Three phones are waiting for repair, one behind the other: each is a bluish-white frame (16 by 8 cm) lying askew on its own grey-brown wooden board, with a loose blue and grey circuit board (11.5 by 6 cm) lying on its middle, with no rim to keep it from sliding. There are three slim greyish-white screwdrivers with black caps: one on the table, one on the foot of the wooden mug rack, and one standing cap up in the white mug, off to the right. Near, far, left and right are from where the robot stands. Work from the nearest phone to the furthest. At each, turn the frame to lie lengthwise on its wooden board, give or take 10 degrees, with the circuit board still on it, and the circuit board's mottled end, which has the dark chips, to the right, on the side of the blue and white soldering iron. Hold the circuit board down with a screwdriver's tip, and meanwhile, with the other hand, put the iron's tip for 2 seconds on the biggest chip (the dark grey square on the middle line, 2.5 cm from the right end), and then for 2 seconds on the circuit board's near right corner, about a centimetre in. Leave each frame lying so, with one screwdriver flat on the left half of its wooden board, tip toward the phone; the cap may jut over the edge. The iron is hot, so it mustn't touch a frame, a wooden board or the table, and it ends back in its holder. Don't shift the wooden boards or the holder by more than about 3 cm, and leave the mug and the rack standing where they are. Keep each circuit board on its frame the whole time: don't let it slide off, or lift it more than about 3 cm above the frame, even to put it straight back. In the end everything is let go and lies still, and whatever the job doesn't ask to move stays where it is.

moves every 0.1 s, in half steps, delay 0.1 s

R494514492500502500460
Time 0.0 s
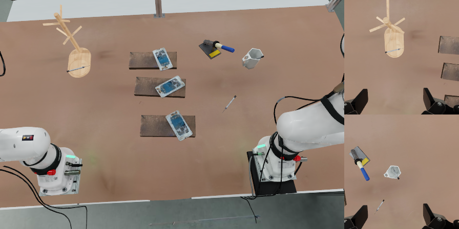C567 R630626442499600495600500491089e627587331 L371626424499600500600501509089e364585310

R489528483498504502460
R472568462496510504460
R457600441496516504460
R441626418496522506463
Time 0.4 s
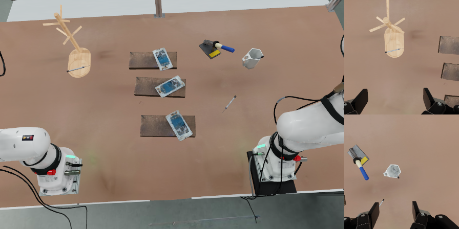C567 R629632442499600493599500490053e627586329 L371626424499600500600501509089e364585310

R434638398496524506472
R433642386496526508484
R433642384496526508500
R435642384496528508500
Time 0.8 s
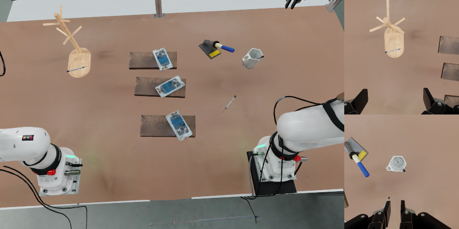C567 R621652432496599489598501480021e625584320 L371626424499600500600501509089e364585310

R437642388496528506500
R438642392496528506500
R438640396498528506500
R438638398498528506500
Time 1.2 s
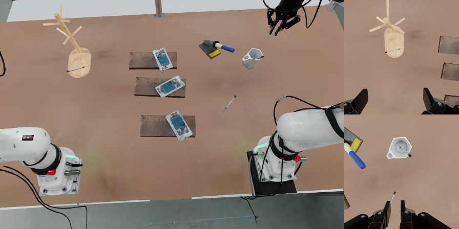C567 R611677416492598484594503467021e624583310 L371626424499600500600501509089e364585310

R440636398496528504500
R440634398496528504500
R440634402496528504500
R442632404496526504500
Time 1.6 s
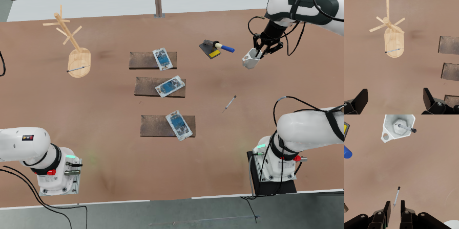C567 R603697405488598481590503457021e623583307 L371626424499600500600501509089e364585310

R442632404494526504500
R443634408492526502500
R441638412492528502500
R443638418492526502500
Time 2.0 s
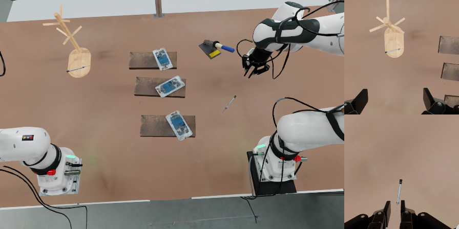C567 R594717391484597479585503448021e622584309 L371626424499600500600501509089e364585310

R445638422490524501500
R458616439492518500500
R467594456494514500500
R474576472496512500500
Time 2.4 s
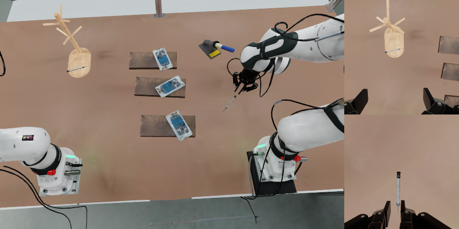C567 R587737380481595477580501440021e620584319 L371626424499600500600501509089e364585310

R477566479498508500500
R481556483
R483552485
R489534489
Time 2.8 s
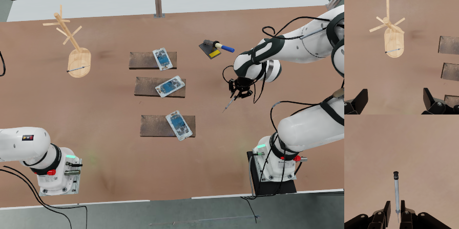C567 R584747377481595476577499436021e617587329 L371626424499600500600501509089e364585310

R490520495
R492506500
R492500504
R492496506
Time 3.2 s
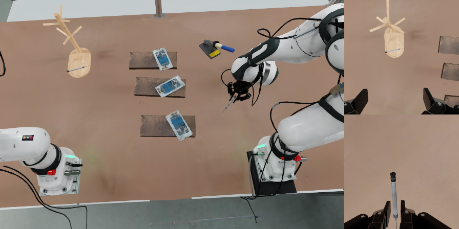C567 R584750375482595475577498436021e616588333 L371626424499600500600501509089e364585310

R492496506
R492498504
R494498502
hold
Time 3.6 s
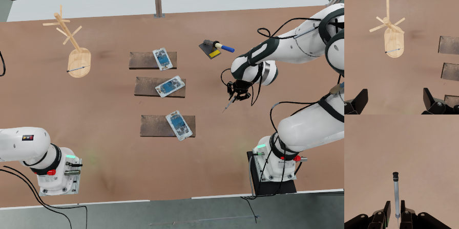C567 R583750376481595476577500437021e616588333 L371626424499600500600501509089e364585310

hold
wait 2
R502504498
R504508498
R504512498
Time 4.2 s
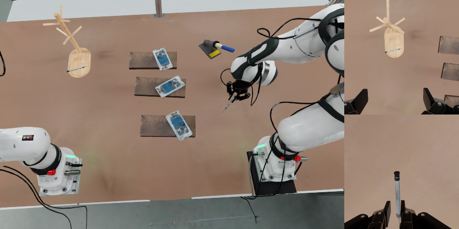C567 R583750376480595477577500437021e616588333 L371626424499600500600501509089e364585310

R504518496
R504522492
R502524492
R501524490
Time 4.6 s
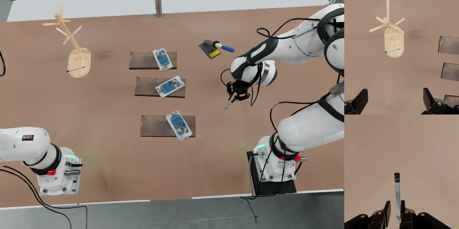C567 R583751376480595477577501437021e616589334 L371626424499600500600501509089e364585310

R500524492
R498520494
R498518494
R498514496
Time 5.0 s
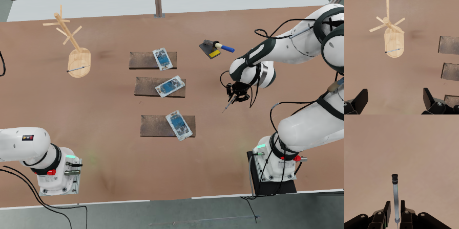C567 R583753375480595477577501437021e615590336 L371626424499600500600501509089e364585310

R498514498
R498512498
R498510500
R496510500
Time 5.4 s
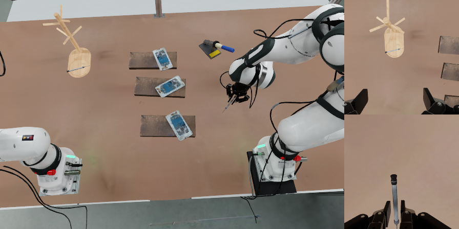C567 R583754375481595477577500437021e615590337 L371626424499600500600501509089e364585310

R496508500
R496508500
R498508500
R498506500
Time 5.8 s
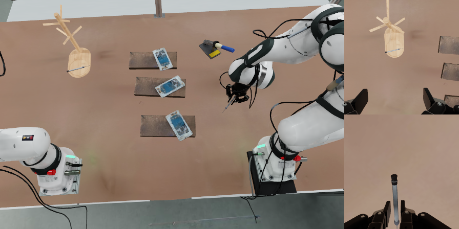C567 R583755375481595477577500437021e614590338 L371626424499600500600501509089e364585310

hold
hold
hold
hold
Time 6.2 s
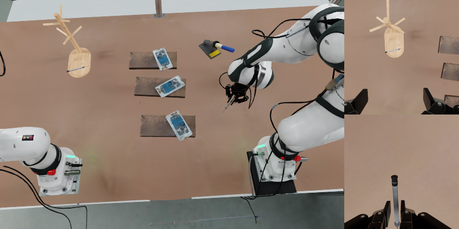C567 R583756375481595476577500437021e614591339 L371626424499600500600501509089e364585310

hold
R502498500500502500480
R502498500500502500480
R502498500500502500480
R502498500500500500493
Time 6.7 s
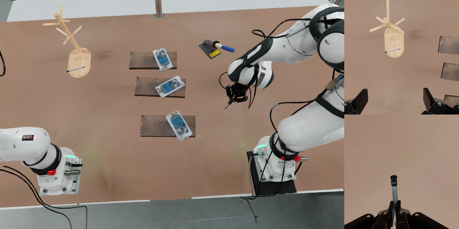C567 R583756375480595476577500436007e614591339 L371626424499600500600501509089e364585310

R502498498500500500493
R502498498500500500493
R502488500
R502476500
R508448506
R513420513
R515386513
R519362513500500498493
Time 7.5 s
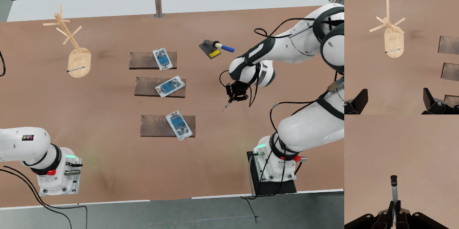C567 R582752376479595476578501437007e615589335 L371626424499600500600501509089e364585310

R486384505506482496493
R456416495512464495493
R407458484518440493493
R367488476521420491493
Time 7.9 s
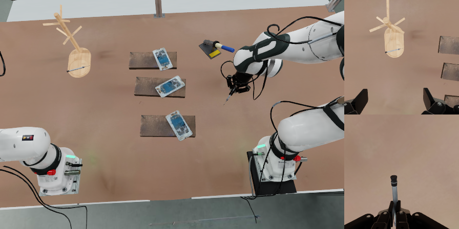C567 R578736379480596478584505446007e618585320 L371626424499600500600501509089e364585310

R343502478521406491493
R330510488518400493493
R328518496514400493493
R326524501510400493493
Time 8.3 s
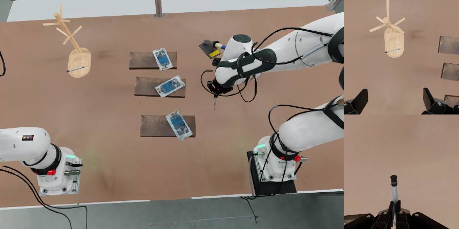C567 R555734374494598484600505492007e613586320 L371626424499600500600501509089e364585310

R323528505505400490493
R321528503501400488493
R321526503497400486493
R321526507497400484493
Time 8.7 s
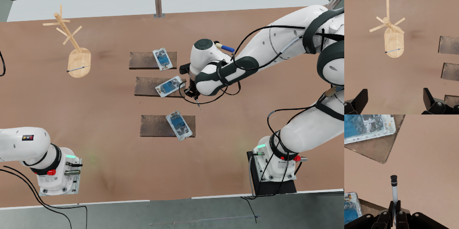C567 R528735371505599489590501544007e603591333 L371626424499600500600501509089e364585310

R321524509495398482493
R321526511493398482493
R321526513491400479493
R321528517489402477493
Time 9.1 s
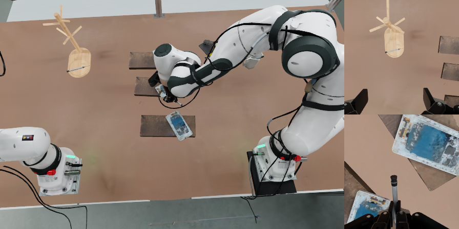C567 R502736368516598492554498584007e587604344 L371626424499600500600501509089e364585310

R346540523491416479493
R368552526493432482493
R412568531497456486493
R448576537499474488493
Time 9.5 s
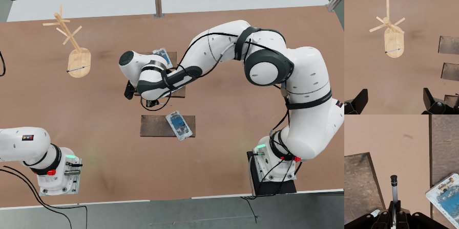C567 R479739365526596496513501599007e570623348 L371626424499600500600501509089e364585310

R477572541502486492493
R495562542506492492493
R504540538508496494493
R506520534510498495493
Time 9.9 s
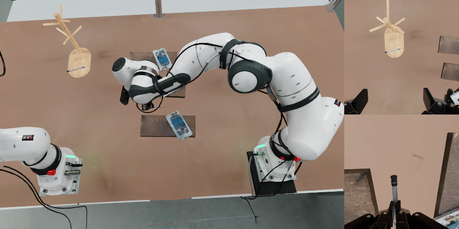C567 R474749366529596494505505600007e563635349 L371626424499600500600501509089e364585310

R506508532510498495493
R506502532510498495493
R506504532510498495493
R510506533510498495493
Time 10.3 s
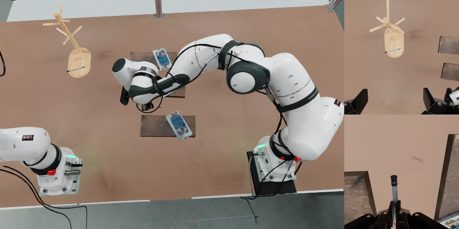C567 R473750366529596495504504600007e562637349 L371626424499600500600501509089e364585310

R509506525508498494493
R505506514
R502504506
hold
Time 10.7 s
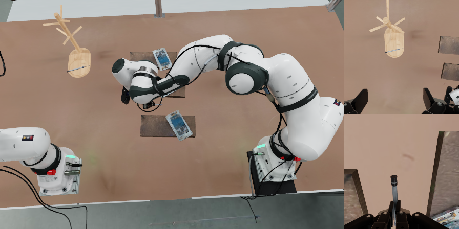C567 R474751370531595499503500600007e561638349 L371626424499600500600501509089e364585310

hold
hold
hold
hold
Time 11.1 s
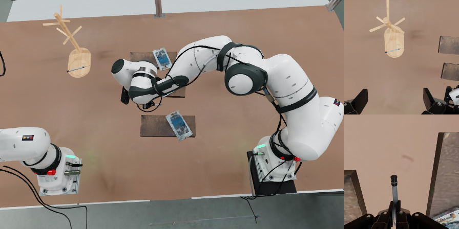C567 R474751370531595499503500600007e561638349 L371626424499600500600501509089e364585310

R502508498
R502514498
R502520498 L512510493500506500500
R502522498 L523518485500514500500
R498520498 L556544465500532500500
R496518500 L583566449502546500500
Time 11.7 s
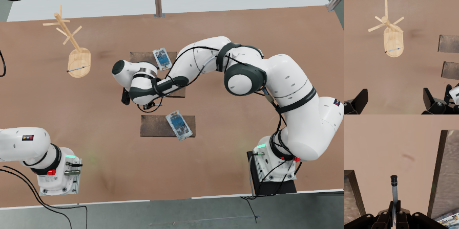C567 R475753370532595499503501600007e561639349 L373628424499600499600501506089e365585309

R494514500 L607584428502558498500
R492510502 L618594411502564498500
R492506502502502506517 L616598401502568498500
R490506501502502506517 L614598401504568498500
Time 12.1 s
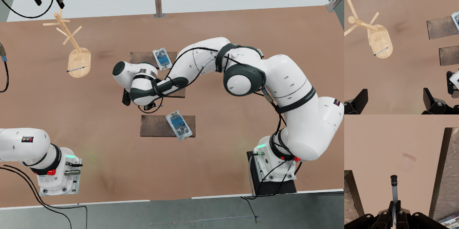C567 R476755370533595498503501600007e561640349 L389639418499600498597501477089e367584303

R492494500502502504517 L612598403504568498500
R496482500500502504508 L610598404504568496500
R498454500 L610596406504568496500
R502426500 L610596410504568496500
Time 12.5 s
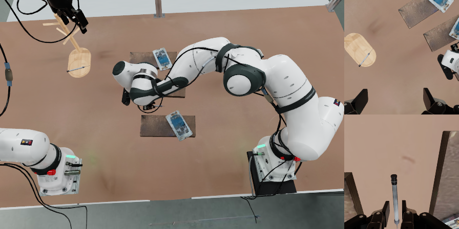C567 R475754370531595499503500600024e561639349 L407655405498600499583501445089e369584294

R536408508506510504515 L610594412504568496500
R571398514508516506515 L612594413502568496500
R627414524511526511514 L611592415502570496500
R668432530515532517500 L611592417502570496500
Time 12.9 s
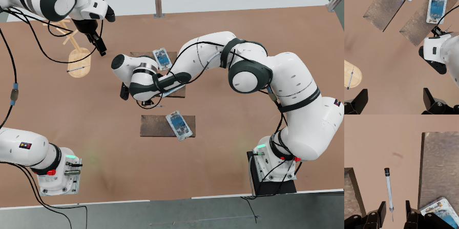C567 R475744374529596502507496600038e565632349 L425670393498600499559501419089e369584290

R701450530515538519500 L611592419502570496500
R719456527515540519500 L615594421500568496500
R723458522515540519500 L619598425498568496500
R717456519517542521500 L621600427498568496500
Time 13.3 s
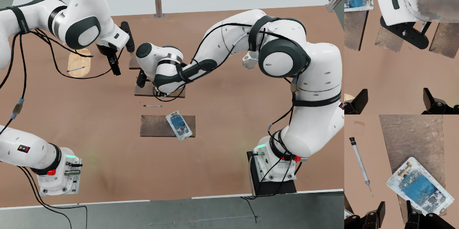C567 R500737385519598508526488596039e584609348 L445685379498600501522502402089e372584291

R711456519517542523500 L622602431496570496500
R707454523517542523500 L620602433498570498500
R707454527517544525500 L620602435500570498500
R703454530517544525500 L620602437500570500500
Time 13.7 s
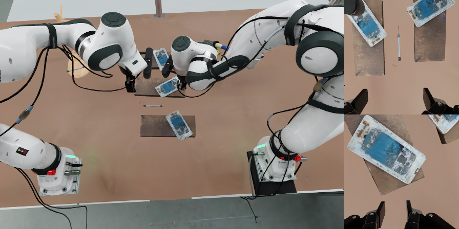C567 R522733392510599512542485589039e599595340 L461698369500600500492500400089e376585297

R700454532516544527500 L622600435500572500500
R696454532516542527500 L628598438500572500500
R694454534516538527500 L634596438498572498500
R692454536516538527500 L638598438498570498500
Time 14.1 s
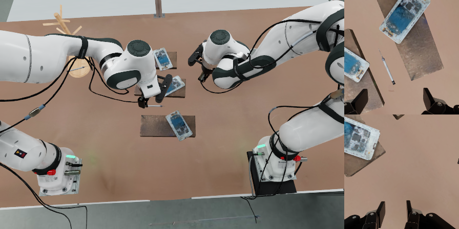C567 R548728400501599517563486577039e611587327 L477713357499600501457501410089e384588309

R690454536516538527500 L638600438496570498500
R688454537516538527500 L640600438496570498500
R686456537514536527500 L632598444496566498500
R680456535512536529500 L623596449498560498500
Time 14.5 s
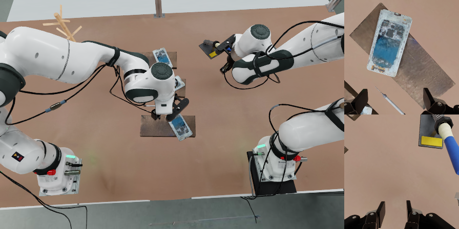C567 R579722410490596525579492560039e621584316 L497730345500600501425500433089e397598323

R672458533512536531500 L594582468498544498500
R664458532510536533500 L569570484500530498500
R660458530510534533500 L546560501502518498500
R656458532510534535500 L531552510504514498500
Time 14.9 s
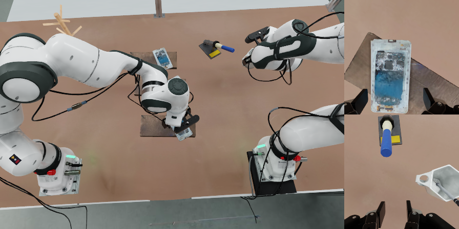C567 R603718417484594531589500546039e629584312 L507741339500600499415499447089e407608330

R638464532508532535500 L521546511504510498500
R620470535506528534500 L517542509502506498500
R574494535504520528500 L515528509
R536514534503512520500 L515516509
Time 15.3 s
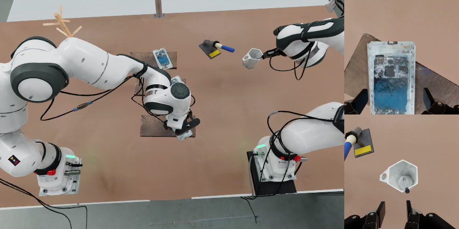C567 R626714423476590537594512531039e638584311 L508748339499600499414499450089e411612332

R504532528501506512500 L515506509504504498500
R490546525 L513500509504504498500
R495540518 L512500507
R503530510 L506500502
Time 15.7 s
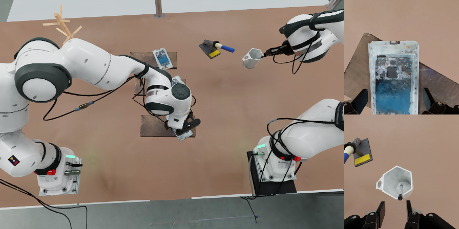C567 R627717427470587539594520528039e639585316 L509749340500600499413499451089e412614333

R510516505
R512508501
R510502497
R508500496
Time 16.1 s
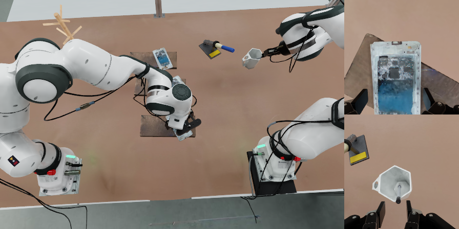C567 R627719429472588538594518528039e635585321 L510749340500600500413500451089e412614332

R506500496
hold
hold
hold
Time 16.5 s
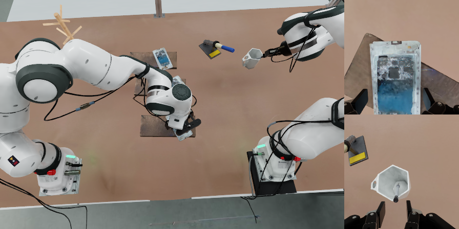C567 R628720429472588539594518527039e635585321 L510749340500600500413500451089e412614332

hold
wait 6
R494506504 L500506500
R492514507 L500510498
R489524511 L500516498
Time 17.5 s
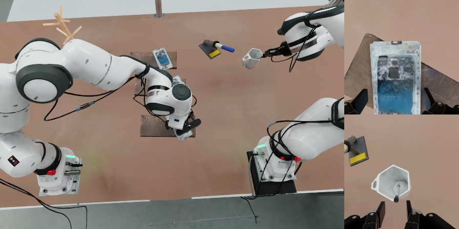C567 R628720429471587539594519527039e635585321 L510749340500600500413500451089e412614332

R493534518 L500520498
R499544520496500494500 L500522498
R503550522496502492500 L500520498
R507552522495502490500 L502514500
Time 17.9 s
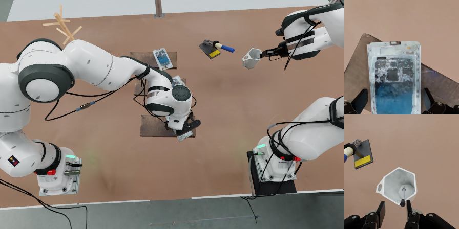C567 R624721430467585541593522528039e632585324 L510751340500600499412500452089e413615333

R509552523495500490500 L502508500
R509542517495500490500 L504504500
R511530513497500490500
R510522507496500492500
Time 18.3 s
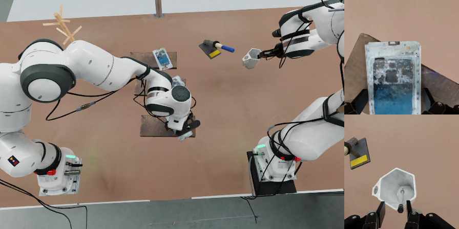C567 R624726432468586541594522527039e624587331 L510753339500600499412500452089e413616334

R508516504496500494500
R506514502496500494500
R508514502496500494500
R508514502496500494500
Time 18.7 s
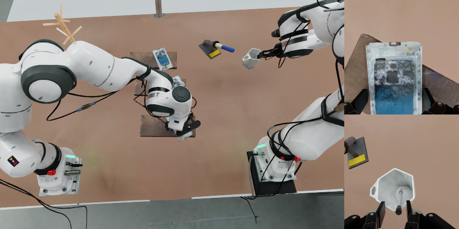C567 R624727432469586540594521528039e623587332 L510753339500600500412500452089e414616333

R506512500496502494500
R504510500
R502506500
hold
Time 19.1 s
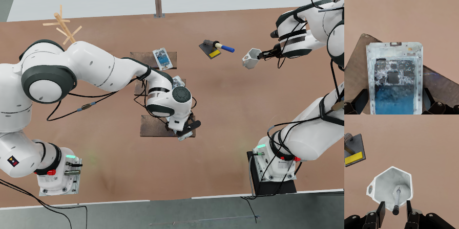C567 R625729433471587539594518528039e621588334 L510753339500600500413500451089e414616333

hold
R500494500
R500494500
R498496500
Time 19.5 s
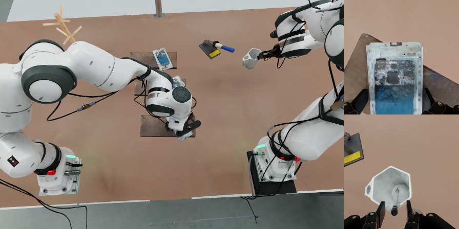C567 R625729433473588539595518527039e620588334 L510753339500600500413500451089e414616333

R498496498
R498496498
R498496498
R498496498
R496496498502498502462 L498500500500500500483
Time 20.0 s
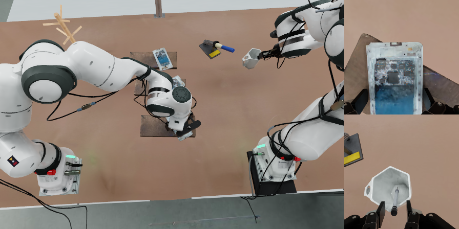C567 R625729433473588539595518526039e620588334 L510753339500600500413500451089e414616333

R496496498502498502462 L498500500500500500483
R496496498502498502462 L498500500500500500484
R498496498502498502477 L498500500500500500491
R498484498502498502491 L498492500500500500491
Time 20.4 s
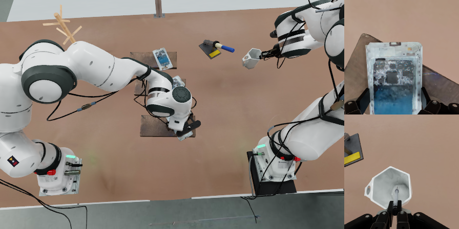C567 R625729433473588539595518526010e620588334 L510753340500600500413500451081e414616333

R498472498502498502491 L498482500500500500491
R500456496500498502491 L498478500500490500490
R500442492 L498476500500482500490
R499432488 L498476500500462500490
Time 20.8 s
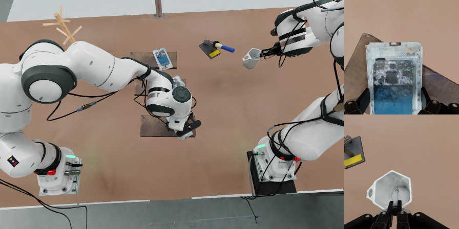C567 R625725434473588539595517527010e623587331 L510753340500600500414500449081e414616333

R499428486 L496478498500446500490
R499428484502500506491 L494478498500436500490
R499428482 L494478496500430500490
R499430482 L496478496500428500490
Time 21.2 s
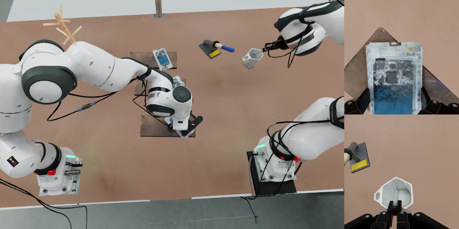C567 R625715435472588539595518527010e633585322 L510753340500600500430501429081e414616332

R499434482 L496478496498426500490
R499438480 L496478496498426500490
R499442478 L496478496498426500490
R499446478494500502491 L496478496498428498490
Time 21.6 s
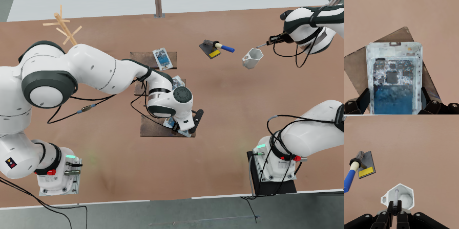C567 R625702436472586542595518528010e640585311 L510752340500600501461501408081e415615329

R499448478494500502491 L496478496498432498490
R501454478492500502491 L496484496498448498490
R501460480492500500491 L494492496498464500490
R503478482492500500491 L494498496498480500490
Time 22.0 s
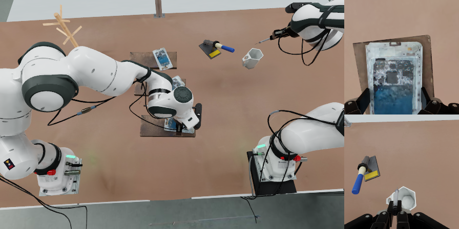C567 R624693435471586543594518528010e642585303 L511753340500600501491501400081e416615327

R503496486490500499491 L494502494498488500490
R503510486490500497491 L494500494498492500490
R505518488488500497491 L494500494498494500490
R505518488490500497491 L494500492496494500490
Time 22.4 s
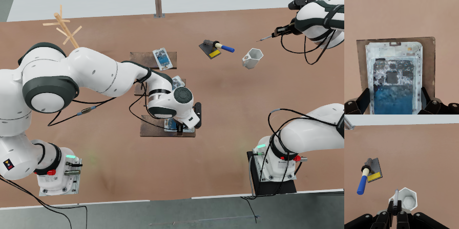C567 R624689434470585543594519528010e642585299 L510753340500600502496502400081e417615327

R505518488490500497491 L494500492496494500490
R506516492492500498491 L494500492496496500514
R504512496494500498491 L494500492496496500508
R504510500 L494500494498496500508
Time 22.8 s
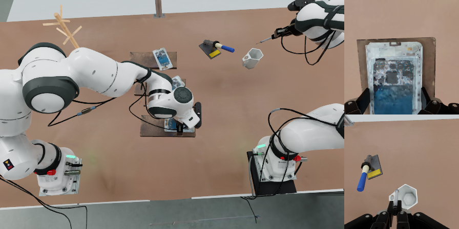C567 R624690432470586541594519528010e642585299 L510753340500600501497501400083e417614326

R504508504 L494500494
R502506506 L494498496
R502504506 L496496496
R502502506 L496494500
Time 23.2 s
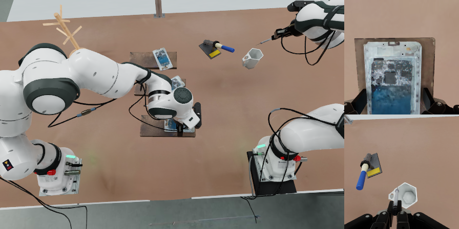C567 R625691432471587539594519527010e642585300 L510754340500600501499501400088e418615326

L496494502
L496494502
L496494502
L496494502
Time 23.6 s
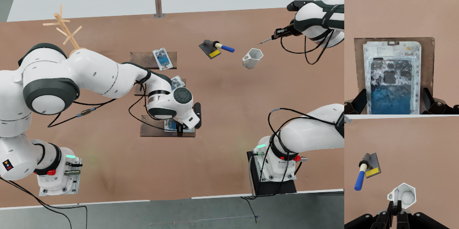C567 R625691433472587539594518527010e641585301 L510753339500600501499501400088e417614325

L498496502
hold
hold
hold
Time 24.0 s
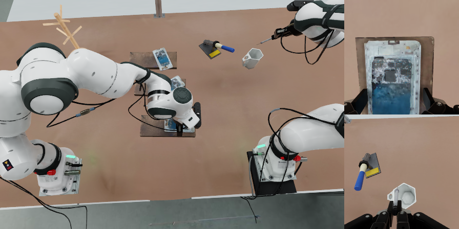C567 R625691433472587539594518527010e641585301 L510753340500600501499501400088e417613325

hold
L500494500
L500488500
L500470500
L498454500
R484488495500498500491 L496426498
R468476494500496500491 L492402496
R429448488500488496491 L488402505498492500460
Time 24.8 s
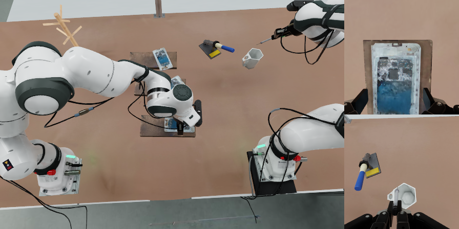C567 R624691433472588539594518527010e641585300 L511747340501600501500501400088e415611324

R399424482500482494491 L483410517496484498460
R369410474502476492491 L473432544492456494460
R356408469502472492491 L466448566487434489465
R348426465502470492491 L463458586483414487481
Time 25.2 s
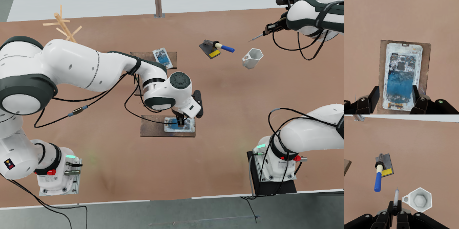C567 R608682432470588536592516536010e640585297 L510733344504600499512498401053e408604322

R344446466503468490491 L464460596481404483490
R338474468503468490491 L466458600479400485500
R334494470501468490491 L466456598477398485500
R333518474501468490491 L468454596473398488500
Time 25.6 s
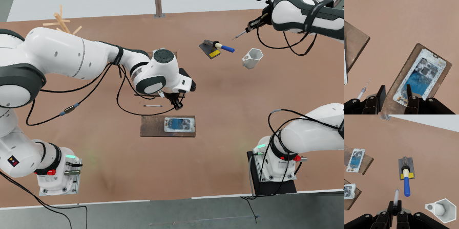C567 R580673425468589532584511553010e637585296 L503726361516598492561484423038e400600325

R333538482501468490491 L470454596469398488500
R332554490501468490491 L472454596467400490500
R328562496501468490491 L472454596462400492500
R324564497500468492491 L474454597458402493500
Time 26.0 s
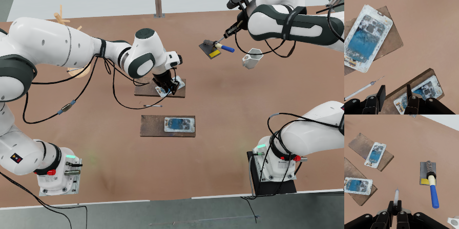C567 R559676420467590528575507565010e633584301 L498720375527596488587470461038e395598326

R322562499502470494491 L478452597454404495500
R320562497502470496491 L482448597450406497500
R320560495502468496491 L486448599446408497500
R318560495502468496491 L488448601442410498500
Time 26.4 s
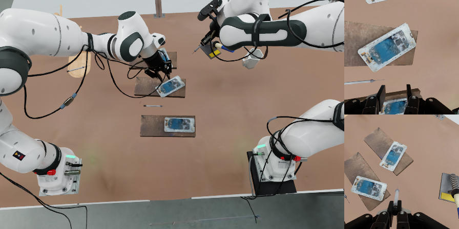C567 R533684416467591523564503577010e622584313 L492714390538591484592465516038e390598329

R318560495502468496491 L490452604440412498500
R330562498504468496491 L492458606436414500500
R344564503504470496491 L493464610434416500500
R389568509504478498491 L500474600438426500500
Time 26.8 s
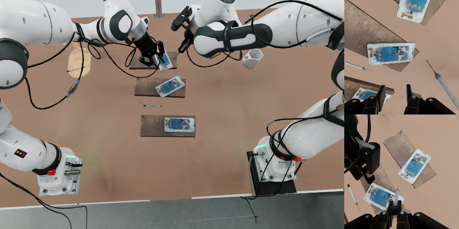C567 R505693412465592518550502587010e608588325 L485704406549584479568478570038e387599334

R431568516504484498491 L505482590442436500500
R467550518504490498491 L520502561458458499500
R487530515504492498491 L534520534472474500500
R491512511506492500491 L537524516482488499500
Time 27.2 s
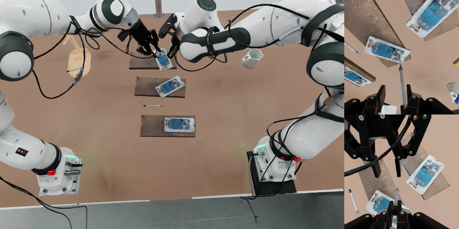C567 R497700412465592516547502588010e601591331 L483701416555580476547494588038e386602339

R493504510506492500491 L534520506488496499500
R496504508506494500491 L528512508492498500500
R498506506504494500491 L526506508494500500500
R498508506 L524504507494500500500
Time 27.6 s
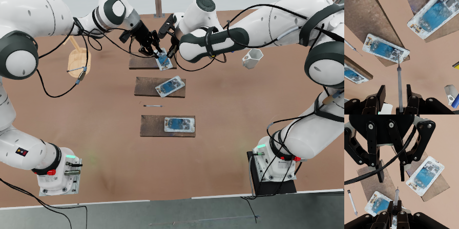C567 R497700413465592516546502589010e600592332 L485703417556579475544497590038e387605341

R498508504 L524506505494500500500
R500508504 L522506507
R500506502 L516506507
L508502506
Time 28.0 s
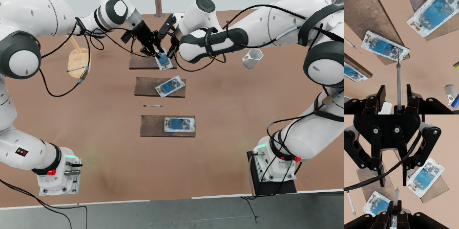C567 R496701413464592517544500590010e600592332 L487704417557578473544499590038e388606343

L500500504
L496496502
L494496500
L492498498
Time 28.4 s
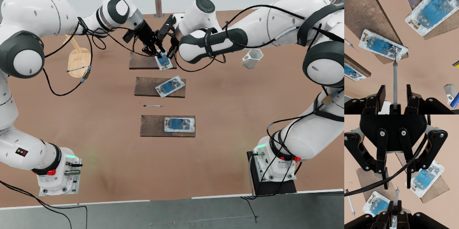C567 R496702413465592517544500590010e600592333 L488704418557577472544500590038e388608344

L492500498
L492500498
L492500498
L492500496
L492500496
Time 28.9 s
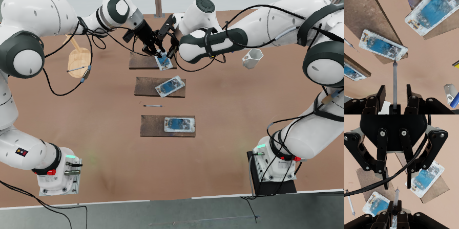C567 R496701413464592517544500590010e600592333 L488704418557577472544500590038e388608344

L494498496
L494498496
L494498496
L505508490500498502500
L515520487500496502500
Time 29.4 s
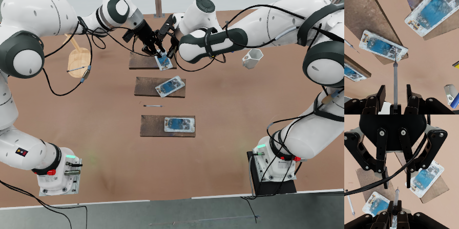C567 R496701413464592517544500590010e600592333 L488704418557578473544500590038e388607344

L523530483
L531538484
L535542488
L537544492
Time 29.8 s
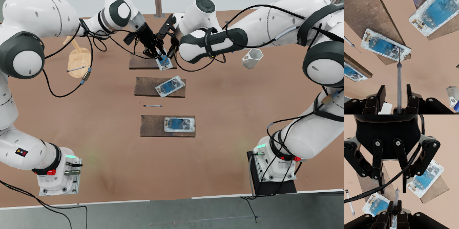C567 R496701413464592517544500590010e600592333 L490706415556578472544501590038e389607344

L530536500
L524528507
L519520511
L517514513
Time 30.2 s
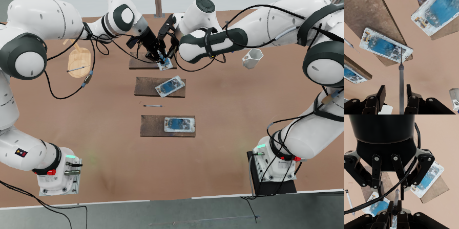C567 R496701413464592517544500590010e600592333 L492710413555579472544501590038e390608344

L517512513
L517512513
L517512509502496498462
L516510507500498498462
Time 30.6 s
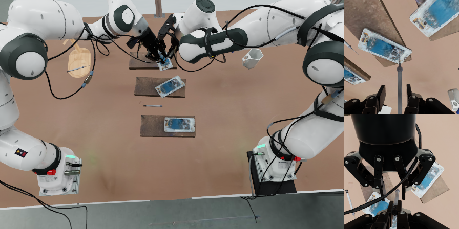C567 R496701413464592517544500590010e600592333 L492711414555579473543500590038e391608344

L514504505500498498462
L510498505498498498478
L504496500498500498493
L504494500498500498493
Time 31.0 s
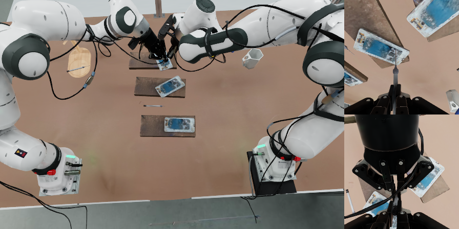C567 R497702413465592517544501590010e600592333 L493712415556579474542499591007e391609345

R500498500500500500521 L502494498498500498493
R498498500500500500521 L502494498
R506480496500500500521 L502494498
R512462493500500500512
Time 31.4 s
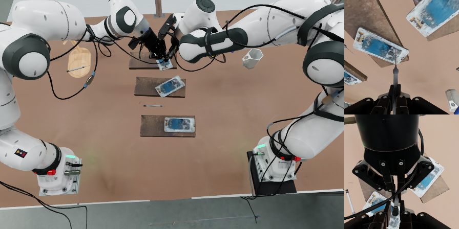C567 R497701414464592517544501590025e600592332 L494712415556579474542500591007e391610345

R548450497498504498514
R580444505498510498514
R627474526496520496514 L495506488508510500493
R660510542494526494500 L493508476518520501493
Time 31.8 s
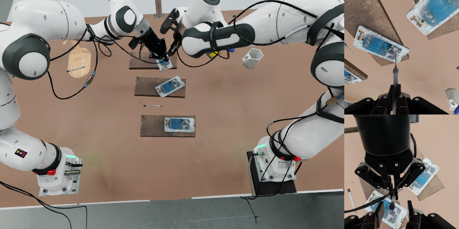C567 R503693416465592518547501588045e605589330 L494711414557578474542500591007e392609344

R679540549493530492500 L489516445538548500493
R683556553493532492500 L483522417556570503493
R679560553494532494500 L472526396568586506493
R675556555496532494500 L465522384572594508493
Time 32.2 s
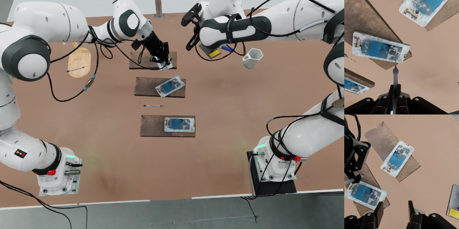C567 R526698425471594519560502580045e611587328 L496714408553581474562485577007e393608343

R671552556498532496500 L457518379572600508493
R669550556498532496500 L451516381570604510493
R669548558500532496500 L447518383565608512493
R667550560500532496500 L447518387561610512493
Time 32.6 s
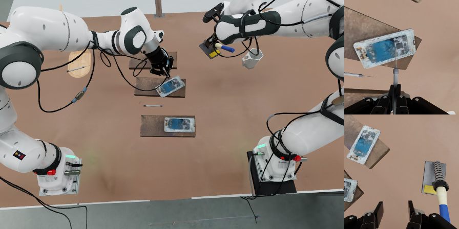C567 R553705435478595521573502568045e614587330 L496718391539589478590468531007e393602335

R639558555500526496500 L449518389557612512493
R611568551500522496500 L453518391553614513493
R562576540502512498500 L453516391549616515493
R524580532502506498500 L456516393545618515493
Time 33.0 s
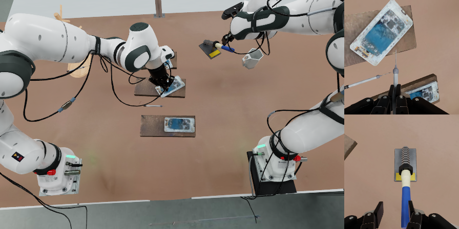C567 R575711443482596523582502556045e616588333 L493722375523596483591473470007e393598327

R503562520 L458514395539620516493
R495542516 L458514397535620518493
R493522514 L458514397529620520493
R491510513 L456514397525620522493
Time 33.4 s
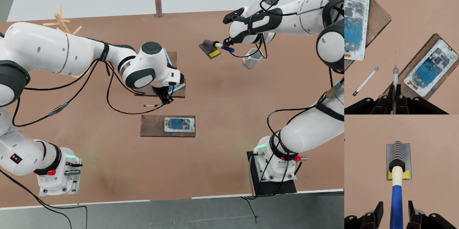C567 R578719445484596523584501554045e614590338 L491725358508599490559487420007e395596322

R491506511 L457518413519606521493
R493508510 L460524429515592519493
R496510508 L464534458511566515493
R498510506 L469544480509544511493
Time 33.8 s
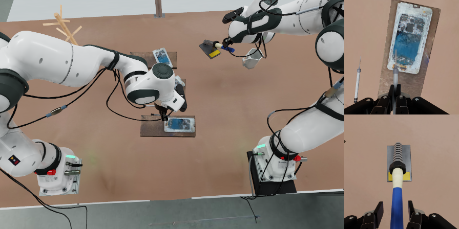C567 R577719446483596524583501555045e614591339 L489730342494600496510497401007e397596319

R500508506 L476552497508526506493
R500504504 L482556503506518502493
L488542505506514500493
L492526506506510498493
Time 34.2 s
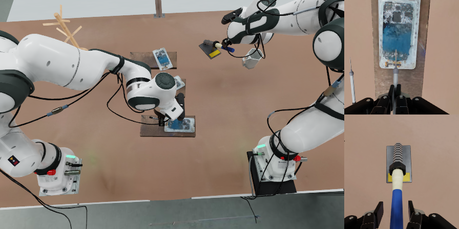C567 R576720446484596524583500555045e613591340 L486735341491600498503498400007e399597320

R502496498 L494512508506508498493
R502498498 L494502508506508498493
R502498496 L495500510508508498493
R500498496 L495500510508508498493
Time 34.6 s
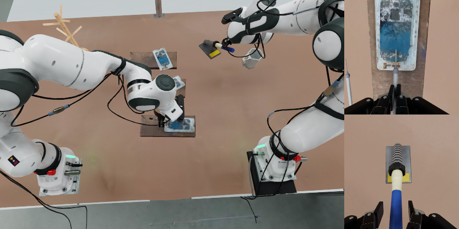C567 R576720447484596524583500555045e613591340 L486738341491600497502497400007e400599321

R500498496 L494500506506506498493
R500498496 L492500502504504498493
R500498496 L492500500
R500498496 L492496502
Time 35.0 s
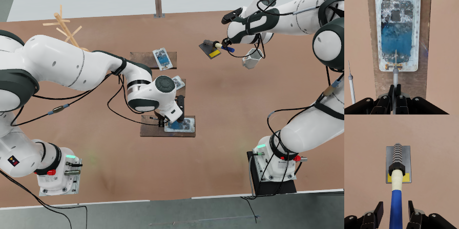C567 R576720447483596524583500555045e613591340 L487738342492600500499500400007e400599321

R500498496 L492494502
R500498496 L494492502
R502498496 L496492502
R502498496 L498494500
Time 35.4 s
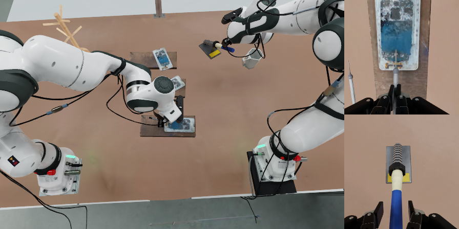C567 R576720447483596524583500555045e613591340 L486738342492600500498500400007e400598321

R502498496
R502498496
R502498496
R500498496
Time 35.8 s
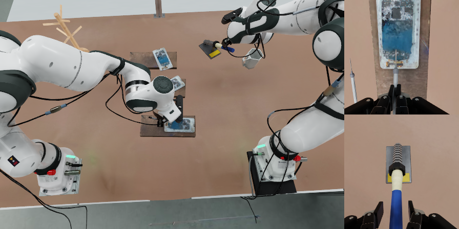C567 R576720447483596524583500555045e613591340 L485737342492600501498501400007e399598320

R500498496
R500498496
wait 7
R498512504
R496524508
R493540512500500500490
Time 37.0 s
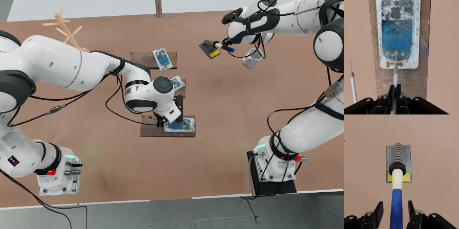C567 R576720446483596524583501555045e613591340 L485737342492600501498501400007e399598320

R491554517500500500490
R493560524502500498490
R492562530
R494548530
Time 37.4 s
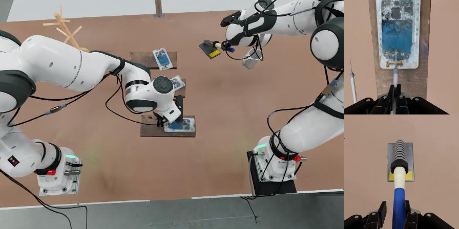C567 R576725445483596523583501555035e613592342 L485737342492600501498501400007e399598320

R494532530
R494520530
R494512528
R494510528
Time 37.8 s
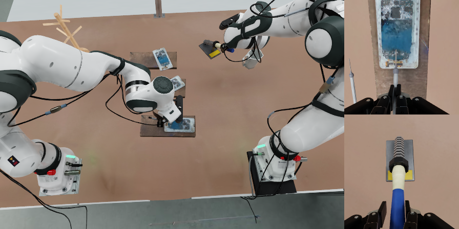C567 R575728446484596523583501555035e611594344 L485738342492600501498501400007e399598320

R495512524
R497514518500500500485
R497510510500500500485
R500506504500500500466
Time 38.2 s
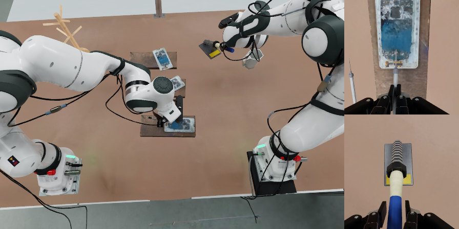C567 R575729449484596524583500555028e610595346 L485738342492600501498501400007e400598320

R500500498500500500479
R500500496500500500479
R500500496500500500479
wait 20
R507490490496500498490
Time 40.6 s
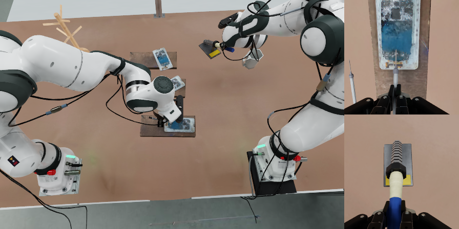C567 R575730449484596524583500555022e610595347 L486738342492600501498500400007e400598320

R511480483492500496490
R520468469492500496490
R529456456490500493490
R540444442492500494490
R546436431494502496490
R549432423496502496490
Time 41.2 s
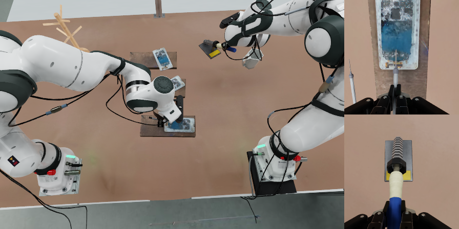C567 R577727446484596522583501556022e612593344 L486738342492600501498500400007e400598320

R549432421
R549432421
R549434423496504498490
R549434425496504498490
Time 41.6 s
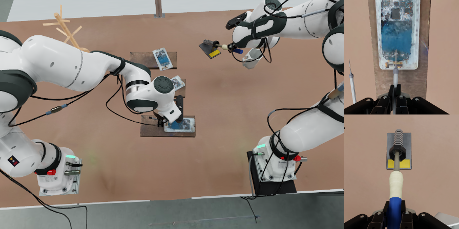C567 R583720437485596521582500557022e617588333 L486738342492600501498500400007e400598320

R549436425496504498490
R549436425
R551436427498506498490
R543436424498506498490
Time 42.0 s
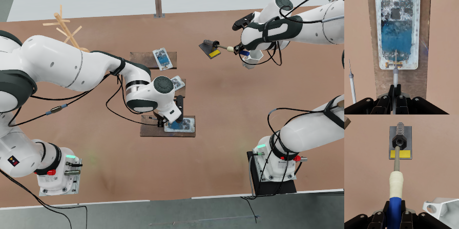C567 R588714429485597520582501557022e623585322 L486738342492600501498500400007e400598320

R533436422498508498490
R498432400496508498490
R469426378496510496490
R444420358496512496490
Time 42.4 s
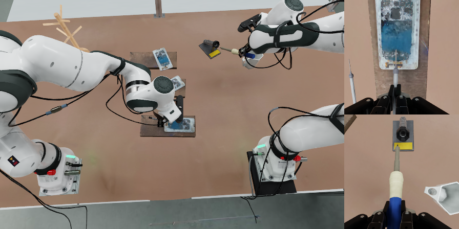C567 R589707418485597519583502556022e628584309 L486738342492600501498500400007e400598320

R437416346496512494490
R439414342496514494490
R441414342498514494490
R439422344498514494490
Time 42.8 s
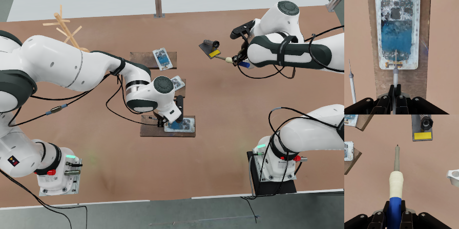C567 R576698398487598515584503554022e633586290 L486738342492600501498500400007e400598320

R435430344498514496490
R429446341498516498490
R427460341498516498490
R429480343498516498490
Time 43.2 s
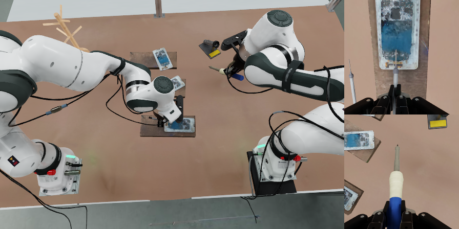C567 R564691375491599513586502550022e640592274 L486738342492600501498500400007e400598320

R429494343496516498490
R431512348496516498490
R431524352496516498490
R431534356496516498490
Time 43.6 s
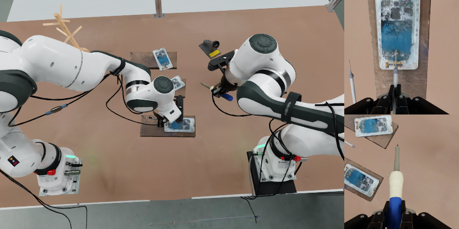C567 R551692351493599511589501546022e645596268 L486738342492600501498500400007e400598320

R428542359496516498490
R422548361494516498490
R416554361494516498490
R418556373492514498490
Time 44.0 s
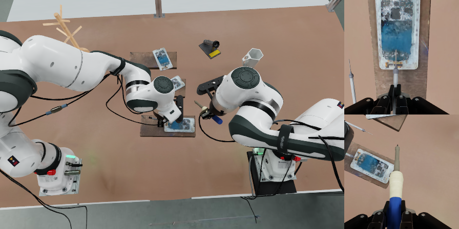C567 R542700330495599511591500542022e645596268 L486738342492600501498500400007e400598320

R419554383490512497490
R433554412490510499490
R448554439490510499490
R464548468492510500490
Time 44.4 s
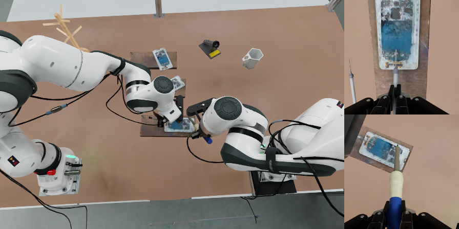C567 R533711314496599510592499539022e638592273 L486738342492600501498500400007e400598320

R473544484492508500490
R479522491494508500490
R482506495496508500490e475494513
R484494495498508500490
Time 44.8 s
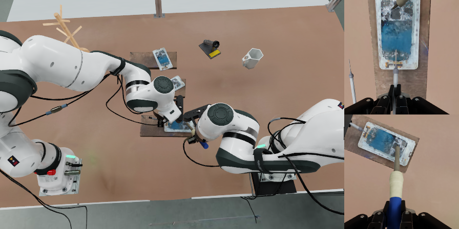C567 R531719311497600507592500539022e630589278 L486738342492600501498500400007e400598320

R482486495500506502490
R482482495500506502490
R482482495500506502490
R486484495
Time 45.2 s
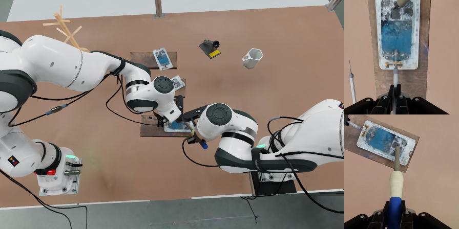C567 R531719311497600507593500538022e628589278 L486738342492600501498500400007e400598320

R492488498
R500494500
R504498502
R506498504
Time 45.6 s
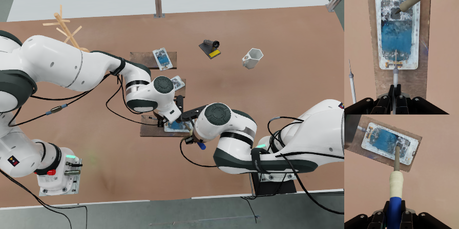C567 R529718310496600506593501536022e628589278 L486738342492600501498500400007e400598320

R506500504
R504498504
R502498504
R502498504
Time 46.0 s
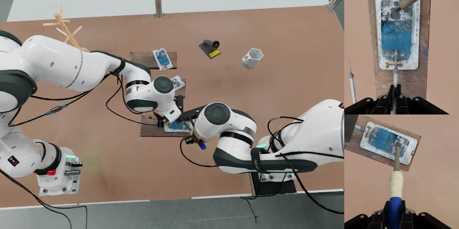C567 R529718310497600506594501535022e628589278 L486738342492600501498500400007e400598320

R502498504
R502498504
R502498504
R502498504 L500504500
R502498504 L502508500
L500510500
L500514500
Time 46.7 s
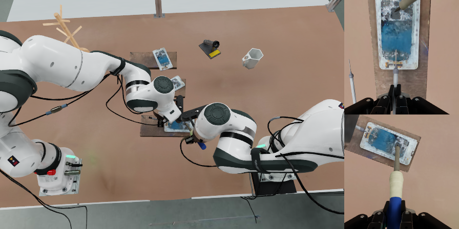C567 R529718311497600507593500536022e628589278 L486738342492600501498500400007e400598320

R502504502 L498516500
R500510500 L496518500
R500516498 L496520500
R500522498 L494522500
R500524496 L494524502
R500526496 L494526502
R500526494498498500490 L494526502
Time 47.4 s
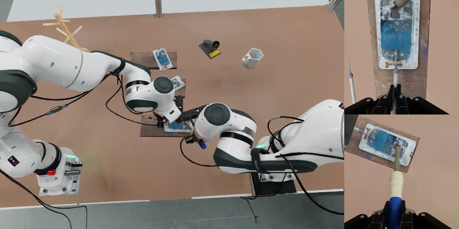C567 R529718311498600508594499535022e628589278 L485738341492600500498500400007e400598320

R500526492 L494526502500500502493
R501526490496496500490 L496524504
R499526488496496502490 L496524504
R499526488496494502490 L496522506
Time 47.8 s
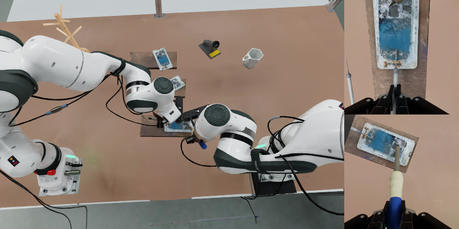C567 R530719311498600508594499535022e628589278 L485739341491600500498500400007e400598321

R499526488496494502490 L496522506
R499526486496494500490 L496522506
R499526484494494500490 L496522506
R497524484494494500490 L496522508
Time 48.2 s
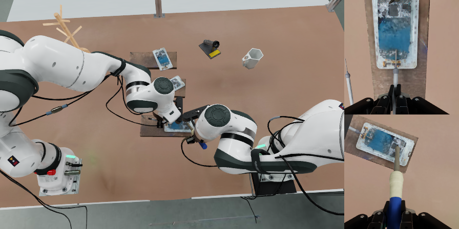C567 R531719311498600508593498536022e628589278 L485739341491600500498499400007e400598321

R497524486494494500490 L496522508
R497524486494494500490 L496522508
R497524486494494502490e481494515 L496522506
R497524486494494502490e481494515 L500518504
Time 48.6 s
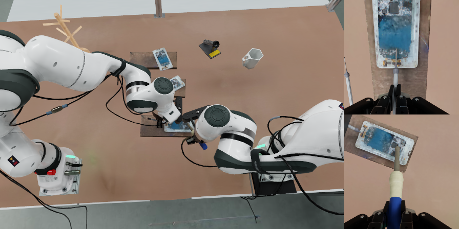C567 R531720311499600508593498536022e628589278 L484741341490600499499499400007e401599321

R499522488496494502490 L502512502
R499518490494494502490 L504506500
R498516492494494502490 L506502500
R496516492494494502490 L504502498
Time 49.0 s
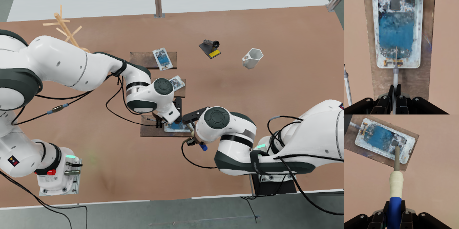C567 R531721310499600508593498537022e627589278 L483743342490599500499499400007e401600322

R496516492494496502490
R497516490494496502490
R499514490494496502490
R498510492 L498498498
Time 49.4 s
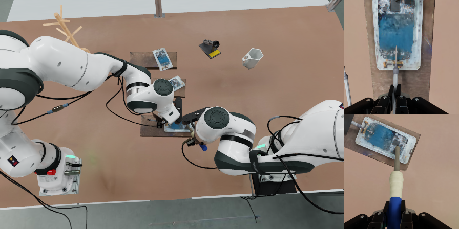C567 R531722310499600507592498539022e626588279 L484743342491600500499500400007e402600322

R500508492 L498500500
R500508492
R500508494
R502506494 L496500502
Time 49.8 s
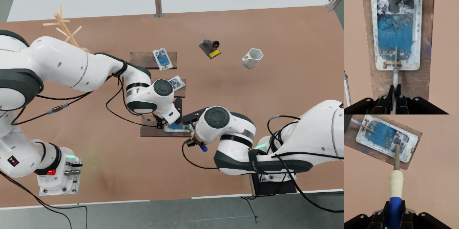C567 R531723309498600506592499539022e626588280 L484743341491600500498500400007e402600322

R502504496 L496500502
R502502498 L496500502
R502502498498498498490 L496502502
R502502498 L496502502
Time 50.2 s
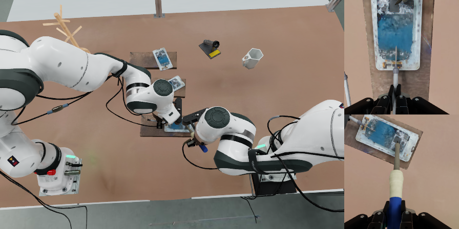C567 R531723309498600505592499540022e625588280 L484743341491600500498500400007e402600322

R502502498 L496502502
R502502498 L496502502
L496502500
R500502498
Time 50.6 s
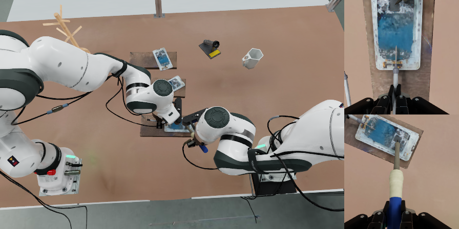C567 R531724309499600505591499540022e625588280 L484744342491600500498500400007e402600322

L498500500
Re499504490 L498500500
R500500498e499504490 L498502500
hold
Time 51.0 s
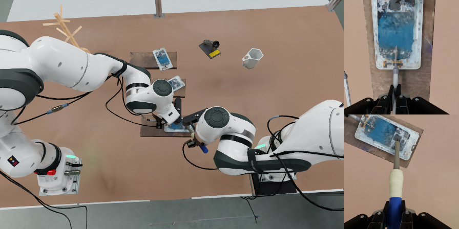C567 R532724308499600504591499541022e625588280 L483744342491600500498500400007e402600322

hold
R498496502
R498496502
R498496502
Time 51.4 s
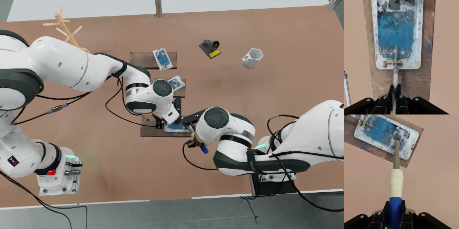C567 R532725308499600504591499540022e624588280 L483744342491600500498500400007e402600322

R498496500
R498496500
R500496500
R500496500
R502496500
R502496502
R502496502
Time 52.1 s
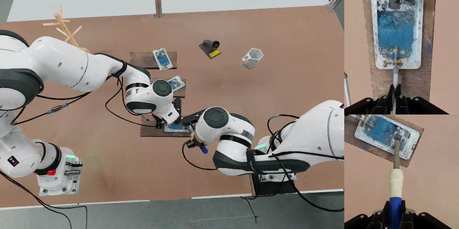C567 R531724308499600504591499540022e624588280 L483744342490600500498500400007e402600322

R502496502
R502496502
R504488500504498504490
R508482498506498508490
R512480493507500508490
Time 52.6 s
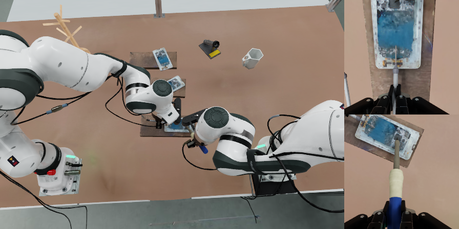C567 R531723308498600504591500541022e626589278 L483744342490600500498500400007e402600322

R521482491507500508490
R527488492508500506490
R529494492506500506490
R529502492
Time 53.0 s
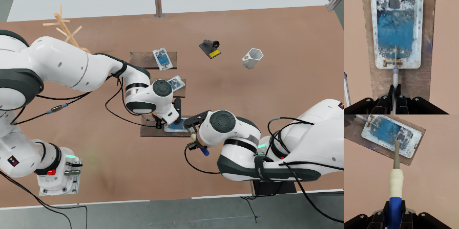C567 R532721305495600506591502542022e631590275 L483744342490600500498500400007e402600322

R527508492502502500490
R522514493
R518518493498504496490
R514518495498504496490
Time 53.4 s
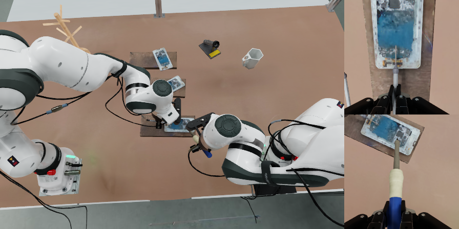C567 R534721304494600507590502542022e635591273 L483744342490600500498500400007e402600322

R512516497
R510514497e492498504
R510514497e492498504
R508514498
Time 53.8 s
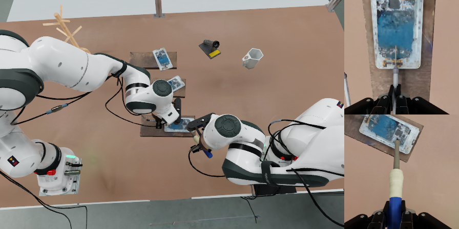C567 R535722303495600507591502542022e635591273 L483744342490600500498500400007e402600322

R508512502
R506510502
R504508500
R502506498
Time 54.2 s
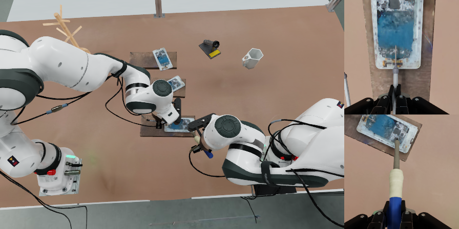C567 R536722303496600507591501542022e635592273 L483744342491600500498500400007e402600322

R498506498
R498504498
R496504498
R496502498
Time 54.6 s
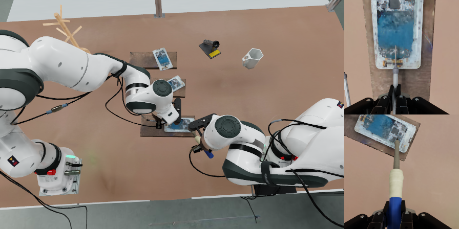C567 R536723303496600507591501541022e634591273 L483744342491600500498500400007e402600322

R496502498
hold
hold
hold
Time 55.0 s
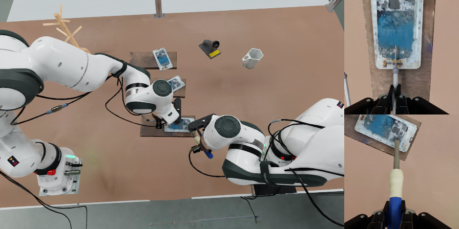C567 R536723303496600506591501541022e634591274 L483744342491600500498500400007e402600322

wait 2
R500502500
R500506498 L500500500
R500510498 L500502498500500502493
R502512498
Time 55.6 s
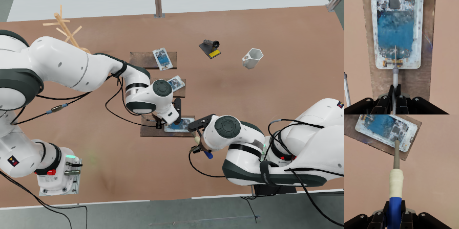C567 R535724303496600507591501541022e633591274 L483744342491600500498500400007e402600322

R504512500500498498490 L500504498
R508510500 L500504498
R508510500500496498490 L500504498
R508508502500494498490 L498506498502500502493
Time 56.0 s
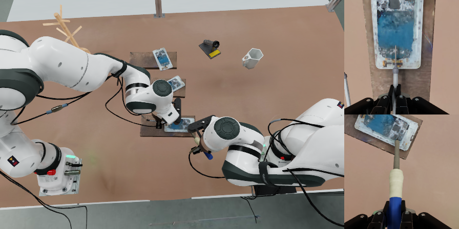C567 R536725302496600506591501541022e632591274 L483744342491600500498500400007e402600322

R508508502500494498490 L498506498
R510508503500494496490 L498506498
R510508503500492496490e498504492 L498508496
R510508505502492498490e498504492 L498508496
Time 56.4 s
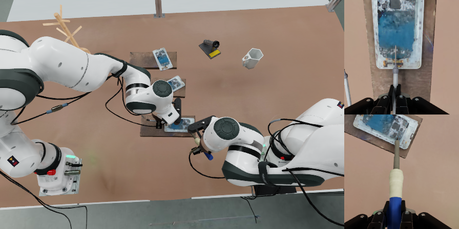C567 R536725302497600506591501541022e632590275 L483744342490600501499501400007e402600322

R510506505500492498490 L498508496
R508504506500492498490 L498508498
R508504506500492498490 L498508498500498502493
R510506507500492498490 L498506500
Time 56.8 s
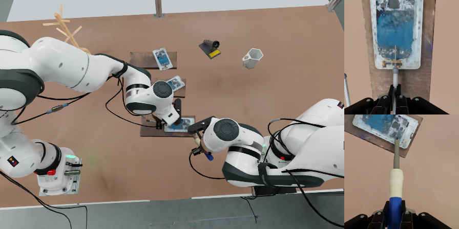C567 R536726301497600506591500542022e632591274 L483745341490599501499501400007e402600322

R510506505500492498490 L498504502
R508506504500494498490 L500502502
R508506502500494498490
R508506502498494498490
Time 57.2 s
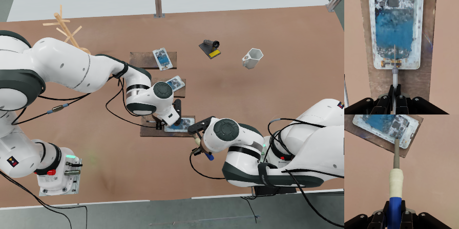C567 R537726302497600507590499544022e631591274 L483745341490599501499501400007e402600322

R508506502498494498490 L500502502
R508506502498494498490e501506488 L500502502502500500493
R508506502e501506488
R508504502
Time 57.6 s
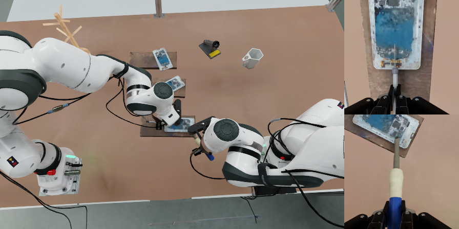C567 R537727302498600507589499545022e631591274 L483746341489599501499501400007e403601323

R508502502
R506500502 L500500500
R506500502
R506500500500498498490
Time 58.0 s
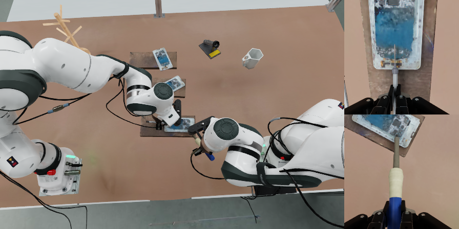C567 R538728302498600506589499546022e631591274 L483746341489599502499502400007e403601322

R506500500 L500500500502500500493
R504500500 L500502500
R504500502
R504500502502498500490
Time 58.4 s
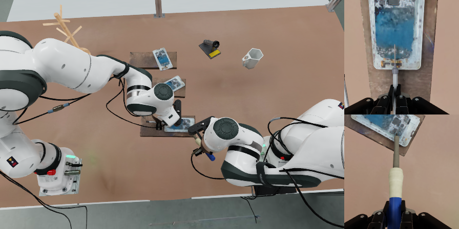C567 R538728302499600505588499547022e631591274 L483746341489599502499502400007e403601322

Re505508484
Re505508484 L498502500
R502498502
R502498504
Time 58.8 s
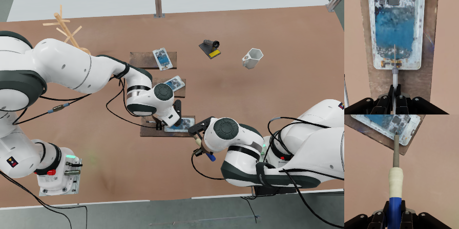C567 R539728301499600505588499548022e631591273 L483746341489599503499503400007e403601322

R500498504 L498504500500498500493
R500498504502498500490 L498504500
L498504500
L498504500
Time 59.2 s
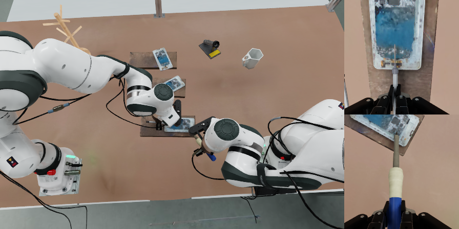C567 R539728302499600506588498548022e631592272 L482746341489599503500503400007e403601322

hold
hold
hold
hold
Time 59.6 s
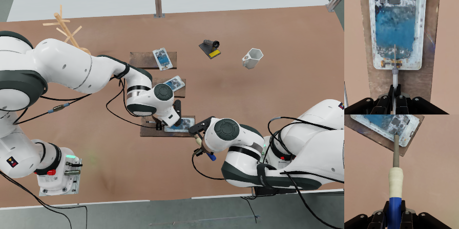C567 R539728302499600506587498548022e632592271 L482747341489599503500503400007e403601322

hold
R500490498 L498490498
R500478498 L498480498
R502454506 L480476497500502492493
R501432512500496500490 L462474496499502484493
R515430545498488500490 L434474494498504472493
R531436578498482500490 L406472494496504466493
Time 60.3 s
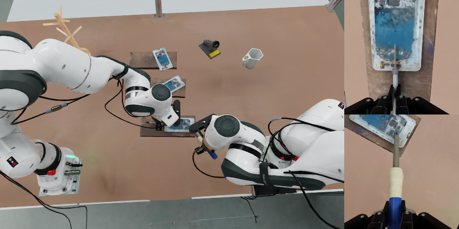C567 R540724303500600505587497549022e635593269 L482747341493600502500502400007e402600322

R551452615498476498490 L408478492496504472493
R568466638498472496490 L422484493499502480493
R577476647496470496490 L450484493501502490493
R579480651496470494490 L476480493
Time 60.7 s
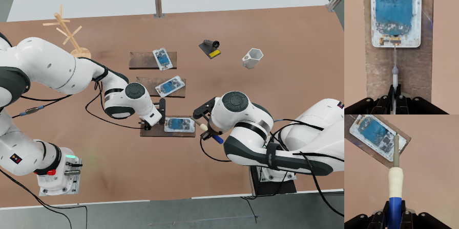C567 R546716319500600504580498560022e641595268 L472748341507600500500500400007e394596321

R579482651496472494490e471486514 L490478495
R579482651496472494490e458480524 L496476500
R579482649494470494490 L496476500
R577480649494470494490 L494476500
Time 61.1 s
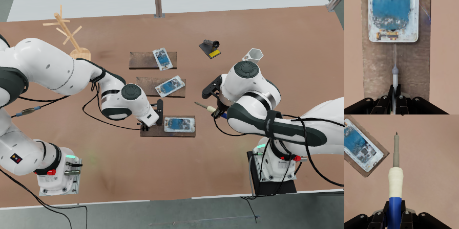C567 R557712342501600502570498572022e638594269 L471749340508600500499500400007e393595320

R571482645492470494490 L494478502
R565484646490470493490 L490482501
R556490638486472493490 L490490501
R548496629486474493490 L492496500
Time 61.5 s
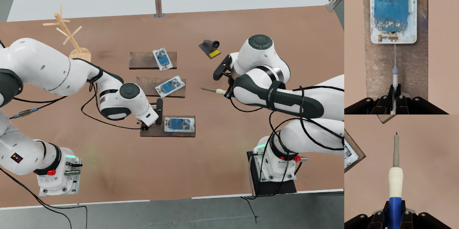C567 R570706366502600503556496583022e631591274 L470746340509600500498501400007e392593318

R532510598486482493490
R520522569488488493490 L500504498
R508526539490492493490 L504504498
R503524522492496496490 L504504500
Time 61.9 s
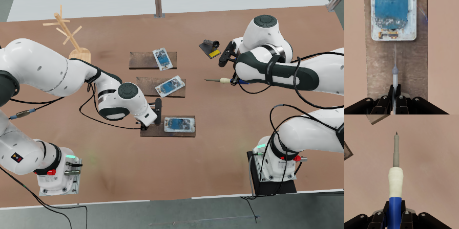C567 R574705378502600499549499587022e627587283 L469745340509600501498501400007e391593318

R503520514494498496490 L504504500
R505518514 L504504500
R505516514 L504504500
R505516514 L504504500
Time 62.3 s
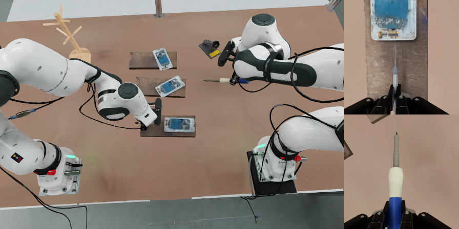C567 R574706378503600499549500587022e626586286 L469745340509600501498501400007e391593318

R503516512 L506504500
R500516508 L506504500
R496512504 L506504500
R494508502 L506504500
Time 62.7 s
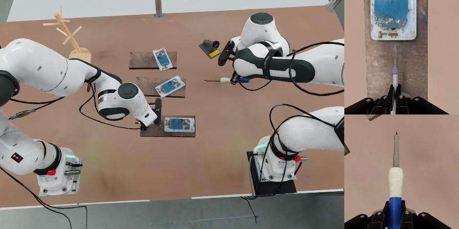C567 R575707379504600497548501588022e625586289 L469745340509600501498501400007e391593318

R496502500 L506504500
R498498498 L504504500
R500496496 L504504498
R500496496
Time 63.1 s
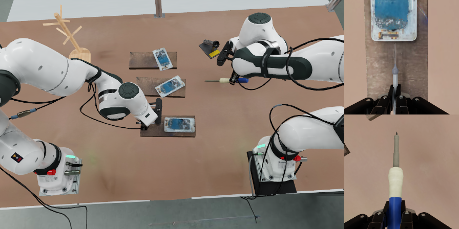C567 R574708380504600496548502588022e624585291 L470746340509600500499500400007e391593318

R502496496
R504496496
R504496498
R504496498
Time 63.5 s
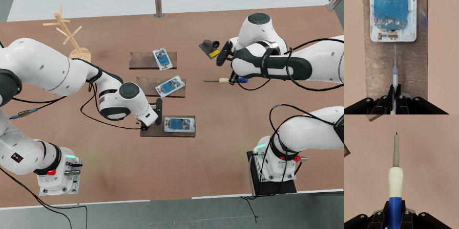C567 R574708380504600496548501587022e625585291 L470746340509600500499500400007e392593319

R504496498
R504496496
R504498496
R506500494
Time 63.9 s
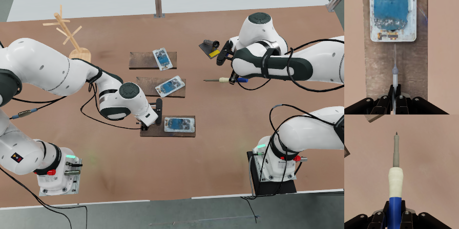C567 R574708380504600497549501587022e625585291 L470746340509600500499500400007e392593319

R504502494
R504502496
hold
L498498502
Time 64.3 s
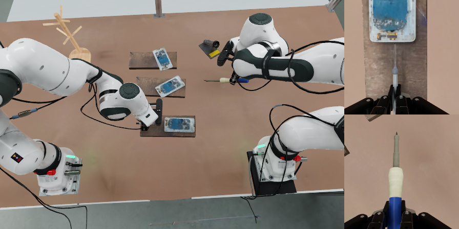C567 R575708379504600497549500587022e625585290 L470746340509600500498500400007e392593318

L498498504
L498498504
L498506504
L498514504
L498518502
L500522500
L502524498
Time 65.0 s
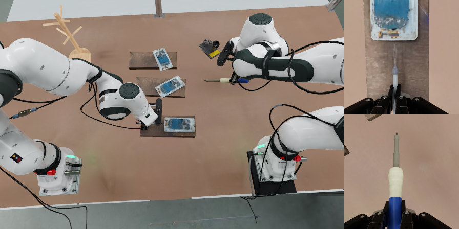C567 R575708379504600497549500587022e625585290 L469747341508600501498501400007e392594319

L506526496
L508522498
L508516498
L510512499498500496517
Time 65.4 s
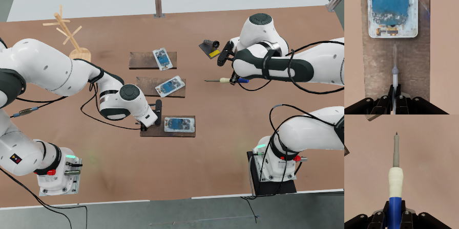C567 R575708379504600497549500587022e625585290 L469749340507600501498501400007e393594319

L510510499498500496517
L508498498500500496517
L508488498500500498508
L506460500
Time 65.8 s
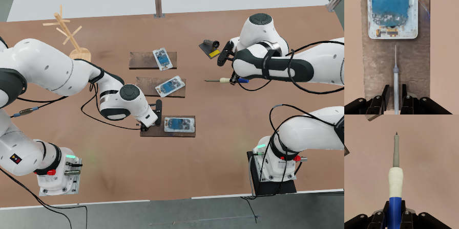C567 R575708379504600497549500587022e625585290 L469749340508600501498501400024e393594319

L506434502
L512422529498492500540
L514416559500486504540
L530440602500474506540
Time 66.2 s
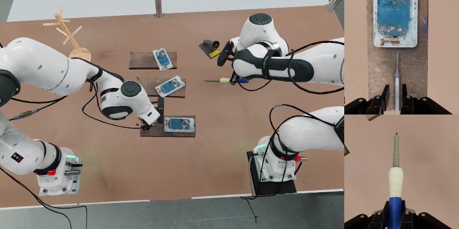C567 R575708379504600497549500587022e625585290 L473743342509600500501500400031e391593318

L548468629498466506540
L565494646494458506539
L575516653492456506527
L583532655492456507515
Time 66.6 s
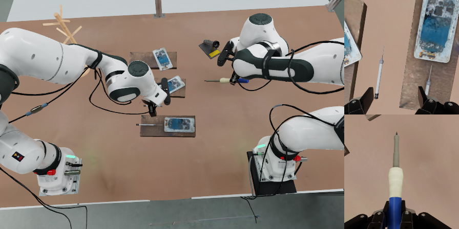C567 R575708379504600497549500587022e625585290 L478734361507600503518502402080e391594321

L589540656492456507500
L591540652494456508500
L591538650496458508500
L575542621498466508500
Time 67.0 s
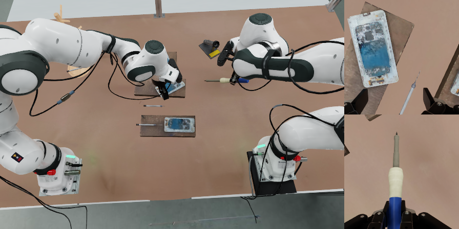C567 R575708379504600497549500587022e625585290 L489736384504600501540500408088e399605334

L561548592498476506500
L541558557498484504500
L526562534498490504500
L513558519498494504500
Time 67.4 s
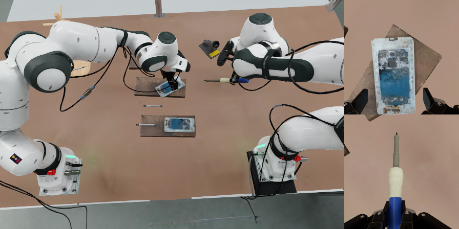C567 R575708379504600497549500587022e625585290 L497743397502600501551500414088e407617341

L507552512
L504534508
L504518508
L504508508
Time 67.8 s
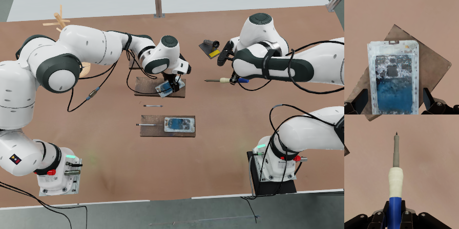C567 R575708379504600497549500587022e625585290 L498750398500600500552499415088e410623344

L504502508
L502504506
L500504504
L500506504
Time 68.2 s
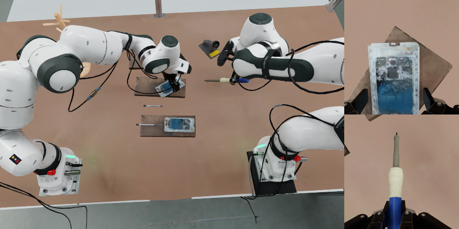C567 R575708379504600497549500587022e625585290 L498750399501600500552500415088e410623344

L500506502
L500504502
hold
hold
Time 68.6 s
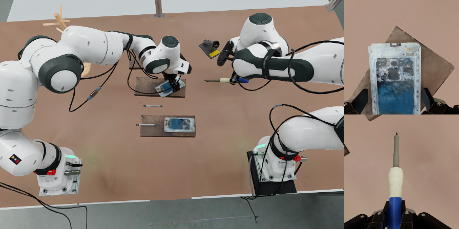C567 R575708379504600497549500587022e625585290 L498750399500600500553500415088e410624344

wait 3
L498504498
L496510496
L496514496
L496518496
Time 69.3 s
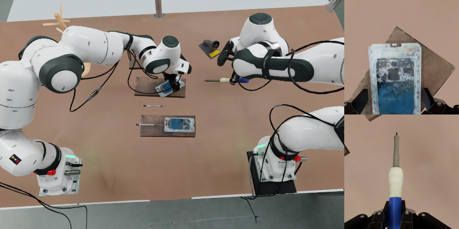C567 R575708379504600497549500587022e625585290 L498751399500600500553500415088e410624344

L498514498
L500510500
L502504500
hold
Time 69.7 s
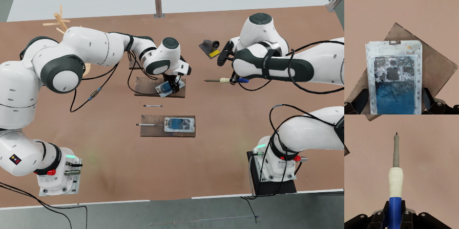C567 R575708379504600497549500587022e625585290 L497753399499600499553500415088e411625345

hold
hold
hold
hold
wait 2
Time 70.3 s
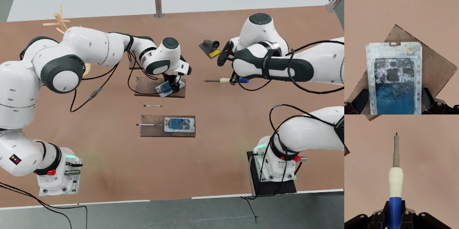C567 R575708379504600497549501587022e625585290 L498752399500600500553500415088e411625345

hold
L498502498
L496502498
hold
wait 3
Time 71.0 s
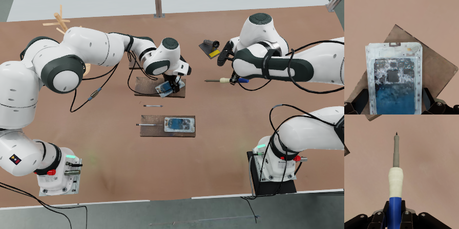C567 R575708379504600497549501587022e625585290 L498753399500600500553500415088e411625345

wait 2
L498496500500500500484
L498498500500500500484
L498498500500500500484
L498498500500500500491
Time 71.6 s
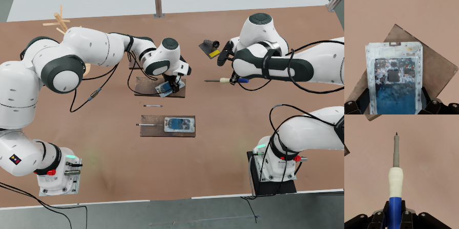C567 R575708379504600497549501587022e625585290 L498753399500600500553500415081e411625345

L498490500500500500491
L498482500500500500491
L500478500500508500490
L500474500500516500490
L500476498500536500490
L500480496498552500490
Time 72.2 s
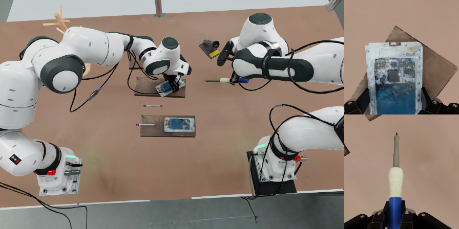C567 R575708379504600497549501587022e625585290 L498752400500600501550501413081e410625345

L500484492498564500490
L500488494496570500490
L500490494496568500490
L500490496496566502490
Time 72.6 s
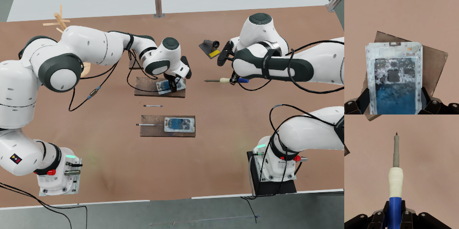C567 R575708379504600497549501587022e625585290 L499751400500600502517502402081e409624345

L500498496496550502490
L500506494494534502490
L500514494494520500490
L500520496494512500490
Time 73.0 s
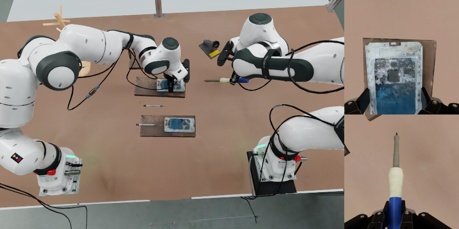C567 R575708379504600497549501587022e625585290 L499750399500600503499503400081e408624346

L502516498494508500490
L506510498494506498490
L508504500494506498490
L510500501496504498490
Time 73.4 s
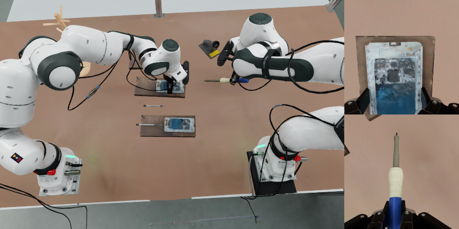C567 R575708379504600497549501587022e625585290 L498753399499600502496502400081e409625347

L510500503496504498514
L510500503496504498508
L508494502496504498508
L506490504
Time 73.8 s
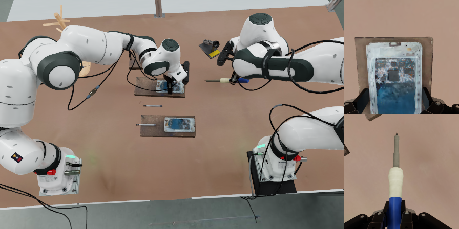C567 R575708379504600497549501587022e625585290 L498752399500600502495502400087e408625347

L504478504
L502468502
L500442500
L496416498
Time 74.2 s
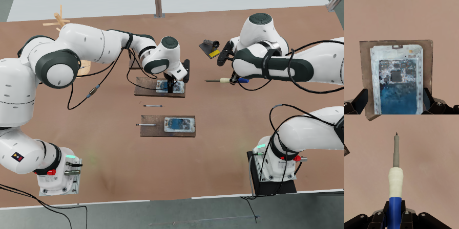C567 R575708379504600497549501587022e625585290 L500750399501600501494501400088e407625348

L489404491
L481404485
L455434457496498498460
L426468427494498494460
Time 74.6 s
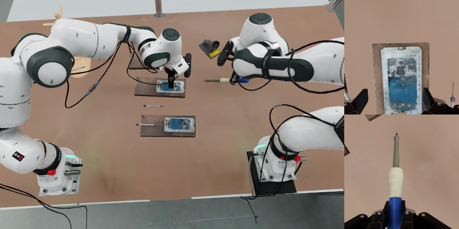C567 R575708379504600497549501587022e625585290 L500738401501600503494503400088e404620346

L392498395493498490460
L367510376495496486460
L352512367495496484463
L344508366497494484472
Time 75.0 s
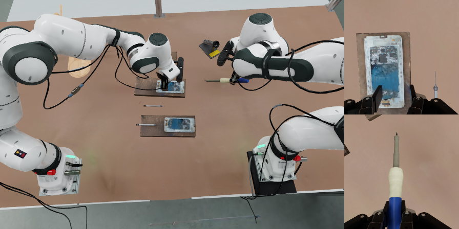C567 R575708379504600497549501587022e625585290 L491738390508600500493501400043e396610342

L365514388499494488483
L387520411500494492500
L425530441502494496500
L458538463500494496500
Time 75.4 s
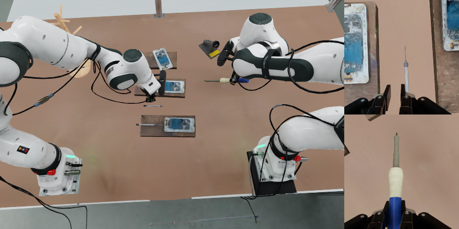C567 R575708379504600497549501587022e625585290 L475743374515599499493500400020e388600335

L479540483500494498500
L490542495502494500500
L496532500502494500500
L500524500502494500500
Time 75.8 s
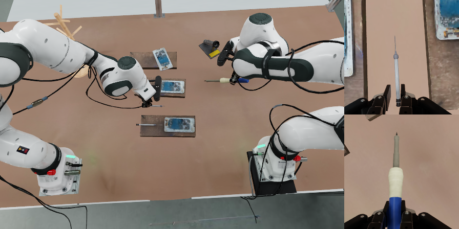C567 R575708379504600497549501587022e625585290 L471749370516599499493500400020e388600335

L502512502500494500500
L500506506502494500500
L500502508502492500500
L500502508502492500500
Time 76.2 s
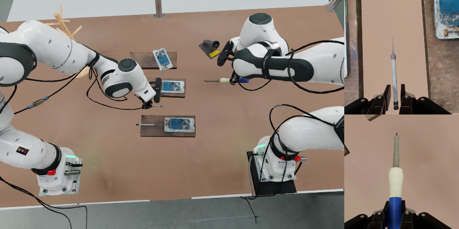C567 R575708379504600497549501587022e625585290 L471750370516599499494500400020e389601336

L500502506
L502502504
hold
hold
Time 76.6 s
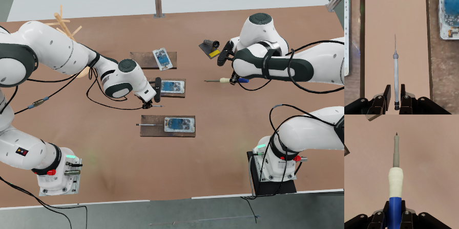C567 R575708379504600497549501587022e625585290 L471750370516599499496500400020e390601336

hold
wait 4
R484502501 L498502500
R468504500 L500506500
R424508501 L500510500
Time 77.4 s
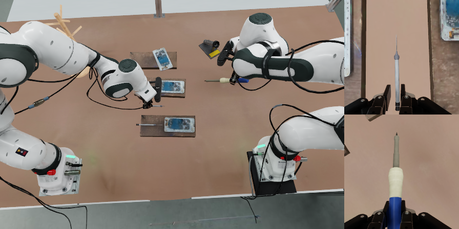C567 R574708380504600497549501587022e625585291 L471750371516599500496501400020e390602336

R384512501 L502514498
R348516501 L504518496
R328520502 L506520496
R338530502 L508520496
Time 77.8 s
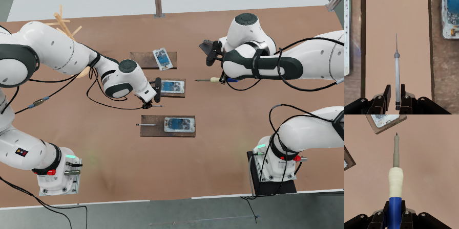C567 R560708380504600498547500588022e621584298 L471751371515599500496501400020e390602336

R355538505 L508520498
R399550508 L508518500
R433560508 L508516500
R466560504 L508512500
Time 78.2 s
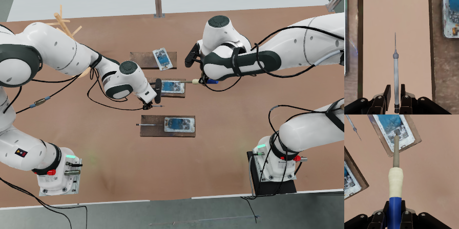C567 R540713381502600496547502588022e613585313 L471753370515599500496501400020e391603337

R484556501504502496490 L508512500
R492536498504502496490 L508510498
R496516496506502494490 L506510498
R500502496506502494490 L506508498
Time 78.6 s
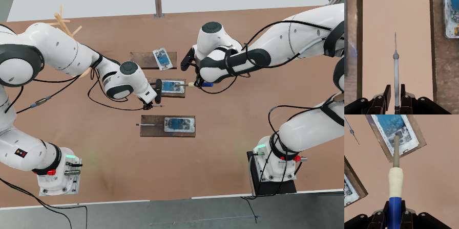C567 R537721381502600494548504588022e610586322 L471754371515599500496501400020e392604337

R500496498506502494490 L506506498
R498496498506502496490 L506506500
R500496496506502494490 L506506500
R500498494506502496490 L504506500
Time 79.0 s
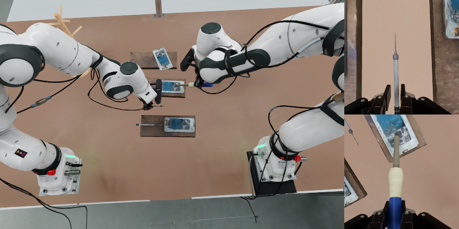C567 R536721382503600495548503588022e610586323 L471754371515599500496501400020e392604337

R500498494 L504504500
R502498496
R504498500
R506498502
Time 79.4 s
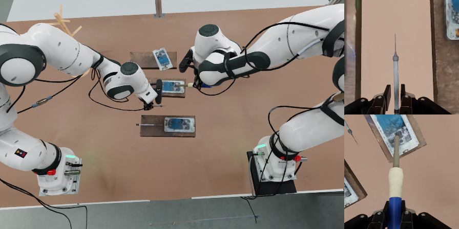C567 R536721381504600497548501588022e610586322 L472755371516599500496500400020e392604338

R506498502
R506498500
R506498500
R506498500
R506498500
R506500500
R506500500
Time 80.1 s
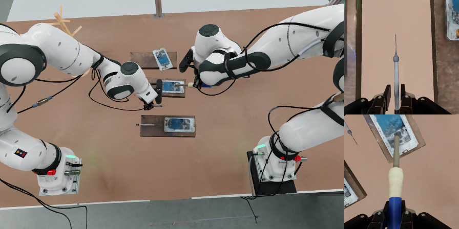C567 R536721381504600497548500588022e610586322 L472755371516599500496500400020e392605338

hold
hold
hold
hold
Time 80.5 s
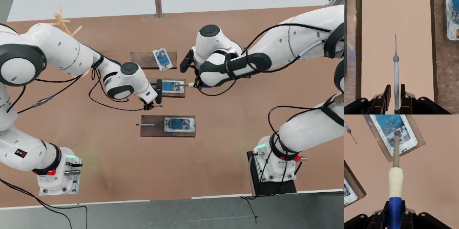C567 R537721381504600498548500587022e610586321 L472755371516599500496500400020e392605338

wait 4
L498500498500500500480
L498500498500500500480
L498500498500500500480
L498500498500500500493
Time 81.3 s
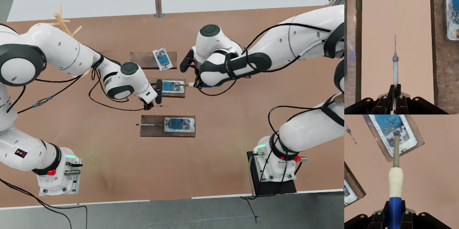C567 R537721381504600498549500587022e610586321 L472755371516599500496500400007e392604338

L498500498500500500493
L498500498500500500493
L498488498
L498478498
L494450500
L488422499
L480378503500498504493
L470344506500498508493
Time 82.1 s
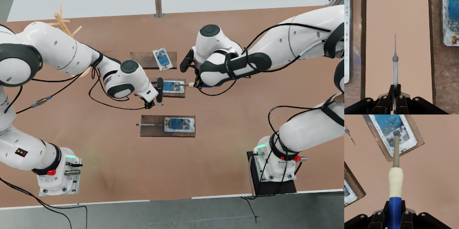C567 R537721381504600498549500587022e610586321 L474750371517599500497501400007e390602336

L466338538501502524493
L466344568502504540493
L479396611500504558493
L499444640498504566493
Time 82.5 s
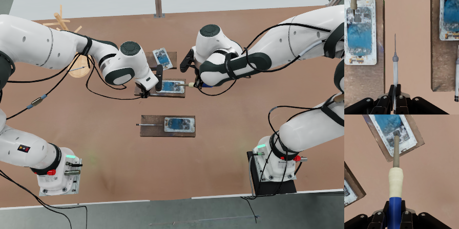C567 R537721381504600498549500587022e610586321 L469728378503600503496503400007e385594326

L516508631496502558493
L529564612491498546493
L530602572488498529493
L523606547489496519493
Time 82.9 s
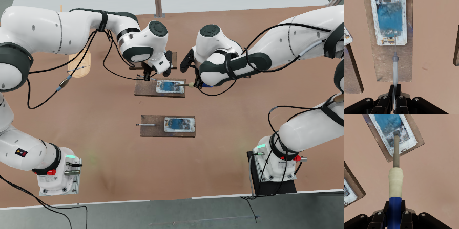C567 R537721381504600498548500587022e610586321 L467721395474596507493505400007e392602334

L516586527491498511493
L509562515494498506493
L506532508
L504512506
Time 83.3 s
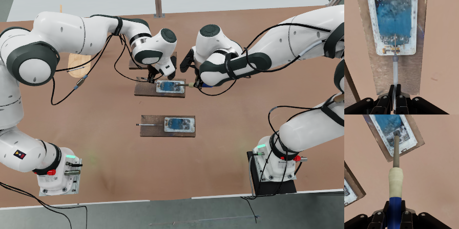C567 R537721381504600498548500588022e610586321 L469735399469595503494501400007e399613343

L504504504
L504502504
L504504502
L502506502
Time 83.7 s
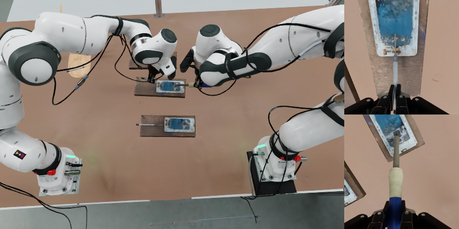C567 R537721381504600498548500588022e610586321 L469735400469595503494501400007e399613343

L502506500
L502508500
L502508500
L502506500
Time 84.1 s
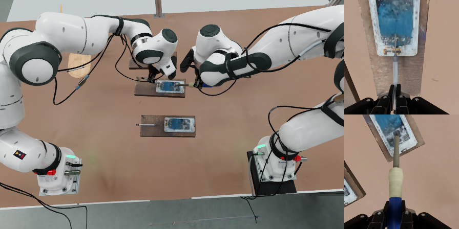C567 R537721381504600498548500588022e610586321 L469735400468595503494501400007e400614344

hold
hold
hold
L500496500
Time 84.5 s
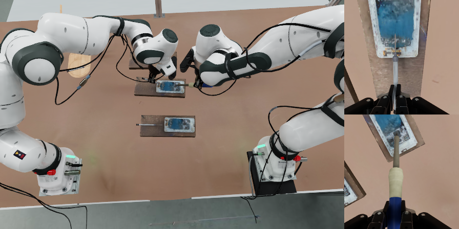C567 R537721381504600498548500588022e610586321 L470736400468595502495500400007e400615344

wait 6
L498500498
L496502496
L496504496
L494508496
R498504498 L494510496
R498510498 L492512496
R498510498 L492514496
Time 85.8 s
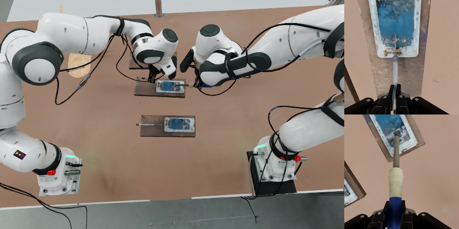C567 R537721381504600497548500588022e610586322 L469736401468595502494500400007e400615344

R498512500 L492516494
R500510500 L494516494
R502508500 L494518494
R504508500500500498490 L496516496
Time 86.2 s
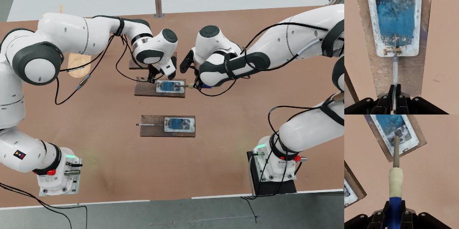C567 R536723380504600496548501588022e610587323 L469737400467595502494500400007e400615345

R506506500 L496516496
R506506500 L498516496
R506506500 L498516496
R506506500 L498516496
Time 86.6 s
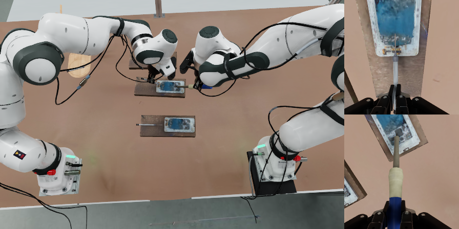C567 R536724380504600496548502588022e609587324 L468737400467594501495500400007e400615345

R508506500 L498516496
R508504502 L498516496
R508504502 L498516498
R508504502 L498516498
R508506500 L496518498
R508506500 L496518498
R510506501 L496518498
R510508501 L496518496
R510508501 L496518496
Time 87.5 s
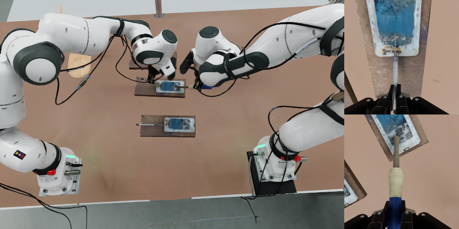C567 R537724380504600495548502587022e609587324 L468738400467594501495499400007e400615345

R510508499502500496490 L496516496
R512508499 L498512496
R512508499 L498504498
R512508499
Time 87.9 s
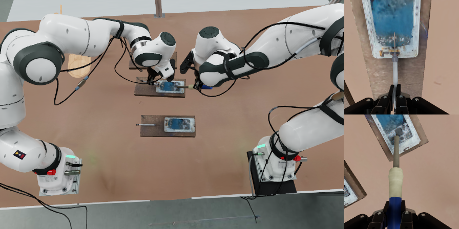C567 R537724380504600495548502588022e609587324 L468741400468595502494500400007e400615345

R510508499
R506504498 L500498502
R504502500
R500500500
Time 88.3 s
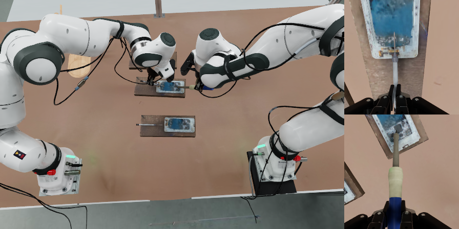C567 R538725380506600496548501588022e609587324 L467741400468595502494500400007e400615345

L498498502
R498500500
L500500500
hold
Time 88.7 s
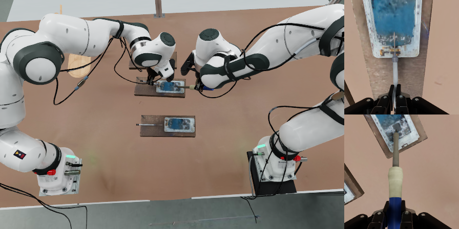C567 R538726380506600496549500587022e609587324 L467741400468595502494500400007e400615345

R498500500
R500502500 L500502498
hold
L498504500
hold
R500502498
R500502498 L498504500
R502504498 L498504500
L498504500
L498504500
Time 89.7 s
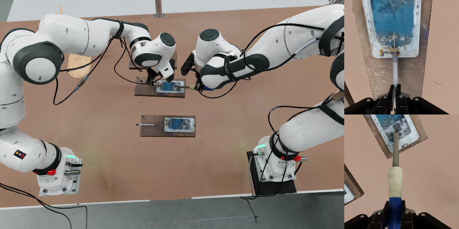C567 R538726380506600496549500587022e609587324 L467741400468595502494500400007e400615345

L498504500
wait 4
R502488498
R504476498502500502490
R506470492
R511462487502500504490
R513464481
R518466473
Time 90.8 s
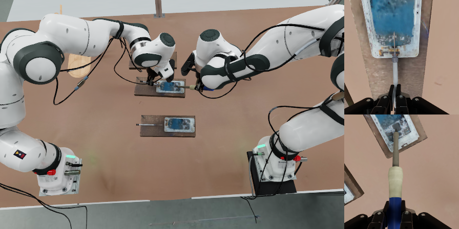C567 R539726379506600497549500587022e609587323 L467741400468595502494500400007e400616345

R516476471500498502490
R512486473498496500490
R505488478
R501486484
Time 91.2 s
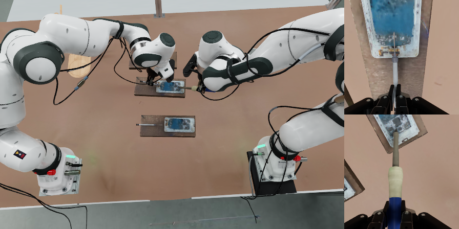C567 R541725377506600497550500587022e610586320 L467741400468595502494500400007e400616345

R499482488
R497482490
R497480490
R497480490
R500482492
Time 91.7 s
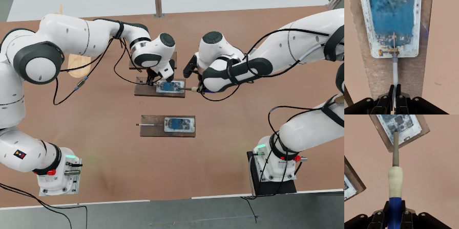C567 R541725376506600496549501587022e611586320 L467742400468595502494500400007e400616346

R502488496
R504494498
R504500498
R502504498
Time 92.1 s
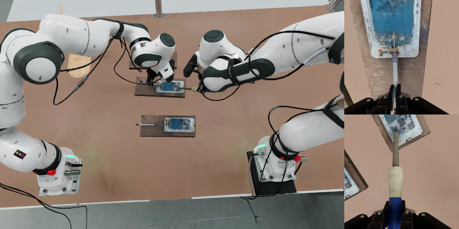C567 R541723375505600497548500588022e611585317 L467742400468595502494500400007e400616346

R500504500
R498504502
R498502502
R498502502
R498502502
R498502502
R498502502
R498502502
R498508502
R500512504 L500500502
R500514502
R500516502 L500502502
R500518502
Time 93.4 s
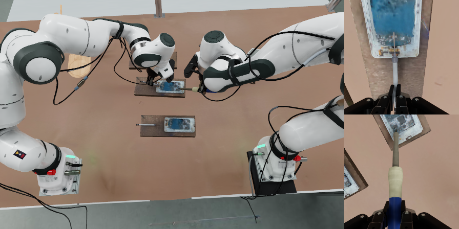C567 R542723375506600496548501588022e611585317 L467742400468595502494500400007e400616346

R500518504 L500504500
R500518504 L500504500
R500516504 L500504500
R502516504 L500506500
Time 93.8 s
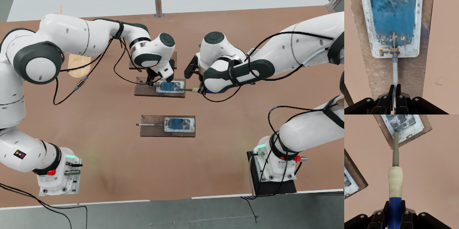C567 R542724374506600496548501588022e611585317 L467742400468595502494500400007e400616346

R502514504 L500506500
R502514506500500500490 L500506500
R500514506 L500508500
R500514506 L500508500
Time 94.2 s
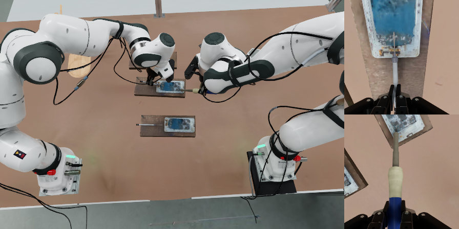C567 R542725374506600496548501588022e611585318 L467742400468595502494500400007e400616346

R500514506 L498508500
R500514506 L498508498
R502512508 L498508498
R502512508 L498506498
R502512508500500498490 L500506498
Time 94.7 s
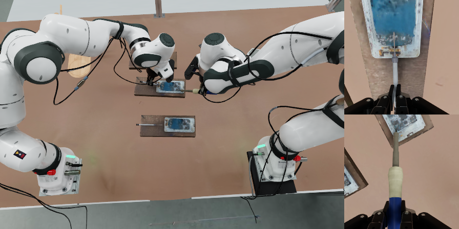C567 R543725374506600495548501588022e611585318 L467742400468595502494500400007e400616346

R502512508 L500506498
R502512508 L500504498
R502510508 L500504498
R502508506
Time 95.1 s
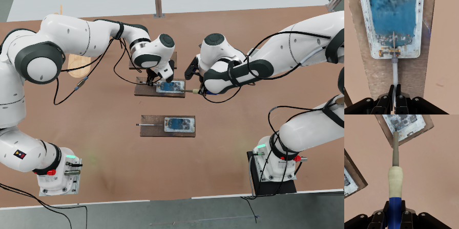C567 R543726374506600495548501588022e611586319 L466743400468595502494500400007e400616346

R502506504
L500498498
L500498498
L498498500
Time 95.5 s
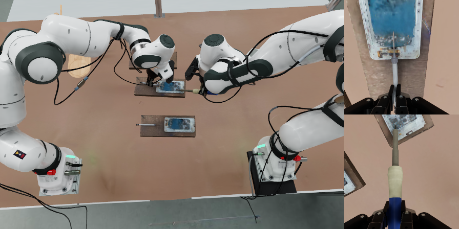C567 R543728374507600495547501588022e610586320 L466744400468595502494500400007e400616346

R498500500 L498498502
hold
L498500502
R500500498
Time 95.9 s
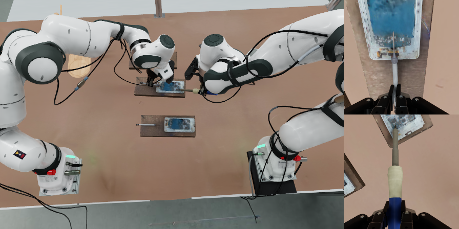C567 R543728375507600495548501588022e610586320 L467744400468595502494500400007e400616346

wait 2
R502502498 L498500502
L498502502
R502502496
R502502496
R502502496 L498502500
R502504496
R502504496
R502504496 L498502500
R502504496
R502504496
R502504496
R502504496
R502504496
hold
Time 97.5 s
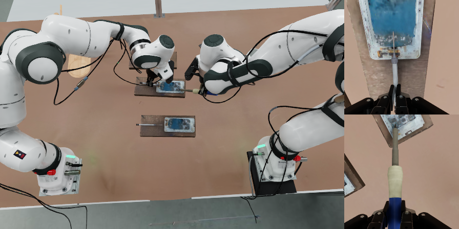C567 R543728374507600495548501587022e610586321 L466744400468595502494500400007e400616346

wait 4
R500488500 L498490500
R500476500 L498480500
R502454504 L478482503500500492493
R504432508 L456484503499500486493
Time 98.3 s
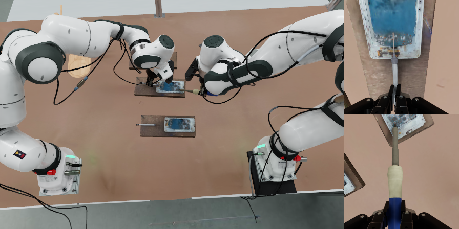C567 R544728374507600495548501588022e611586320 L466744400468595502495500400007e398615346

R513418543498502498490 L430486504499500476493
R524412574 L410486503498502470493
R537420612496500498490 L422490495497502476493
R550432641 L441492486495502482493
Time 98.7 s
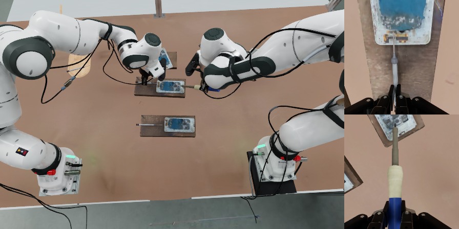C567 R546720381509599496550499587022e612585319 L456747404480598503496502400007e392611346

R557442658494496496490 L475488478497502490493
R554452664492496496490 L501484476496504494493
R548460663490496495490 L513480481496504496493
R544464663490496497490 L513476487
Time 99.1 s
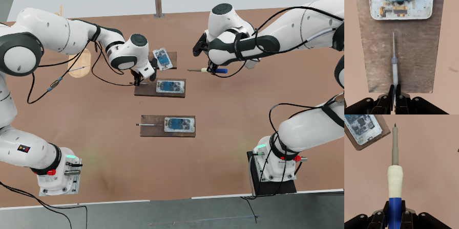C567 R555713400512599496550497586022e613586323 L451748403483598502496501400007e387608346

R541468653490496497490 L511476491
R538470641490496497490 L508476493
R526480604492494498490 L506478492
R514488573492494500490 L502484494
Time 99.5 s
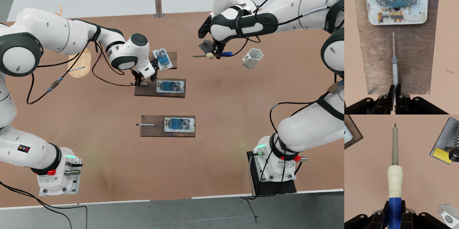C567 R562709423515599493551498586022e613590337 L453746402484599502495501400007e387608345

R506492540494494500490 L498490494
R503488522496494500490 L496498496
R505484514496494500490 L496502498
R505482510496494500490 L498504500
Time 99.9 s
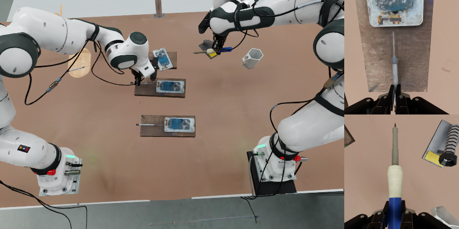C567 R562711427515599492551499586022e613592342 L453745401485599502494501400007e386606344

R505480510496494502490
R505482510496494502490
R503484510
R504490506
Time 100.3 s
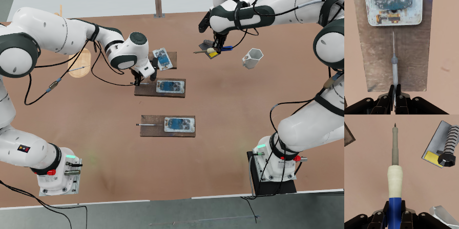C567 R563709427515598492549499587022e613592342 L452745401484599501494500400007e386606344

R502496502
hold
R496504496
R494504496
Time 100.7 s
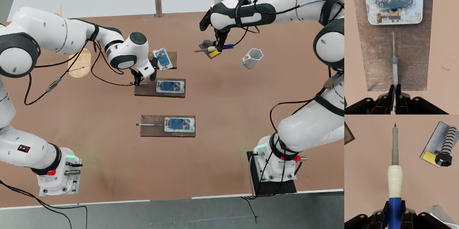C567 R564708428516598492548500588022e613592342 L452745401484599501494500400007e386606344

R494502496 L504502502
R496502498 L504502502
L504502502
L504502502
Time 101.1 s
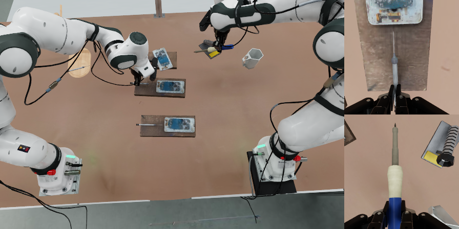C567 R563708428515598491548501588022e613592342 L452745401484599501494500400007e386606344

hold
L504502502
L504510500
L504518500
L502524500
L502524502
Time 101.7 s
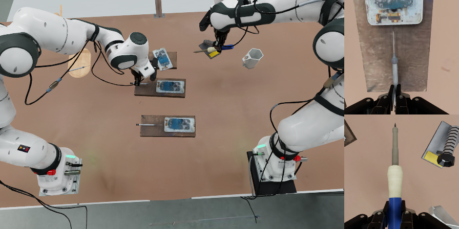C567 R563708428515598491548501588022e613592342 L452746401484599501494500400007e386607344

L504522504
L504520508
L501514510
L501510510
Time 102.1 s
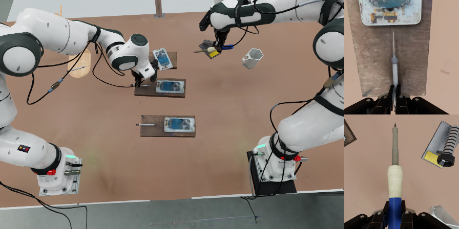C567 R563708428515598491548501588022e613592342 L452749400484599499495498400007e387608346

L501508512506500498517
L501506512506500498517
L501494512506500498517
L501482512506500498508
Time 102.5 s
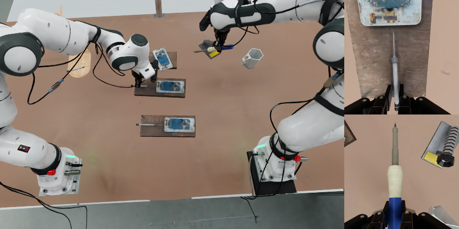C567 R563708428514599491548501588022e613592342 L452749400484599499495498400020e387609346

L499454510506500500500
L497426510506498500500
L505416518508482500540
L510412527510464501540
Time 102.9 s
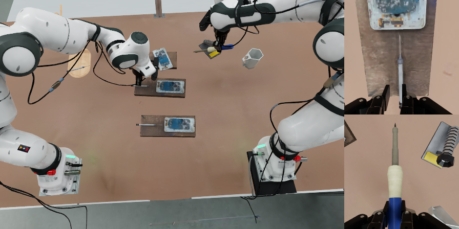C567 R563708428514599491548501588022e613592342 L454745402485599500496499400024e387608345

L525438546516438497540
L539466558520416495540
L552490569520402493540
L560506576518396493527
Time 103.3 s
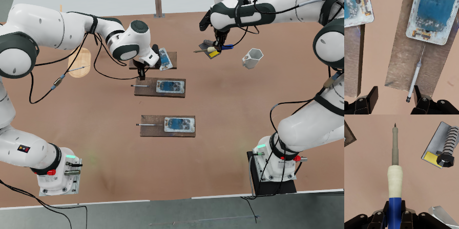C567 R563708428514599491548501588022e613592342 L458736410488599504526507404067e387606343

L567514582519394491515
L569518586517392491500
L571518588517392489500
L571516590517392487500
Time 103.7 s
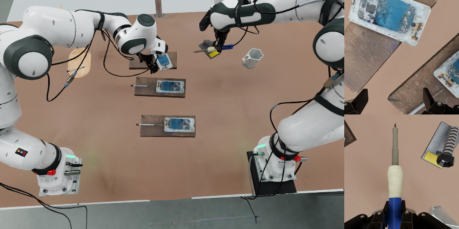C567 R563708428514599491548501588022e613592342 L467736423490599508577512437088e395614347

L571514592517392487500
L571512592517392487500
L570510594515392485500
L570510594515394485500
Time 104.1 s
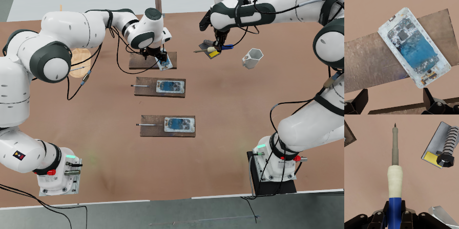C567 R563708428514599491548501588022e613592342 L475738434493599510598509481088e401623350

L561522580513412487500
L552534567511428489500
L539546546508452493500
L528552532506468496500
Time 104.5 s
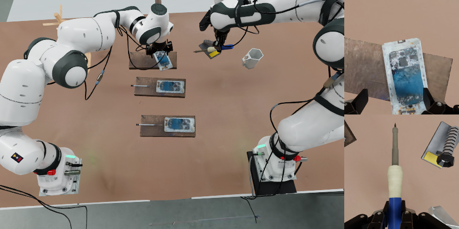C567 R563708428514599491548501588022e613592342 L482741444495599513597502524088e408635353

L519550519504482498500
L513544513504488500500
L511526511504492500500
L511510511506494500500
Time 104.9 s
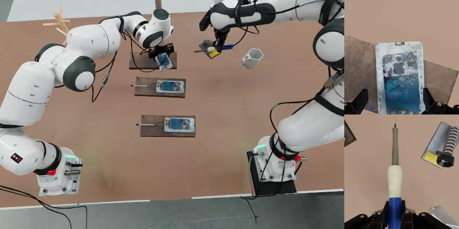C567 R563708428514599491548501588022e613592342 L484749446495599512595501532088e410643355

L511498511506494500500
L511492509506494500500
L509492509506496500500
L508496506506496500500
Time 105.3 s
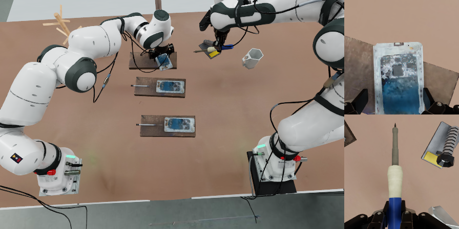C567 R563708428514599491548501588022e613592342 L484750447495599513594500533088e411645355

L506498504
L506500502
hold
hold
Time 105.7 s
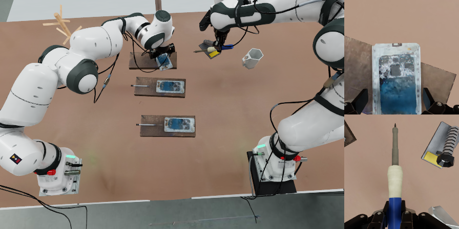C567 R563708428514599491548501588022e613592342 L485750447494599515594500534088e412645354

hold
hold
hold
hold
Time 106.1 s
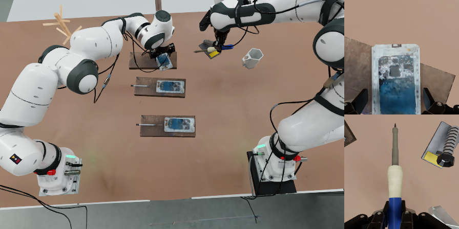C567 R563709428514599491548501588022e613592342 L485750448495599515594500535088e412645354

hold
L498506500
L498512502
L498516502
L498516502
L498512504
L500506504
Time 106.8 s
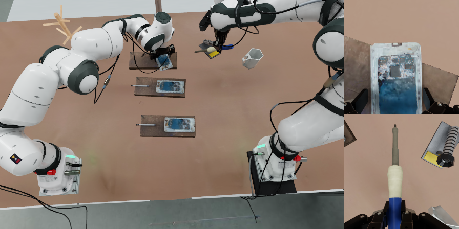C567 R563709428514599491548501588022e613592342 L485752447495599515594500535088e412646354

L500500504
L500498504
L500498504
L500498504
L500498504
hold
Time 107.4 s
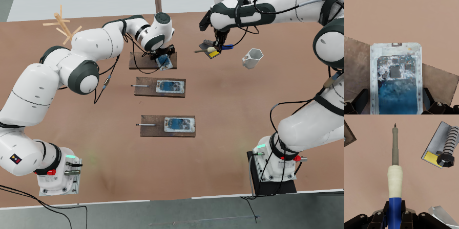C567 R563709428514599491548501588022e613592342 L485752448495599515594500535088e412647355

hold
hold
hold
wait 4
L500500498498500502484
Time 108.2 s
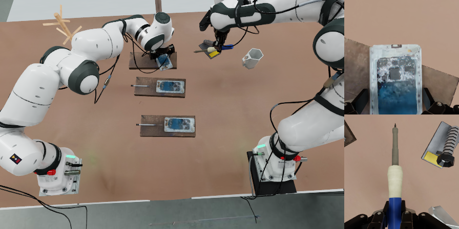C567 R563709428514599491548501588022e613592342 L485752448495599515594499535088e412647355

L500500498498500502484
L500500498498500502484
L500500498500502500492
L500492498500502500492
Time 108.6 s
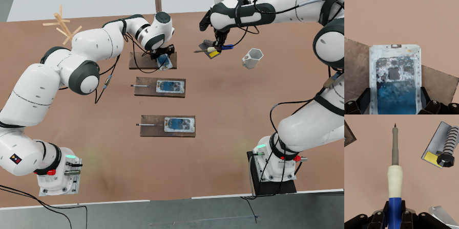C567 R563709428514599491548501588022e613592342 L485752448494599515594500535081e412648355

L500484498500502500492
L500480498500510500490
L500476498500518500490
L498478498500536500490
L496480500500550500490
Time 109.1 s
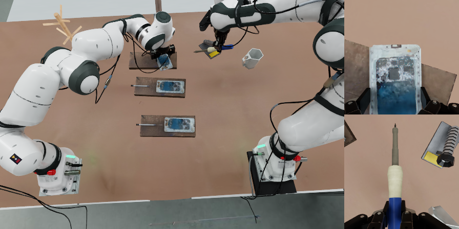C567 R563709428514599491548501588022e613592342 L486752448496599514596500528081e412648355

L494480500502562500490
L492484500502568500490
L490484495504570502490
L489484491504572502490
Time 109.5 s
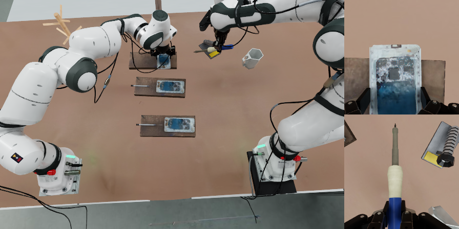C567 R563709428514599491548501588022e613592342 L487751449501599514600499500081e410647356

L489484489506572502490
L491484487506574502490
L489484487506574502490
L491484485506574502490
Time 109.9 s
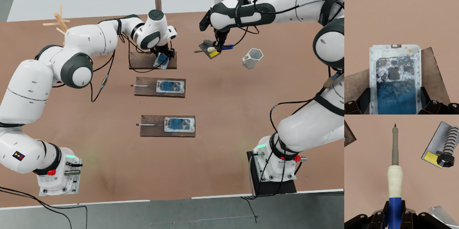C567 R563709428514599491548501588022e613592342 L488751450507599513593498464081e406646358

L491484487506572502490
L491484487506572502490
L493484488506572502490
L495486488506574502490
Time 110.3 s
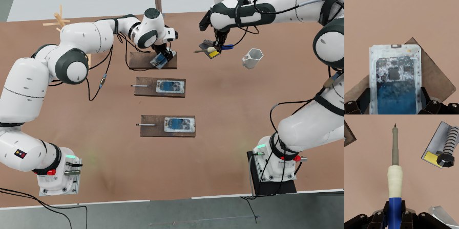C567 R563709428514599491548501588022e613592342 L488751450512599510574498433081e403645360

L495490488506574502490
L497494486504574502490
L497498486504574504490
L497500488504572504490
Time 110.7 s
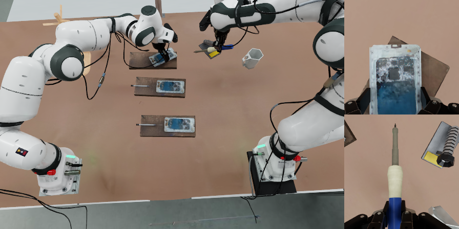C567 R563709428514599491548501588022e613592342 L488749449516599506545498411081e399645362

L500500492504570502490
L502498496504566502490
L504504498504550502490
L504512500504534502490
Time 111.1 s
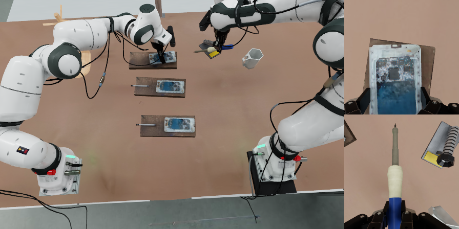C567 R563709428514599491548501588022e613592342 L487749448517599501512499401081e397647364

L506518500504518502490
L506520498504510502490
L506512498504506502490
L506504498504506502490
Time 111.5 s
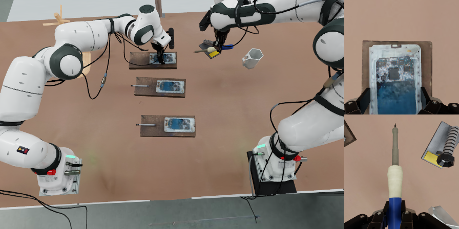C567 R563709428514599491548501588022e613592342 L487752448517599499503498400081e397650364

L506500500504506502490
L504500498504504502490
L504500498504504502514
L504500496504504502508
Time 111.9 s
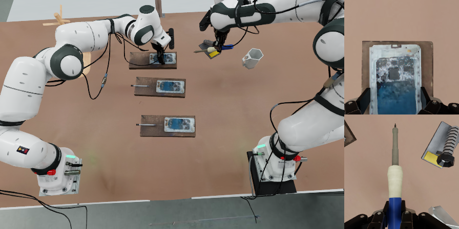C567 R563709428514599491548501588022e613592342 L487752448517599499502499400081e398650364

L504500496504504502508
L502500496
hold
L498502498
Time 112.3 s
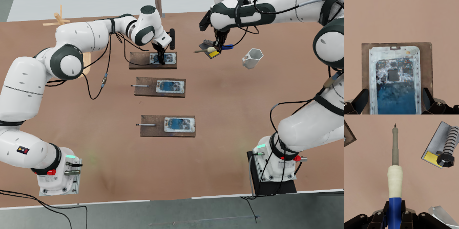C567 R563709428514599491548501588022e613592342 L488752448516599500500500400088e398650364

L498504498
L498502498
hold
hold
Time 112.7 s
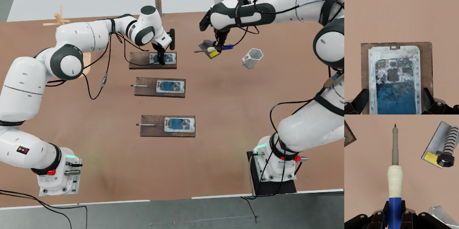C567 R563708428514599491548501588022e613592342 L488752448516599500500500400088e398650364

L500494498
L500486498
L500468498
L498452498
L496420498
L492394498
L475398488498498502460
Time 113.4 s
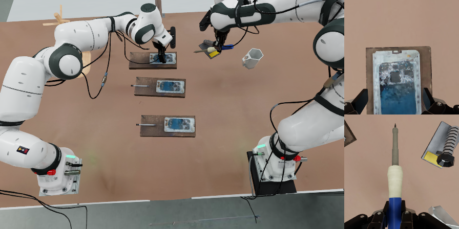C567 R563708428514599491548501588022e613592342 L489747449517598502499502400088e397648364

L457412481496496502460
L412448465496494498460
L373476450496492494460
L337492438497490488463
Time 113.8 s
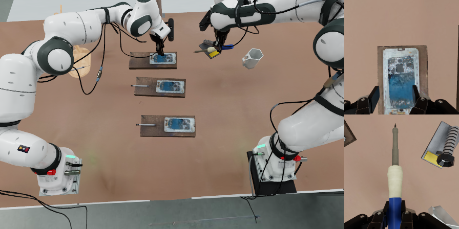C567 R563709428514599491548501588022e613592342 L483735450518598504501504400048e389637363

L312498426497488486472
L301494416497486486482
L299492412499488488500
L303490412501490488500
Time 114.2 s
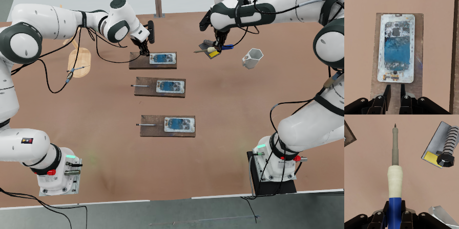C567 R563709428514599491548501588022e613592342 L458737444526596506507504400020e370622360

L309488416501490488500
L312488422501488486500
L314488429503488486500
L316490433503488486500
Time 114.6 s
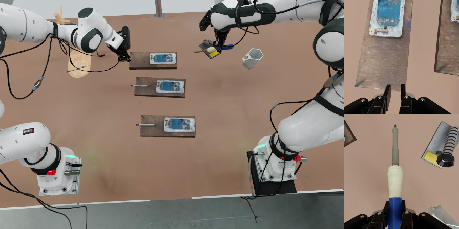C567 R563709428514599491548501588022e613592342 L434737436532594507511504401020e354611352

L318492435503488488500
L319492439503488488500
L321492441503488486500
L321492451503486486500
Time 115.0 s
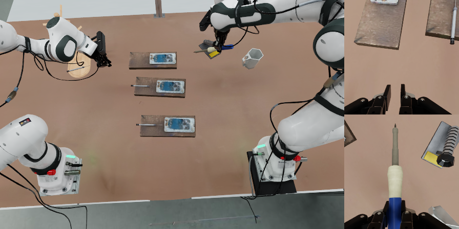C567 R563709428514599491548501588022e613592342 L404738427540591510517503402020e334606340

L322494459503486484500
L325494475503486482500
L332496488503488480500
L341496506501488476500
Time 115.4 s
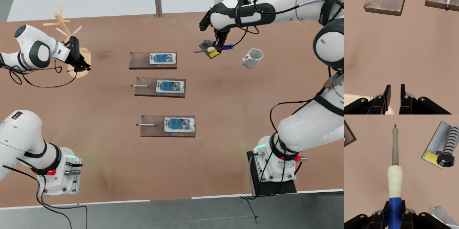C567 R563709428514599491548501588022e613592342 L378738422542590514523504403020e320606328

L346496521502488472500
L371500540502488470500
L391504553502490470500
L441522552501492476500
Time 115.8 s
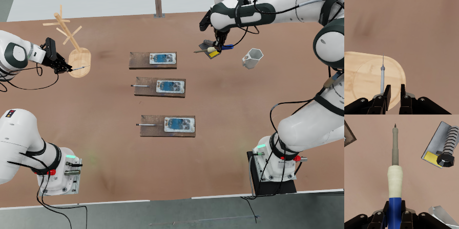C567 R563709428514599491548501588022e613592342 L354739422548586517528503404020e307611318

L483540547501496480500
L516546537501498486500
L530546530500500492500
L520532527
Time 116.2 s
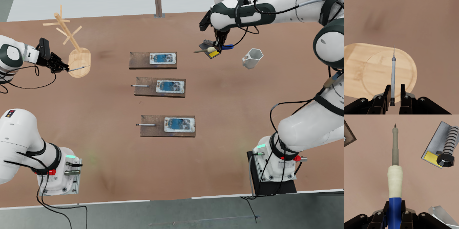C567 R563709428514599491548501588022e613592342 L350743426555582518531501405020e300620318

L505518522
L491508517
L485506515
L485506513
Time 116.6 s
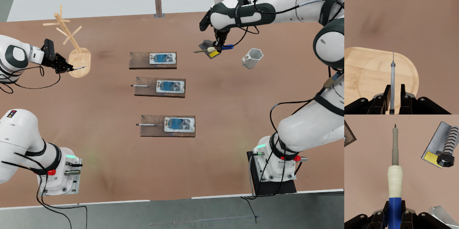C567 R563709428514599491548501588022e613592342 L353746427556581518530501405020e300622322

L487506513
L489506511
L495504510
L502502506
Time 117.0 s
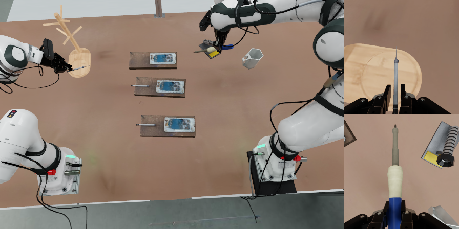C567 R563709428514599491548501588022e613592342 L351746428555582519531501405020e300623322

L506500504
L504498502
hold
hold
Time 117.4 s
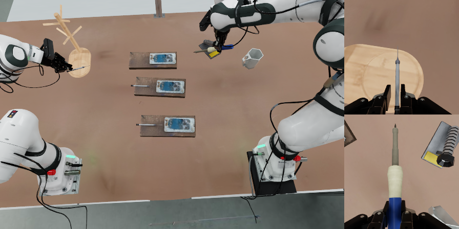C567 R563709428514599491548501588022e613592342 L351747429555581519531501405020e300623323

hold
R484500501 L502504498
R470502502 L504506500
R426506505 L506510500
R383510509 L510514501
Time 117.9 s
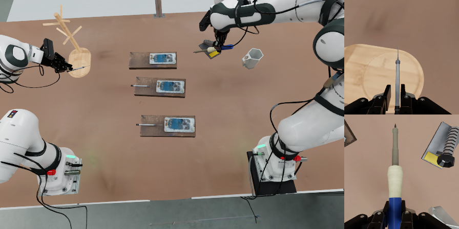C567 R562708428514599491548501588022e612593342 L351747429556581519531501405020e300623323

R345516517 L510516503
R324524523 L512516503
R338538526498504496490 L510514503
R358548529496506496490 L508512502
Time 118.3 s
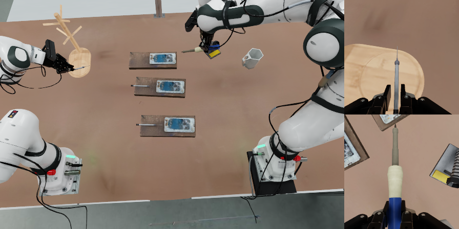C567 R543708427513599493546500589022e607596347 L353749429556581519531501405020e300624324

R400562526496506496490 L506510504
R434568524496506496490 L504510504
R465566520496506496490 L504508502
R481560517498506496490 L504506502
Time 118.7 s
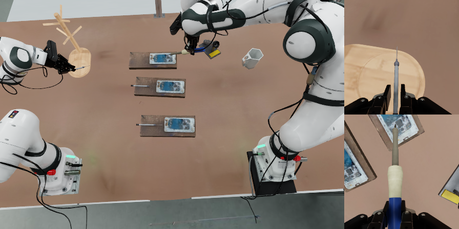C567 R529716429513599492546501589022e600604355 L354750430556581519531501405020e300625325

R485542515500506496490 L502506502
R485526513502506496490 L502504502
R487516513502504496490
R487510513
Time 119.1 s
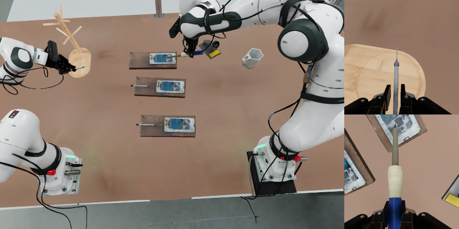C567 R528721429513599491547502588022e599607358 L354751430556581519531501405020e300626326

R487510511
R487512509
R488512507
R492512506
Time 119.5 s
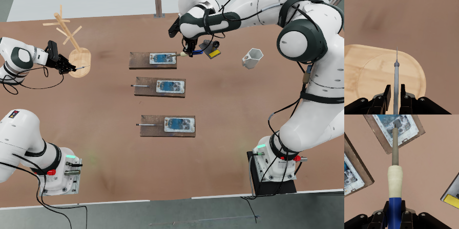C567 R527721430514599492547500588022e598608358 L354751430556581519531501405020e300626326

R498508504
hold
R504496500
R504494498
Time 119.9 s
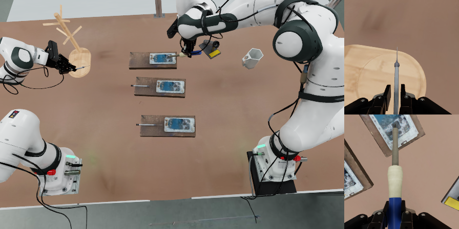C567 R526723431514599492548500588022e597610360 L354751430556581519531501405020e300626326

R502494496
R502496496
R502496494
R502496496
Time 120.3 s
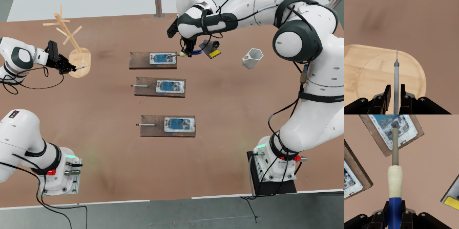C567 R526722431515599492548500588022e597610360 L354751430556581519531501405020e300626326

R502496496
R502496496
R502496496
R502496496 L500500498500500500480
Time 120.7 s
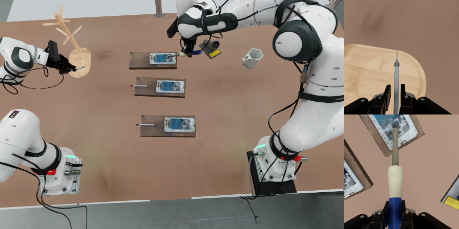C567 R526722431515599492548500588022e597610360 L354751430555581519531501405020e300626326

R502498496 L500500498500500500480
R502498496 L500500498500500500480
R502500496 L500500498500500498493
R502502496 L500500498500500498493
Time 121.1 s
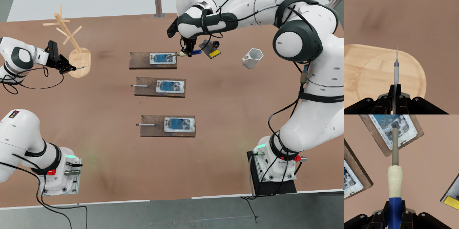C567 R526722431515599492548500588022e597610360 L354751430555581519531501405007e300626326

R502502496 L500500498500500498493
R502502496 L498490498
L498478498
L482454493
L467428486
L465400478
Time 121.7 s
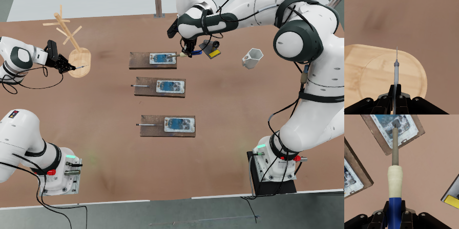C567 R527722431515598492548500588022e597609359 L353749431556581520532502405007e300625325

L466384470496502502493
L502406440493502510493
L540434410491502515493
L591462379487502521493
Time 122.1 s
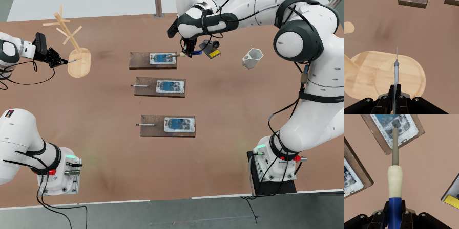C567 R527722431515598492548500588022e597609359 L349736430557579522532503405007e299620316

L623480361484502527493
L642490376484500533493
L647496395484500539493
L646500439485498541493
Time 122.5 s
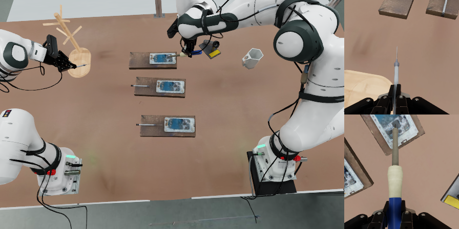C567 R526722431515599492548500588022e597609359 L373729415551584516529501404007e311607314

L644502479487498543493
L641500521489498541493
L639494551492498540493
L636486574496498538493
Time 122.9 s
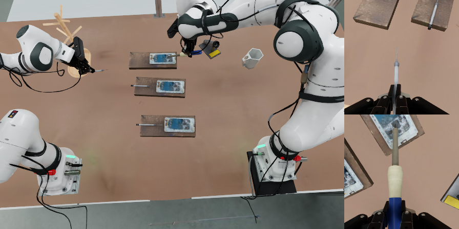C567 R527722431515599492548500588022e597609359 L399730412538592509528498404007e332598325

L637476586498498534493
L641472587496500532493
L641470585496500530493
L643472585494500526493
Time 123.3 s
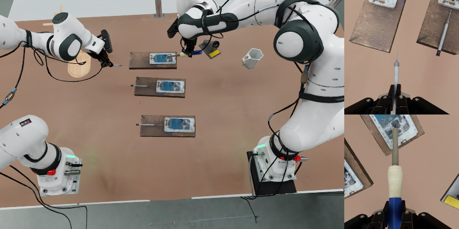C567 R527722431515599492548500588022e597609359 L419729422526596508529501404007e351597336

L647478583493500524493
L653488583491500519493
L659496586489500519493
L641512579489500515493
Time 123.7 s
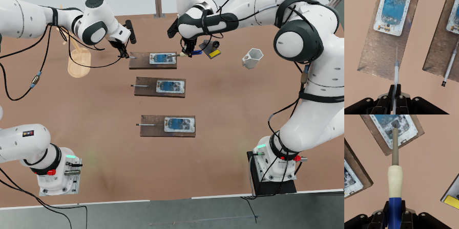C567 R527722431515599492548500588022e597609359 L441724432513599507528503404007e365604345

L624522572489500513493
L585538555491500509493
L552548541494500508493
L524548528
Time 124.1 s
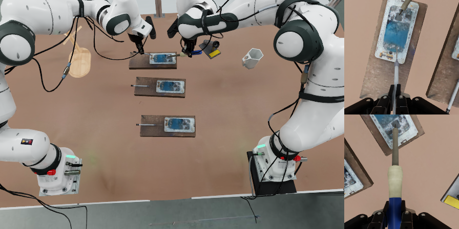C567 R527722431515599492548500588022e597609359 L459727440506600503527501404007e377617356

L509542517
L503520510
L504502508
L508488506
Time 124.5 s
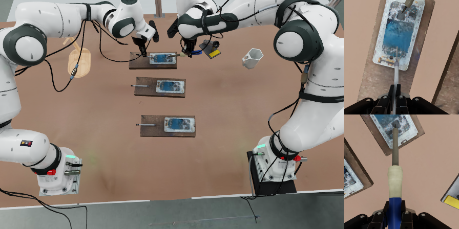C567 R527722431515599492548500588022e597609359 L460736442505600501528499404007e380624360

L508484504
L508486504
L506486502
L504488502
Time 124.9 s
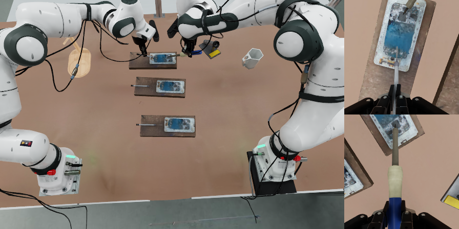C567 R527722431515599492548500588022e597609359 L461735443506600501528500404007e380624360

L500492500
L498496498
L496498498
L496500498
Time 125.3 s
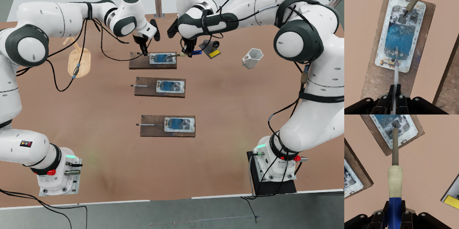C567 R527722431515599492548500588022e597609359 L462734443505600501527500404007e381624360

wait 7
L498502496
L498504496
L498508494
L496510494
R498506500 L496512494
R498512500 L494514494
R498514500 L494516494
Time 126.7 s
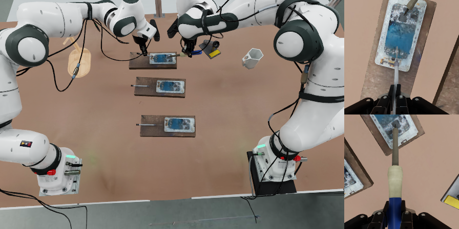C567 R527722431515599492548500588022e597609359 L461734443504600501527500404007e381624360

R498514500 L496516496
R500512500 L496514496
R502510500 L498514496
R502508502 L500514496
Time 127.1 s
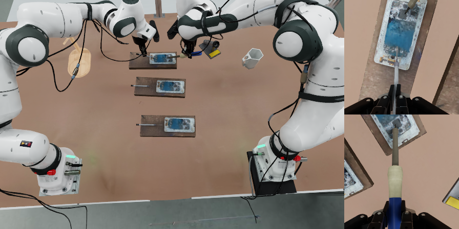C567 R527724430515599491548500588022e597610360 L460735442503600501528500404007e381624360

R504508502 L500514498
R504508502 L500514498
R504508502 L500514498
R502506502500500500490 L500514498
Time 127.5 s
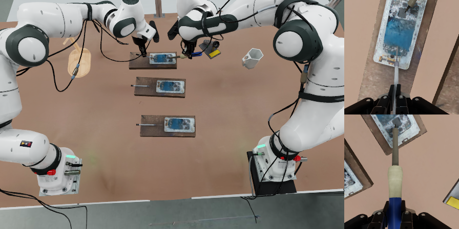C567 R527725430515599491548501588022e597610360 L460736442503600501528500404007e381624360

R502506502 L500516498
R502506502 L500516498
R504506502 L498516498
R504508500 L498516498
R504508500 L498518498
R504508500498500498490 L498516498
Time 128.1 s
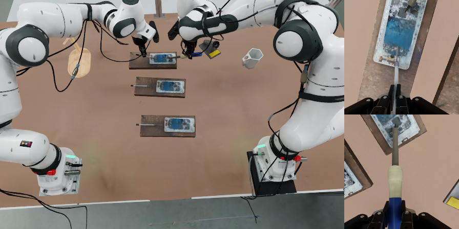C567 R527725430514599491548501588022e597610360 L460737442504600501528500404007e381624360

R504508500 L498512498
R504508500 L500508498
R504508500 L500508498
R504510500 L500506498
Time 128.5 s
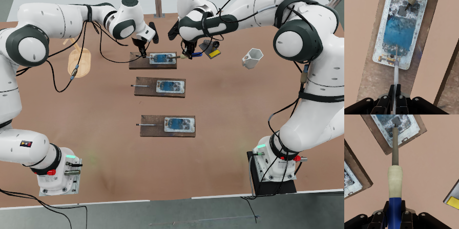C567 R527725430514599491548501588022e597610360 L459738442504600501528500404007e381624360

R504510500 L500506498
R504508500 L500504498
R504506500
hold
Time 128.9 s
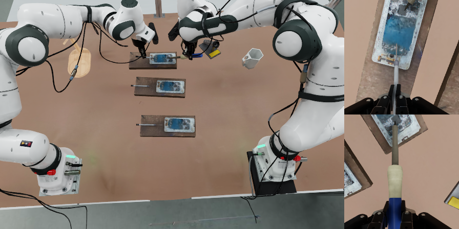C567 R528727430515598490548501587022e597610361 L459739442504600501527500404007e381624360

L500502498
R502498502
R502498502
R502498502
L500502500
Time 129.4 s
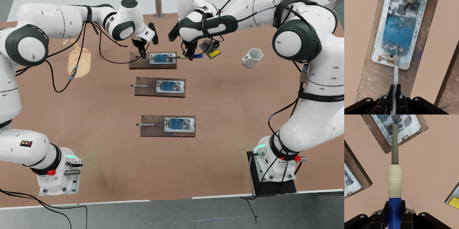C567 R528727430515598490548501587022e597611361 L459739442504600502527500404007e380624361

R502498502 L500502500
R502500502 L500504500498500502493
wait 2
R502500500 L500504500
L498504500
L498504500
L498504500
R502502500 L498504502
L498504502
hold
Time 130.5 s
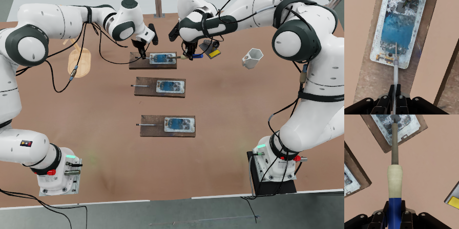C567 R528727430515598490548501588022e597611361 L459740441504600501527500404007e380625361

hold
L502498504
L502498504
L502496504
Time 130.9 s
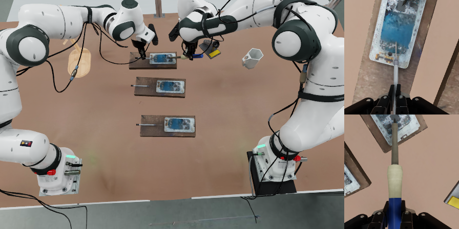C567 R529727430515598490548501588022e597611361 L458740441504600500528499404007e380625361

L502496504
L502496504
L502496504
L502496502
L502498502
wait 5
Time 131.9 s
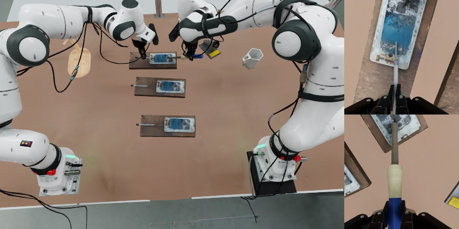C567 R528728430515598490548501588022e597610360 L459740442503600500528499404007e381625361

hold
R502488500
R502478500
R504470498
R506462494502500502490
R511464489
R517468481
R519480477496500500490
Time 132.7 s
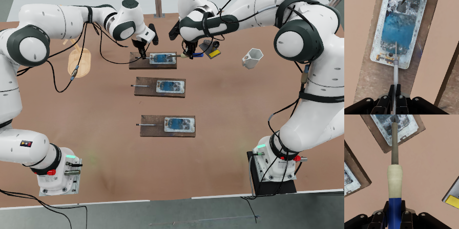C567 R529725430515599492548500588022e597609359 L459740442503600500528499404007e381625361

R520490475
R515500477494502500490
R511504481494502500490
R507502486
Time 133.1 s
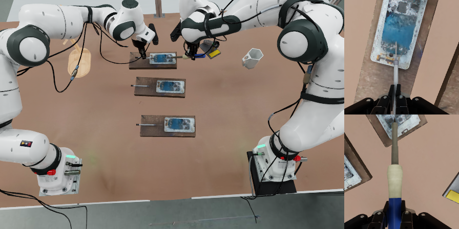C567 R531724428517598491548500588022e598607358 L459740442504600501528500404007e381625361

R502496492
R500494494
R500492496
R500492496
R500492496
R500492496
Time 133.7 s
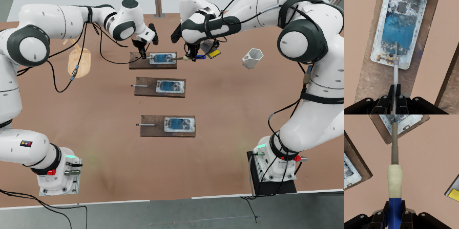C567 R532725427517598491548500588022e598607358 L459740442504600501527500404007e381625361

R498492496
R496492494
R496494494
R498498494
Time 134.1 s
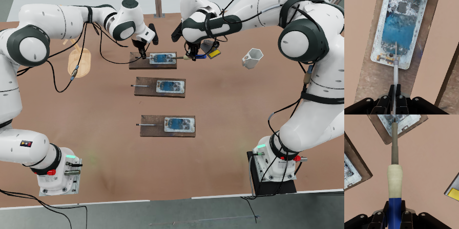C567 R532725427516598490549501587022e599607358 L459740442504600501527500404007e381625361

R500500494
R502500496
hold
hold
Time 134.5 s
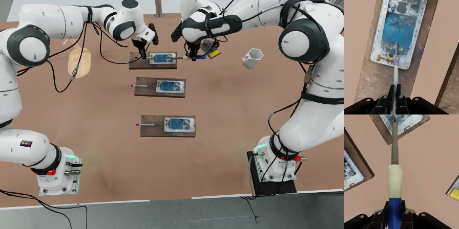C567 R532724426516598489549502587022e599606357 L459740442504600501527500404007e381625361

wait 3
R500506500
R500512498 L498500498
R502514498 L498502498
R500516500
R500514502 L498504498
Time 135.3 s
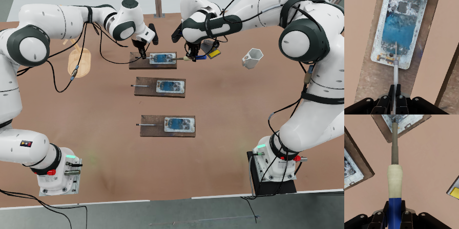C567 R532725425517598489548502587022e599606357 L459740442504600501527500404007e381625361

R500514504 L498504498
R500514504 L498504498
R500514506500500500490 L500504496
R498514506 L500504496
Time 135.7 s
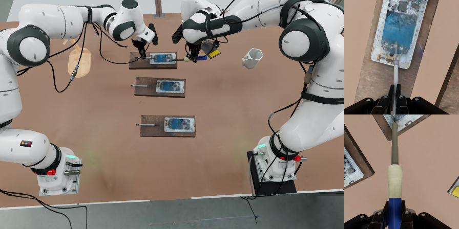C567 R533726425517598488548502587022e599606357 L458740442503600501527500404007e381625361

R498514506 L500504496
R498516506 L498504496
R498516506 L498504496
R498516506 L498506496
R498516508 L498506496
R496516508 L498504498
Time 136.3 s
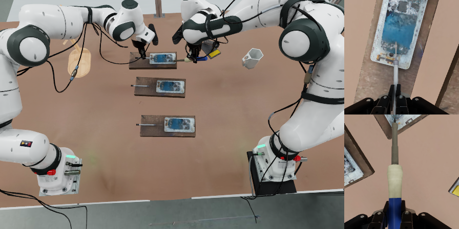C567 R534726424517598488548502587022e599606358 L459741442504600501527500404007e381625361

R496516508 L498504498
R495516510 L498504498
R495516510 L498504498
R495516510 L498504498
R496516508 L498504498
R496514508 L498504498
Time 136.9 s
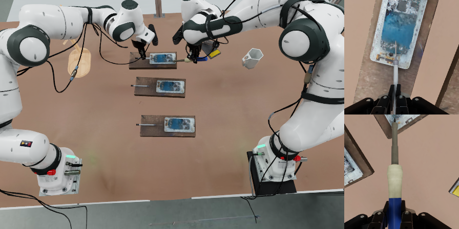C567 R534727425517598488548502588022e599607358 L458741442504600501527500404007e381625361

R502508502 L498504498
hold
R502496502
R502496502 L500502502
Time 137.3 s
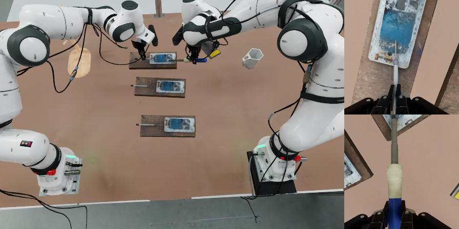C567 R533729425516598488548503587022e599608359 L458742441503600500527499404007e381626361

R504496500
R504496500
R504498500
R504498500 L500504502
R504498500 L500504502
R504498500 L500504502
R504498500 L500504502
R504500500 L500504502
R504500500 L500504502
R504500498 L500504502
R504500498 L500504502500498502493
R504500498 L500504502
R504502498498500498490 L500504502
R504502498
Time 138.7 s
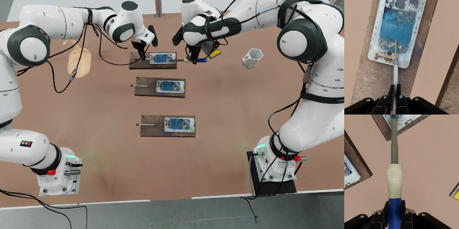C567 R533729425517598488548502588022e599608359 L458742441503600500527499404007e381626361

R504502498 L500502502
hold
hold
hold
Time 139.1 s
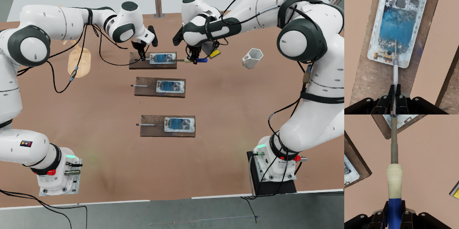C567 R534730425517598488548502588022e599608359 L458743441503600500528499404007e381626361

hold
hold
hold
hold
hold
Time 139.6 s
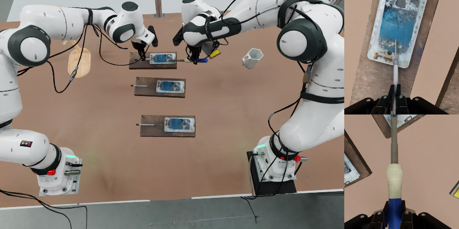C567 R534730425518598488548502588022e599608359 L458743441503600500528500404007e381626361

hold
hold
hold
hold
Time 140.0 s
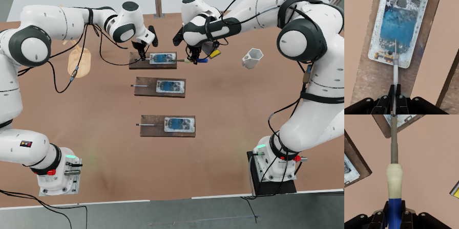C567 R534730425518598488548502588022e599608359 L458743441502600500528500404007e381626361

hold
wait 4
R500486500 L500488500
R500474498 L498476500500502498493
R504444498 L473480508501514488493
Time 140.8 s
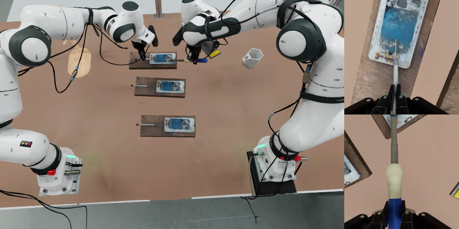C567 R534730425518598488548502588022e599608359 L458743442503600501528500404007e380626362

R506418496 L449488515501526476493
R547406491500506500490 L418496523504540464493
R585406485500510502490 L398506522505548454493
R634424478498520502490 L416514505503538458493
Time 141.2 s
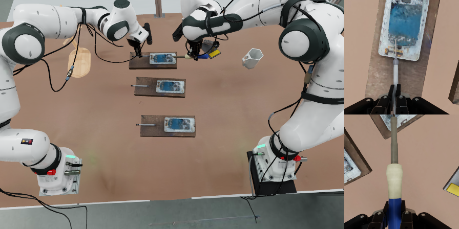C567 R536721427519597488549501587022e600605357 L451742447510599502516501401007e374626363

R670444468498528504490 L446520491502528466493
R693458460498536502490 L489512479499516476493
R699464456498540502490 L520502473499510484493
R693466456500546502490 L530492476499506488493
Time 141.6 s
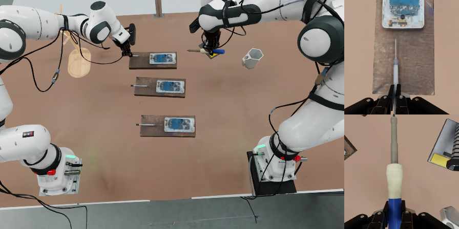C567 R558713427519597484561501579022e609597349 L438746450523597501503501400007e359627364

R685468455502550502490 L525486479499504490493
R655474463502548502490 L517486483501504490493
R624482469502544502490 L511488485500504492493
R567498484504534504490 L507490486500502492493
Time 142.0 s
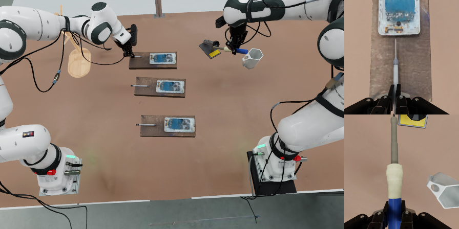C567 R586709425518596479577500564022e616591341 L441746449525597501501501400007e359628364

R522512497504524504490 L499492488
R496512498504516506490 L493492492
R486512495502512506490 L490492493
R488508493502510506490 L492492496
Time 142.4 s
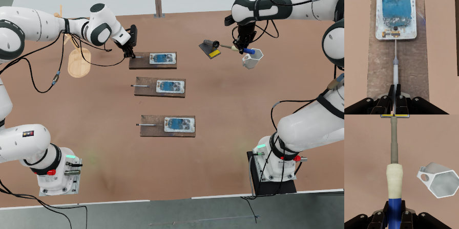C567 R592709425517596478582499557022e618590339 L442746448528596501501500400007e358627364

R488506493502508506490 L498494498
R488504493502508506490 L502496500
R488504495504508506490
R492504494502506504490
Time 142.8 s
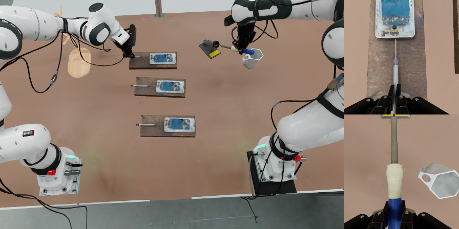C567 R592710425515596478583500556022e618590339 L442745447528596501500501400007e358626363

R498502494 L502504502
R502500492 L502504502
R502498494 L502504502
R504496496 L502504502
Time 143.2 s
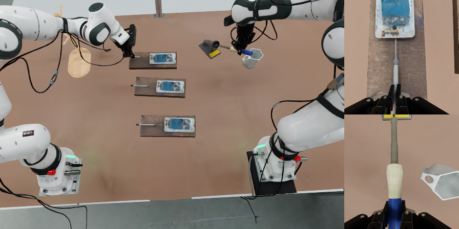C567 R591711425514597478584501555022e618590339 L442745447528596501500501400007e358626363

R504496496 L502504502
R504494498 L502504502
R504494498 L502504502
R504494498
R502496498 L500504502
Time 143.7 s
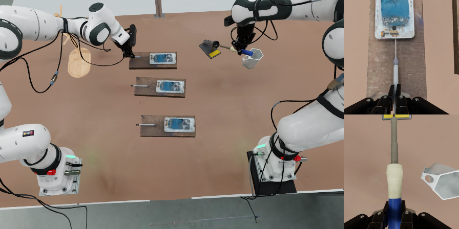C567 R591711425514597478584501554022e618590339 L442745447528596501500501400007e358626363

L500502502
hold
hold
hold
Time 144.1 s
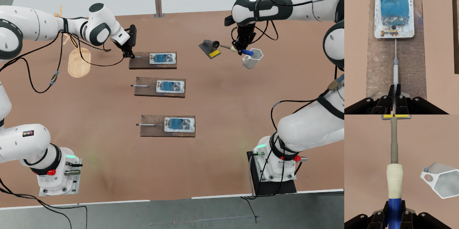C567 R591710424514597478584500554022e618590338 L442745447528596501500501400007e358626363

hold
R493508512 L502508504
R487516521 L502516504
R480524531 L502520504
R473532542 L504522506500500500493
R469536548 L506520506
R465536552 L506520508
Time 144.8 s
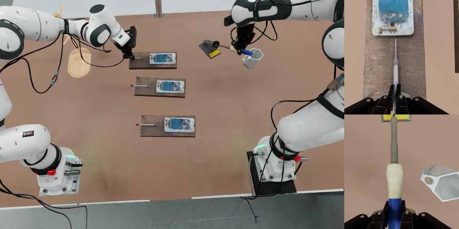C567 R590712426513597479584501554022e618591340 L441747446527596500500500400007e359626364

R465536552 L505514510
R467534550 L505510510
R469534550 L505506510502500498517
R471534550 L505504510502500500517
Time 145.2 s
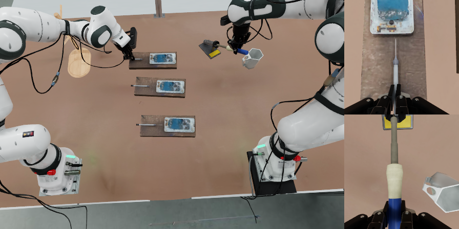C567 R587715430512597478584502554022e617594346 L441749446527596500501500400007e359627364

R473532550 L505492510502500500517
R475532549500500494490 L504482508502500500508
R481526541500500494490 L500452504
R486520533500498494490 L496426498
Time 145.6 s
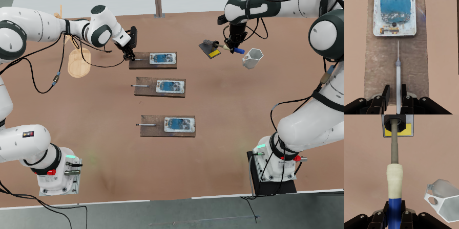C567 R584718434511597478585503553022e616596350 L442748448527596501501501400024e359627364

R492514526500496492490 L470398466
R495510522500496492490 L440378432
R497510520500496492490 L406382394496502504500
R497510518500498492490 L380396362496504508500
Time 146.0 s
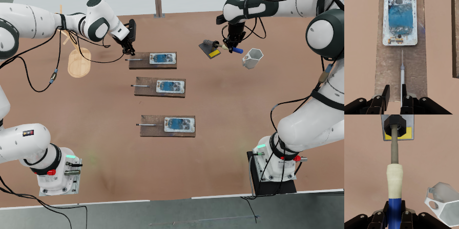C567 R583719436511597478584503553022e615598352 L442735448530595502503502400024e357621360

R497510516498498494490 L384428365497506510500
R497508510 L399454380497506510500
R502504506 L431478414499506510500
R504500502 L461492442500504506500
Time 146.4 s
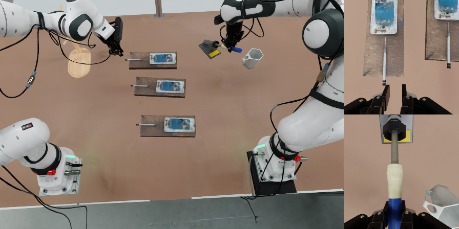C567 R582721438514597478584501554022e614599354 L428723433529596500502500400024e349607347

R504498498 L480498463502504504500
R504496496 L490498473
R504496496 L489496477
R504496496 L487494479
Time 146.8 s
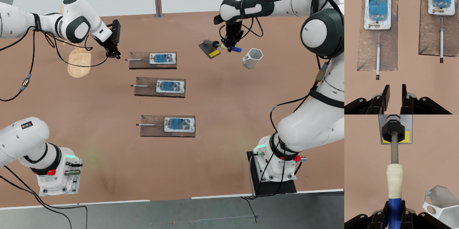C567 R582721438514596477584501554022e614600355 L427723431528596500502500400024e348604344

R504496496 L485494481
R504496496 L487494487
R504496496 L490496493
R504496496 L496496498
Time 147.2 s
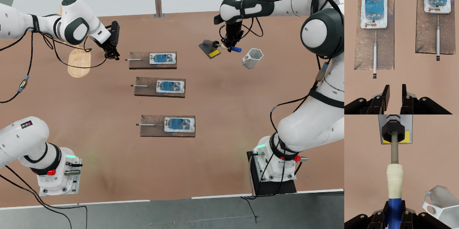C567 R582721438514596477584501554022e614600355 L426723429527596500501500400024e348602342

R504496496
R504496494 L504500502
R502498494 L504502502
R502500496 L504502502
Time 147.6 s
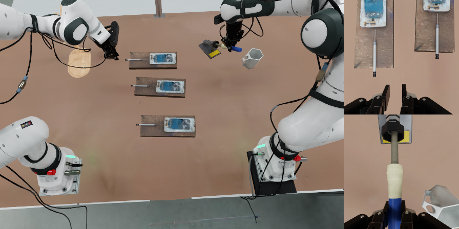C567 R582720438514596477584500554022e614600355 L425722428526596501501501400024e349601341

R502500496 L504502502
R500502496 L504502502
L504502502
L504502502
L504502502
L504502502
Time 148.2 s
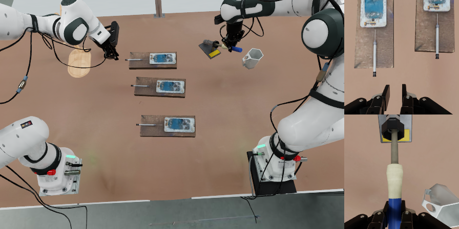C567 R582720438514596477584500554022e614599355 L425722428526596501501501400024e349601341

L504502502
L504502502
R492508507 L504502502
R485514515 L504502502
R476524529 L504502502
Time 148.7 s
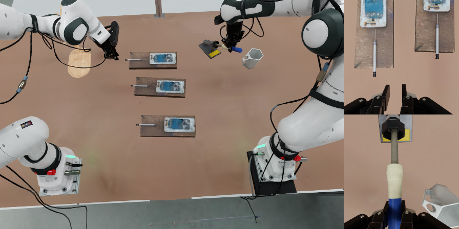C567 R582720438514596477584500554022e614600355 L425722428526596501501501400024e349601341

R467534542 L502502502
R461542554
R456546563
R458544562 L500498504
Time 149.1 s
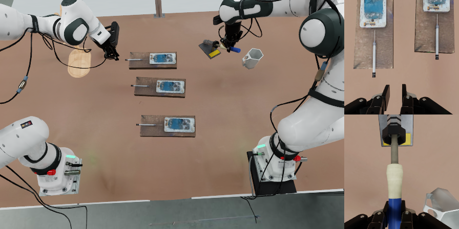C567 R580723440514597478584501554022e614601357 L426723428527596501501500400024e348602341

R462538558 L500498504
R471528544
R480518533
R487510523
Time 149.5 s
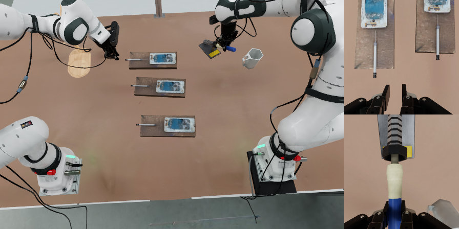C567 R577728445513597478584501554022e612606362 L426723429527596501501501400024e348602341

R489506517
R489504515
R489504515
R491504513500502498523
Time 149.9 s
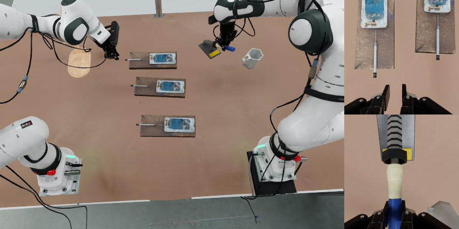C567 R576728446514597478584501554022e611608364 L426723429527596501501501400024e348602342

R495504510500502500523
R500490508500500500523
R500474506500500500516
R495446510
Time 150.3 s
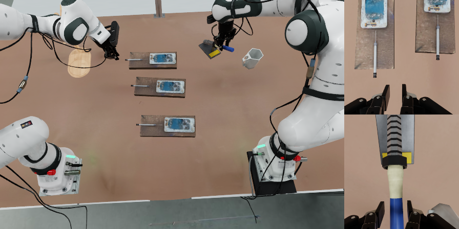C567 R575728448514596477584500554045e610610365 L426723429527596501501501400024e348602342

R491424513
R489406511
R490394507
R492408498
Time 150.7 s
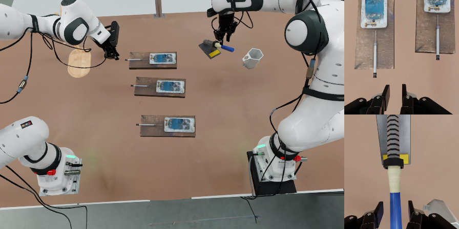C567 R574719451515596477584499554045e610609365 L426723429527596501501501400024e348602342

R494426492
R497456486
R497478484
R497490484
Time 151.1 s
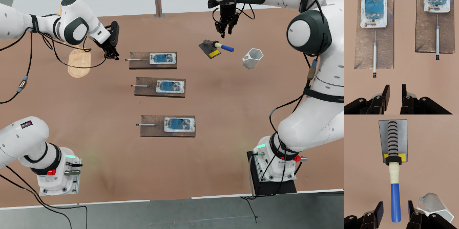C567 R574709453516596478584498553045e610607363 L426723429527596501501500400024e348602342

R495494484
R495494484
R495494486
R495494484
R497496486
R499498488
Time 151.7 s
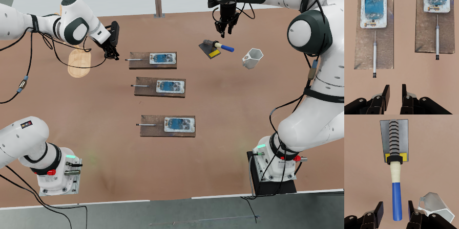C567 R573708452515596478585499553045e610607362 L426723429527596501501500400024e348602342

R502500494
hold
R502504504
R500504506
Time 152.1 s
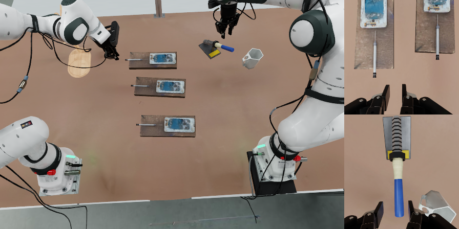C567 R573707450515596477584500554045e611606361 L426723429527596501501500400024e348602342

R498504506
R496502504
R496502504
hold
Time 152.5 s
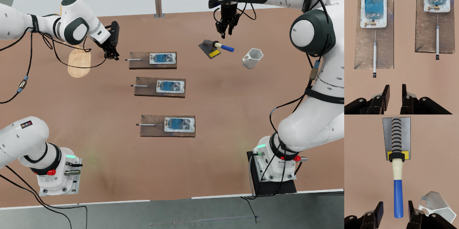C567 R573708451514596478584500554045e611606361 L426723429527596501501500400024e348602342

hold
hold
hold
hold
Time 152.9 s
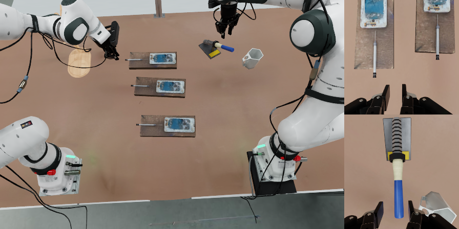C567 R573708451514596478584500554045e611606361 L426723429527596501501500400024e348602342

hold
hold
hold
hold
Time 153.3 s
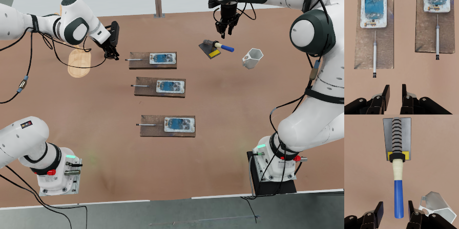C567 R573708451514596478584500554045e611606361 L426723429527596501501500400024e348602342

hold
hold
hold
hold
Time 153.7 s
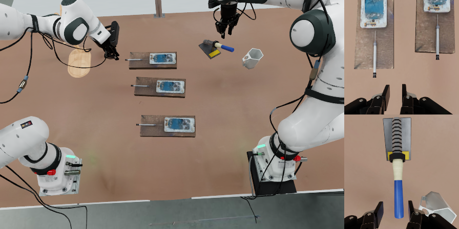C567 R573708451514596478584500554045e611606361 L426723429527596501501500400024e348602342

done
